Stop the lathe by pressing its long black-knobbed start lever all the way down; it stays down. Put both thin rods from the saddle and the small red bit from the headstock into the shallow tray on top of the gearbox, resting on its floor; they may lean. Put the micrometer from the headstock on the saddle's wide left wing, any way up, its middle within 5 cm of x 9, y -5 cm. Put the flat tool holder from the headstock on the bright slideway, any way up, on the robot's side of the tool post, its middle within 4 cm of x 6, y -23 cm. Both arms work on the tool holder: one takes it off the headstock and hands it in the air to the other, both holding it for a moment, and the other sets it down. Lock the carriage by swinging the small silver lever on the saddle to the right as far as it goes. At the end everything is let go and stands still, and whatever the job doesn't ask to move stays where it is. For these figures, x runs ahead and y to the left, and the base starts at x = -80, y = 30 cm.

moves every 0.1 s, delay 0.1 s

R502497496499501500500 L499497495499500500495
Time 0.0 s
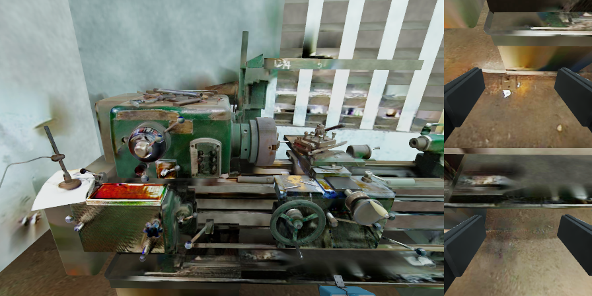C521 R604698392502567574600499498072e610658260 L392709373497567574600503501072e390662241 E500521

R504494491499501500500 L498491492498499500495
R505492490499501500500e521497496 L497490492498499500500
R506492489498502500500e528495497 L497490490498499499500
R507492489498502499500 L497490490498499499500
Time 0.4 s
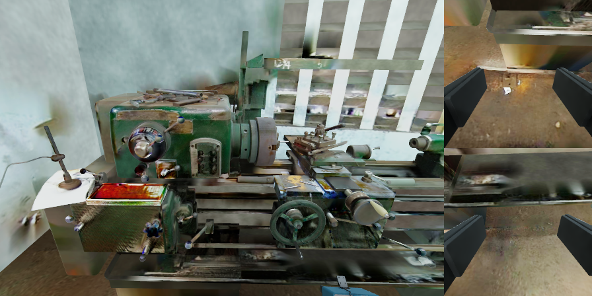C521 R606695388504569573600500495072e614658259 L390706370496569572600502504068e390662240 E500521

R506493490499501500500 L498490491
R504493490499501500500e519496497 L498490491498500500500
R505493489498502500500e522494498 L497491490497499500500
R506493489498501500500 L498490491498499500494
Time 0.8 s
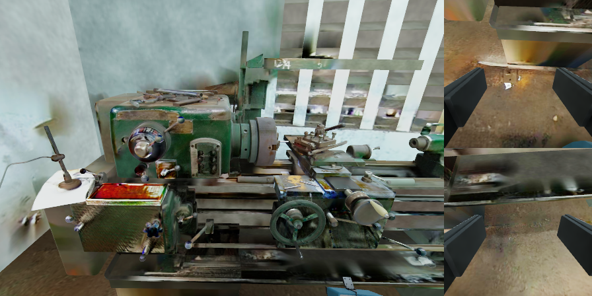C521 R608691383505571570600501491072e620657258 L389702364495572569600501506067e388662238 E500521

R506493490498501500500 L498490491498499500494
R506493490498502500500 L498491491
R505492489 L498490490498500499500
R504493489499501500500e511497497 L497491489497499499500
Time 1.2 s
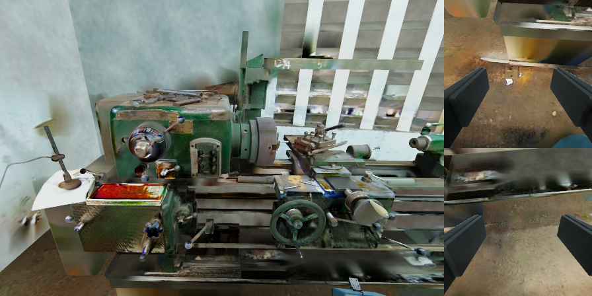C521 R610688379507573568599502488072e623656257 L388699359495575566600500507064e388662236 E500521

R505493489498502500500e511497499 L497490491
R506492489498502499500 L498490491498499500500
R505493490498502500500 L498491490
R504493490498501500494 L498490491498499500494
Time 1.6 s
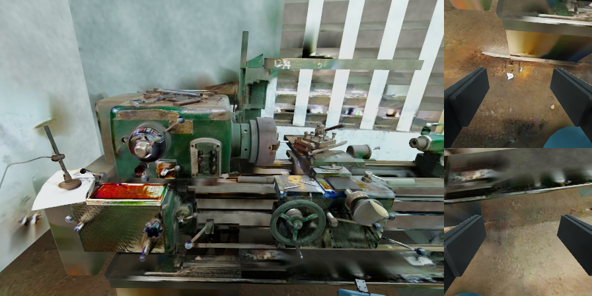C521 R613685374509575566599502485071e626654256 L386696355494577563600501509062e387660235 E500521

R505492490499501500494 L497491490497499500494
R505491489498502500500 L497488490498500499500
R505492488 L497489489498499499500
R504491489499501500500 L497489489498499500500
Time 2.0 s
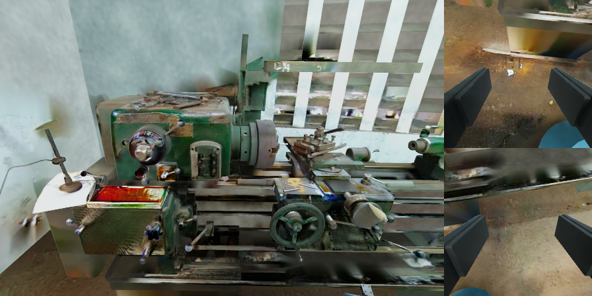C521 R613684368510576564598502482067e624652252 L384695348494579561600500510059e385658231 E500521

R505492488498502501500 L498489490498499500500
R505491489498502500500 L497489490497499500500
R505491490498502500500 L497489490
R504491489498501500500 L497489490498499500494
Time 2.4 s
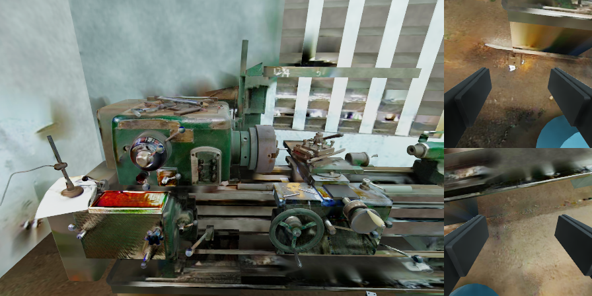C521 R619689366512578562598502479067e628654250 L385700343493582557599500512058e389659228 E500521

R505491489498501500500 L498489489497499499494
R505491489498502500500 L498489490497499499500
R505491489498502500500 L497488490
R504492489498501500500 L497489490498499500500
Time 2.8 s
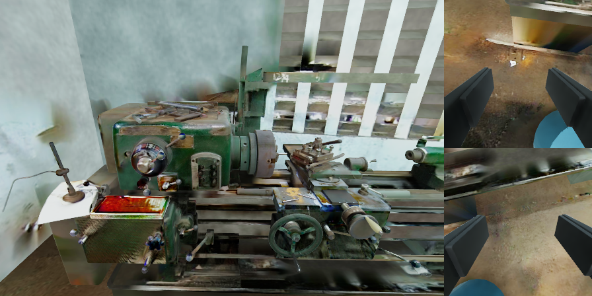C521 R622694360514580559597502475067e629656245 L385706339493584554599500513054e389661225 E500521

R504491489498501500500 L497489489497499500500
R505491489498502501500 L498489490498500499500
R505491489 L498489490498499499500
R505491489498501500500 L497489490498499500493
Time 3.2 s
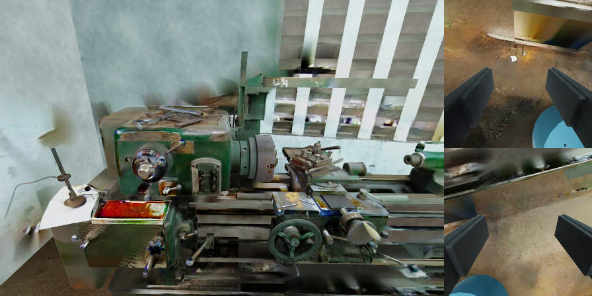C521 R624697357514581556596503473067e628656243 L383709334493586551599499515054e389660222 E500521

R505491489498502500500 L497489490498499500493
R504491489498502500500 L497489490497499500500
R504491489498502500500 L497489490
R505491489498501500500 L497489490498500499500
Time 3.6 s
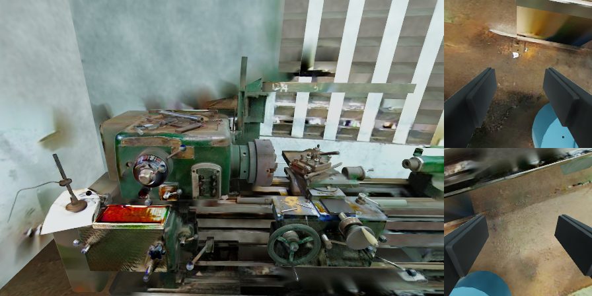C521 R628698352516583554595502469067e630654240 L383710329492588547599500517048e390657219 E500521

R505491489498501500500 L497490489497499499500
R505490489498502500500 L497489491498499500500e505485496
R505491489 L498489490498499500500e506485495
R504491490499501500495 L498489490498499500494
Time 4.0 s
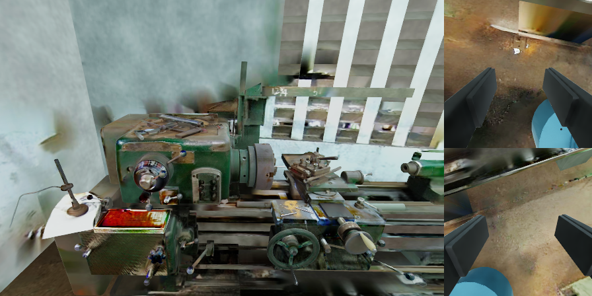C521 R627702346517584551594502466067e628656236 L379714323492589544598500518048e395659218 E500521

R505491489498502500495 L497489490498499500494
R505491489498502501500 L497489490497499499500
R505492490498501501500e503492496 L506492486497496496500e616482545
R505492490498501500500e502487494 L510492486497497496500e546479518
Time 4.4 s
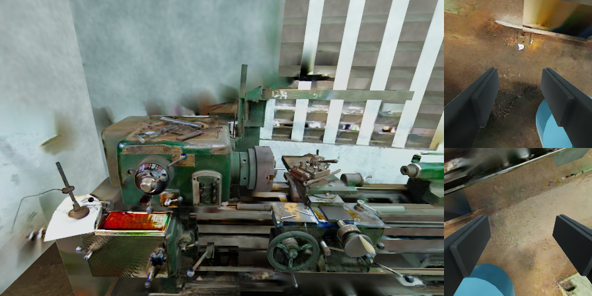C522 R629702345517586548593502462063e627654236 L377713321492591541598500519043e419657226 E500521

R505491489498502500500 L501489489498498498500
R504491489498502500500 L497488491498499499500
R504491489 L497489490498499500500
R504490489498501500500 L497489491498499500494
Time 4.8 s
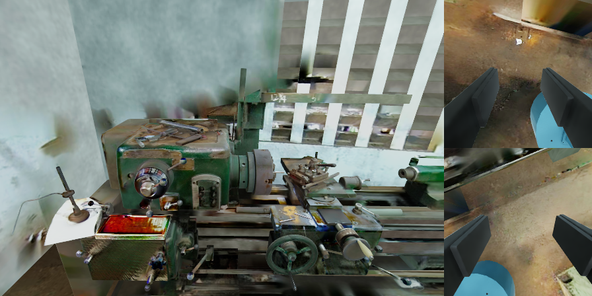C522 R636709338518587545592501461063e635660232 L382721309492593537597499524043e437661224 E500521

R505490489498502501500 L497489491498499499494
R505490490499501501500 L497488492498500500500
R505492490498501500500 L499489493498498499500e507488506
R505491489498502500500 L497488491e500487499
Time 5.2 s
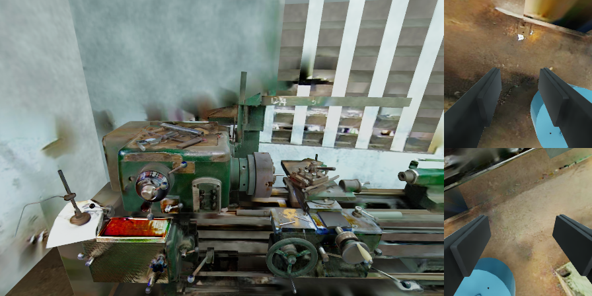C521 R639700335519589542590501457063e634649230 L380712308492594533597500524038e439649230 E500521

R504490490498502500500 L497489491499499500500
R504490490 L497489490497499500500
R504490490499501500500 L497489492
R502489491 L498487494
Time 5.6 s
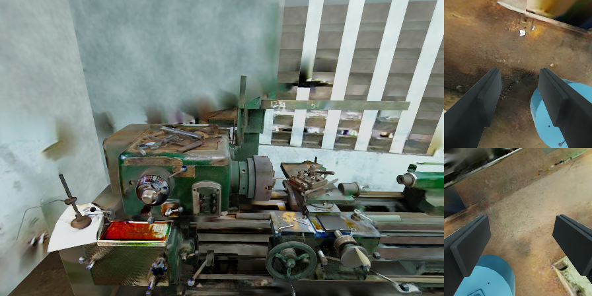C522 R638705330520590539588501453063e630652226 L376717306493595530597500524038e435652231 E500521

R501487493 L499485495499500499500
R501486494 L500483496
R501486494499500500500 L499483498
R500485494 L499484497
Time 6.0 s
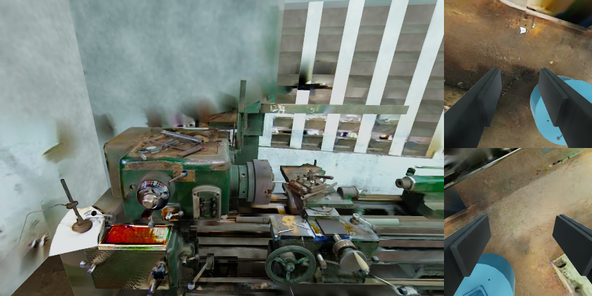C520 R640704329520590539588500453063e631650225 L377716303493596528597499525038e436651230 E500521

R500485494 L499484496
R500486494 L500484496
R500487494 L500484497
R500492497 L500490499
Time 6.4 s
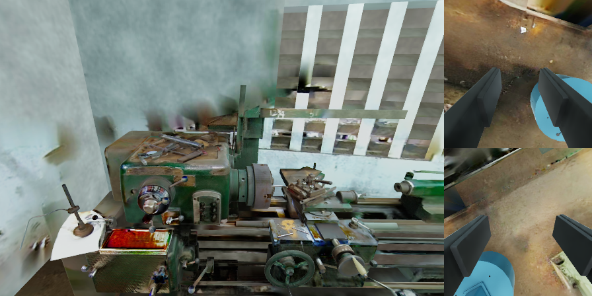C522 R639709326520590538588500453063e630654223 L375721299493596528597500525038e435655227 E500521

R499497498 L500495501
L500497502
L500497503
L501498503
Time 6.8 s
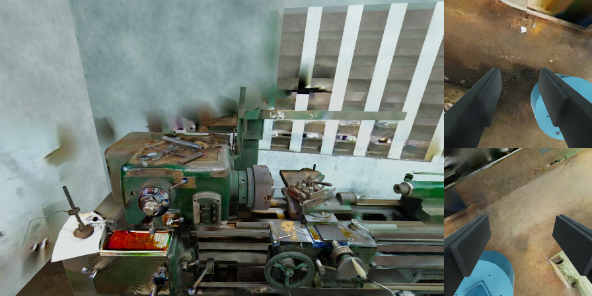C521 R641712326520590538589500454063e635656222 L378724295492596528596500527038e439657223 E502523

L501498502
L500498501
L500498502
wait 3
E620631
E620631
E576587
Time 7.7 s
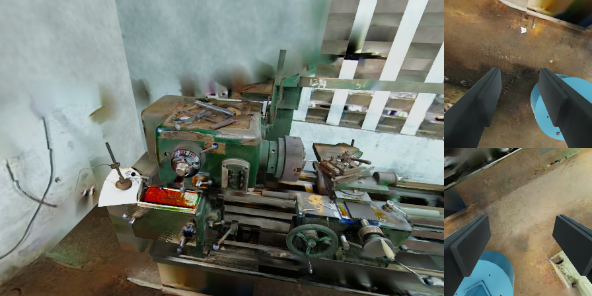C530 R652708302525590535581500441063e629651201 L387719313497596529599500511038e437653233 E515536

E521525
hold
hold
B504497500
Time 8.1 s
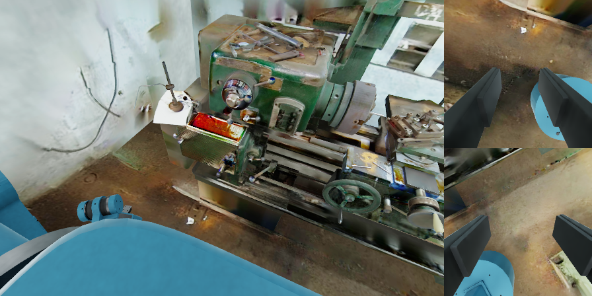C548 R660706257534590526561500421063e611650166 L410718342505596529598500483038e435651251 E524547

B508494499
B511491499
B514489499
B515488499
B515488499
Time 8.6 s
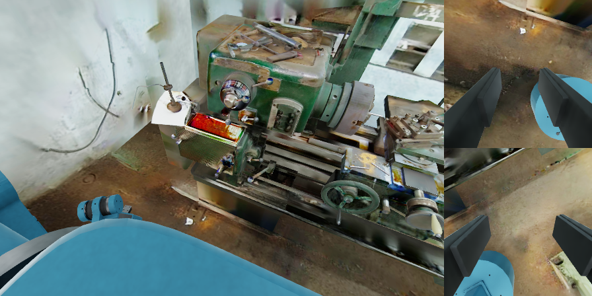C547 R669703257534590526561500421063e619647167 L418715342505596529599500483038e443648251 E524547

B515487499
B515487499
B515488499
B515488499
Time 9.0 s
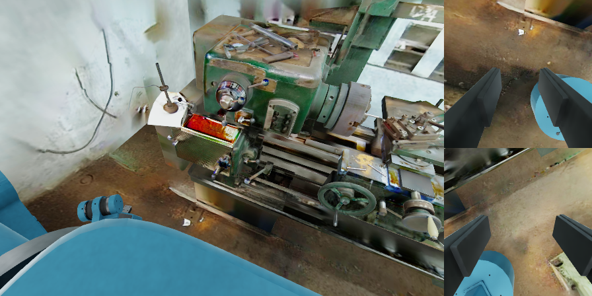C547 R663704258534590527561500421063e613648167 L412716342505596529599500483038e437649251 E524547

B515488499
B515488499
B515488499
B515488499
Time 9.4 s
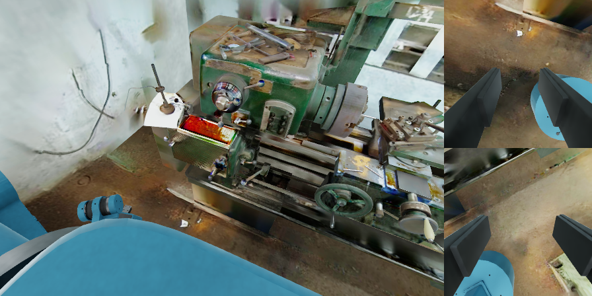C547 R663703255534590526561500420063e613647165 L413715341505596529598500483038e438648250 E524547

B515488499
B514488499
B514487499
B514487499
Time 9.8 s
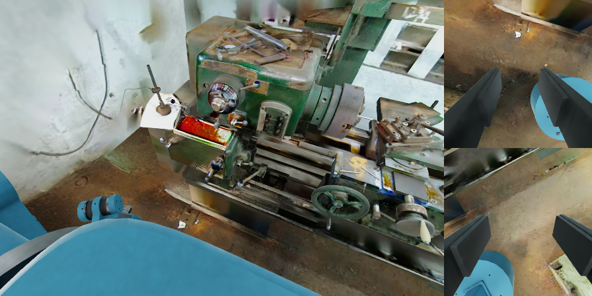C547 R664702259534590527561500421063e614646168 L412714342505596529599500484038e438647252 E524547

B515487498
B515488499
B515488499
B515488499
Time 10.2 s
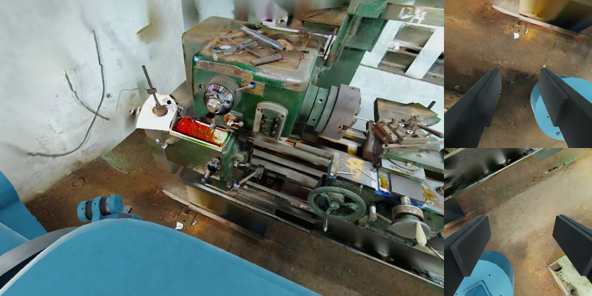C547 R665700261534590527561500421063e616643170 L414711345505596529599500483038e439644254 E524547

B515488499
B515488499
B515488499
B515488499
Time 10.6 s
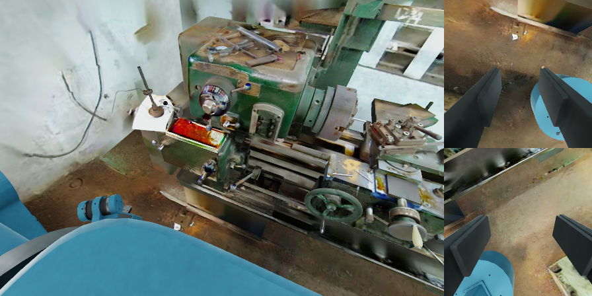C547 R662702255534590526560500420063e611646165 L412714343506596529598500482038e436647252 E524547

B515488498
B515487498
B515487499
B515487499
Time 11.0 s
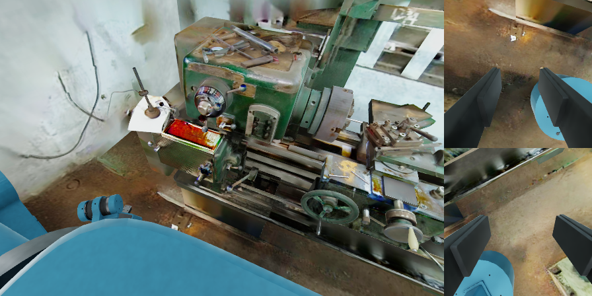C547 R663704258534590527561500421063e613648167 L411716342505596529599500483038e437649251 E524547

B515488499
B515488499
B515488499
B515488499
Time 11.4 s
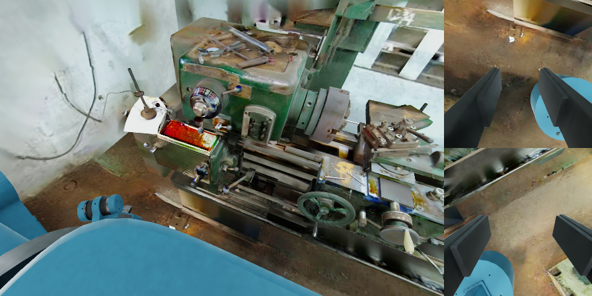C548 R669706257534590527562500421063e620649166 L417717339505596529599500484038e443650249 E524547

B515488499
B515488499
B515488499
B515488499
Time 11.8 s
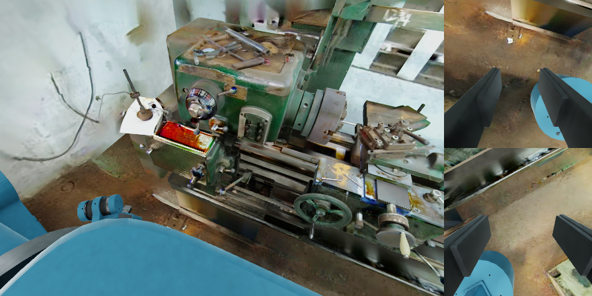C547 R662703258534590527561500421063e612647167 L411715343505596529599500483038e436648252 E524547

B514488498
B514488499
B514488499
B515487499
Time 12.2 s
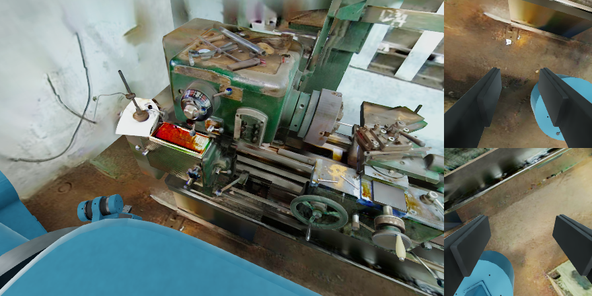C547 R666701260534590527561500421063e617644169 L415712344505596529599500483038e440645253 E524547

B515487499
B515487499
B515488499
B515488499
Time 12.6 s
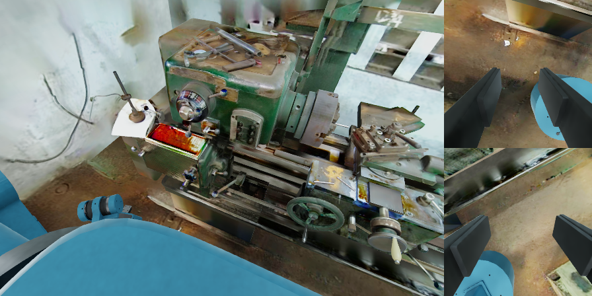C547 R663704258534590527561500421063e613648167 L412715342505596529599500483038e437649251 E524547

B515488498
B515488499
B515488499
B515488499
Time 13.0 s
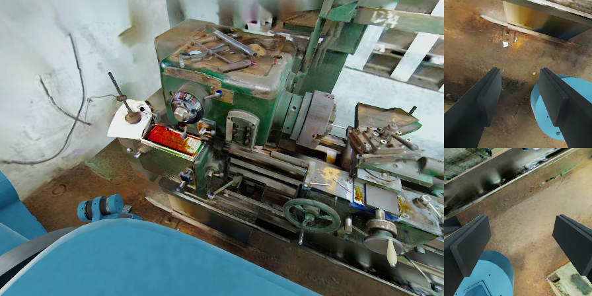C548 R666704257534590527561500421063e617647166 L415715341505596529599500483038e440648250 E524547

B515488499
B515488499
B515488498
B515487499
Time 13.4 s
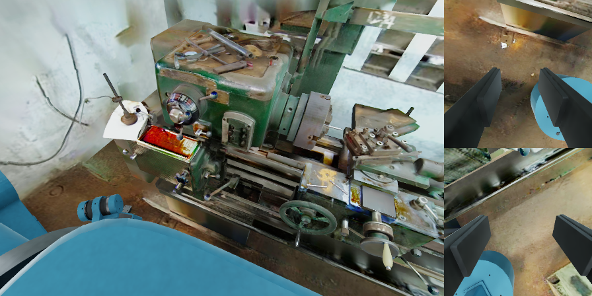C547 R666702261534590527562500422063e617646169 L414714342505596529599500484038e440647252 E524547

B515487499
B515487499
B515488499
B515488499
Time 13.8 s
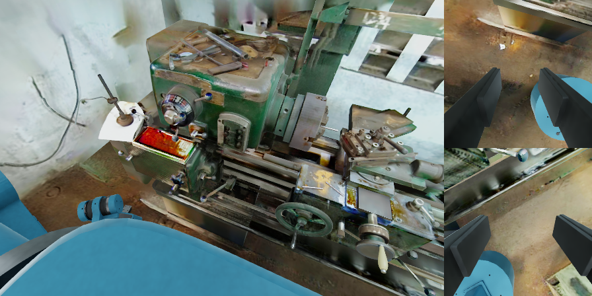C548 R668702258534590527561500421063e619646167 L417714342505596529599500483038e443647251 E524547

B515488498
B515488498
B515488499
B515488499
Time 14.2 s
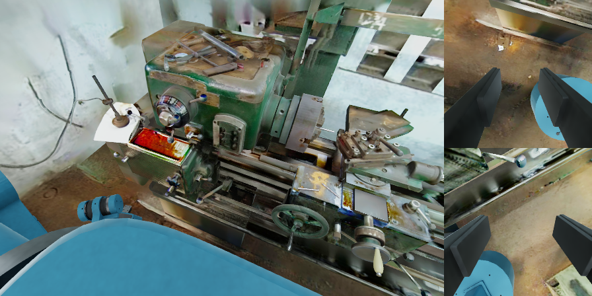C548 R663704255534590526560500420063e612648165 L413716342505596529598500482038e437649251 E524547

B515488499
B514488499
B514488499
B514488499
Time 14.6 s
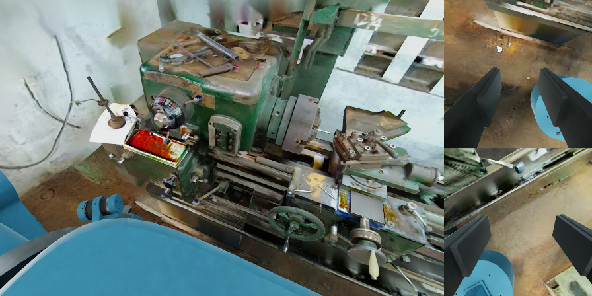C547 R667708259534590527562500421063e618652168 L415720342505596529599500484038e441653251 E524547

B515488499
B515487499
B515487499
B515487499
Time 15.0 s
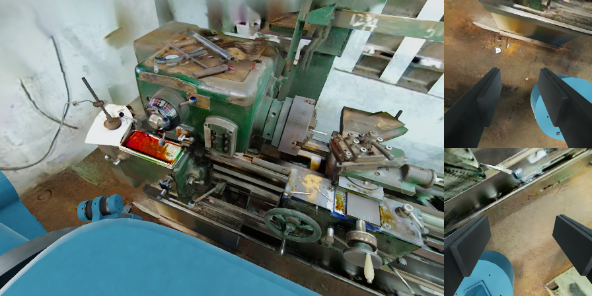C547 R665704258534590527561500421063e615648167 L413716341505596529599500484038e439649250 E524547

B515488499
B515488499
B515488499
B515488499
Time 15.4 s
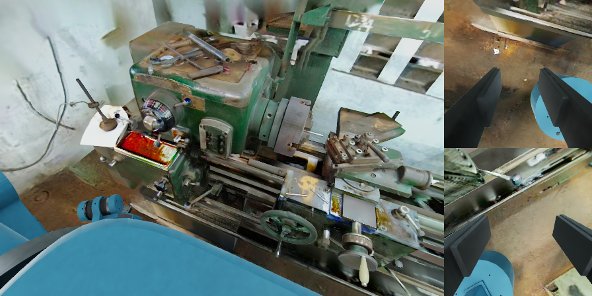C547 R665706257534590526561500420063e614650166 L414718343505596529598500483038e439651251 E524547

B515488499
B515488498
B515488498
B515488499
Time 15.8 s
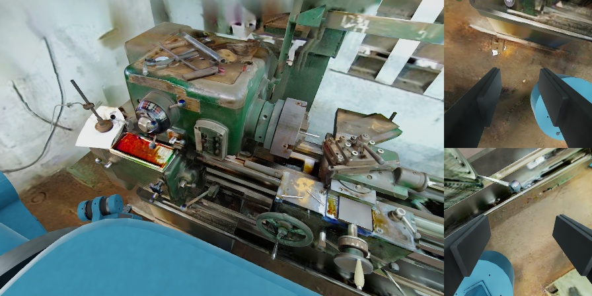C547 R662703258534590527562500421063e613647167 L410715341505596529599500484038e436648250 E524547

B515488499
B515488499
B515487499
B515487499
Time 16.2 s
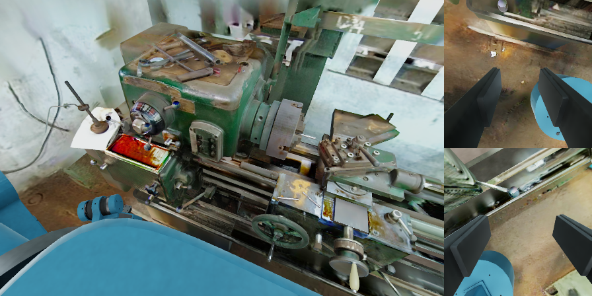C547 R664704256534590526561500420063e614648165 L413716342505596529598500483038e438649250 E524547

B515487499
B515488499
B515488499
B515488499
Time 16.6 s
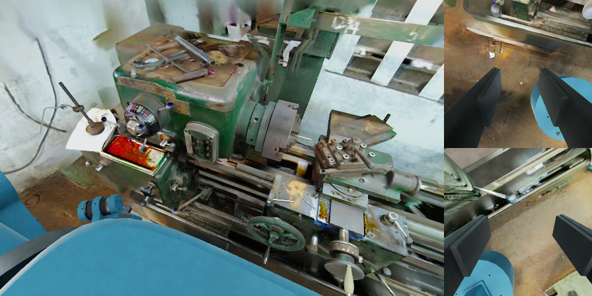C547 R664703257534590527561500421063e615647166 L413714341505596529599500483038e438648250 E524547

B515488499
B515488499
B514488499
B514488499
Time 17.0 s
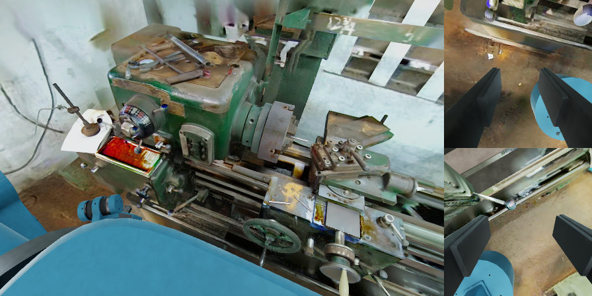C548 R666703258534590527562500422063e618647167 L414715339505596529599500485038e441648248 E524547

B515488499
B515488499
B515488499
B515487498
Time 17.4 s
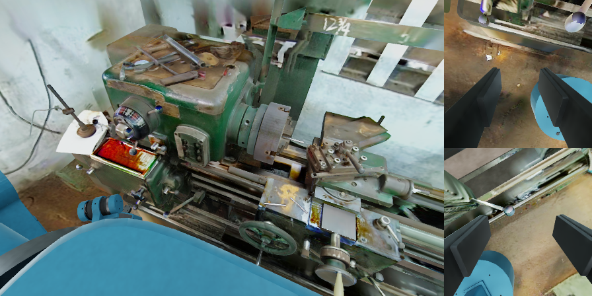C547 R664704257534590526560500420063e614648167 L414716344505596529598500482038e438649253 E524547

B515487498
B515487499
B515488499
B515488499
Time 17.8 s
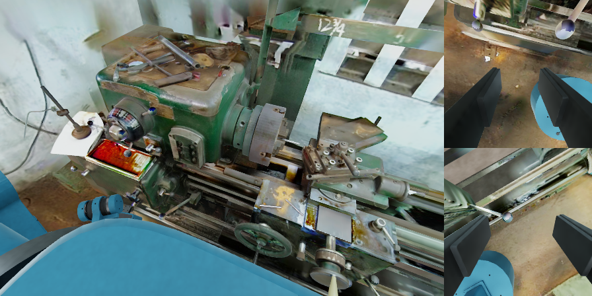C547 R661704258534590527561500421063e612647167 L410715342505596529599500483038e435649251 E524547

B515488499
B515488499
B515488499
B515488499
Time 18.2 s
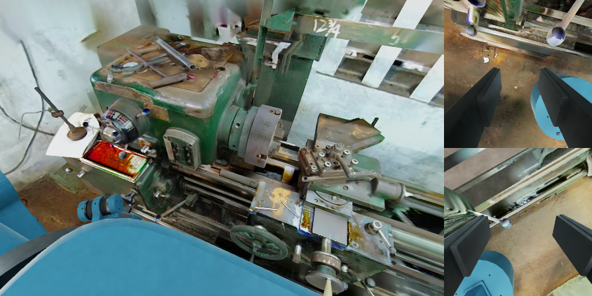C547 R664703257534590527561500421063e614647166 L413715341505596529599500483038e438648250 E524547

B515488499
B515488499
B515488499
B515488499
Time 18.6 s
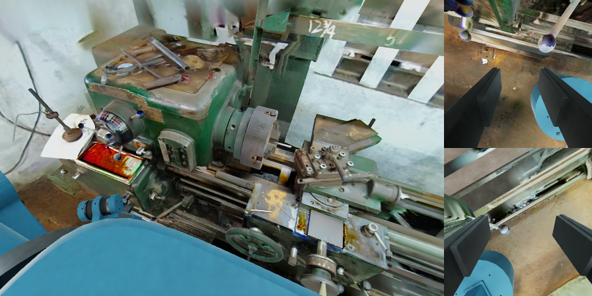C548 R662706252534590526560500420063e611650161 L411717338505596529598500482038e436651247 E524547

B515488499
B515487499
B515487498
B515487499
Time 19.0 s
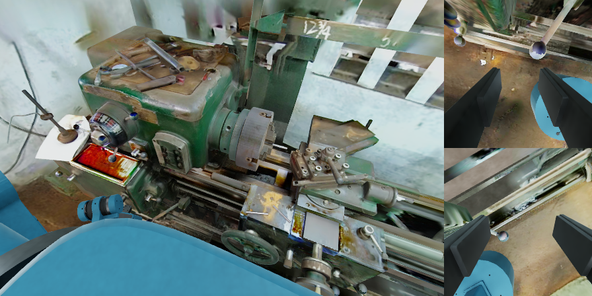C547 R664703258534590527561500421063e614646167 L413714342505596529599500483038e438647251 E524547

B515488499
B511491499
B507494499
hold
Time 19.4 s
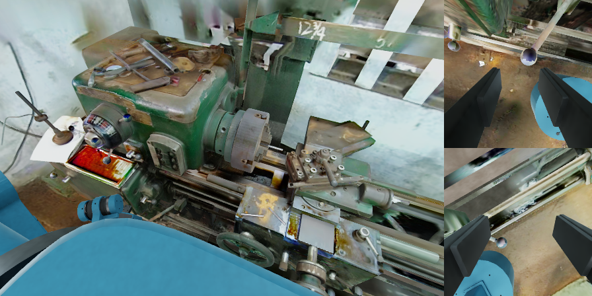C547 R665705258534590527561500421063e615649167 L413716342505596529599500483038e439650251 E524547

hold
hold
hold
L502505501500500501471
L504510503500499501471
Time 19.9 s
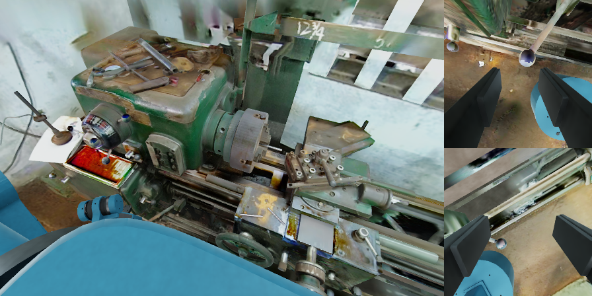C548 R662706255534590526560500420063e611649164 L412718342505595529598500483019e434651250 E524547

L505512503499500500483e481504496
L504513503e474505495
L503513503
L504512503
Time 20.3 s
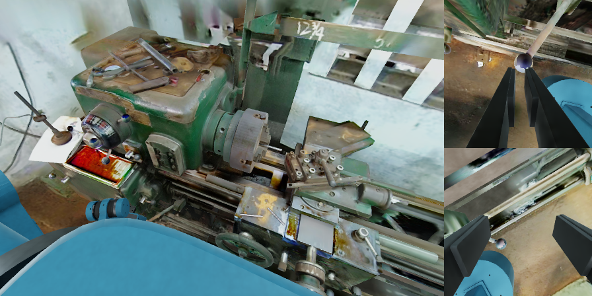C548 R662706255534590526560500420063e611649164 L414724343505596528598500483008e428652249 E524547

L505511503e478503498
L505512504e471504497
L502513501500501500492
L501513499500500500492
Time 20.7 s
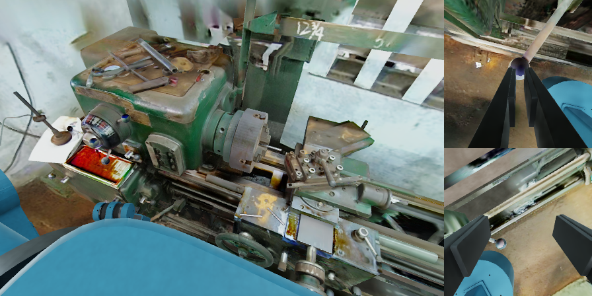C548 R662706255534590526560500420063e611649164 L416729345505596529598500483000e422653249 E524547

L500514499e477501498
L500514499e471502498
L499514498
L499513499
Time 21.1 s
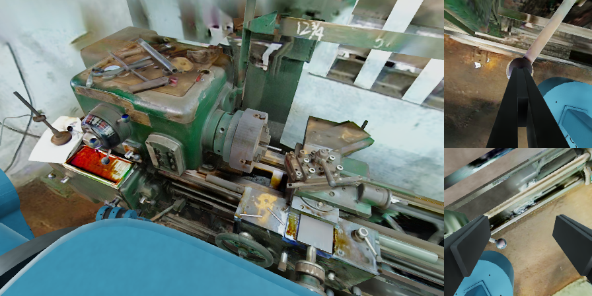C548 R662706255534590526560500420063e611649164 L416735344505596529599500483000e414654248 E524547

L501513499e481500501
L500511499e477501501
L498511498
L500512499
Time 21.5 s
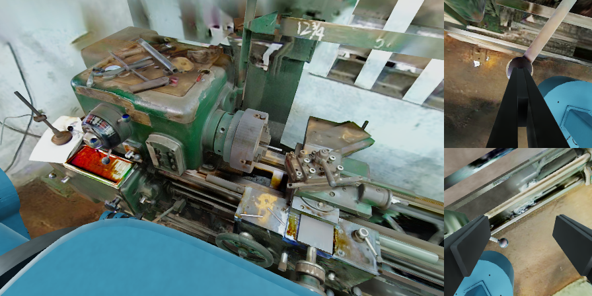C548 R662706255534590526560500420063e611649164 L415741343504596528599501483000e408654248 E524547

L499513499e486500503
L499514498e482500503
L499513498
L499513498
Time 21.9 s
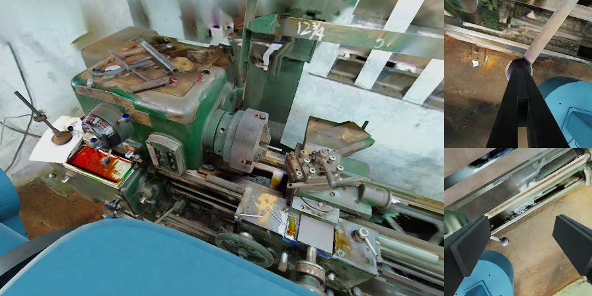C548 R662706255534590526560500420063e611649164 L415747343504596528599500483000e404654249 E524547

L499512498
L499509499e489500504
L500505500e487500504
hold
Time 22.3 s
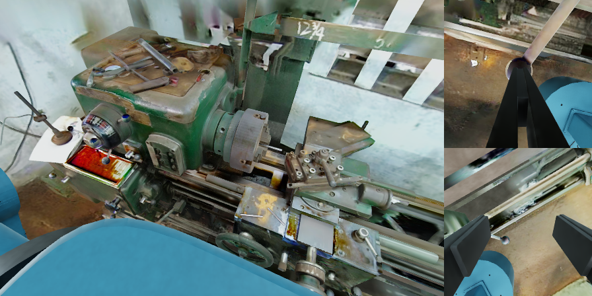C548 R662706255534590526560500420063e611649164 L415751342505596528599500483000e402654250 E524547

hold
L500494499500500500530
L499488499500500500530
L499486499500500500521
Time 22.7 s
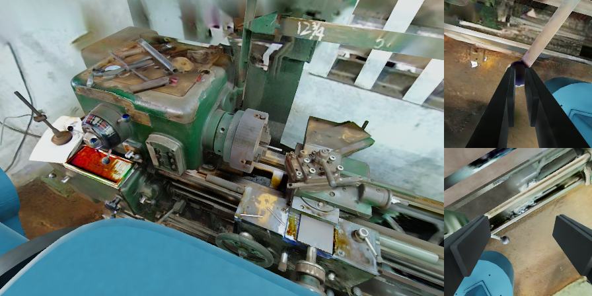C548 R662706255534590526560500420063e611649164 L416748344505595529599500483025e401654249 E524547

L500486498500500500505
L500486498e489498497
L499486498e487498498
L499486498
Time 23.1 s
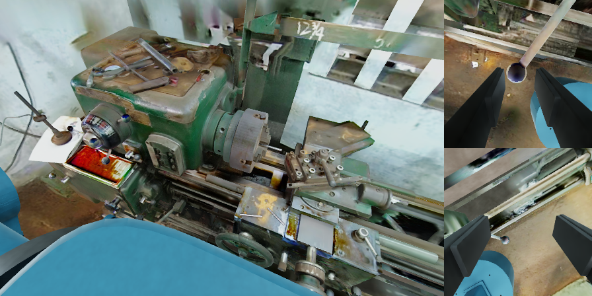C548 R662706255534590526560500420063e611649164 L415741343505595529599500483030e399653248 E524547

L500486499
L500492499
L500498500
hold
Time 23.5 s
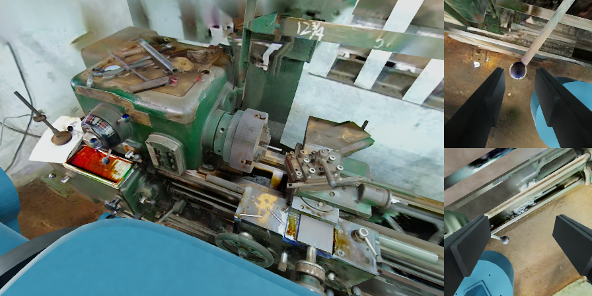C548 R662706255534590526560500420063e611649164 L415738343505595529599500483030e398653248 E524547

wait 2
L515497502499503498500e503501504
L554487509498510492500e513506517
L602470515497520485500e526511533
L638448516498530480500e537512547
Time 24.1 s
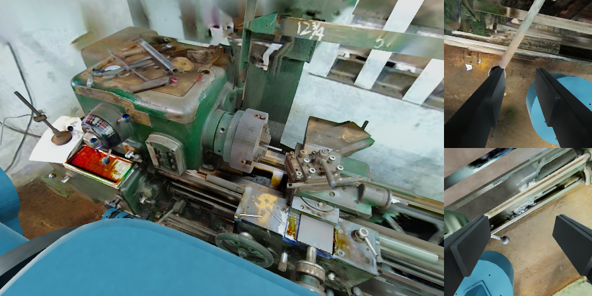C548 R662706255534590526560500420063e611649164 L437733344520595523594488467030e404655255 E524547

L650426507501538479500e544509555
L647407494504544478500e549503559
L626400482507546480500e548497559
L597406473510544484500e543492553
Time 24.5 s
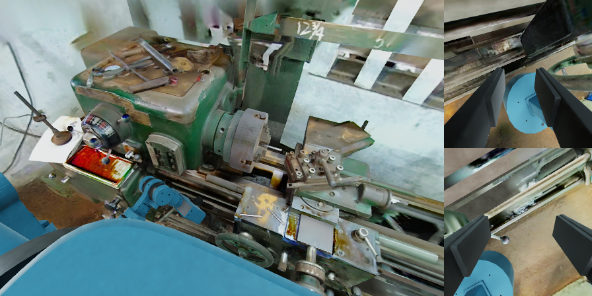C548 R662706255534590526560500420063e611649164 L503692340558581497540468414030e422657279 E524547

L564425473510536488500e534491540
L534455482507521493500e521493524
L513482495503507498500e508497510
L502496499
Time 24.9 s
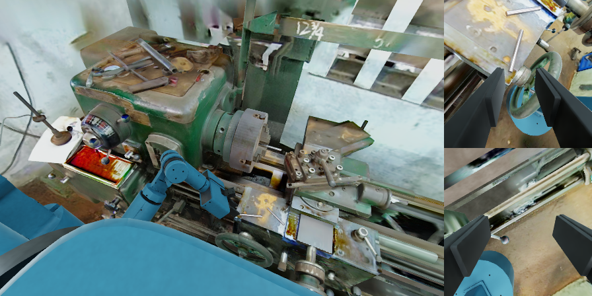C548 R662706255534590526560500420063e611649164 L516676334563576488513474404030e431655290 E524547

hold
hold
hold
L505499500501503499500e502498504
L518498499503509499500e507495515
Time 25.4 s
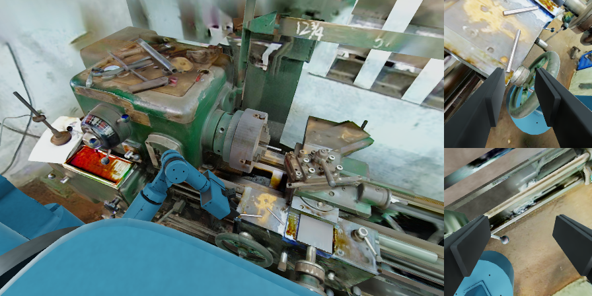C548 R662706255534590526560500420063e611649164 L517676333563577485509474404030e433654294 E524547

L532496499506517499500e514490530
L542495499508524499500e521483542
L544495500510527500500e525477549
L541497502511528502500e526471552
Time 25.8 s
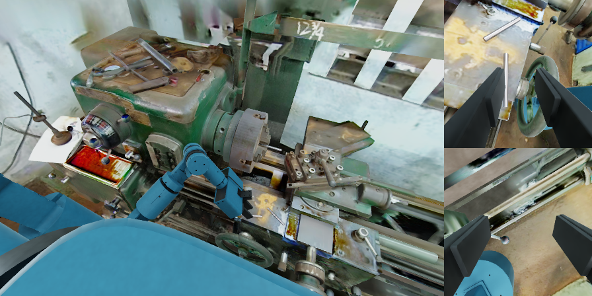C548 R662706255534590526560500420063e611649164 L532675333557578474478485404030e440648307 E524547

L536497505511528502500e527464553
L528498510511526503500e525461549
L520498515510522504500e523460544
L512498518508517504500e519463536
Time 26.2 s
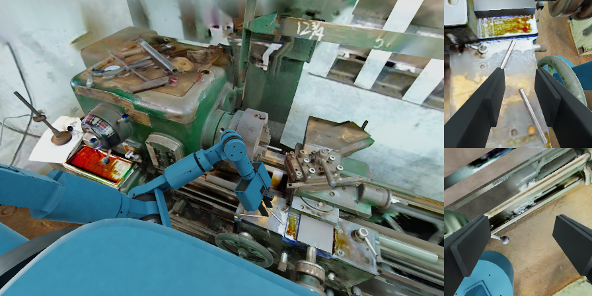C548 R662706255534590526560500420063e611649164 L545675337540585467440497420030e450633327 E524547

L507498516506513503500e514470526
L503498511504507502500e508482515
L501498505e503493505
hold
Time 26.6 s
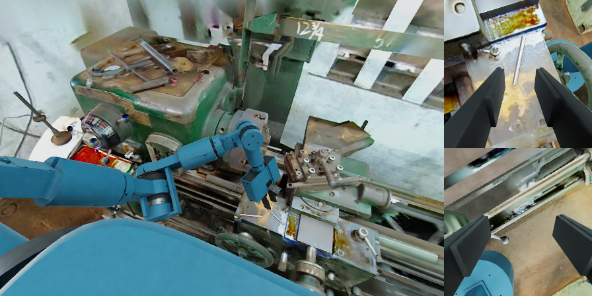C548 R662706255534590526560500420063e611649164 L547675340535588468433499425030e454625334 E524547

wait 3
L501506499
L503511498
L503513498
L503513499500501500500e497495507
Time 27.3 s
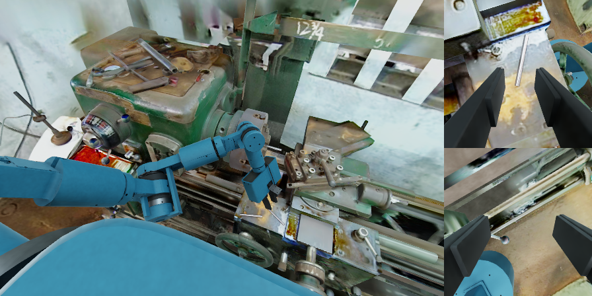C548 R662706255534590526560500420063e611649164 L549679340536588467433500426030e454625335 E524547

L502513498e496494509
L500514500
L502513498
L501508499
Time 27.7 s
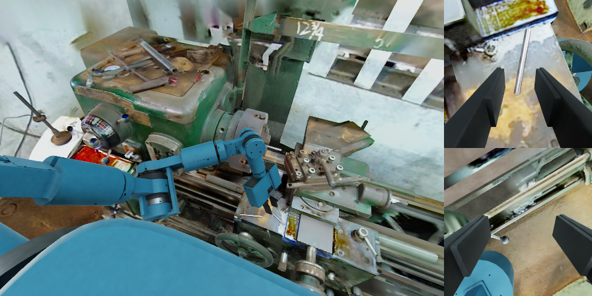C548 R662706255534590526560500420063e611649164 L549684340535588468433500426030e454624336 E524547

L501505499e498495506
L501505500e498494507
L498504500500501501470
L499501500500501500470
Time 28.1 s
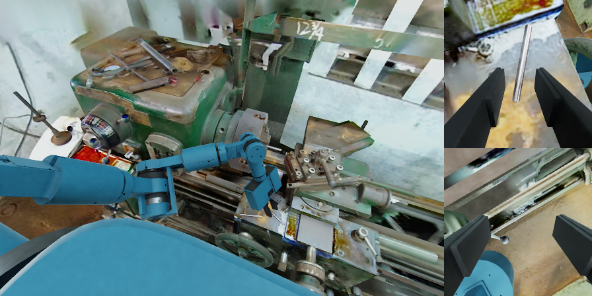C548 R662706255534590526560500420063e611649164 L550686339535588467432500427013e453624336 E524547

L500500500500500500482
L500500500500500500493
L500499500500500500493
L500499500500500500493
L500494500
L500488500
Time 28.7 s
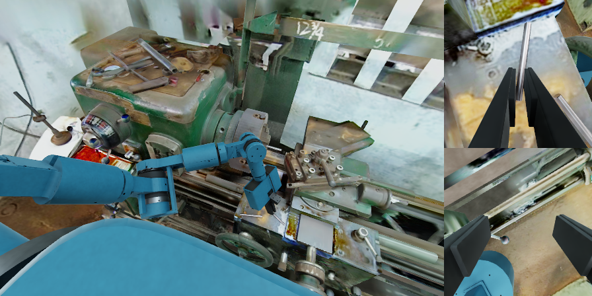C548 R662706255534590526560500420063e611649164 L550685339535587467432500427008e453623337 E524547

L500485500
L500485501
L500485501
L501485500
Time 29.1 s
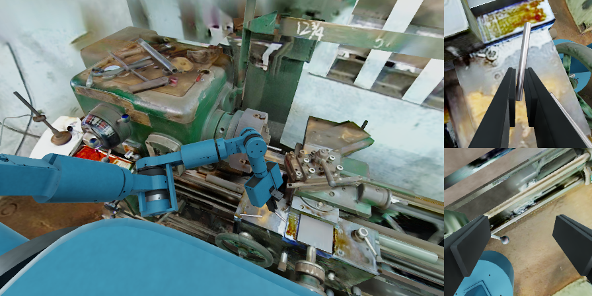C548 R662706255534590526560500420063e611649164 L550679339535588467432500427008e453622338 E524547

L501486500
L500488500
L500494501
hold
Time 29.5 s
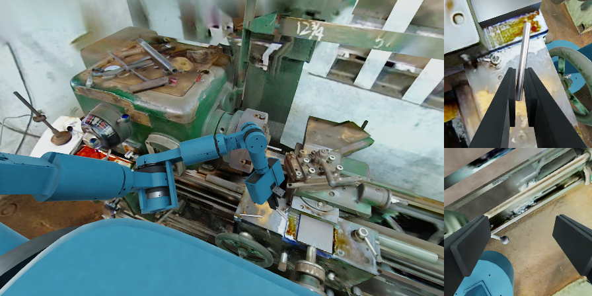C548 R662706255534590526560500420063e611649164 L550675339535588467432500427008e453621339 E524547

hold
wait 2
L498498495498500499493e498505497
L491495484492498497493e490518488
L481490474485496494493e480533477
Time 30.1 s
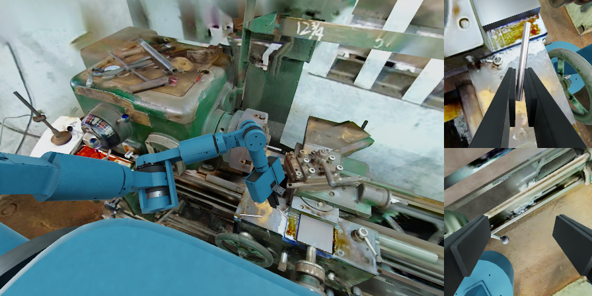C548 R662706255534590526560500420063e611649164 L549673336538585464432499426008e451625336 E524547

L468489471481494492493e472544464
L456491476481492492493e466548454
L443495481482489492493e462547447
L435500486486487494493e460541443
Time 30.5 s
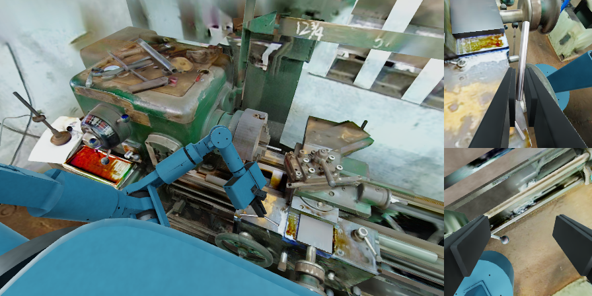C548 R662706255534590526560500420063e611649164 L530669326552567448440485421008e439641320 E524547

L434505489490488497493e465531447
L444506491493490499494e473521457
L465505494496494500494e483511473
L487503497e494504490
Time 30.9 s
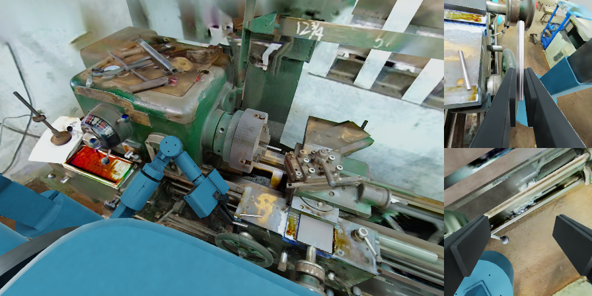C548 R662706255534590526561500420063e611649164 L507671322561560449452477416007e427652302 E524547

L498500500
hold
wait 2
L493505501499499499494e492502496
L472519502497496499494e471506490
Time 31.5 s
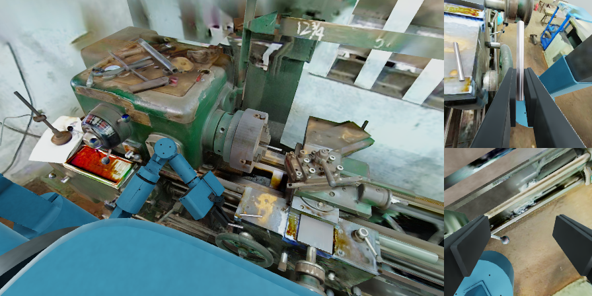C548 R662706255534590526560500420063e611649164 L506671322562559448451477416007e421654299 E524547

L443534505496493499494e445508481
L417542507496490499494e424505474
L395543509498487500494e407496468
L382534511502487501494e401484466
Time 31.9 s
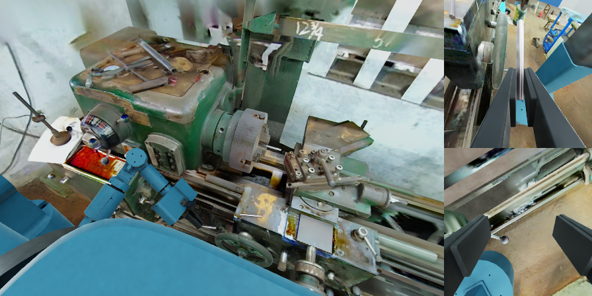C548 R662706255534590526560500420063e611649164 L473687325571555455463475411007e395653290 E524547

L377520514507488503494e403471468
L379504518511489504494e407460472
L392491520513492505494e420454480
L412483521513495505494e437454488
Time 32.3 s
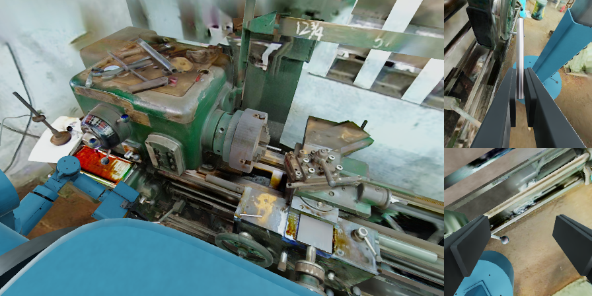C548 R662706255534590526560500420063e612649164 L424690333574563477478489403007e359641279 E524547

L437480518511498504494e455462494
L464486511507500503494e474476498
L486494504e490490500
L497499501
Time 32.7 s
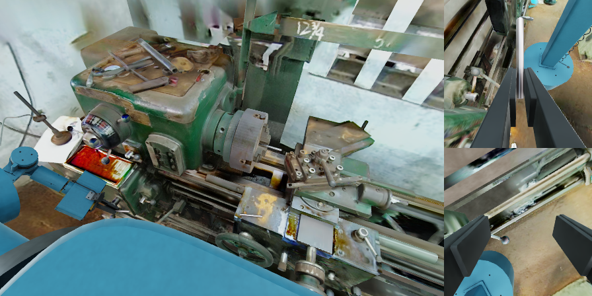C548 R662706255534590526560500420063e611649164 L406684338572568485480499402007e344630276 E524547

hold
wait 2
L498500503499498501494e500500501
L492502513498494503494e502501504
L484503527498489506494e503502508
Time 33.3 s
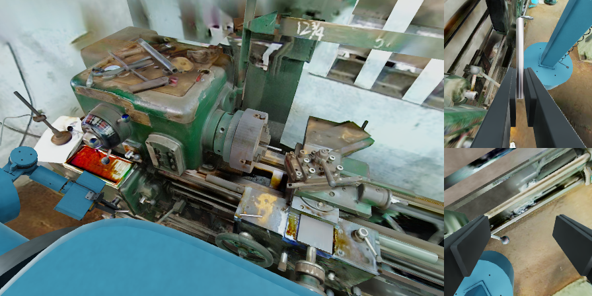C548 R662706255534590526560500420063e611649164 L404685341571570488487496401007e344630278 E524547

L476503538497483509494e505503511
L469502546496479510494e506503514
L463500552496475510494e507503518
L458497555496471509494e508503518
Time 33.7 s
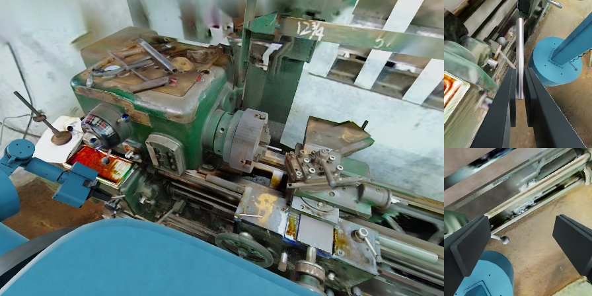C548 R662706255534590526560500420063e611649164 L391687358562579503517490402007e346631282 E524547

L453494556496468508494e508503520
L450491554496467506494e509502522
L450489548496468504494e509502521
L452486544497468503494e508501521
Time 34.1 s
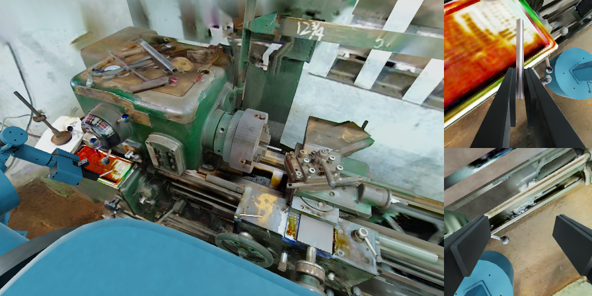C548 R662706255534590526560500420063e611649164 L367684383545586526568487428007e350632292 E524547

L456486537498470502494e507500518
L461488528498473500494e507500516
L468490522498478499494e506499514
L478492515499484499494e504499510
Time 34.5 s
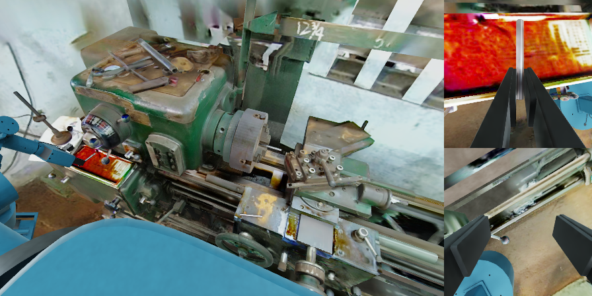C548 R662706255534590526560500420063e611649164 L352680393533587536588485456007e352633297 E524547

L487494509500491499494e502499505
L496498503e501499502
hold
hold
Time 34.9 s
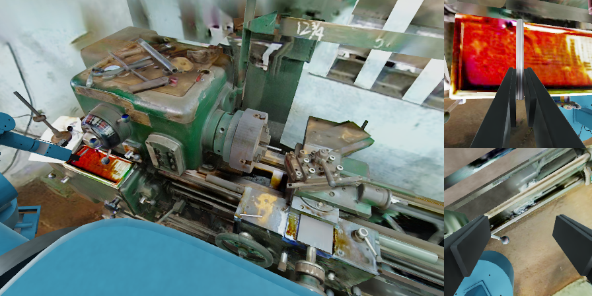C548 R662706255534590526560500420063e611649164 L349678396531587539591484463007e353633300 E524547

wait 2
L501505502
L502510505
L502512505
L502512505
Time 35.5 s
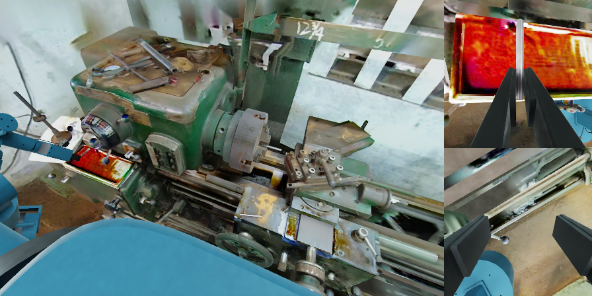C548 R662706255534590526560500420063e611649164 L349682398530587539592485463007e354633301 E524547

L503512505
L503512505
L503512505
L502509503
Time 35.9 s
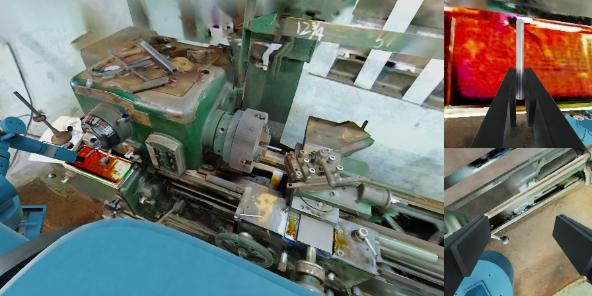C548 R662706255534590526560500420063e611649164 L350687400530587539592485463007e355634302 E524547

L501506502
L500503501500500500514
L500501500500500500512
L500500500500500500505
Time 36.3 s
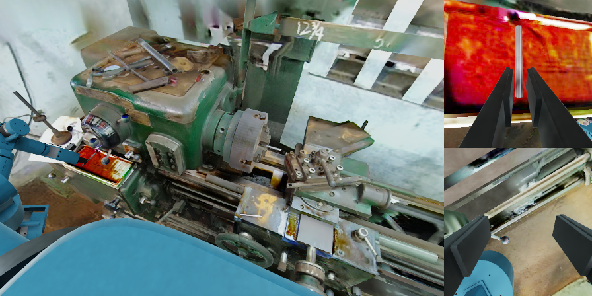C548 R662706255534590526560500420063e611649164 L350689400530587539592485463019e356634302 E524547

hold
hold
hold
L500493499
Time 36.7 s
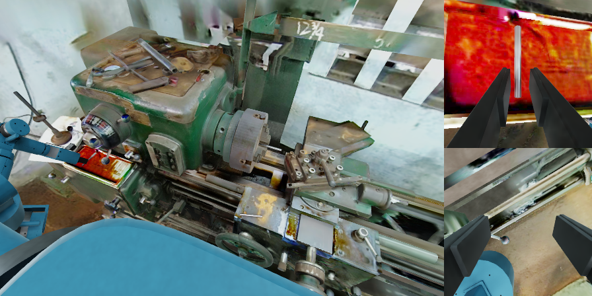C548 R662706255534590526560500420063e611649164 L350689400530587539592485463019e356634302 E524547

L499488498
L498486498
L498486498
L498488498
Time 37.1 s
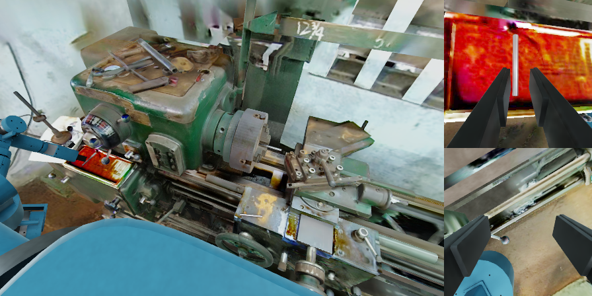C548 R662706255534590526560500420063e611649164 L350683400531586540592485463019e355633302 E524547

L498488498500500500517
L498487498500500500517
L497486498500500500507
L498491499
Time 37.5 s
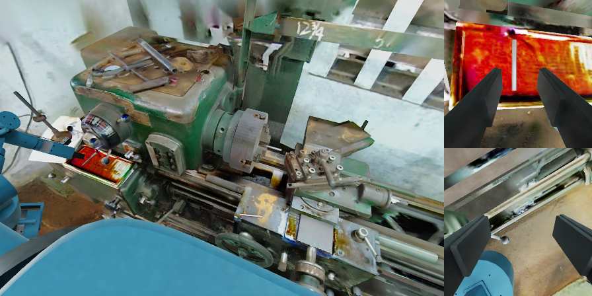C548 R662706255534590526560500420063e611649164 L350678399531586540592484463035e354632302 E524547

L499497500
hold
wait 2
L500493506500500501500e500498505
L499475520501497504500e501492518
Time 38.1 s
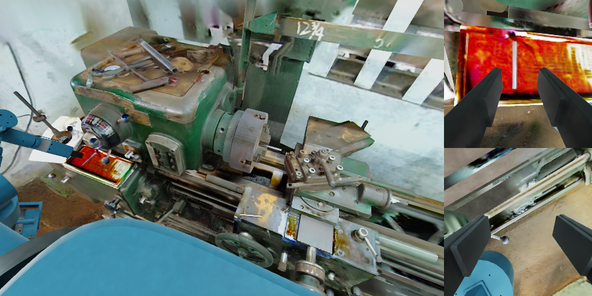C548 R662706255534590526560500420063e611649164 L349675400529587540592486464035e353629307 E524547

L496451536503494506500e501484533
L491426548505490508500e501474546
L483402553507485510500e501464554
L476384549511481510500e500455554
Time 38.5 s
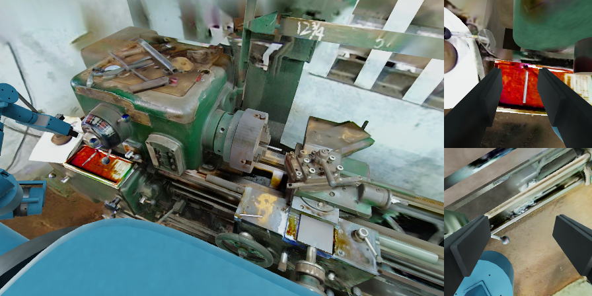C548 R662706255534590526560500420063e611649164 L345648417512587547598498479035e353620320 E524547

L469372538514477509500e498449549
L463367522515474508500e495445542
L463377506516474505500e494447531
L465391494516476502500e493453522
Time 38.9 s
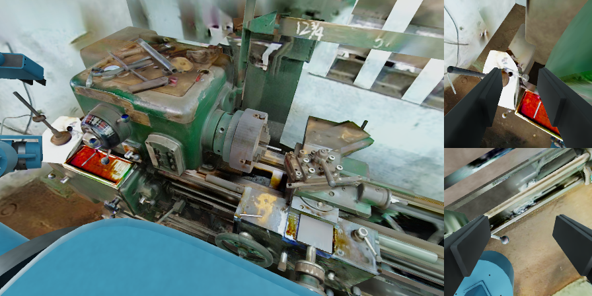C548 R662706255534590526560500420063e611649164 L328590427479574564597509522035e351599338 E524547

L472418488514481500500e494464513
L484453491508489500500e496479506
L494481496503496500500e499491503
L499496500
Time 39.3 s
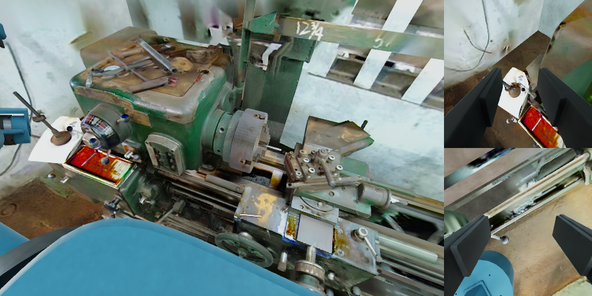C548 R662706255534590526560500420063e611649164 L322572424469567568593506536035e350590342 E524547

hold
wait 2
L511512504496500497500e507501506
L541541514487502489500e526501521
L583561522477505483500e549497537
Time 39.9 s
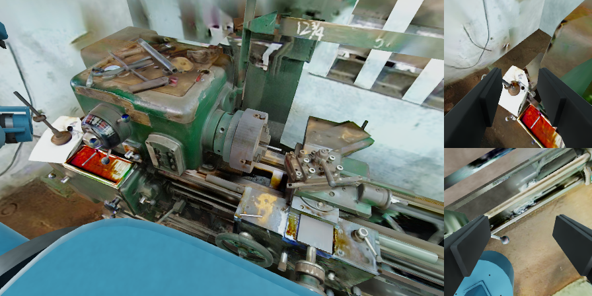C548 R662706255534590526561500420063e611649164 L328580426474575561593503536035e357588348 E524547

L615553520471508483500e566486546
L624526511472510489500e572472546
L607500501478509496500e565467535
L567489497487506500500e543474521
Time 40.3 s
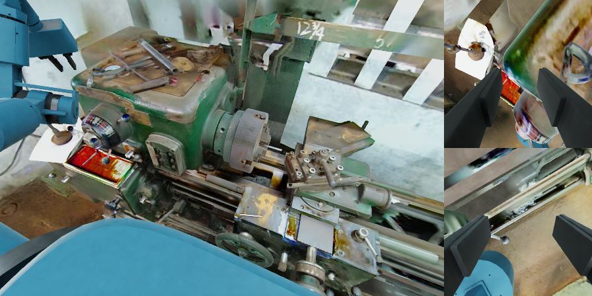C548 R662706254534590526560500420063e611649164 L380594431495596526597499523035e380582363 E524547

L525492499496503500500e517488507
L505498500
hold
hold
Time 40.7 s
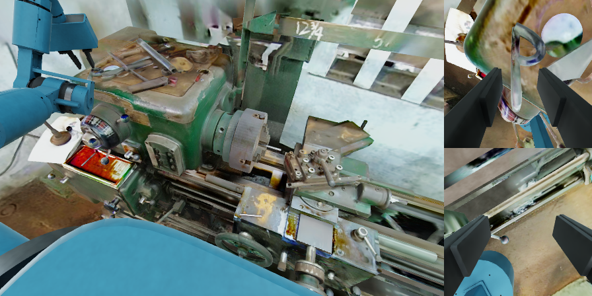C548 R662706255534590526560500420063e611649164 L383593430495597524598500522035e387578366 E524547

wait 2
L500505499
L499511498
L499513498
L499514498500501500500
L499514498
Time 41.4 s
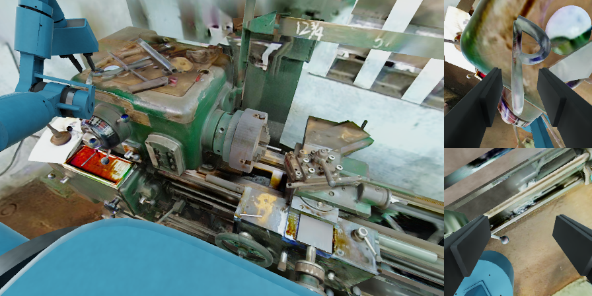C548 R662706255534590526560500420063e611649164 L383597429495597524598500522035e386582365 E524547

L499514497
L499513497500501500500
L499510499e493508496
L500507500e493504497
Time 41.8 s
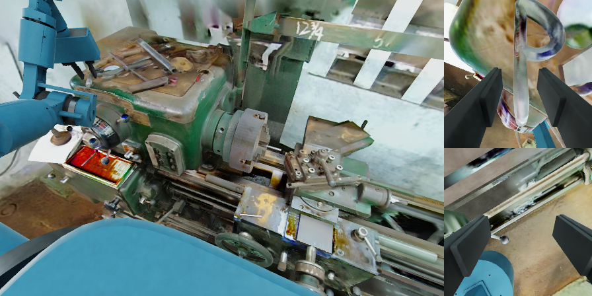C548 R662706255534590526560500420063e611649164 L383603428496597524598499521035e385586364 E524547

L499503500500500500471
L500501500500500500471
L500500500500500500483
L500500500500500500491
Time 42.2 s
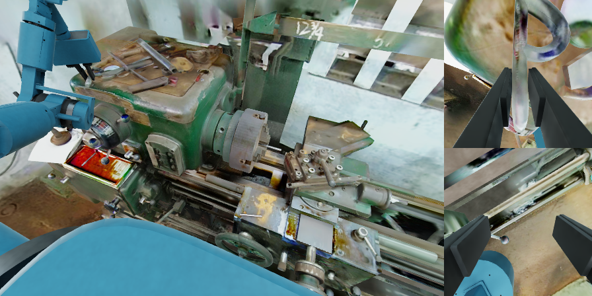C548 R662706255534590526560500420063e611649164 L382604428496597524598499520016e384587363 E524547

L500500500500500500491
L500499500500500500491
L500493500
L500488500
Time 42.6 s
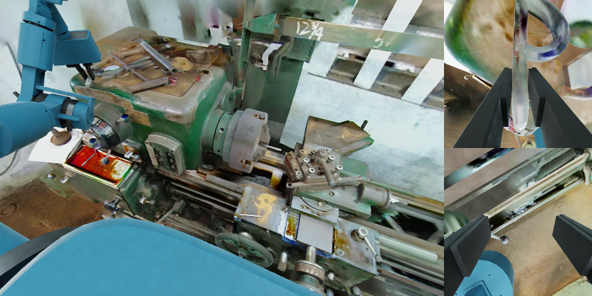C548 R662706255534590526560500420063e611649164 L382603428495597524598500520016e384586363 E524547

L500486500
L500485500
L500484500
L500484500
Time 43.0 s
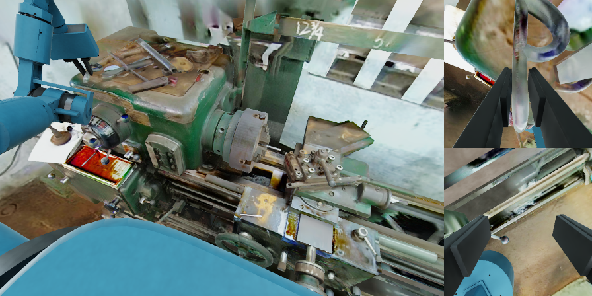C548 R662706255534590526560500420063e611649164 L383597429496597524598499520016e384582364 E524547

L500485500
L500488501
L500494501
Le494497499
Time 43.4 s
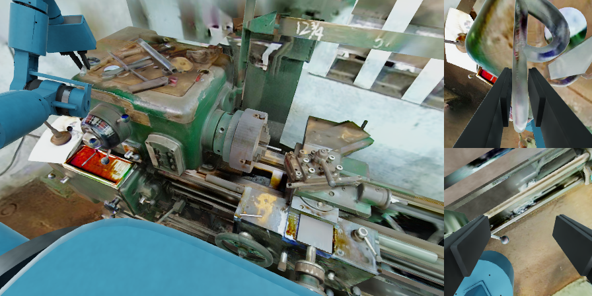C548 R662706255534590526560500420063e611649164 L383593429496597524598499520016e384579365 E524547

Le494498499
L498499499
hold
hold
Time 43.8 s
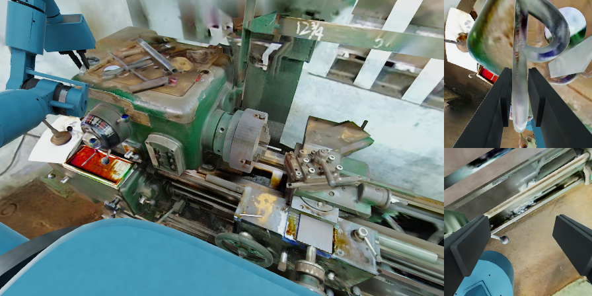C548 R662706255534590526560500420063e611649164 L382593428496597524598499520016e384578365 E524547

hold
L512498501500504500490e504499501
L546492503502516501490e515498505
L589486499504532503490e530497509
L626481486505547504490e544494511
L647479464506557506490e554491511
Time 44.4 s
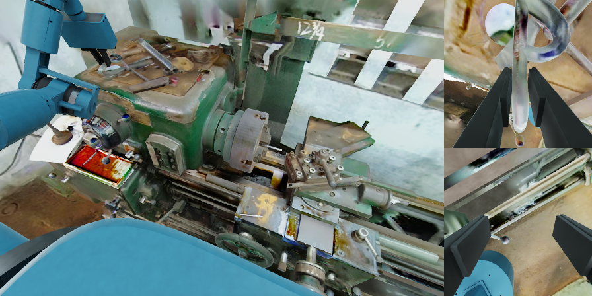C548 R662706255534590526560500420063e611649164 L417588427504596528597503476016e396577368 E524547

L652481437507564509490e562488509
L638488413506566512490e564486504
L615495396506565515490e564483500
L586500392507562515490e560483496
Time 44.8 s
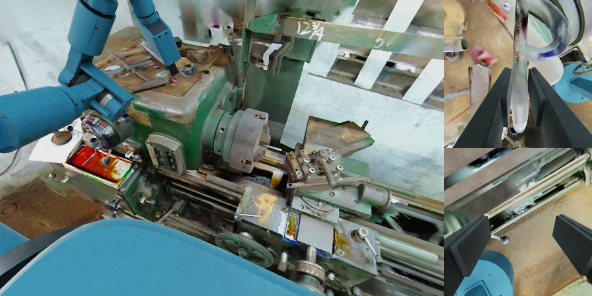C548 R662706254534590526560500420063e611649164 L480583386517595525520522404016e423571370 E524547

L556505403507553515490e551485493
L529506428506539512490e538487493
L514504457504524507490e523492495
L504501485502508503490e509496498
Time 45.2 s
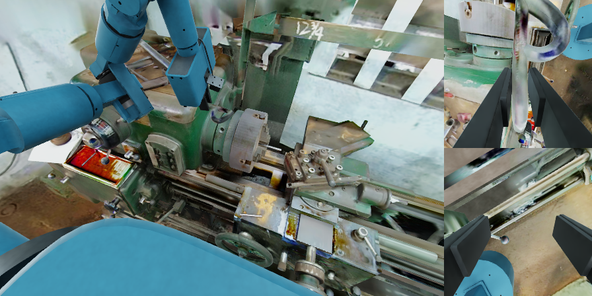C548 R662706255534590526560500420063e611649164 L492585360515596524468528409016e437566368 E524547

L500500498
L500499500
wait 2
L506506499498500500490e501505499
L521521496493501499490e507517497
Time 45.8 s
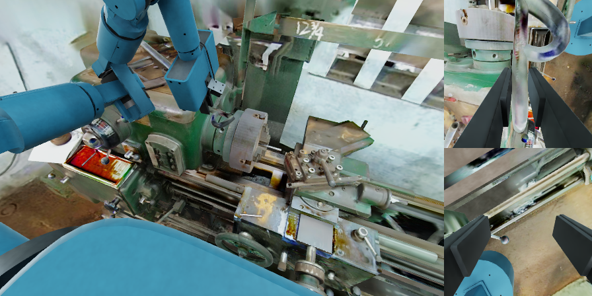C548 R662706255534590526560500420063e611649164 L494586359515596523468526409016e440570367 E524547

L540542494488503498490e513533493
L555562492485503498490e518547487
L562580489484502498490e521556480
L564594487486503497490e521562474
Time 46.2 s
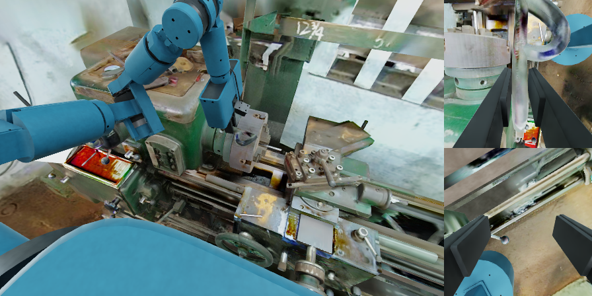C548 R662706255534590526560500420063e611649164 L516610357520598504465511407016e445584362 E524547

L559603485489504498490e519563468
L550607482492504499490e518559464
L539602478495505499490e515553462
L527589477497505500490e511543465
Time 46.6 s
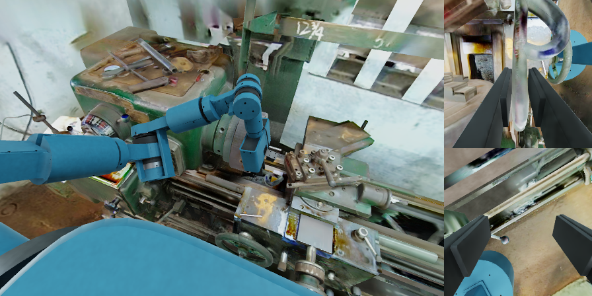C548 R662706255534590526560500420063e611649164 L539659349523597490458501409016e453609348 E524547

L518569479498504501490e509531471
L508541486499503501490e505518482
L502515494e501506494
L500502498
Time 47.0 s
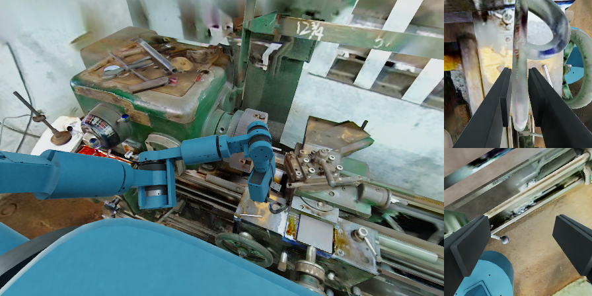C548 R662706255534590526560500420063e611649164 L542674345521597488455499411016e455618340 E524547

hold
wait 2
L501506500
L502512499
L502513499
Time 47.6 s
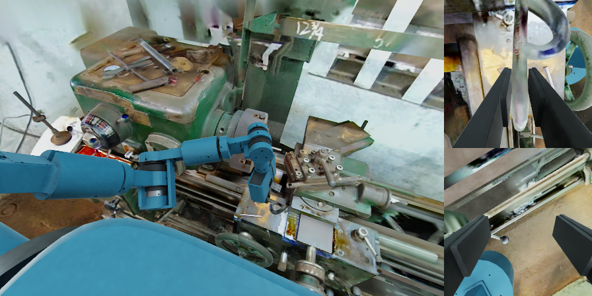C548 R662706255534590526560500420063e611649164 L543675346522597489455500411016e455619339 E524547

L502513498e503510488
L502513499e504511487
L503514497
L501512498
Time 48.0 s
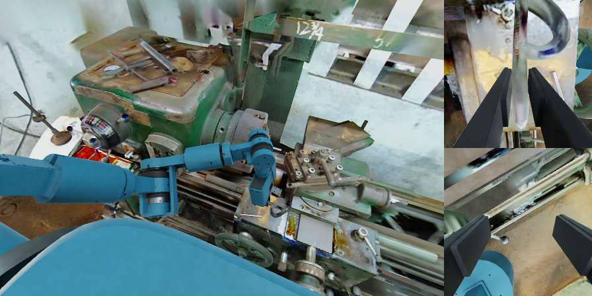C548 R662706255534590526560500420063e611649164 L544682345522597489455500411016e456622336 E524547

L501508499
L501507499
L500504499500500500519
L500501500500500500519
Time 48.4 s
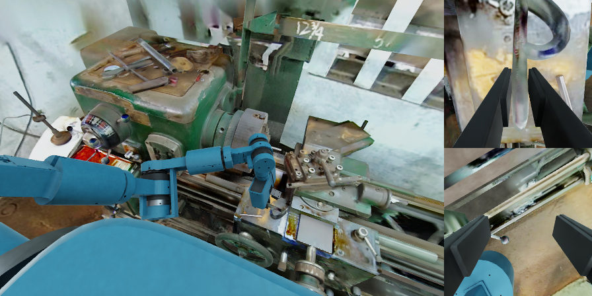C548 R662706255534590526560500420063e611649164 L545684345522597489455500411023e457623335 E524547

L500500500500500500511
hold
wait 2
L499493500
L499487501
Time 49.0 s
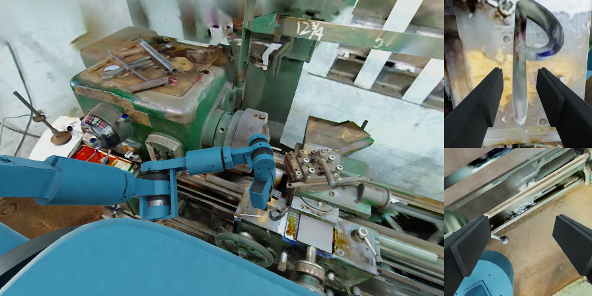C548 R662706255534590526560500420063e611649164 L545683344522597489455500411034e457623335 E524547

L499486501e502499499
L499486501e502499499
L500488500
L500488501
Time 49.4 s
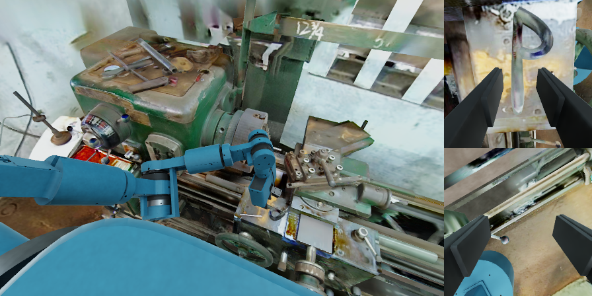C548 R662706255534590526560500420063e611649164 L544679344522597489455500411034e457622335 E524547

L499486501
L499486501
L500492501
L500498500
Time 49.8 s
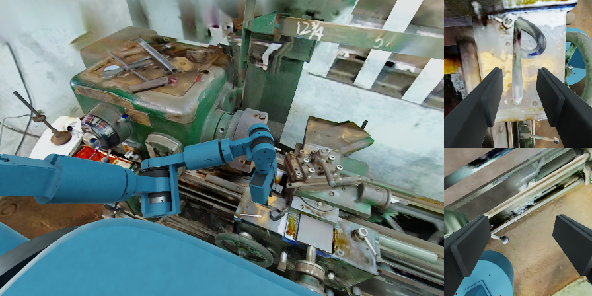C548 R662706255534590526560500420063e611649164 L544674345522597489455500411034e457621336 E524547

hold
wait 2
L497500498500498502500e501501498
L489504492501493506500e503504493
L481506485502487510500e505509487
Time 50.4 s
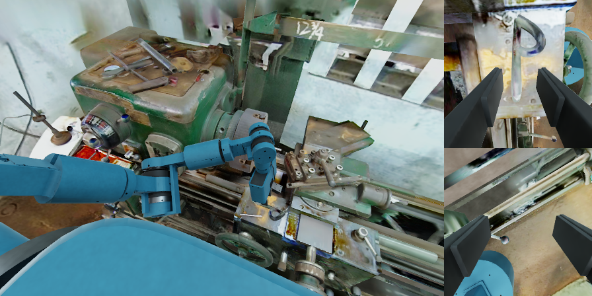C548 R662706255534590526560500420063e611649164 L540674343517598492463498407034e459622334 E524547

L476506481503483513500e507511483
L477504482504482512500e507510482
L480501485504484509500e506509484
L487500490503490506500e503506490
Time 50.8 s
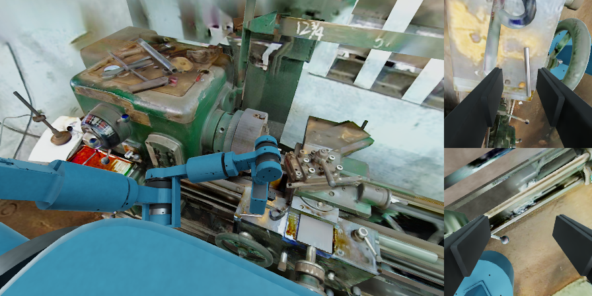C548 R662706255534590526560500420063e611649164 L531676337501600499487500401034e461625329 E524547

L496499496501496502500e502502496
hold
hold
hold
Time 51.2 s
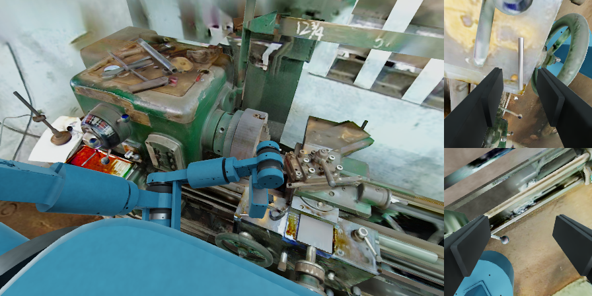C548 R662706255534590526560500420063e611649164 L530676336500600500489500401034e461627327 E524547

hold
L500506499500500500492
L499512499500499500492
L498514499
L498514499
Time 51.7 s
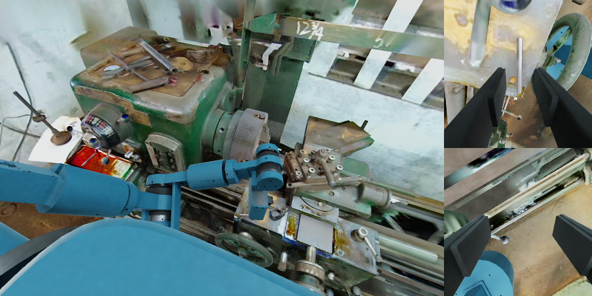C548 R662706255534590526560500420063e611649164 L530679335500600500490500400027e460628326 E524547

L498514499500499500500
L498514499
L498513499500499500500
L498509499e500506491
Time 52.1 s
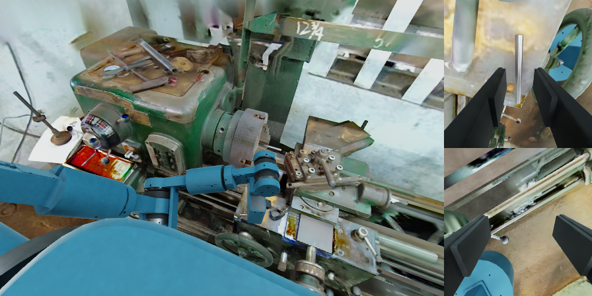C548 R662706255534590526560500420063e611649164 L530685335501600500491500400027e459630325 E524547

L499506499e502505491
L500506499
L500503500500499501473
L500501500500499501473
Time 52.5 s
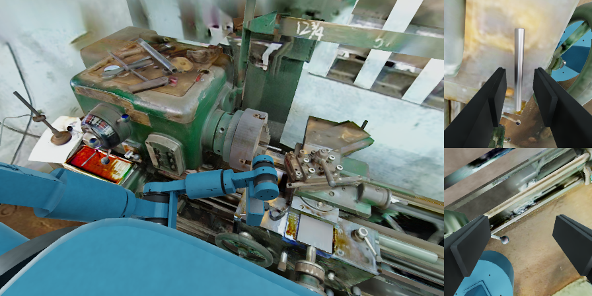C548 R662706255534590526560500420063e611649164 L529688335500600500492500400011e458632323 E524547

L500500500500500500486
L500499500500500499493
L500497500500500500493
L500498500500500500494
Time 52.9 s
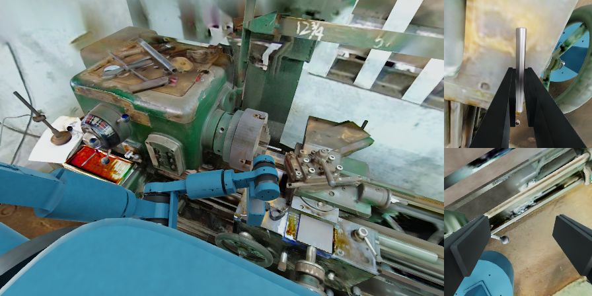C548 R662706255534590526560500420063e611649164 L530687335500600500492500400007e459632323 E524547

L500494500
L500488500
L500485500
L501485501
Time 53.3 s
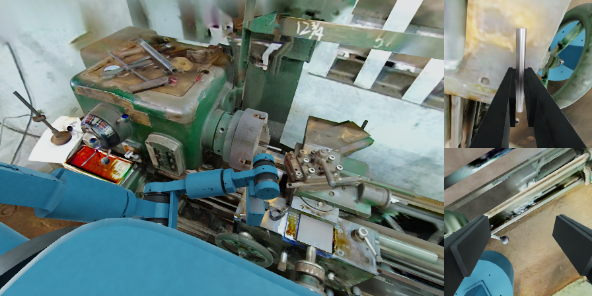C548 R662706255534590526560500420063e611649164 L529684334500600500492500400007e459631323 E524547

L501486501
L501486500
L501486500
L500488500
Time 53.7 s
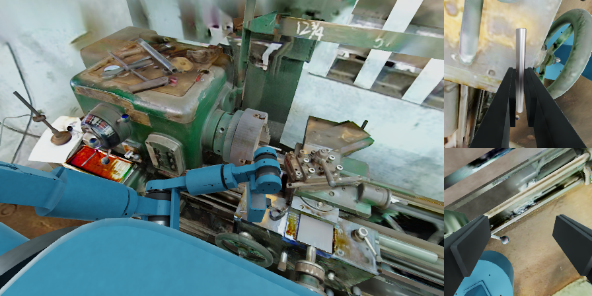C548 R662706255534590526560500420063e611649164 L529678335500600500492500400007e460630324 E524547

L500495500
hold
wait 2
L497493507e498496506
L489477526500498499494e492489521
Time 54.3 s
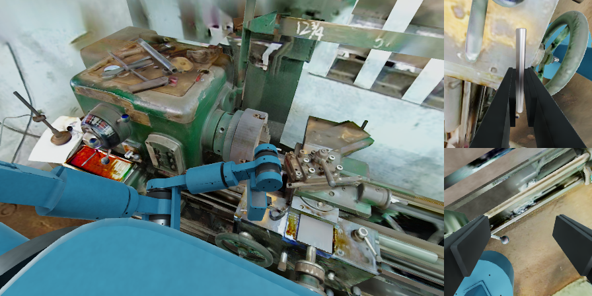C548 R662706255534590526560500420063e611649164 L528674337500600499493499400007e458626330 E524547

L478453549501496497494e483477540
L467427567503495494494e474464555
L457404575505495492494e466451562
L447386575508497491494e460438564
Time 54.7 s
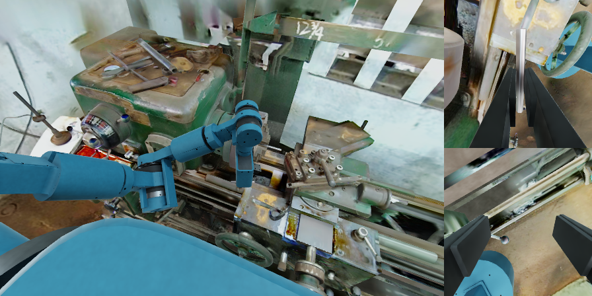C548 R662706255534590526560500420063e611649164 L515646360508600502498502400007e450613345 E524547

L439375565512499490494e454429558
L432373551515500489494e451426548
L431384535516501491494e452430535
L437400521516501492494e457436524
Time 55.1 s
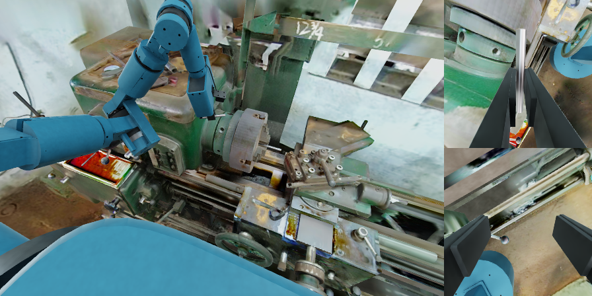C548 R662706255534590526560500420063e611649164 L484590382523594524499524403007e430585366 E524547

L450425510514501494494e465451514
L471456505509500497494e480470507
L488483503503499499494e492488502
L498496500
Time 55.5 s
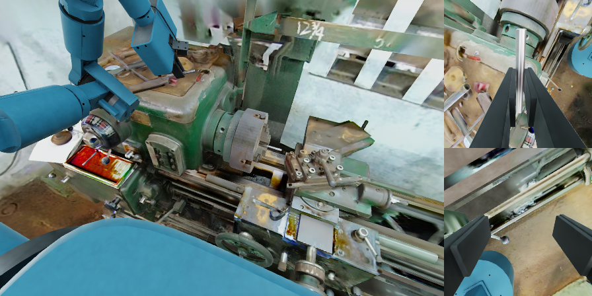C548 R662706255534590526560500420063e611649164 L473574384527590533500535406007e421572370 E524547

hold
hold
hold
L495503504499498500494e495502500
L481510514497493501494e481505501
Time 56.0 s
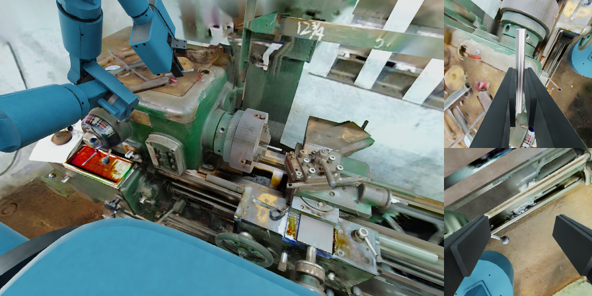C548 R662706255534590526560500420063e611649164 L471575385525591533502534406007e416572371 E524547

L461518527493487501494e462508501
L440525537490480502494e445511498
L419530542489475502494e433511494
L401531541489471502494e423508487
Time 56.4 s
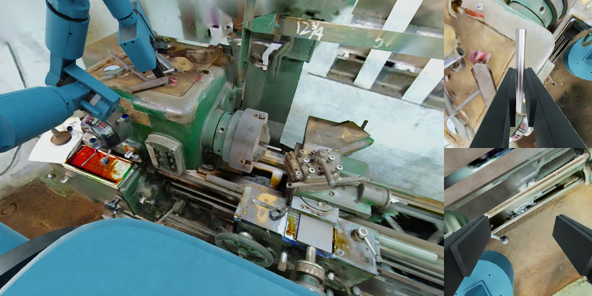C548 R662706255534590526560500420063e611649164 L443586401514596526532520407007e394574367 E524547

L386531536490468503494e417503479
L375525527491467504494e417496472
L371516516493467504494e423488466
L369505506496467504494e428481462
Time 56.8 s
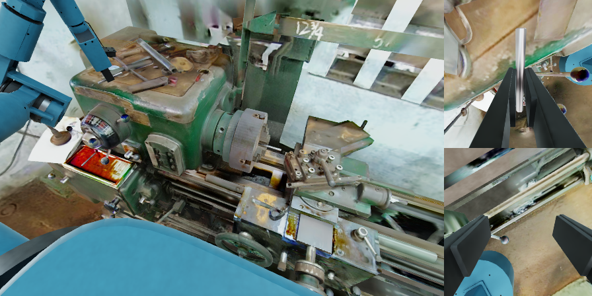C548 R662706255534590526560500420063e611649164 L397595411501598518567513427007e366573358 E524547

L379497496498470505494e440477461
L392490489499474505494e451475463
L412485486500479504494e463475468
L433485486501484503494e474479475
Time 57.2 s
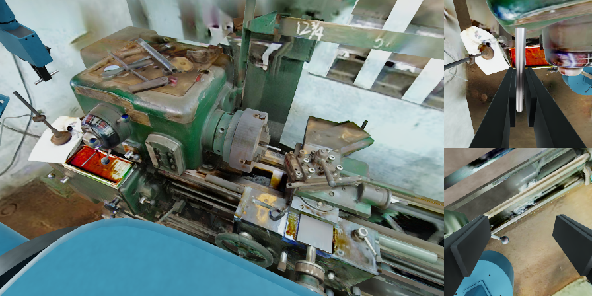C548 R662706255534590526561500420063e611649164 L350592408489598514590516459007e344566344 E524547

L462490491501492502494e486488485
L486495496500497501494e495494495
L498499499
hold
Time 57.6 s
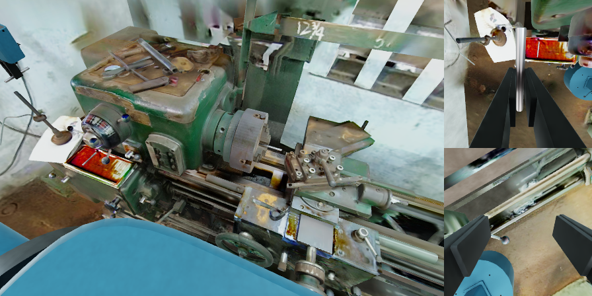C548 R662706255534590526560500420063e611649164 L341589405486598514592518466007e339562339 E524547

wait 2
L502509505e502505502
L506537519499502497494e508519507
L511574531497504493494e514538511
L510608530495503492494e519555509
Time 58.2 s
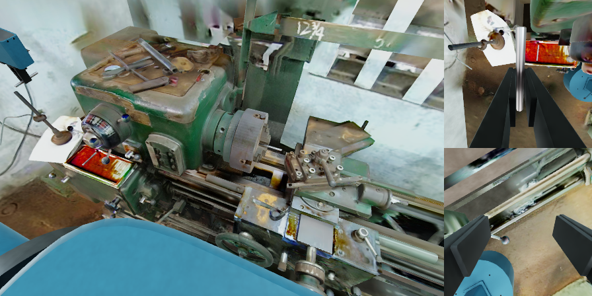C548 R662706255534590526560500420063e611649164 L343611415493599513592512463007e343575340 E524547

L505632518493501493494e520566502
L497643498492500494494e519568493
L492635480492499496494e516563485
L488612469492499498494e512551482
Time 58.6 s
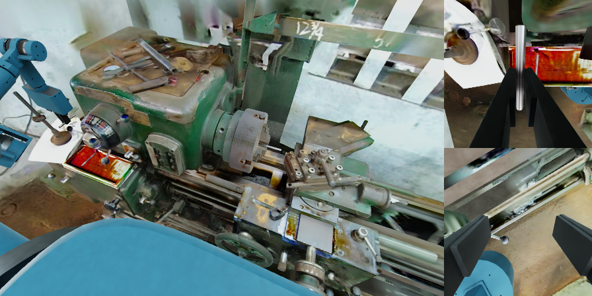C548 R662706255534590526560500420063e611649164 L342661416499600504592502462007e348594339 E524547

L491567475495500499494e507529487
L496527488e502512494
L500505497
L500499500
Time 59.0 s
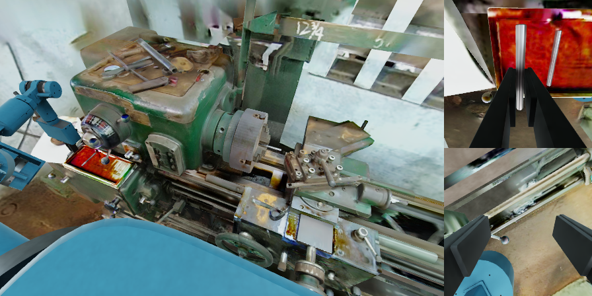C548 R662706255534590526560500420063e611649164 L340680408500600499593499462007e351606335 E524547

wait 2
L500506501
L500512501
L500513501
L500513501
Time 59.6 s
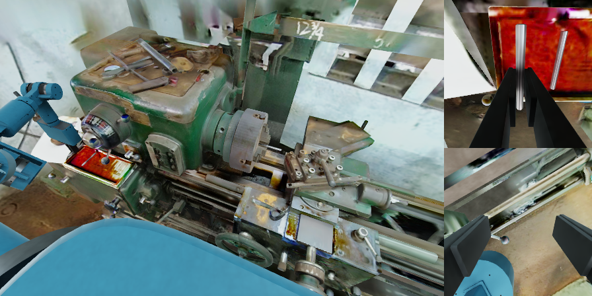C548 R662706255534590526560500420063e611649164 L339684409500600500593500462007e352606336 E524547

L500513501
L500513501
L500511501
L500508501
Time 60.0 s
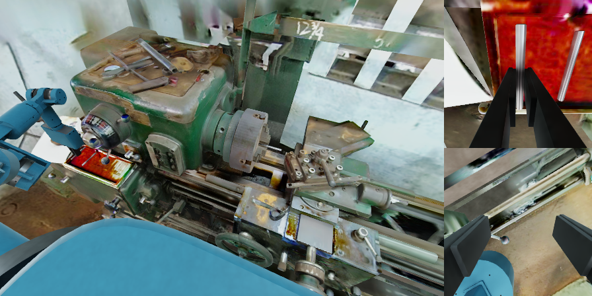C548 R662706255534590526560500420063e611649164 L339690410500600500593500462007e354607337 E524547

L500506501
L500503500500500500514
L500501499500500500512
L500500500500500500505
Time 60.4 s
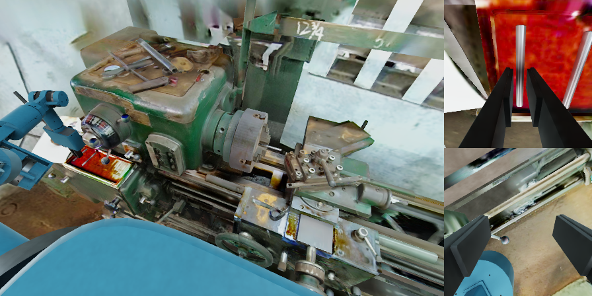C548 R662706255534590526560500420063e611649164 L339691410500600500593500462019e355608337 E524547

hold
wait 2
L500493500
L500487500
L501486500
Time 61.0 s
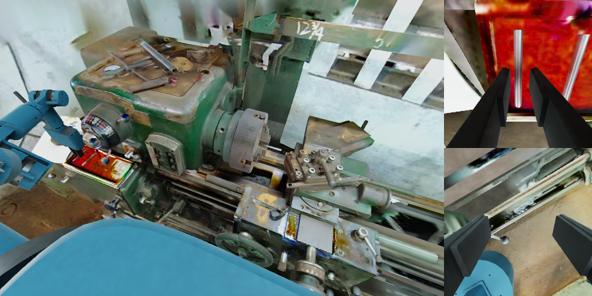C548 R662706255534590526560500420063e611649164 L340688411500600500592500462019e354607337 E524547

L500486500
L499489500
L499489500500500500513
L500487500500500500513
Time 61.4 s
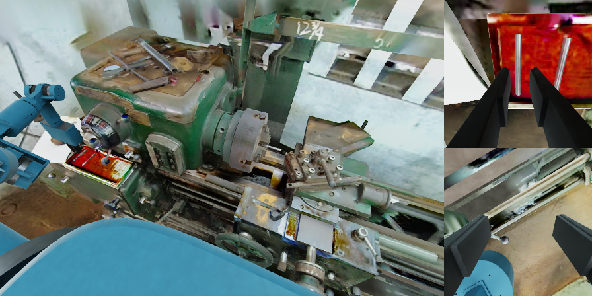C548 R662706255534590526560500420063e611649164 L340683411500600500592500462027e353606337 E524547

L500485501500500500505
L500491501
L500497500
L500500500
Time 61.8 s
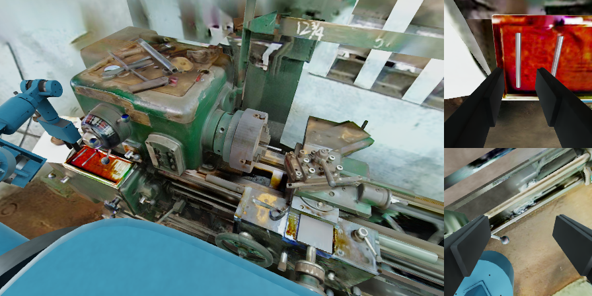C548 R662706255534590526560500420063e611649164 L340680410500600500592500462032e352605337 E524547

hold
hold
L500493504501499501500e501498502
L500474513502497502500e505494508
L500449523504495503500e510488516
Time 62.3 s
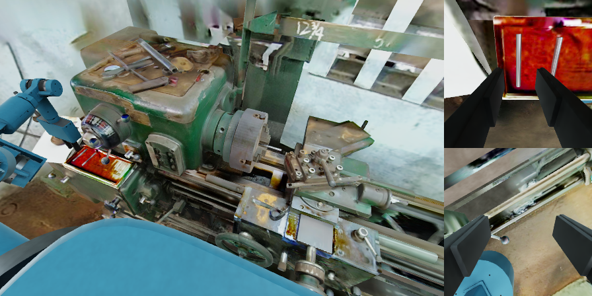C548 R662706255534590526560500420063e611649164 L339676412498600500593502464032e353603339 E524547

L500426530507491504500e513482521
L497407530509487505500e516475525
L494394524511484504500e517469527
L492390512512480502500e517464526
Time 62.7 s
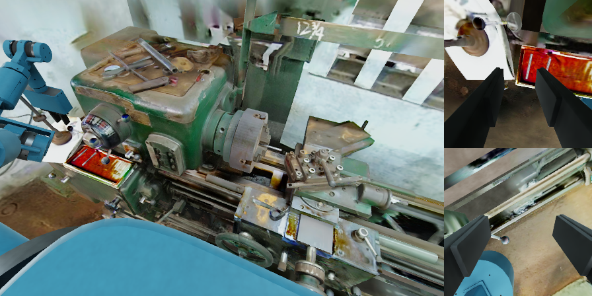C548 R662706255534590526560500420063e611649164 L337638423489599510598512483032e359593348 E524547

L490390500512477500500e516460524
L490399486510476498500e515457521
L492413478509477496500e513460516
L495430475508480494500e510464512
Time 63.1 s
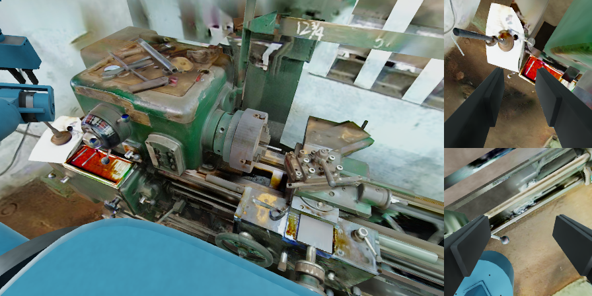C548 R662706255534590526560500420063e611649164 L332596417485597519597511520032e364578356 E524547

L497450478507484494500e507472507
L499471486504491496500e504483504
L500489495501497498500e501493501
L500498500
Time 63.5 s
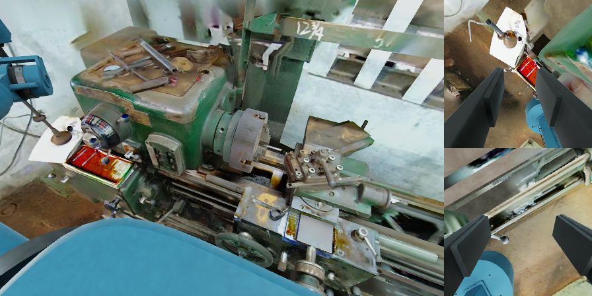C548 R662706255534590526560500420063e611649164 L331582411488596523593503536032e367570359 E524547

hold
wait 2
L508500507501501501500e505502502
L532503525501504503500e519505509
L566508546502509504500e537509516
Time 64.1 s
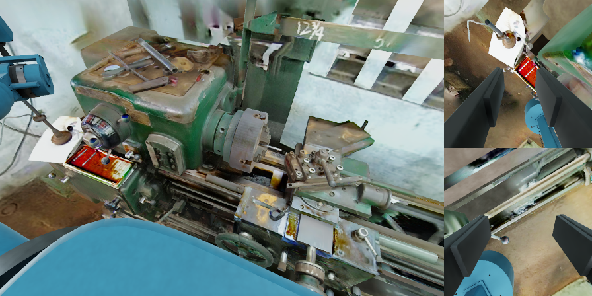C548 R662706255534590526561500420063e611649164 L341582418486596525595505532032e375571362 E524547

L602512559504513504500e553514519
L634515561505516504500e567516519
L660517552506519503500e577516515
L599509526504513501500e547509507
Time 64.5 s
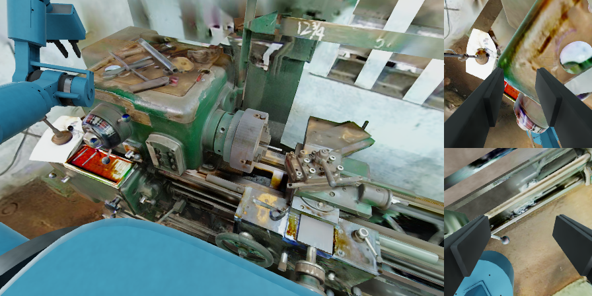C548 R662706255534590526560500420063e611649164 L391587440488593535599508513032e395575368 E524547

L606508514504513499500e548508503
L659510509507518497500e570510500
L603507499504513499500e545507499
L598505489503512498500e542504496
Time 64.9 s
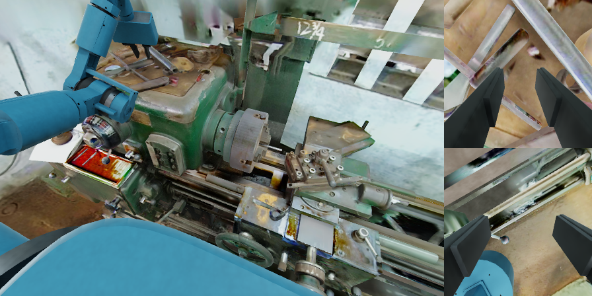C548 R662706254534590526560500420063e611649164 L444591444499590544600505492032e422579368 E524547

L627504479504515495500e554504492
L618503471503515495500e551504490
L567502478501508497500e530503493
L526501491501503499500e511501497
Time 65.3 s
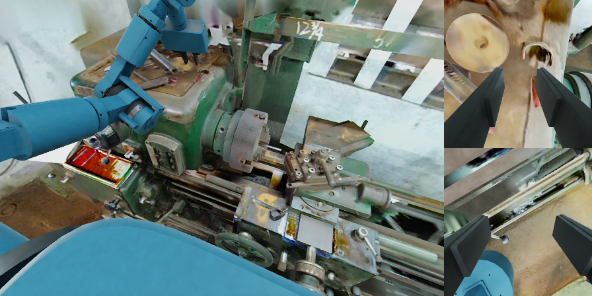C548 R662706254534590526560500420063e611649164 L482591435511588546597500477032e435580366 E524547

L505500498
hold
hold
hold
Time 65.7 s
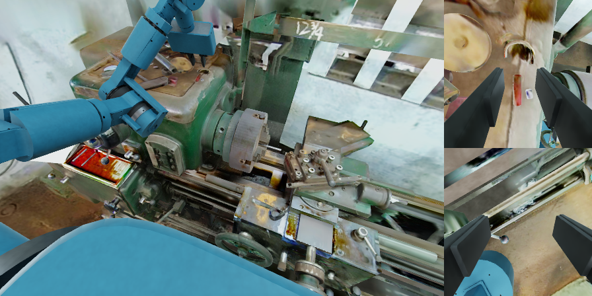C548 R662706254534590526560500420063e611649164 L482591435511588547597500476032e437581366 E524547

L500506501
L500512501
L500514500
L499514500
L499514500
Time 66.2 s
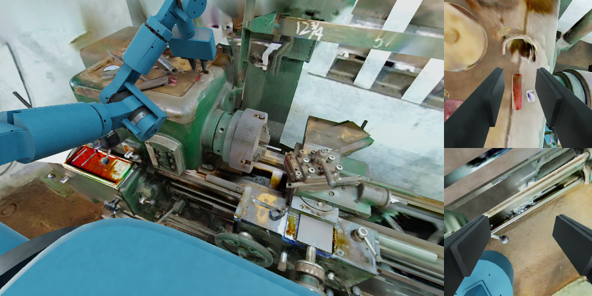C548 R662706254534590526560500420063e611649164 L482597435512588546597500476032e436585365 E524547

L499514500
L500514500
L500509500
L500506500
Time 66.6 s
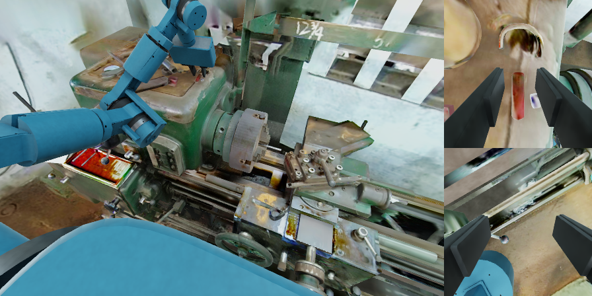C548 R662706254534590526560500420063e611649164 L482602435512588546597500476032e435589364 E524547

L500505501
L500503501500499500469
L500501500500499500469e505502498
L500500500500500500481
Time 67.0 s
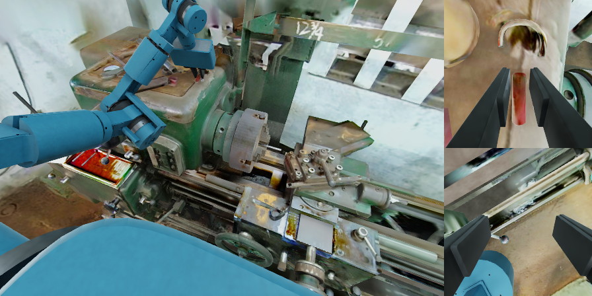C548 R662706254534590526560500420063e611649164 L482603435511588547597500477012e435590364 E524547

L500500500500500500489
L500500500500500500489
L500500500500500500489
L500494500
L500487500
L500485500
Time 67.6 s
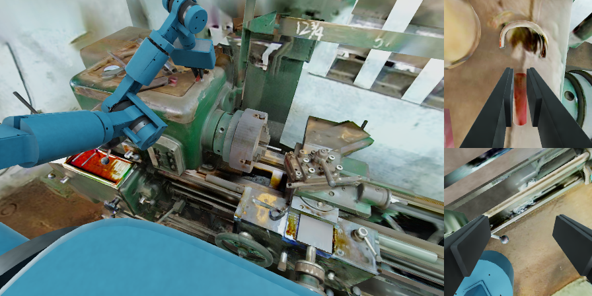C548 R662706254534590526560500420063e611649164 L482601435511588547597500477012e436588364 E524547

L500485500
L501485500
L501485500
L500485500
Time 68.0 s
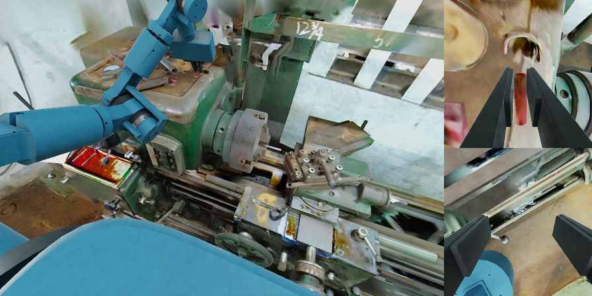C548 R662706254534590526560500420063e611649164 L482596435511588547597500477012e437585365 E524547

L500488501
L500494501
hold
hold
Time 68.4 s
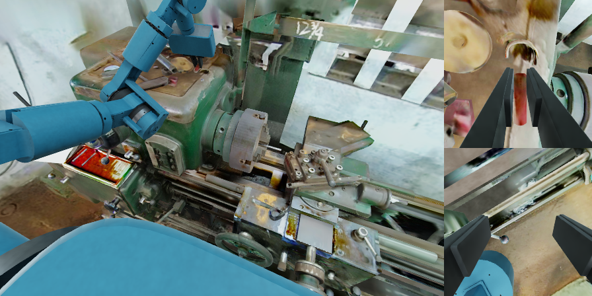C548 R662706254534590526560500420063e611649164 L482593435511588547597500477012e436582366 E524547

hold
L490499500499501499490e493501502
L462497500497504498490e473504505
L428491498497506496490e450507508
L399481493499508495490e430508506
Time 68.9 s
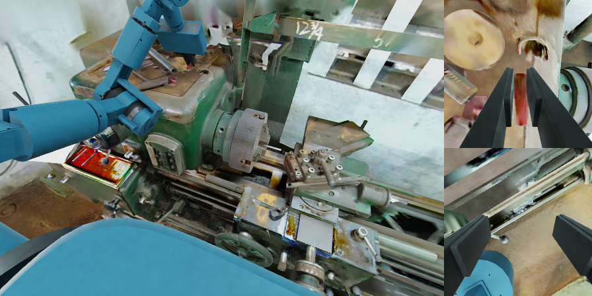C548 R662706254534590526560500420063e611649164 L461589434519589543595495469012e420583367 E524547

L380472483504511496490e417506502
L374464473510511500490e413502494
L379461461514511504490e417497488
L395464457515510508490e427494484
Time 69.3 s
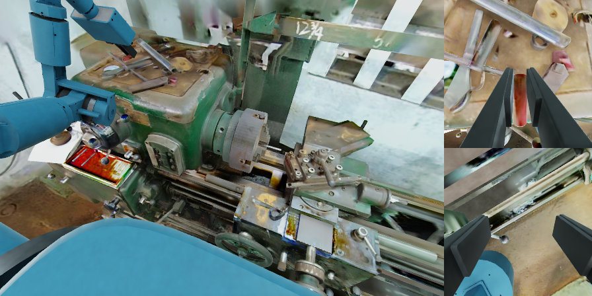C548 R662706255534590526560500420063e611649164 L410575420525582551587504451012e390584364 E524547

L421472461513507509490e444493484
L452483475508502506490e467494489
L482493491503500503490e488497496
L497499498
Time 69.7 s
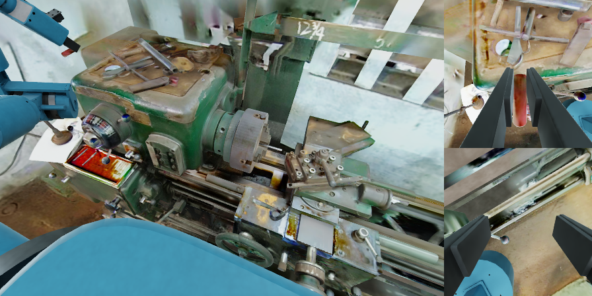C548 R662706254534590526560500420063e611649164 L393569411522579558584515448012e376583361 E524547

hold
hold
hold
L496507502499501500490e497504498
L485526505495502499490e490516491
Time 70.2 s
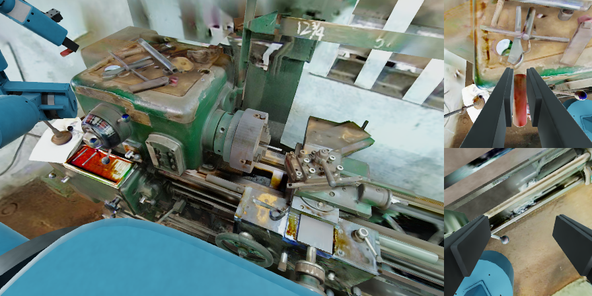C548 R662706254534590526560500420062e611649164 L392572411522580556583514447012e373587358 E524547

L470550506490502497490e482528482
L456568504487502496490e475536473
L444578499487502495490e470537466
L437579491489501494490e468535461
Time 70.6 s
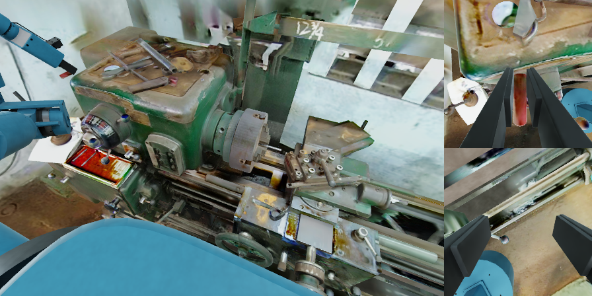C548 R662706254534590526560500420062e611649164 L372601412530586541581499442012e364599348 E524547

L434573484491500495490e468529460
L437562481494499496490e472521463
L449545482497498497490e478513470
L469526487e486507481
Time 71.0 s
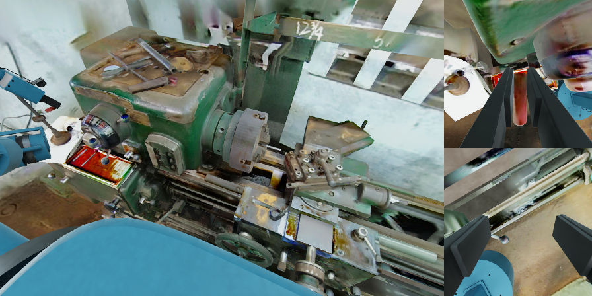C548 R662706255534590526560500420062e611649164 L350623406535587536581491442012e355607336 E524547

L488510494e495502493
L498501499
hold
hold
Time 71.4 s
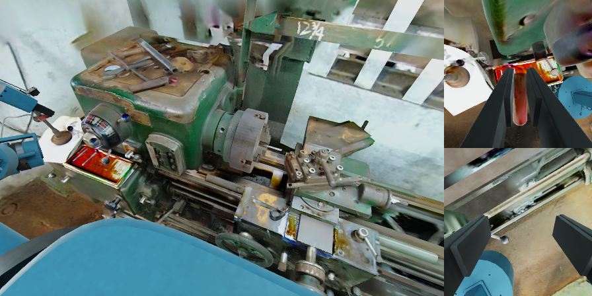C548 R662706254534590526560500420062e611649164 L347626405535587535581491443012e355613330 E524547

hold
L511530503499502495490e509515495
L535598504499504484490e530551480
L551651490499502478490e547574462
L533597485498500487490e530546473
L520555484498499493490e517524482
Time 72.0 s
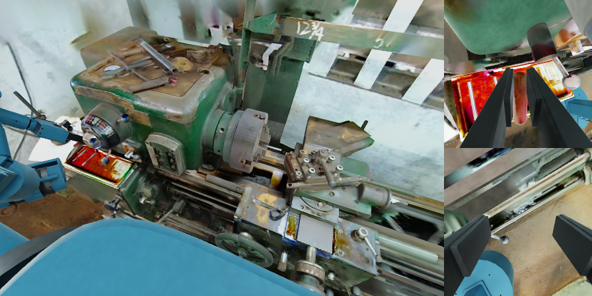C548 R662706254534590526560500420062e611649164 L362671403554577534576473440012e365629322 E524547

L511531492500499496490e510513489
L504510495
hold
hold
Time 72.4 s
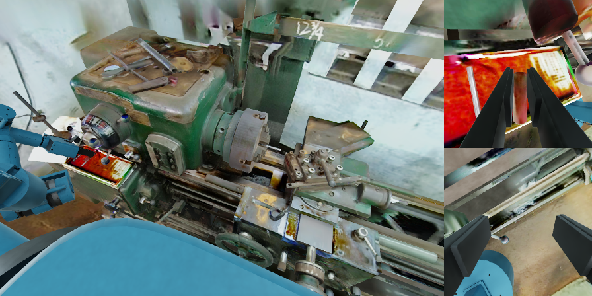C548 R662706254534590526560500420062e611649164 L364677401556576533575470441012e368633319 E524547

hold
L501506502
L503511503
L504512503
L504512503
L504513503
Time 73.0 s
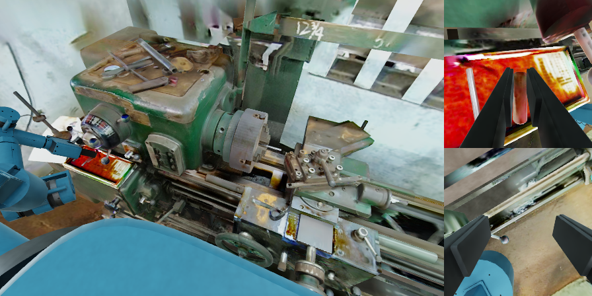C548 R662706254534590526560500420062e611649164 L365681402556576534576471441012e369634319 E524547

L504513503
L504510503
L503508502
L502506501
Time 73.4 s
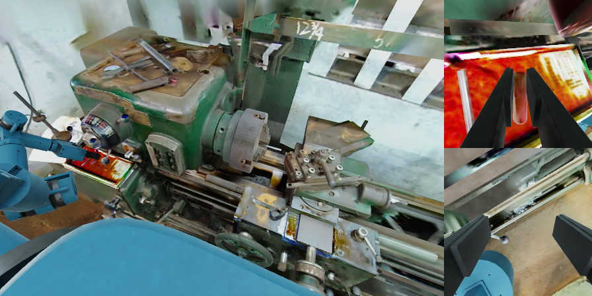C548 R662706254534590526560500420062e611649164 L366686403556576534576471441012e370634320 E524547

L501503501500501500514
L501500500500501500513
L500500500500500500507
hold
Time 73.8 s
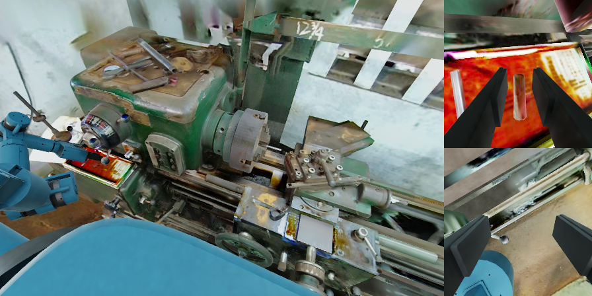C548 R662706254534590526560500420062e611649164 L367687403556576533575470441025e370634320 E524547

hold
hold
L499494499
L497488498
L497487498
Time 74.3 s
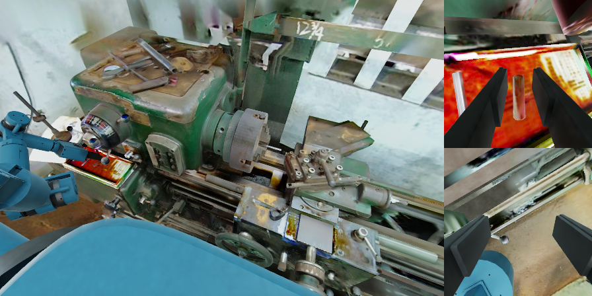C548 R662706254534590526560500420062e611649164 L366684403556576533575471441025e370634320 E524547

L497487499
L497488499
L496488498500500500532
L496487498500500500532
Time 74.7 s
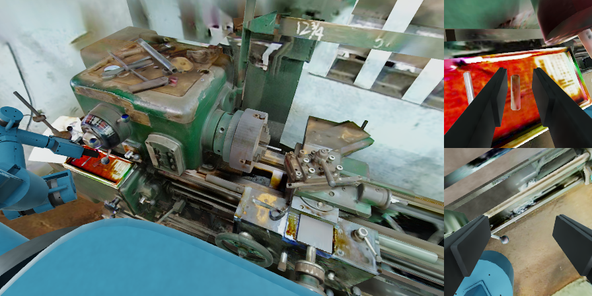C548 R662706254534590526560500420062e611649164 L365679403556576533575470441037e369633320 E524547

L496486499500500500520
L498491500
L499497500
hold
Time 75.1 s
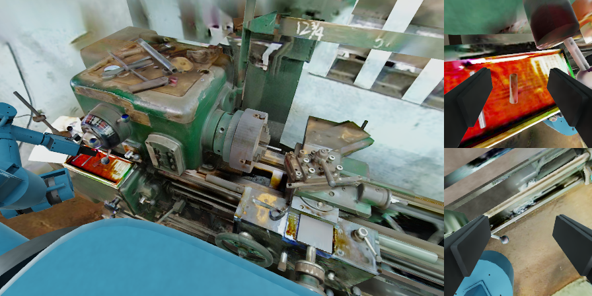C548 R662706254534590526560500420062e611649164 L364676402556576533575470441057e366629323 E524547

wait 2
L490483502496501501500e491485513
L469451500488502503500e474454535
L461441498487502504500e470446536
L478467501494500503500e484470517
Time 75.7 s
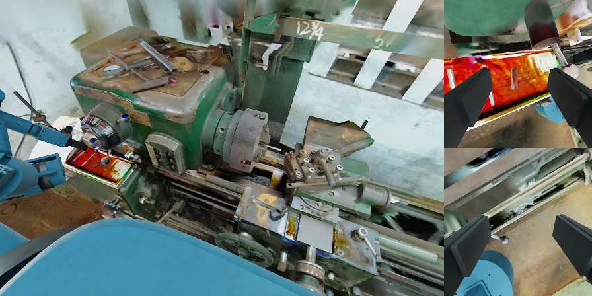C548 R662706254534590526560500420062e611649164 L354660402555581522575465443057e362622328 E524547

L495491503
hold
hold
hold
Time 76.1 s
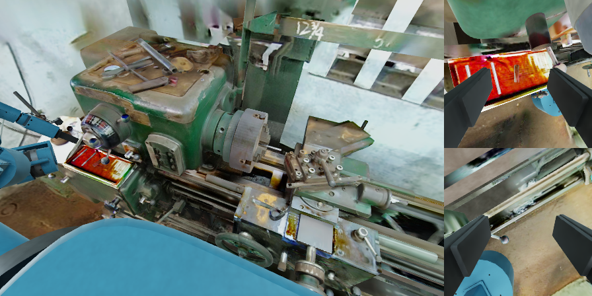C548 R662706254534590526560500420062e611649164 L354657402554581521575465444057e357611334 E524547

L504481508502502499500e497491506
L515434527508507499500e491469519
L526382537513512500500e483443529
L528357525514515502500e478427528
L523359503513515505500e476422519
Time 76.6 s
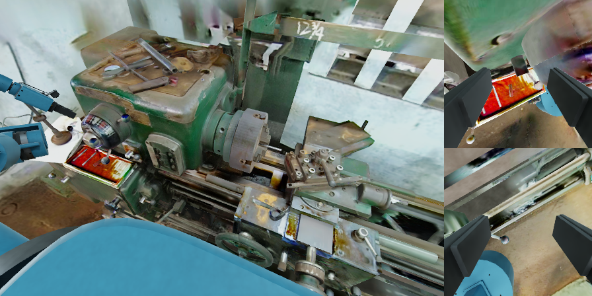C548 R662706254534590526560500420062e611649164 L364616413558578523564474428057e353597340 E524547

L514388486509512506500e478434507
L506435485505507504500e485458500
L501474494503503502500e493483499
L499495499
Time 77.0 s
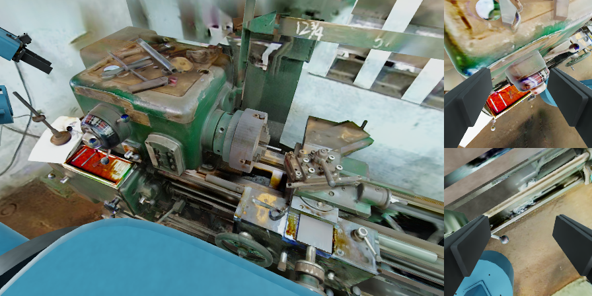C548 R662706255534590526560500420062e611649164 L367583409556579525557485419057e346577343 E524547

hold
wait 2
L513506503498500502500e507504506
L545518510495502507500e525512519
L584527515494506512500e548518534
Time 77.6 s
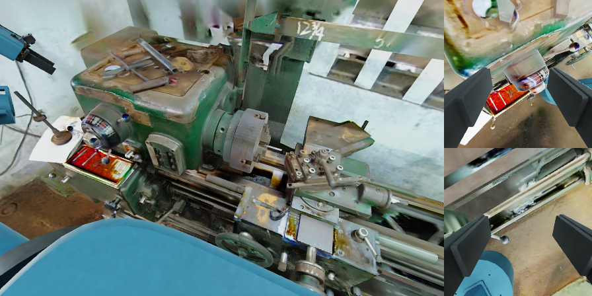C548 R662706255534590526561500420062e611649164 L380589411550585519556485419057e356579350 E524547

L613523514498509515500e566519541
L622509506503510514500e573513538
L609498497507509511500e567506529
L574494494506507506500e545502517
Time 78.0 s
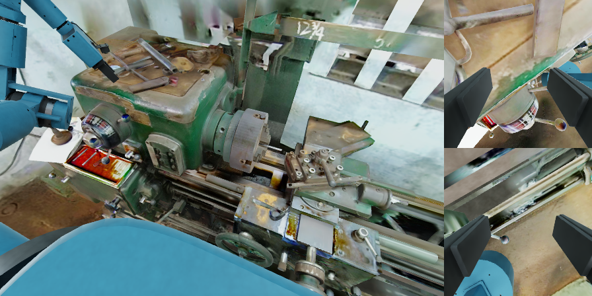C548 R662706254534590526560500420062e611649164 L427593413535592517548497412057e377584361 E524547

L529496497503503502500e518500506
L505499499
hold
hold
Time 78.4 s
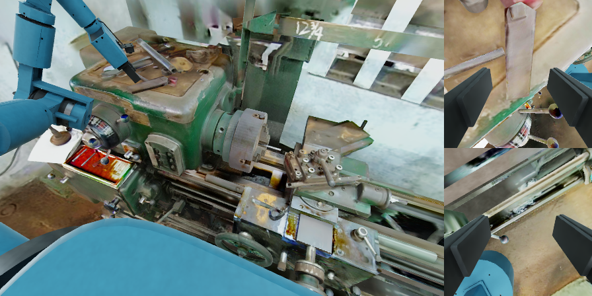C548 R662706254534590526560500420062e611649164 L431592413535592518546500411057e384585364 E524547

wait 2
L501506501
L501512501500501500500
L500514500
L499514500500501500500
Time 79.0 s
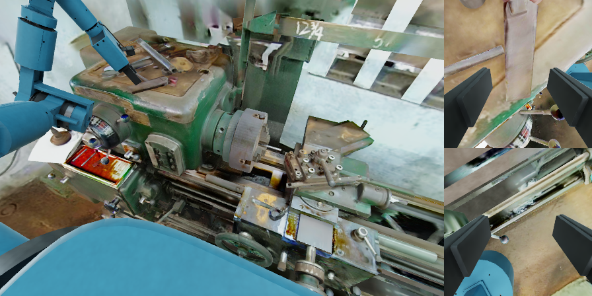C548 R662706254534590526560500420062e611649164 L431597413535592518546500411057e383587363 E524547

L500514500
L500514500500501500500
L500511500
L500507500
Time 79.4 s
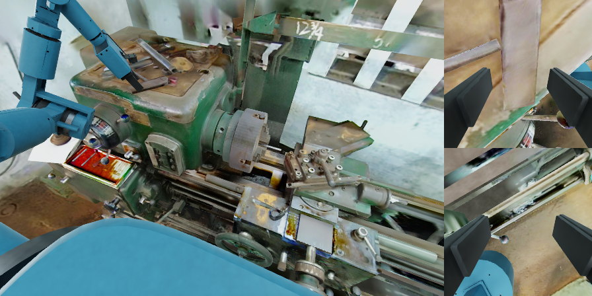C548 R662706254534590526560500420062e611649164 L431602413535592517545500411057e382591362 E524547

L500506500
L500504500500501500467
L500501500500501500467
L500500500500500500479
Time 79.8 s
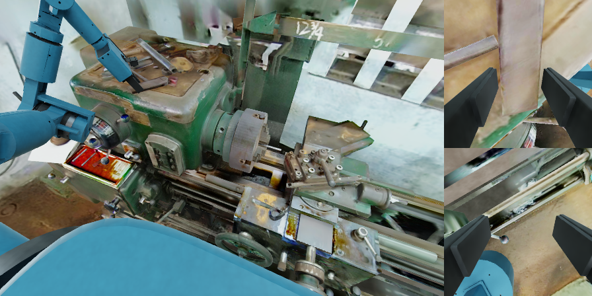C548 R662706254534590526560500420062e611649164 L431603413535592517544500410038e382592361 E524547

L500499500500500500487
L500499500500500500487
L500500500500500500487
L500494500
L500488500
L500485500
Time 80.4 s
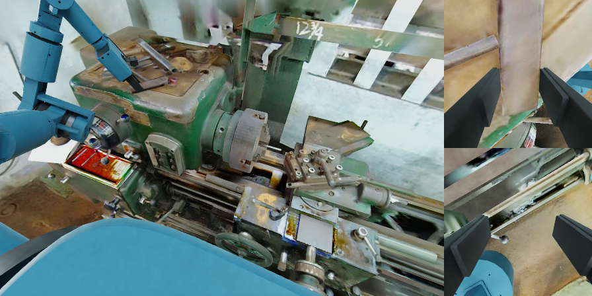C548 R662706254534590526560500420062e611649164 L430601413534592517544500410038e382590362 E524547

L500485500
L500485500
L501485500
L501485501
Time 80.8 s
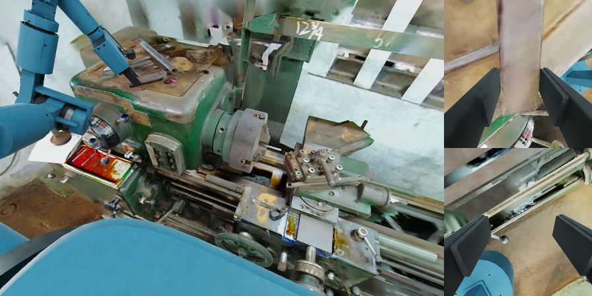C548 R662706254534590526560500420062e611649164 L430595413534592517544500410038e383587363 E524547

L500488501
L500494500
hold
hold
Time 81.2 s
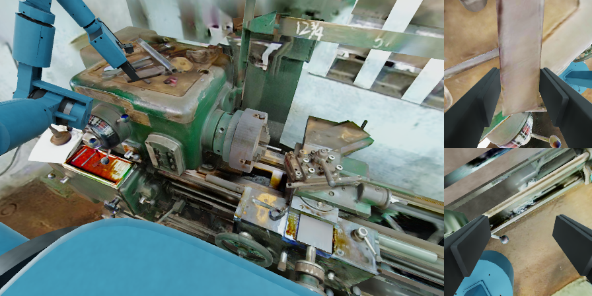C548 R662706254534590526560500420062e611649164 L431592413534592517543500410038e388583365 E524547

hold
L515498498501506501490e509498503
L552495490504521503490e532493510
L588489477508536505490e556487515
L604482466511543506490e569480514
L594480462511540506490e565477509
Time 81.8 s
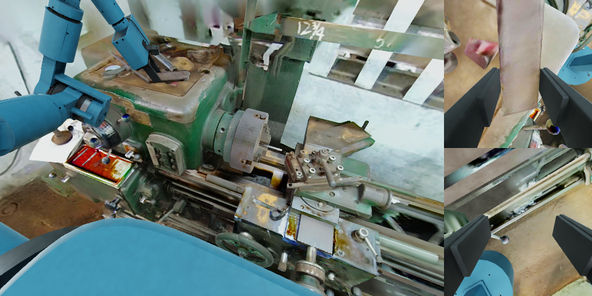C548 R662706254534590526560500420062e611649164 L462589405534593510498512401038e401579369 E524547

L561485471508526504490e544483504
L524492488504510501490e518492501
L505498498
hold
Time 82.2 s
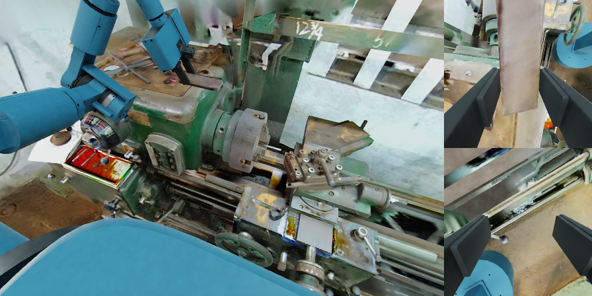C548 R662706254534590526560500420062e611649164 L477585397533594509475518405038e416575370 E524547

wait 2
L508509495499504502490e505503499
L529534479498515505490e517515497
L551562456496527507490e531531492
L565584431493537508490e541542486
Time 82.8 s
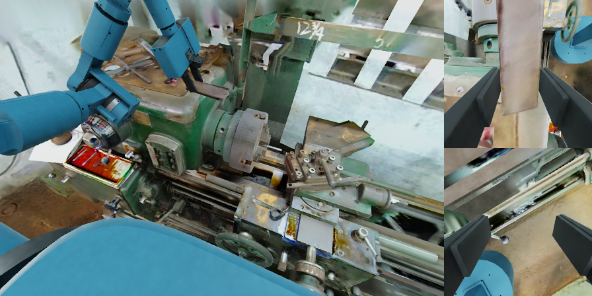C548 R662706254534590526560500420062e611649164 L489598389529596501454515412038e423581368 E524547

L567592410491543507490e546547479
L557589398490543505490e545548473
L543575397490539502490e540544471
L529554412491531500490e531534474
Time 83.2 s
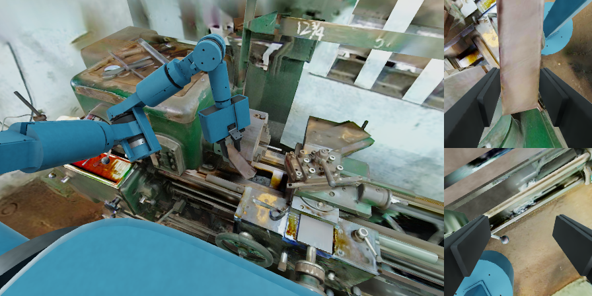C548 R662706254534590526560500420062e611649164 L514635348514595473410501456038e439598360 E524547

L515531444494518500490e518520483
L506511478497507500490e507508493
L501502496
hold
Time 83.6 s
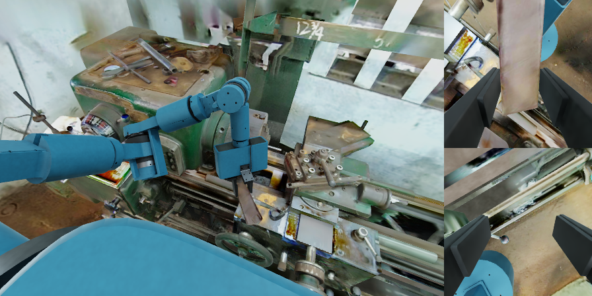C548 R662706254534590526560500420062e611650165 L518643334509594466404499472038e446605354 E524547

hold
hold
R467492523504501506500e489507515
R393467570514501518500e463518543
R415472556512500514500e470514534
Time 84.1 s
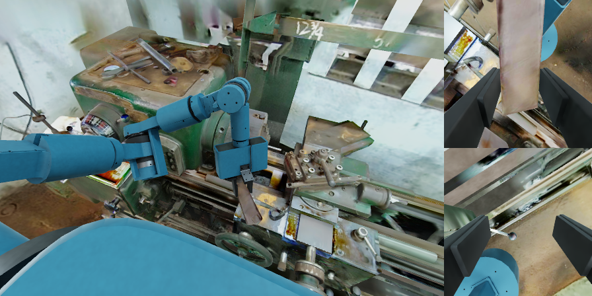C548 R638698270522591536558517421062e603653173 L518643334509594466404499472038e446605354 E524547

R407457554513500516500e464511538
R398446553514500518500e460509544
R449469529508499509500e478504523
R490494506
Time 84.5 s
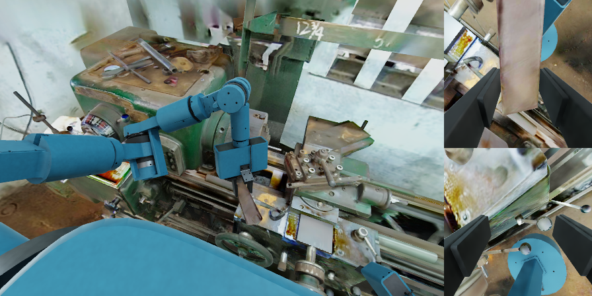C548 R609684285506588548554537424062e593656185 L518643334509594466404499472038e446605354 E524547

hold
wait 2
R495496506501498500500e501500504
R479486523504494502500e503501517
R458473543507489503500e506500536
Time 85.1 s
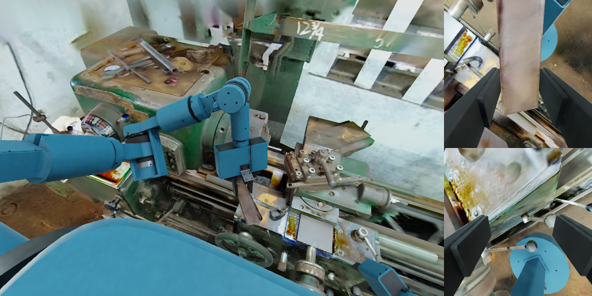C548 R606681289503587550556540427062e593656192 L519643334509594466404499472038e446605354 E524547

R439458556509483503500e508498554
R423446561510478503500e510493569
R413437558510474500500e511486579
R408433546510471496500e510477584
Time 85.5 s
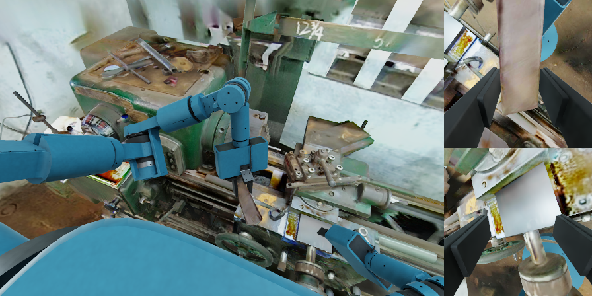C548 R569657315480578559576550459062e597651221 L518643334509594466404499472038e446605354 E524547

R410436530509470493500e509468583
R417445515508470488500e507459581
R426455504507471483500e505451578
R443469495506475480500e502447568
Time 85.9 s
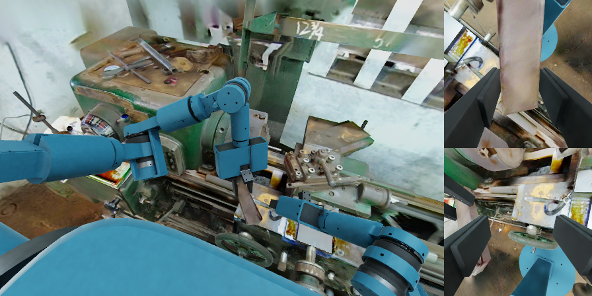C548 R534636319470578555594535502062e599634252 L518643334509594466404499472038e446605354 E524547

R459479491505479478500e499446559
R473488490504483478500e497448548
R486494493504487481500e497456535
R494497495503491485500e497466525
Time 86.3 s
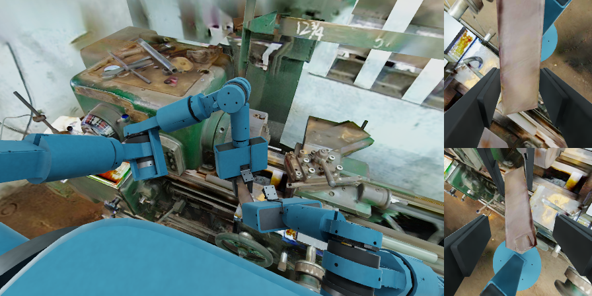C548 R524632315481582553597506525062e598617271 L518643333509594466404499472038e446605354 E524547

R498498498502496491500e497480514
R500499500501499497500e499492505
hold
hold
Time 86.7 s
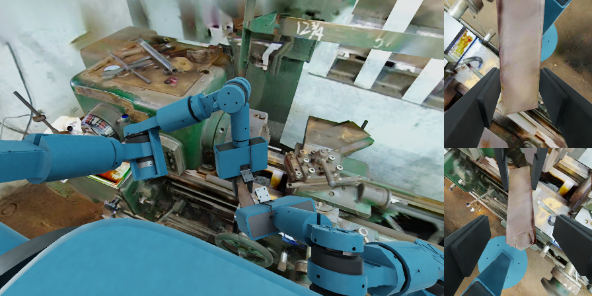C548 R524632315484583554596501527062e598611275 L518643333509594466404499472038e446605354 E524547

hold
hold
R499504502500500500492
R498508505500500500492
R499509505
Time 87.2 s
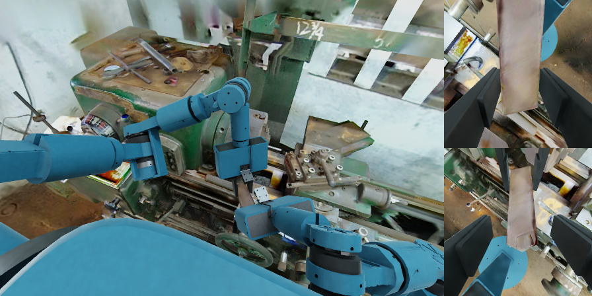C548 R523633316484582554596501528056e598612274 L518643333509594466404499472038e446605354 E524547

R500508504e495513492
R500507504e493514491
R499507503
R499506503
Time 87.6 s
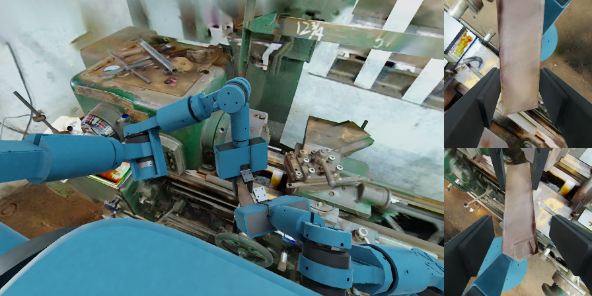C548 R523636318484582554596501527055e597615272 L518643333509594466404499472038e446605354 E524547

R499505503
R499504502
R500504502
R500504502e497507495
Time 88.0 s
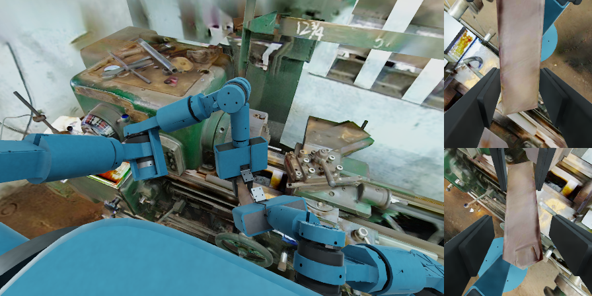C548 R523638319484582554596501528055e597617271 L518643333509594466404499472038e446605354 E524547

R500504502e496507495
R499503501
R500502501
R499503501
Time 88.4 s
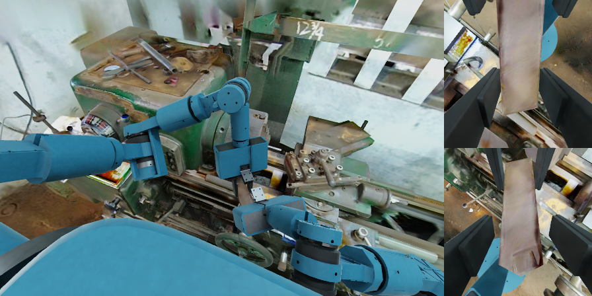C548 R523639320484583554596501527055e597618270 L518643333509594466404499472038e446605354 E524547

R499503501
R500502501
R500502501
hold
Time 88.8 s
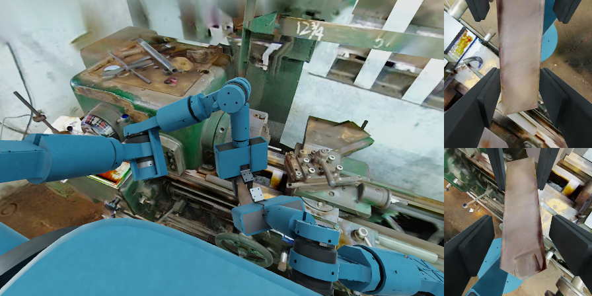C548 R522640320484582554596501527055e597619270 L518643333509594466404499472038e446605354 E524547

R500501501
R500502501
R500502501
R500502501
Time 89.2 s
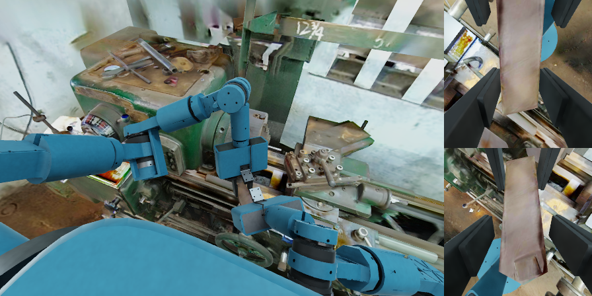C548 R522641320484583554596501527055e597619270 L518643333509594466404499472038e446605354 E524547

R500502502
R500502502
hold
R500501500500500500473
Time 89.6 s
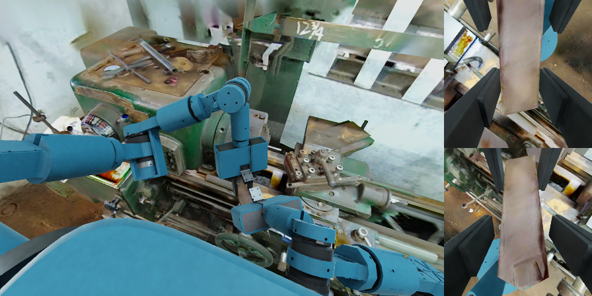C548 R522642321484582554596501527049e597619270 L518643333509594466404499472038e446605354 E524547

R500500500500500500473
R500500500500500500485
R500500500500500500486
R500500500500500500486
R500500500500500500486
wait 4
L500500500500500500517
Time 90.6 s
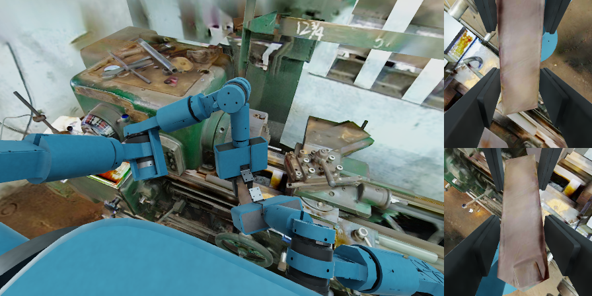C548 R522642321484582554596501527042e597619270 L518643333509594466404499472038e446605354 E524547

L500500500500500500517
L500500500500500500509
hold
hold
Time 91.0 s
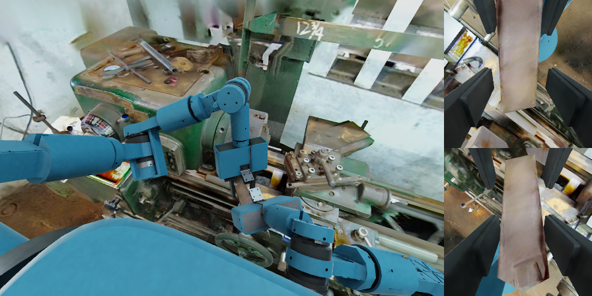C548 R522643321484583554596500527042e597619270 L519643333509593466404499472054e446605354 E524547

hold
L500494501
L499488502
L499486503
L500486503e506498498
L500486502e506498498
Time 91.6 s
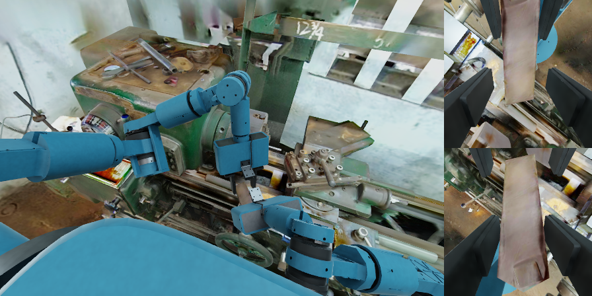C548 R522643321484583554596500527042e597619270 L519637334510593465404499472054e447602355 E524547

L501486501
L500486502
L500486501
L500485501
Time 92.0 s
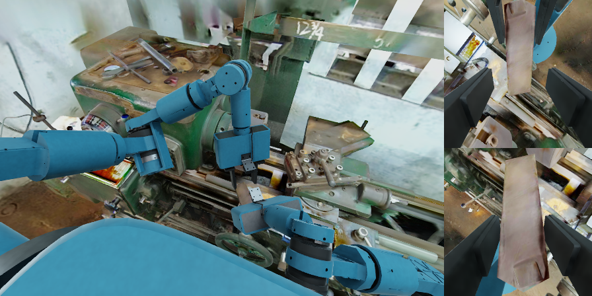C548 R522643321484583554596500527042e597619270 L519632335510593465404500472054e449600355 E524547

L500485501
L500492501
hold
hold
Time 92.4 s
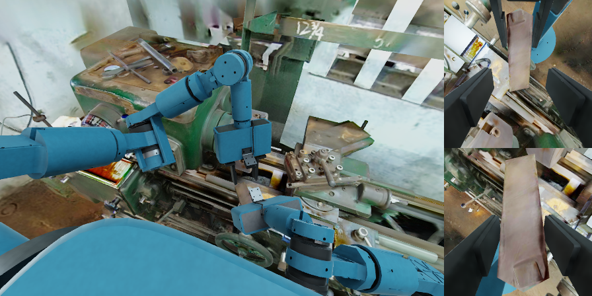C548 R522643321484583554596500527042e597619270 L519628335510593466404500472054e450598356 E524547

hold
R501501500500501500490e499499501
R503504501498504500490e499499501
R507508502496508500490e498498502
R511512503495512501490e499497502
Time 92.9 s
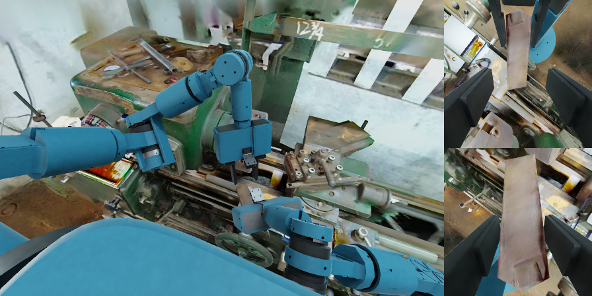C548 R524645321488585552598501521042e597619270 L519628335510593466404500472054e450598356 E524547

R515515504495515501490e499497502
R519518503494519500490e498497503
R521519503493522500490e497496503
R524519503493524500490e497495504
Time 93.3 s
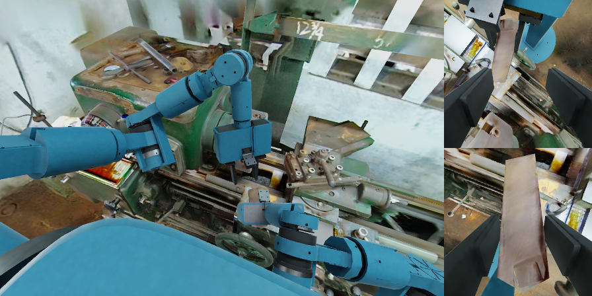C548 R531652323500589545600503492042e596618271 L519628335510593466404500472054e450598356 E524547

R527519502494527499490e498495504
R528519501495529499490e497495504
R529518499496530498490e498495504
R532516498497531497490e498495504
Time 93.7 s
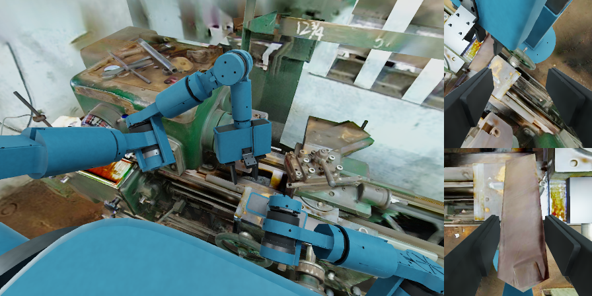C548 R545662323522592531583499445042e595615272 L519628335510593466404500472054e450598356 E524547

R532514498498530497490e498495503
R532512496500531496490e498495503
R531509495501531495490e497495504
R529507494501529494490e497494504
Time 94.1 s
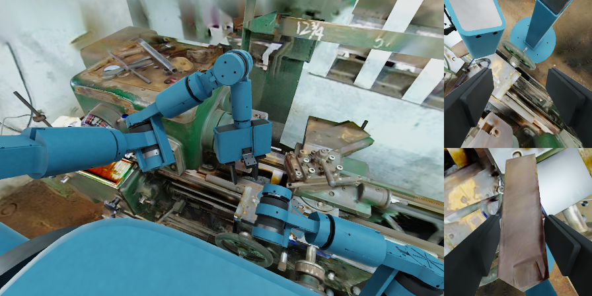C548 R558666321537591518554495416042e594614274 L519628335510593466404500472054e450598356 E524547

R528505494502528494490e497495504
R525503494503526494490e498496503
R523502493503524493490e498496503
R520501494503520494490e498496502
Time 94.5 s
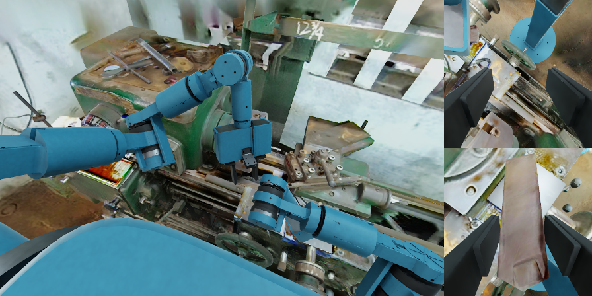C548 R570668318551586502512496401042e593611275 L519628335510593466404500472054e450598356 E524547

R517499495504517495490e500497502
R513499495503514495490e499497502
R510499497502510496490e499498501
R505499498501505498490e500499500
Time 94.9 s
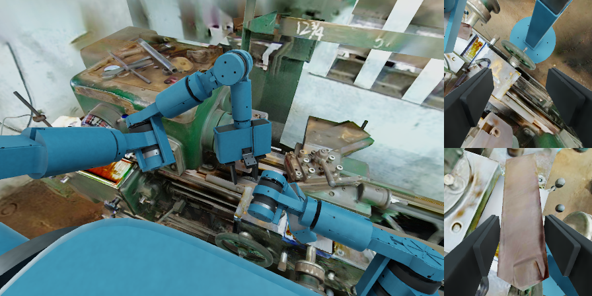C548 R575668316556583496494499400042e592611276 L519628335510593466404500472054e450598356 E524547

R502499499e500500500
hold
hold
hold
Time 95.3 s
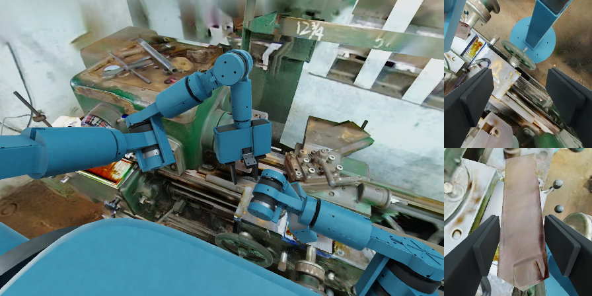C548 R575668317556582495492500400042e592611276 L519628335510593466404500472054e450598356 E524547

hold
R502506501
R504512501
R505513500
R505513500
R505513501
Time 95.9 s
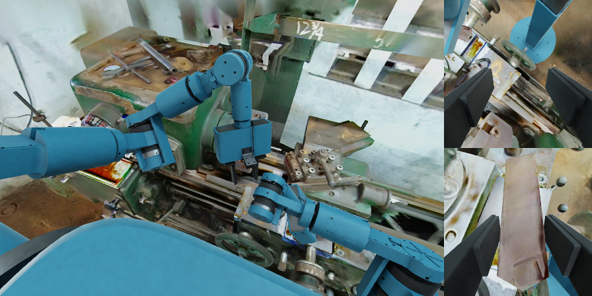C548 R576673317556583496492500400042e593612275 L519628335510593466404500472054e450598356 E524547

R505513501
R505512500
R503507500
R502505500
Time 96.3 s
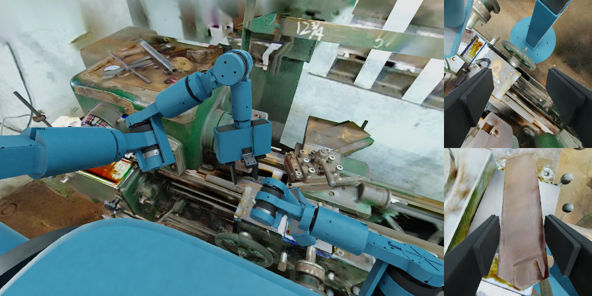C548 R578677317556583495492500400042e593614274 L519628335510593466404500472054e450598356 E524547

R502505500
R502503500500500500514
R500501500500500500514e498504497
R500500500500500500508e498504497
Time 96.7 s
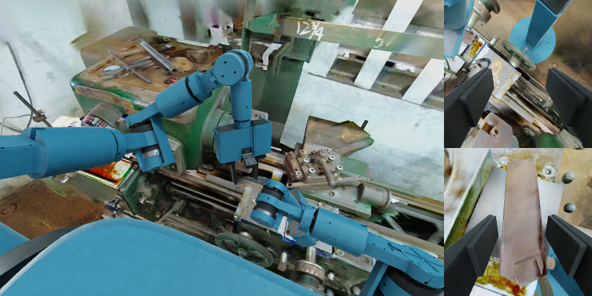C548 R579678318557582496492500400055e594614273 L519628335510593466404500472054e450598356 E524547

hold
hold
hold
R498494500
R497488500
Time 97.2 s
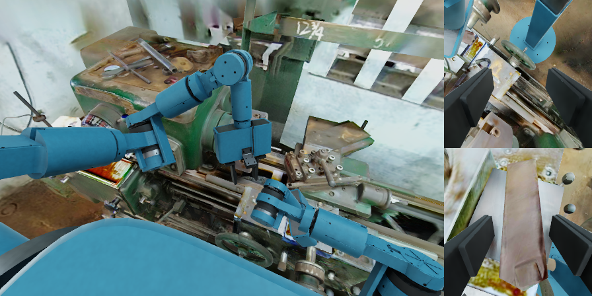C548 R579678317557582495492500400055e593615273 L519628335510593466404500472054e450598356 E524547

R497486501
R497486501
R497489501
R497489501
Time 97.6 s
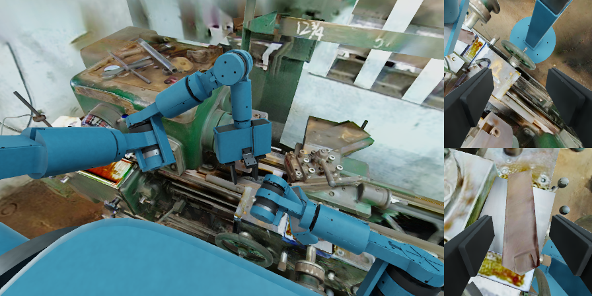C548 R578673317557582495492500400055e593613274 L519628335510593466404500472054e450598356 E524547

R496487501
R496486501
R498491501
R500498500
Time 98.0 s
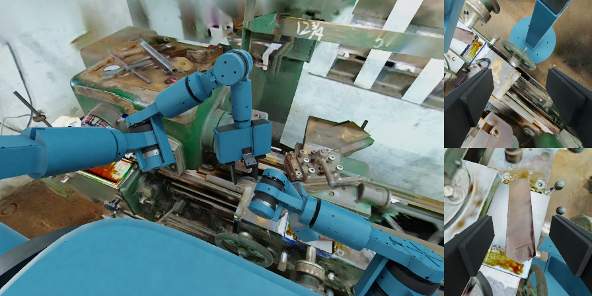C548 R577668317557582495492500400055e592611275 L519628335510593466404500472054e450598356 E524547

hold
hold
hold
R500502499501502502500e503503498
R503508495503506506500e513511492
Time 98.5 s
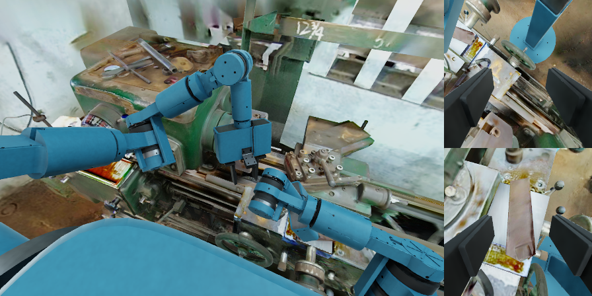C548 R576668317554584495490501401055e596614273 L519628335510593466404500472054e449598356 E524547

R507515490506512512500e525521483
R513519486510519517500e536529473
R520518484512525520500e543534463
R531514483514531520500e545536454
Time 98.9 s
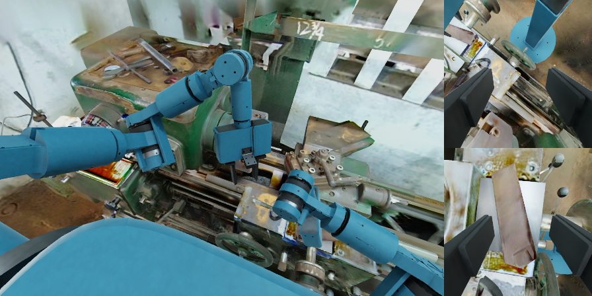C548 R583675312529596497457510410055e609625261 L519628335510593466404500472054e450598356 E524547

R544508482516535518500e546535445
R556501481517538516500e545532439
R564494478516538513500e540526437
R565489476515535510500e534519440
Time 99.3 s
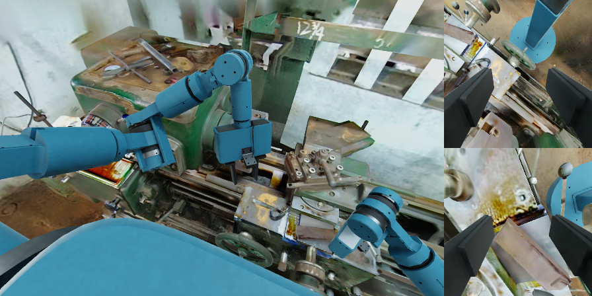C548 R604674305510599510417514445055e624635241 L519628335510593466404500472054e450598356 E524547

R562487476514531507500e528513445
R549487480511523503500e519507459
R531491487506514501500e511503475
R512497494502505500500e504501491
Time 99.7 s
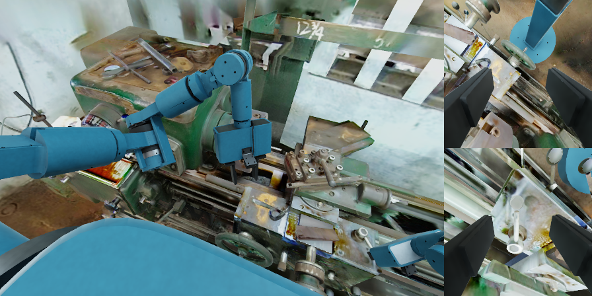C548 R625670297509597522403514480055e634640224 L519628335510593466404500472054e450598356 E524547

R502499499
R500500500
hold
hold
R500506499500500500476
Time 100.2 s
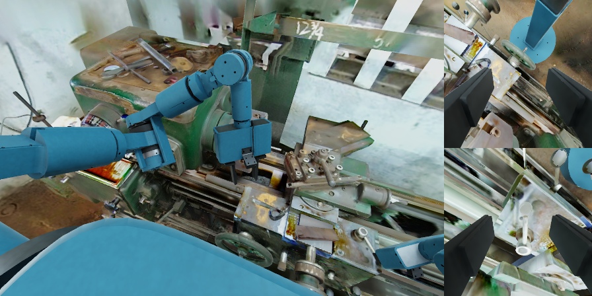C548 R625669297510597523403514481055e634641222 L519628335510593466404500472054e450598356 E524547

R501512500500500500476
R501514499500500500488
R500513499
R500514499
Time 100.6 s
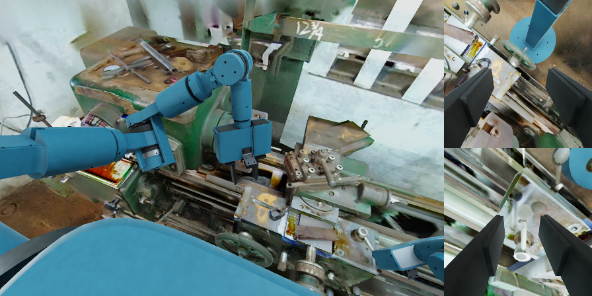C548 R625674298509597524403514481033e634642219 L519628335510593466404500472054e450598356 E524547

R500514500
R500510499
R500507499
R500507500
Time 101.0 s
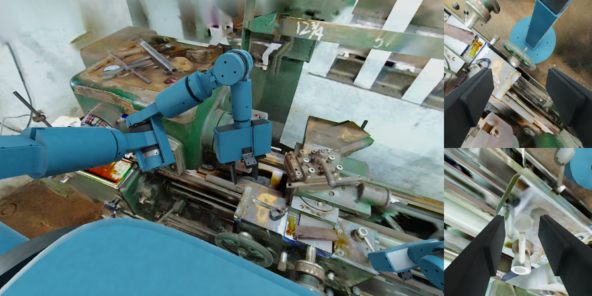C548 R625679298509597524403514481033e633643217 L519628335510593466404500472054e450598356 E524547

R500505500500500500479e494503498
R500501499500500500479e495503500
R499500500500500501490
R500500500500500500495
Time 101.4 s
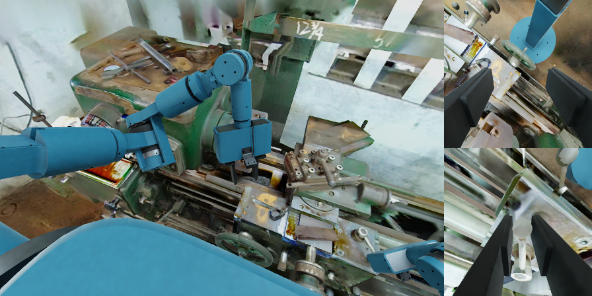C548 R625680297509597524403514481017e632643216 L519628335510593466404500472054e450598356 E524547

R501500500500500500495
R500500500500500500495
R505500501499493498505
R511500503498485497500
R514500505498483496500
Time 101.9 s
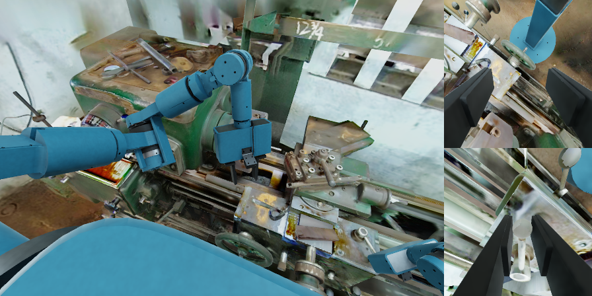C548 R627680298508597523406515470017e635642216 L519628335510593466404500472054e450598356 E524547

R514500505498483495500
R513499505498483495500
R512499506499483496500
R512500507499484496500
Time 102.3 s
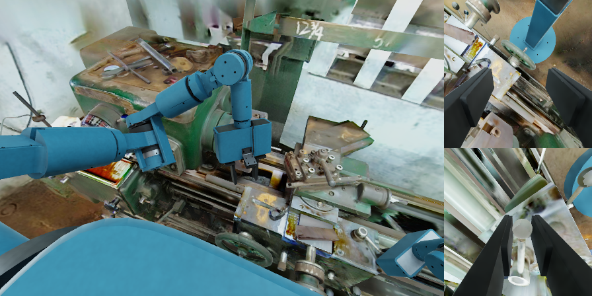C548 R631681300508597523418520446017e642637217 L519628335510593466404500472054e450598356 E524547

R512500508498484496500
R511500509498484496500
R511499510499484496500
R509499510498484496500
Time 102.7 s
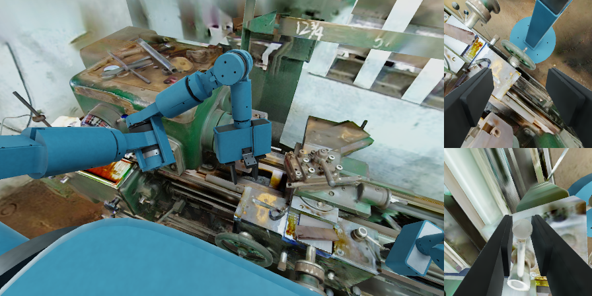C548 R636681305508597523439523424017e647632219 L519628335510593466404500472054e450598356 E524547

R509499510498483496500
R508499511499483496500
R507500511499484495500
R505500509499488496500
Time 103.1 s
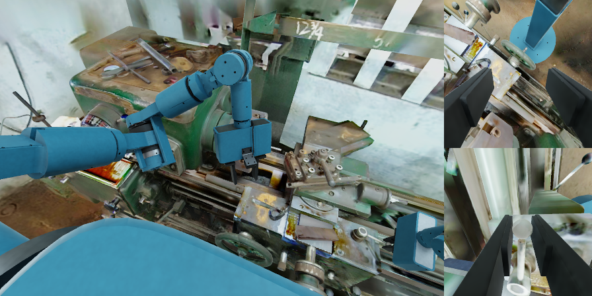C548 R638681309508597523460524412017e650629221 L519628335510593466404500472054e450598356 E524547

R504499507499491498500
R503499506499493499500
R502499505499494498500
R502499504500495498500
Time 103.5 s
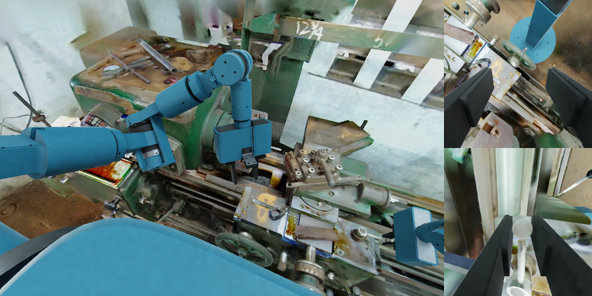C548 R639681311509597522471524407017e652627224 L519628335510593466404500472054e450598356 E524547

R502500505500494499500
R501500503500496499500
R500500500500500500500 B500500500
R500500500500500500500
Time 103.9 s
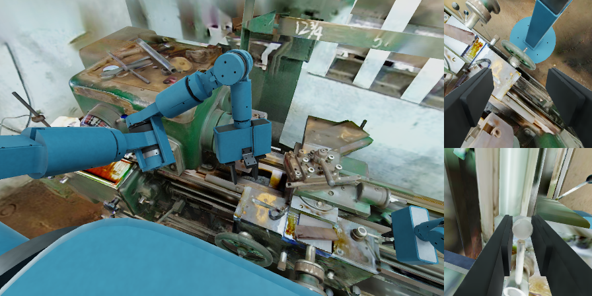C548 R639681311508597522475524406017e652626224 L519628335510593466404500472054e450598356 E524547

R503500503
R501499501
hold
hold
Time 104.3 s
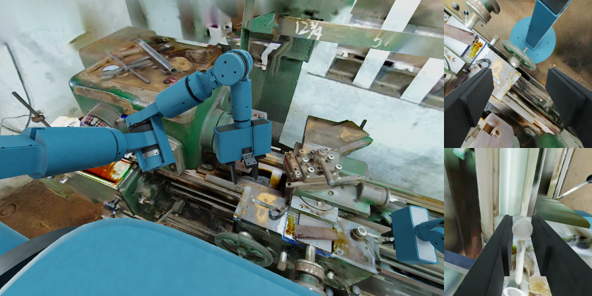C548 R639681312508597522475524406017e652626224 L519628335510593466404500472054e450598356 E524547

R501500500500500500515
R500500500500500500515
R500499500500500500507
hold
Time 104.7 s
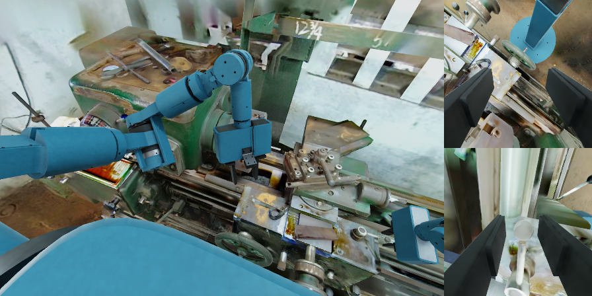C548 R639681312508597523475524406032e652626225 L519628335510593466404500472054e450598356 E524547

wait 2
R500494500
R500488500
R500485500
R500486500
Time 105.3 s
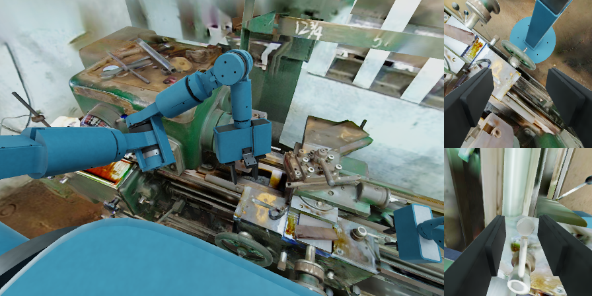C548 R640677312509597522475524406032e653625225 L519628335510593466404500472054e450598356 E524547

R500491501
R500491501
R500487500
R500485501
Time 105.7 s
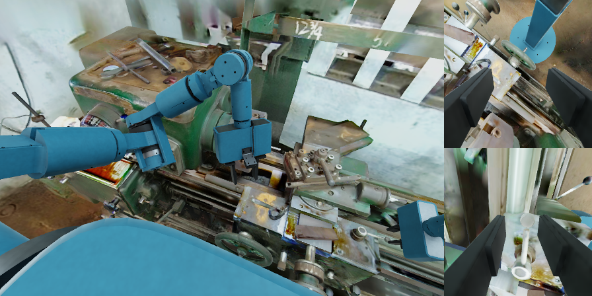C548 R640672312509597522475524406032e654623227 L519628335510593466404500472054e450598356 E524547

R500485501
R500490500
R500496500
hold
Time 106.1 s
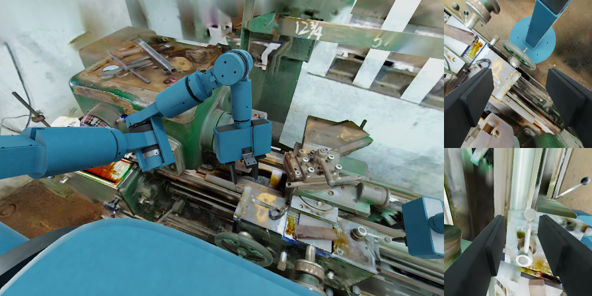C548 R640668312509597523475524406032e654622228 L519628335510593466404500472054e450598356 E524547

hold
hold
hold
hold
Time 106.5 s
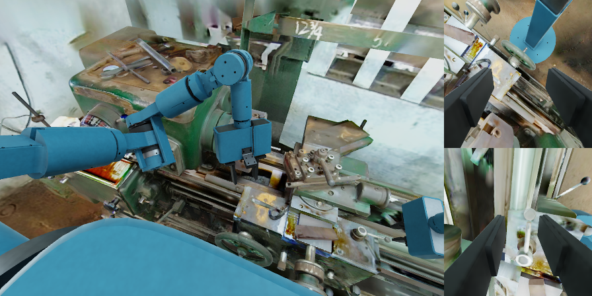C548 R640668312509597523475524406032e654622228 L519628335510593466404500472054e450598356 E524547

hold
hold
hold
hold
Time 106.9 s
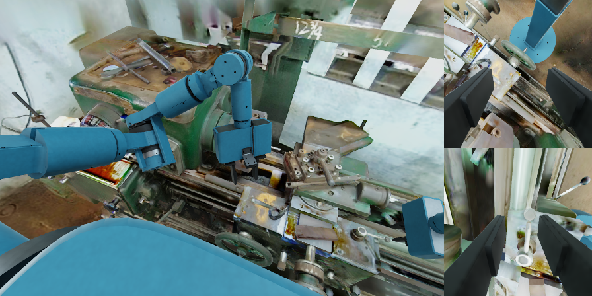C548 R640668312509597523475524406032e654622228 L519628335510593466404500472054e450598356 E524547

hold
hold
hold
hold
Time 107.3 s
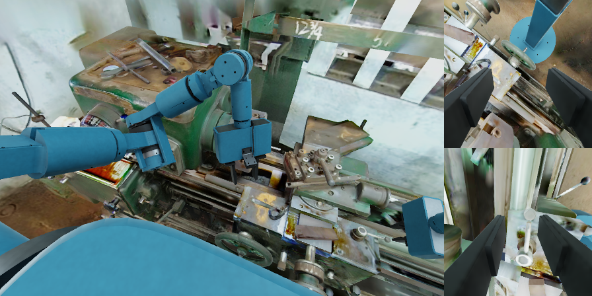C548 R640668312509597523475524406032e654622228 L519628335510593466404500472054e450598356 E524547

done
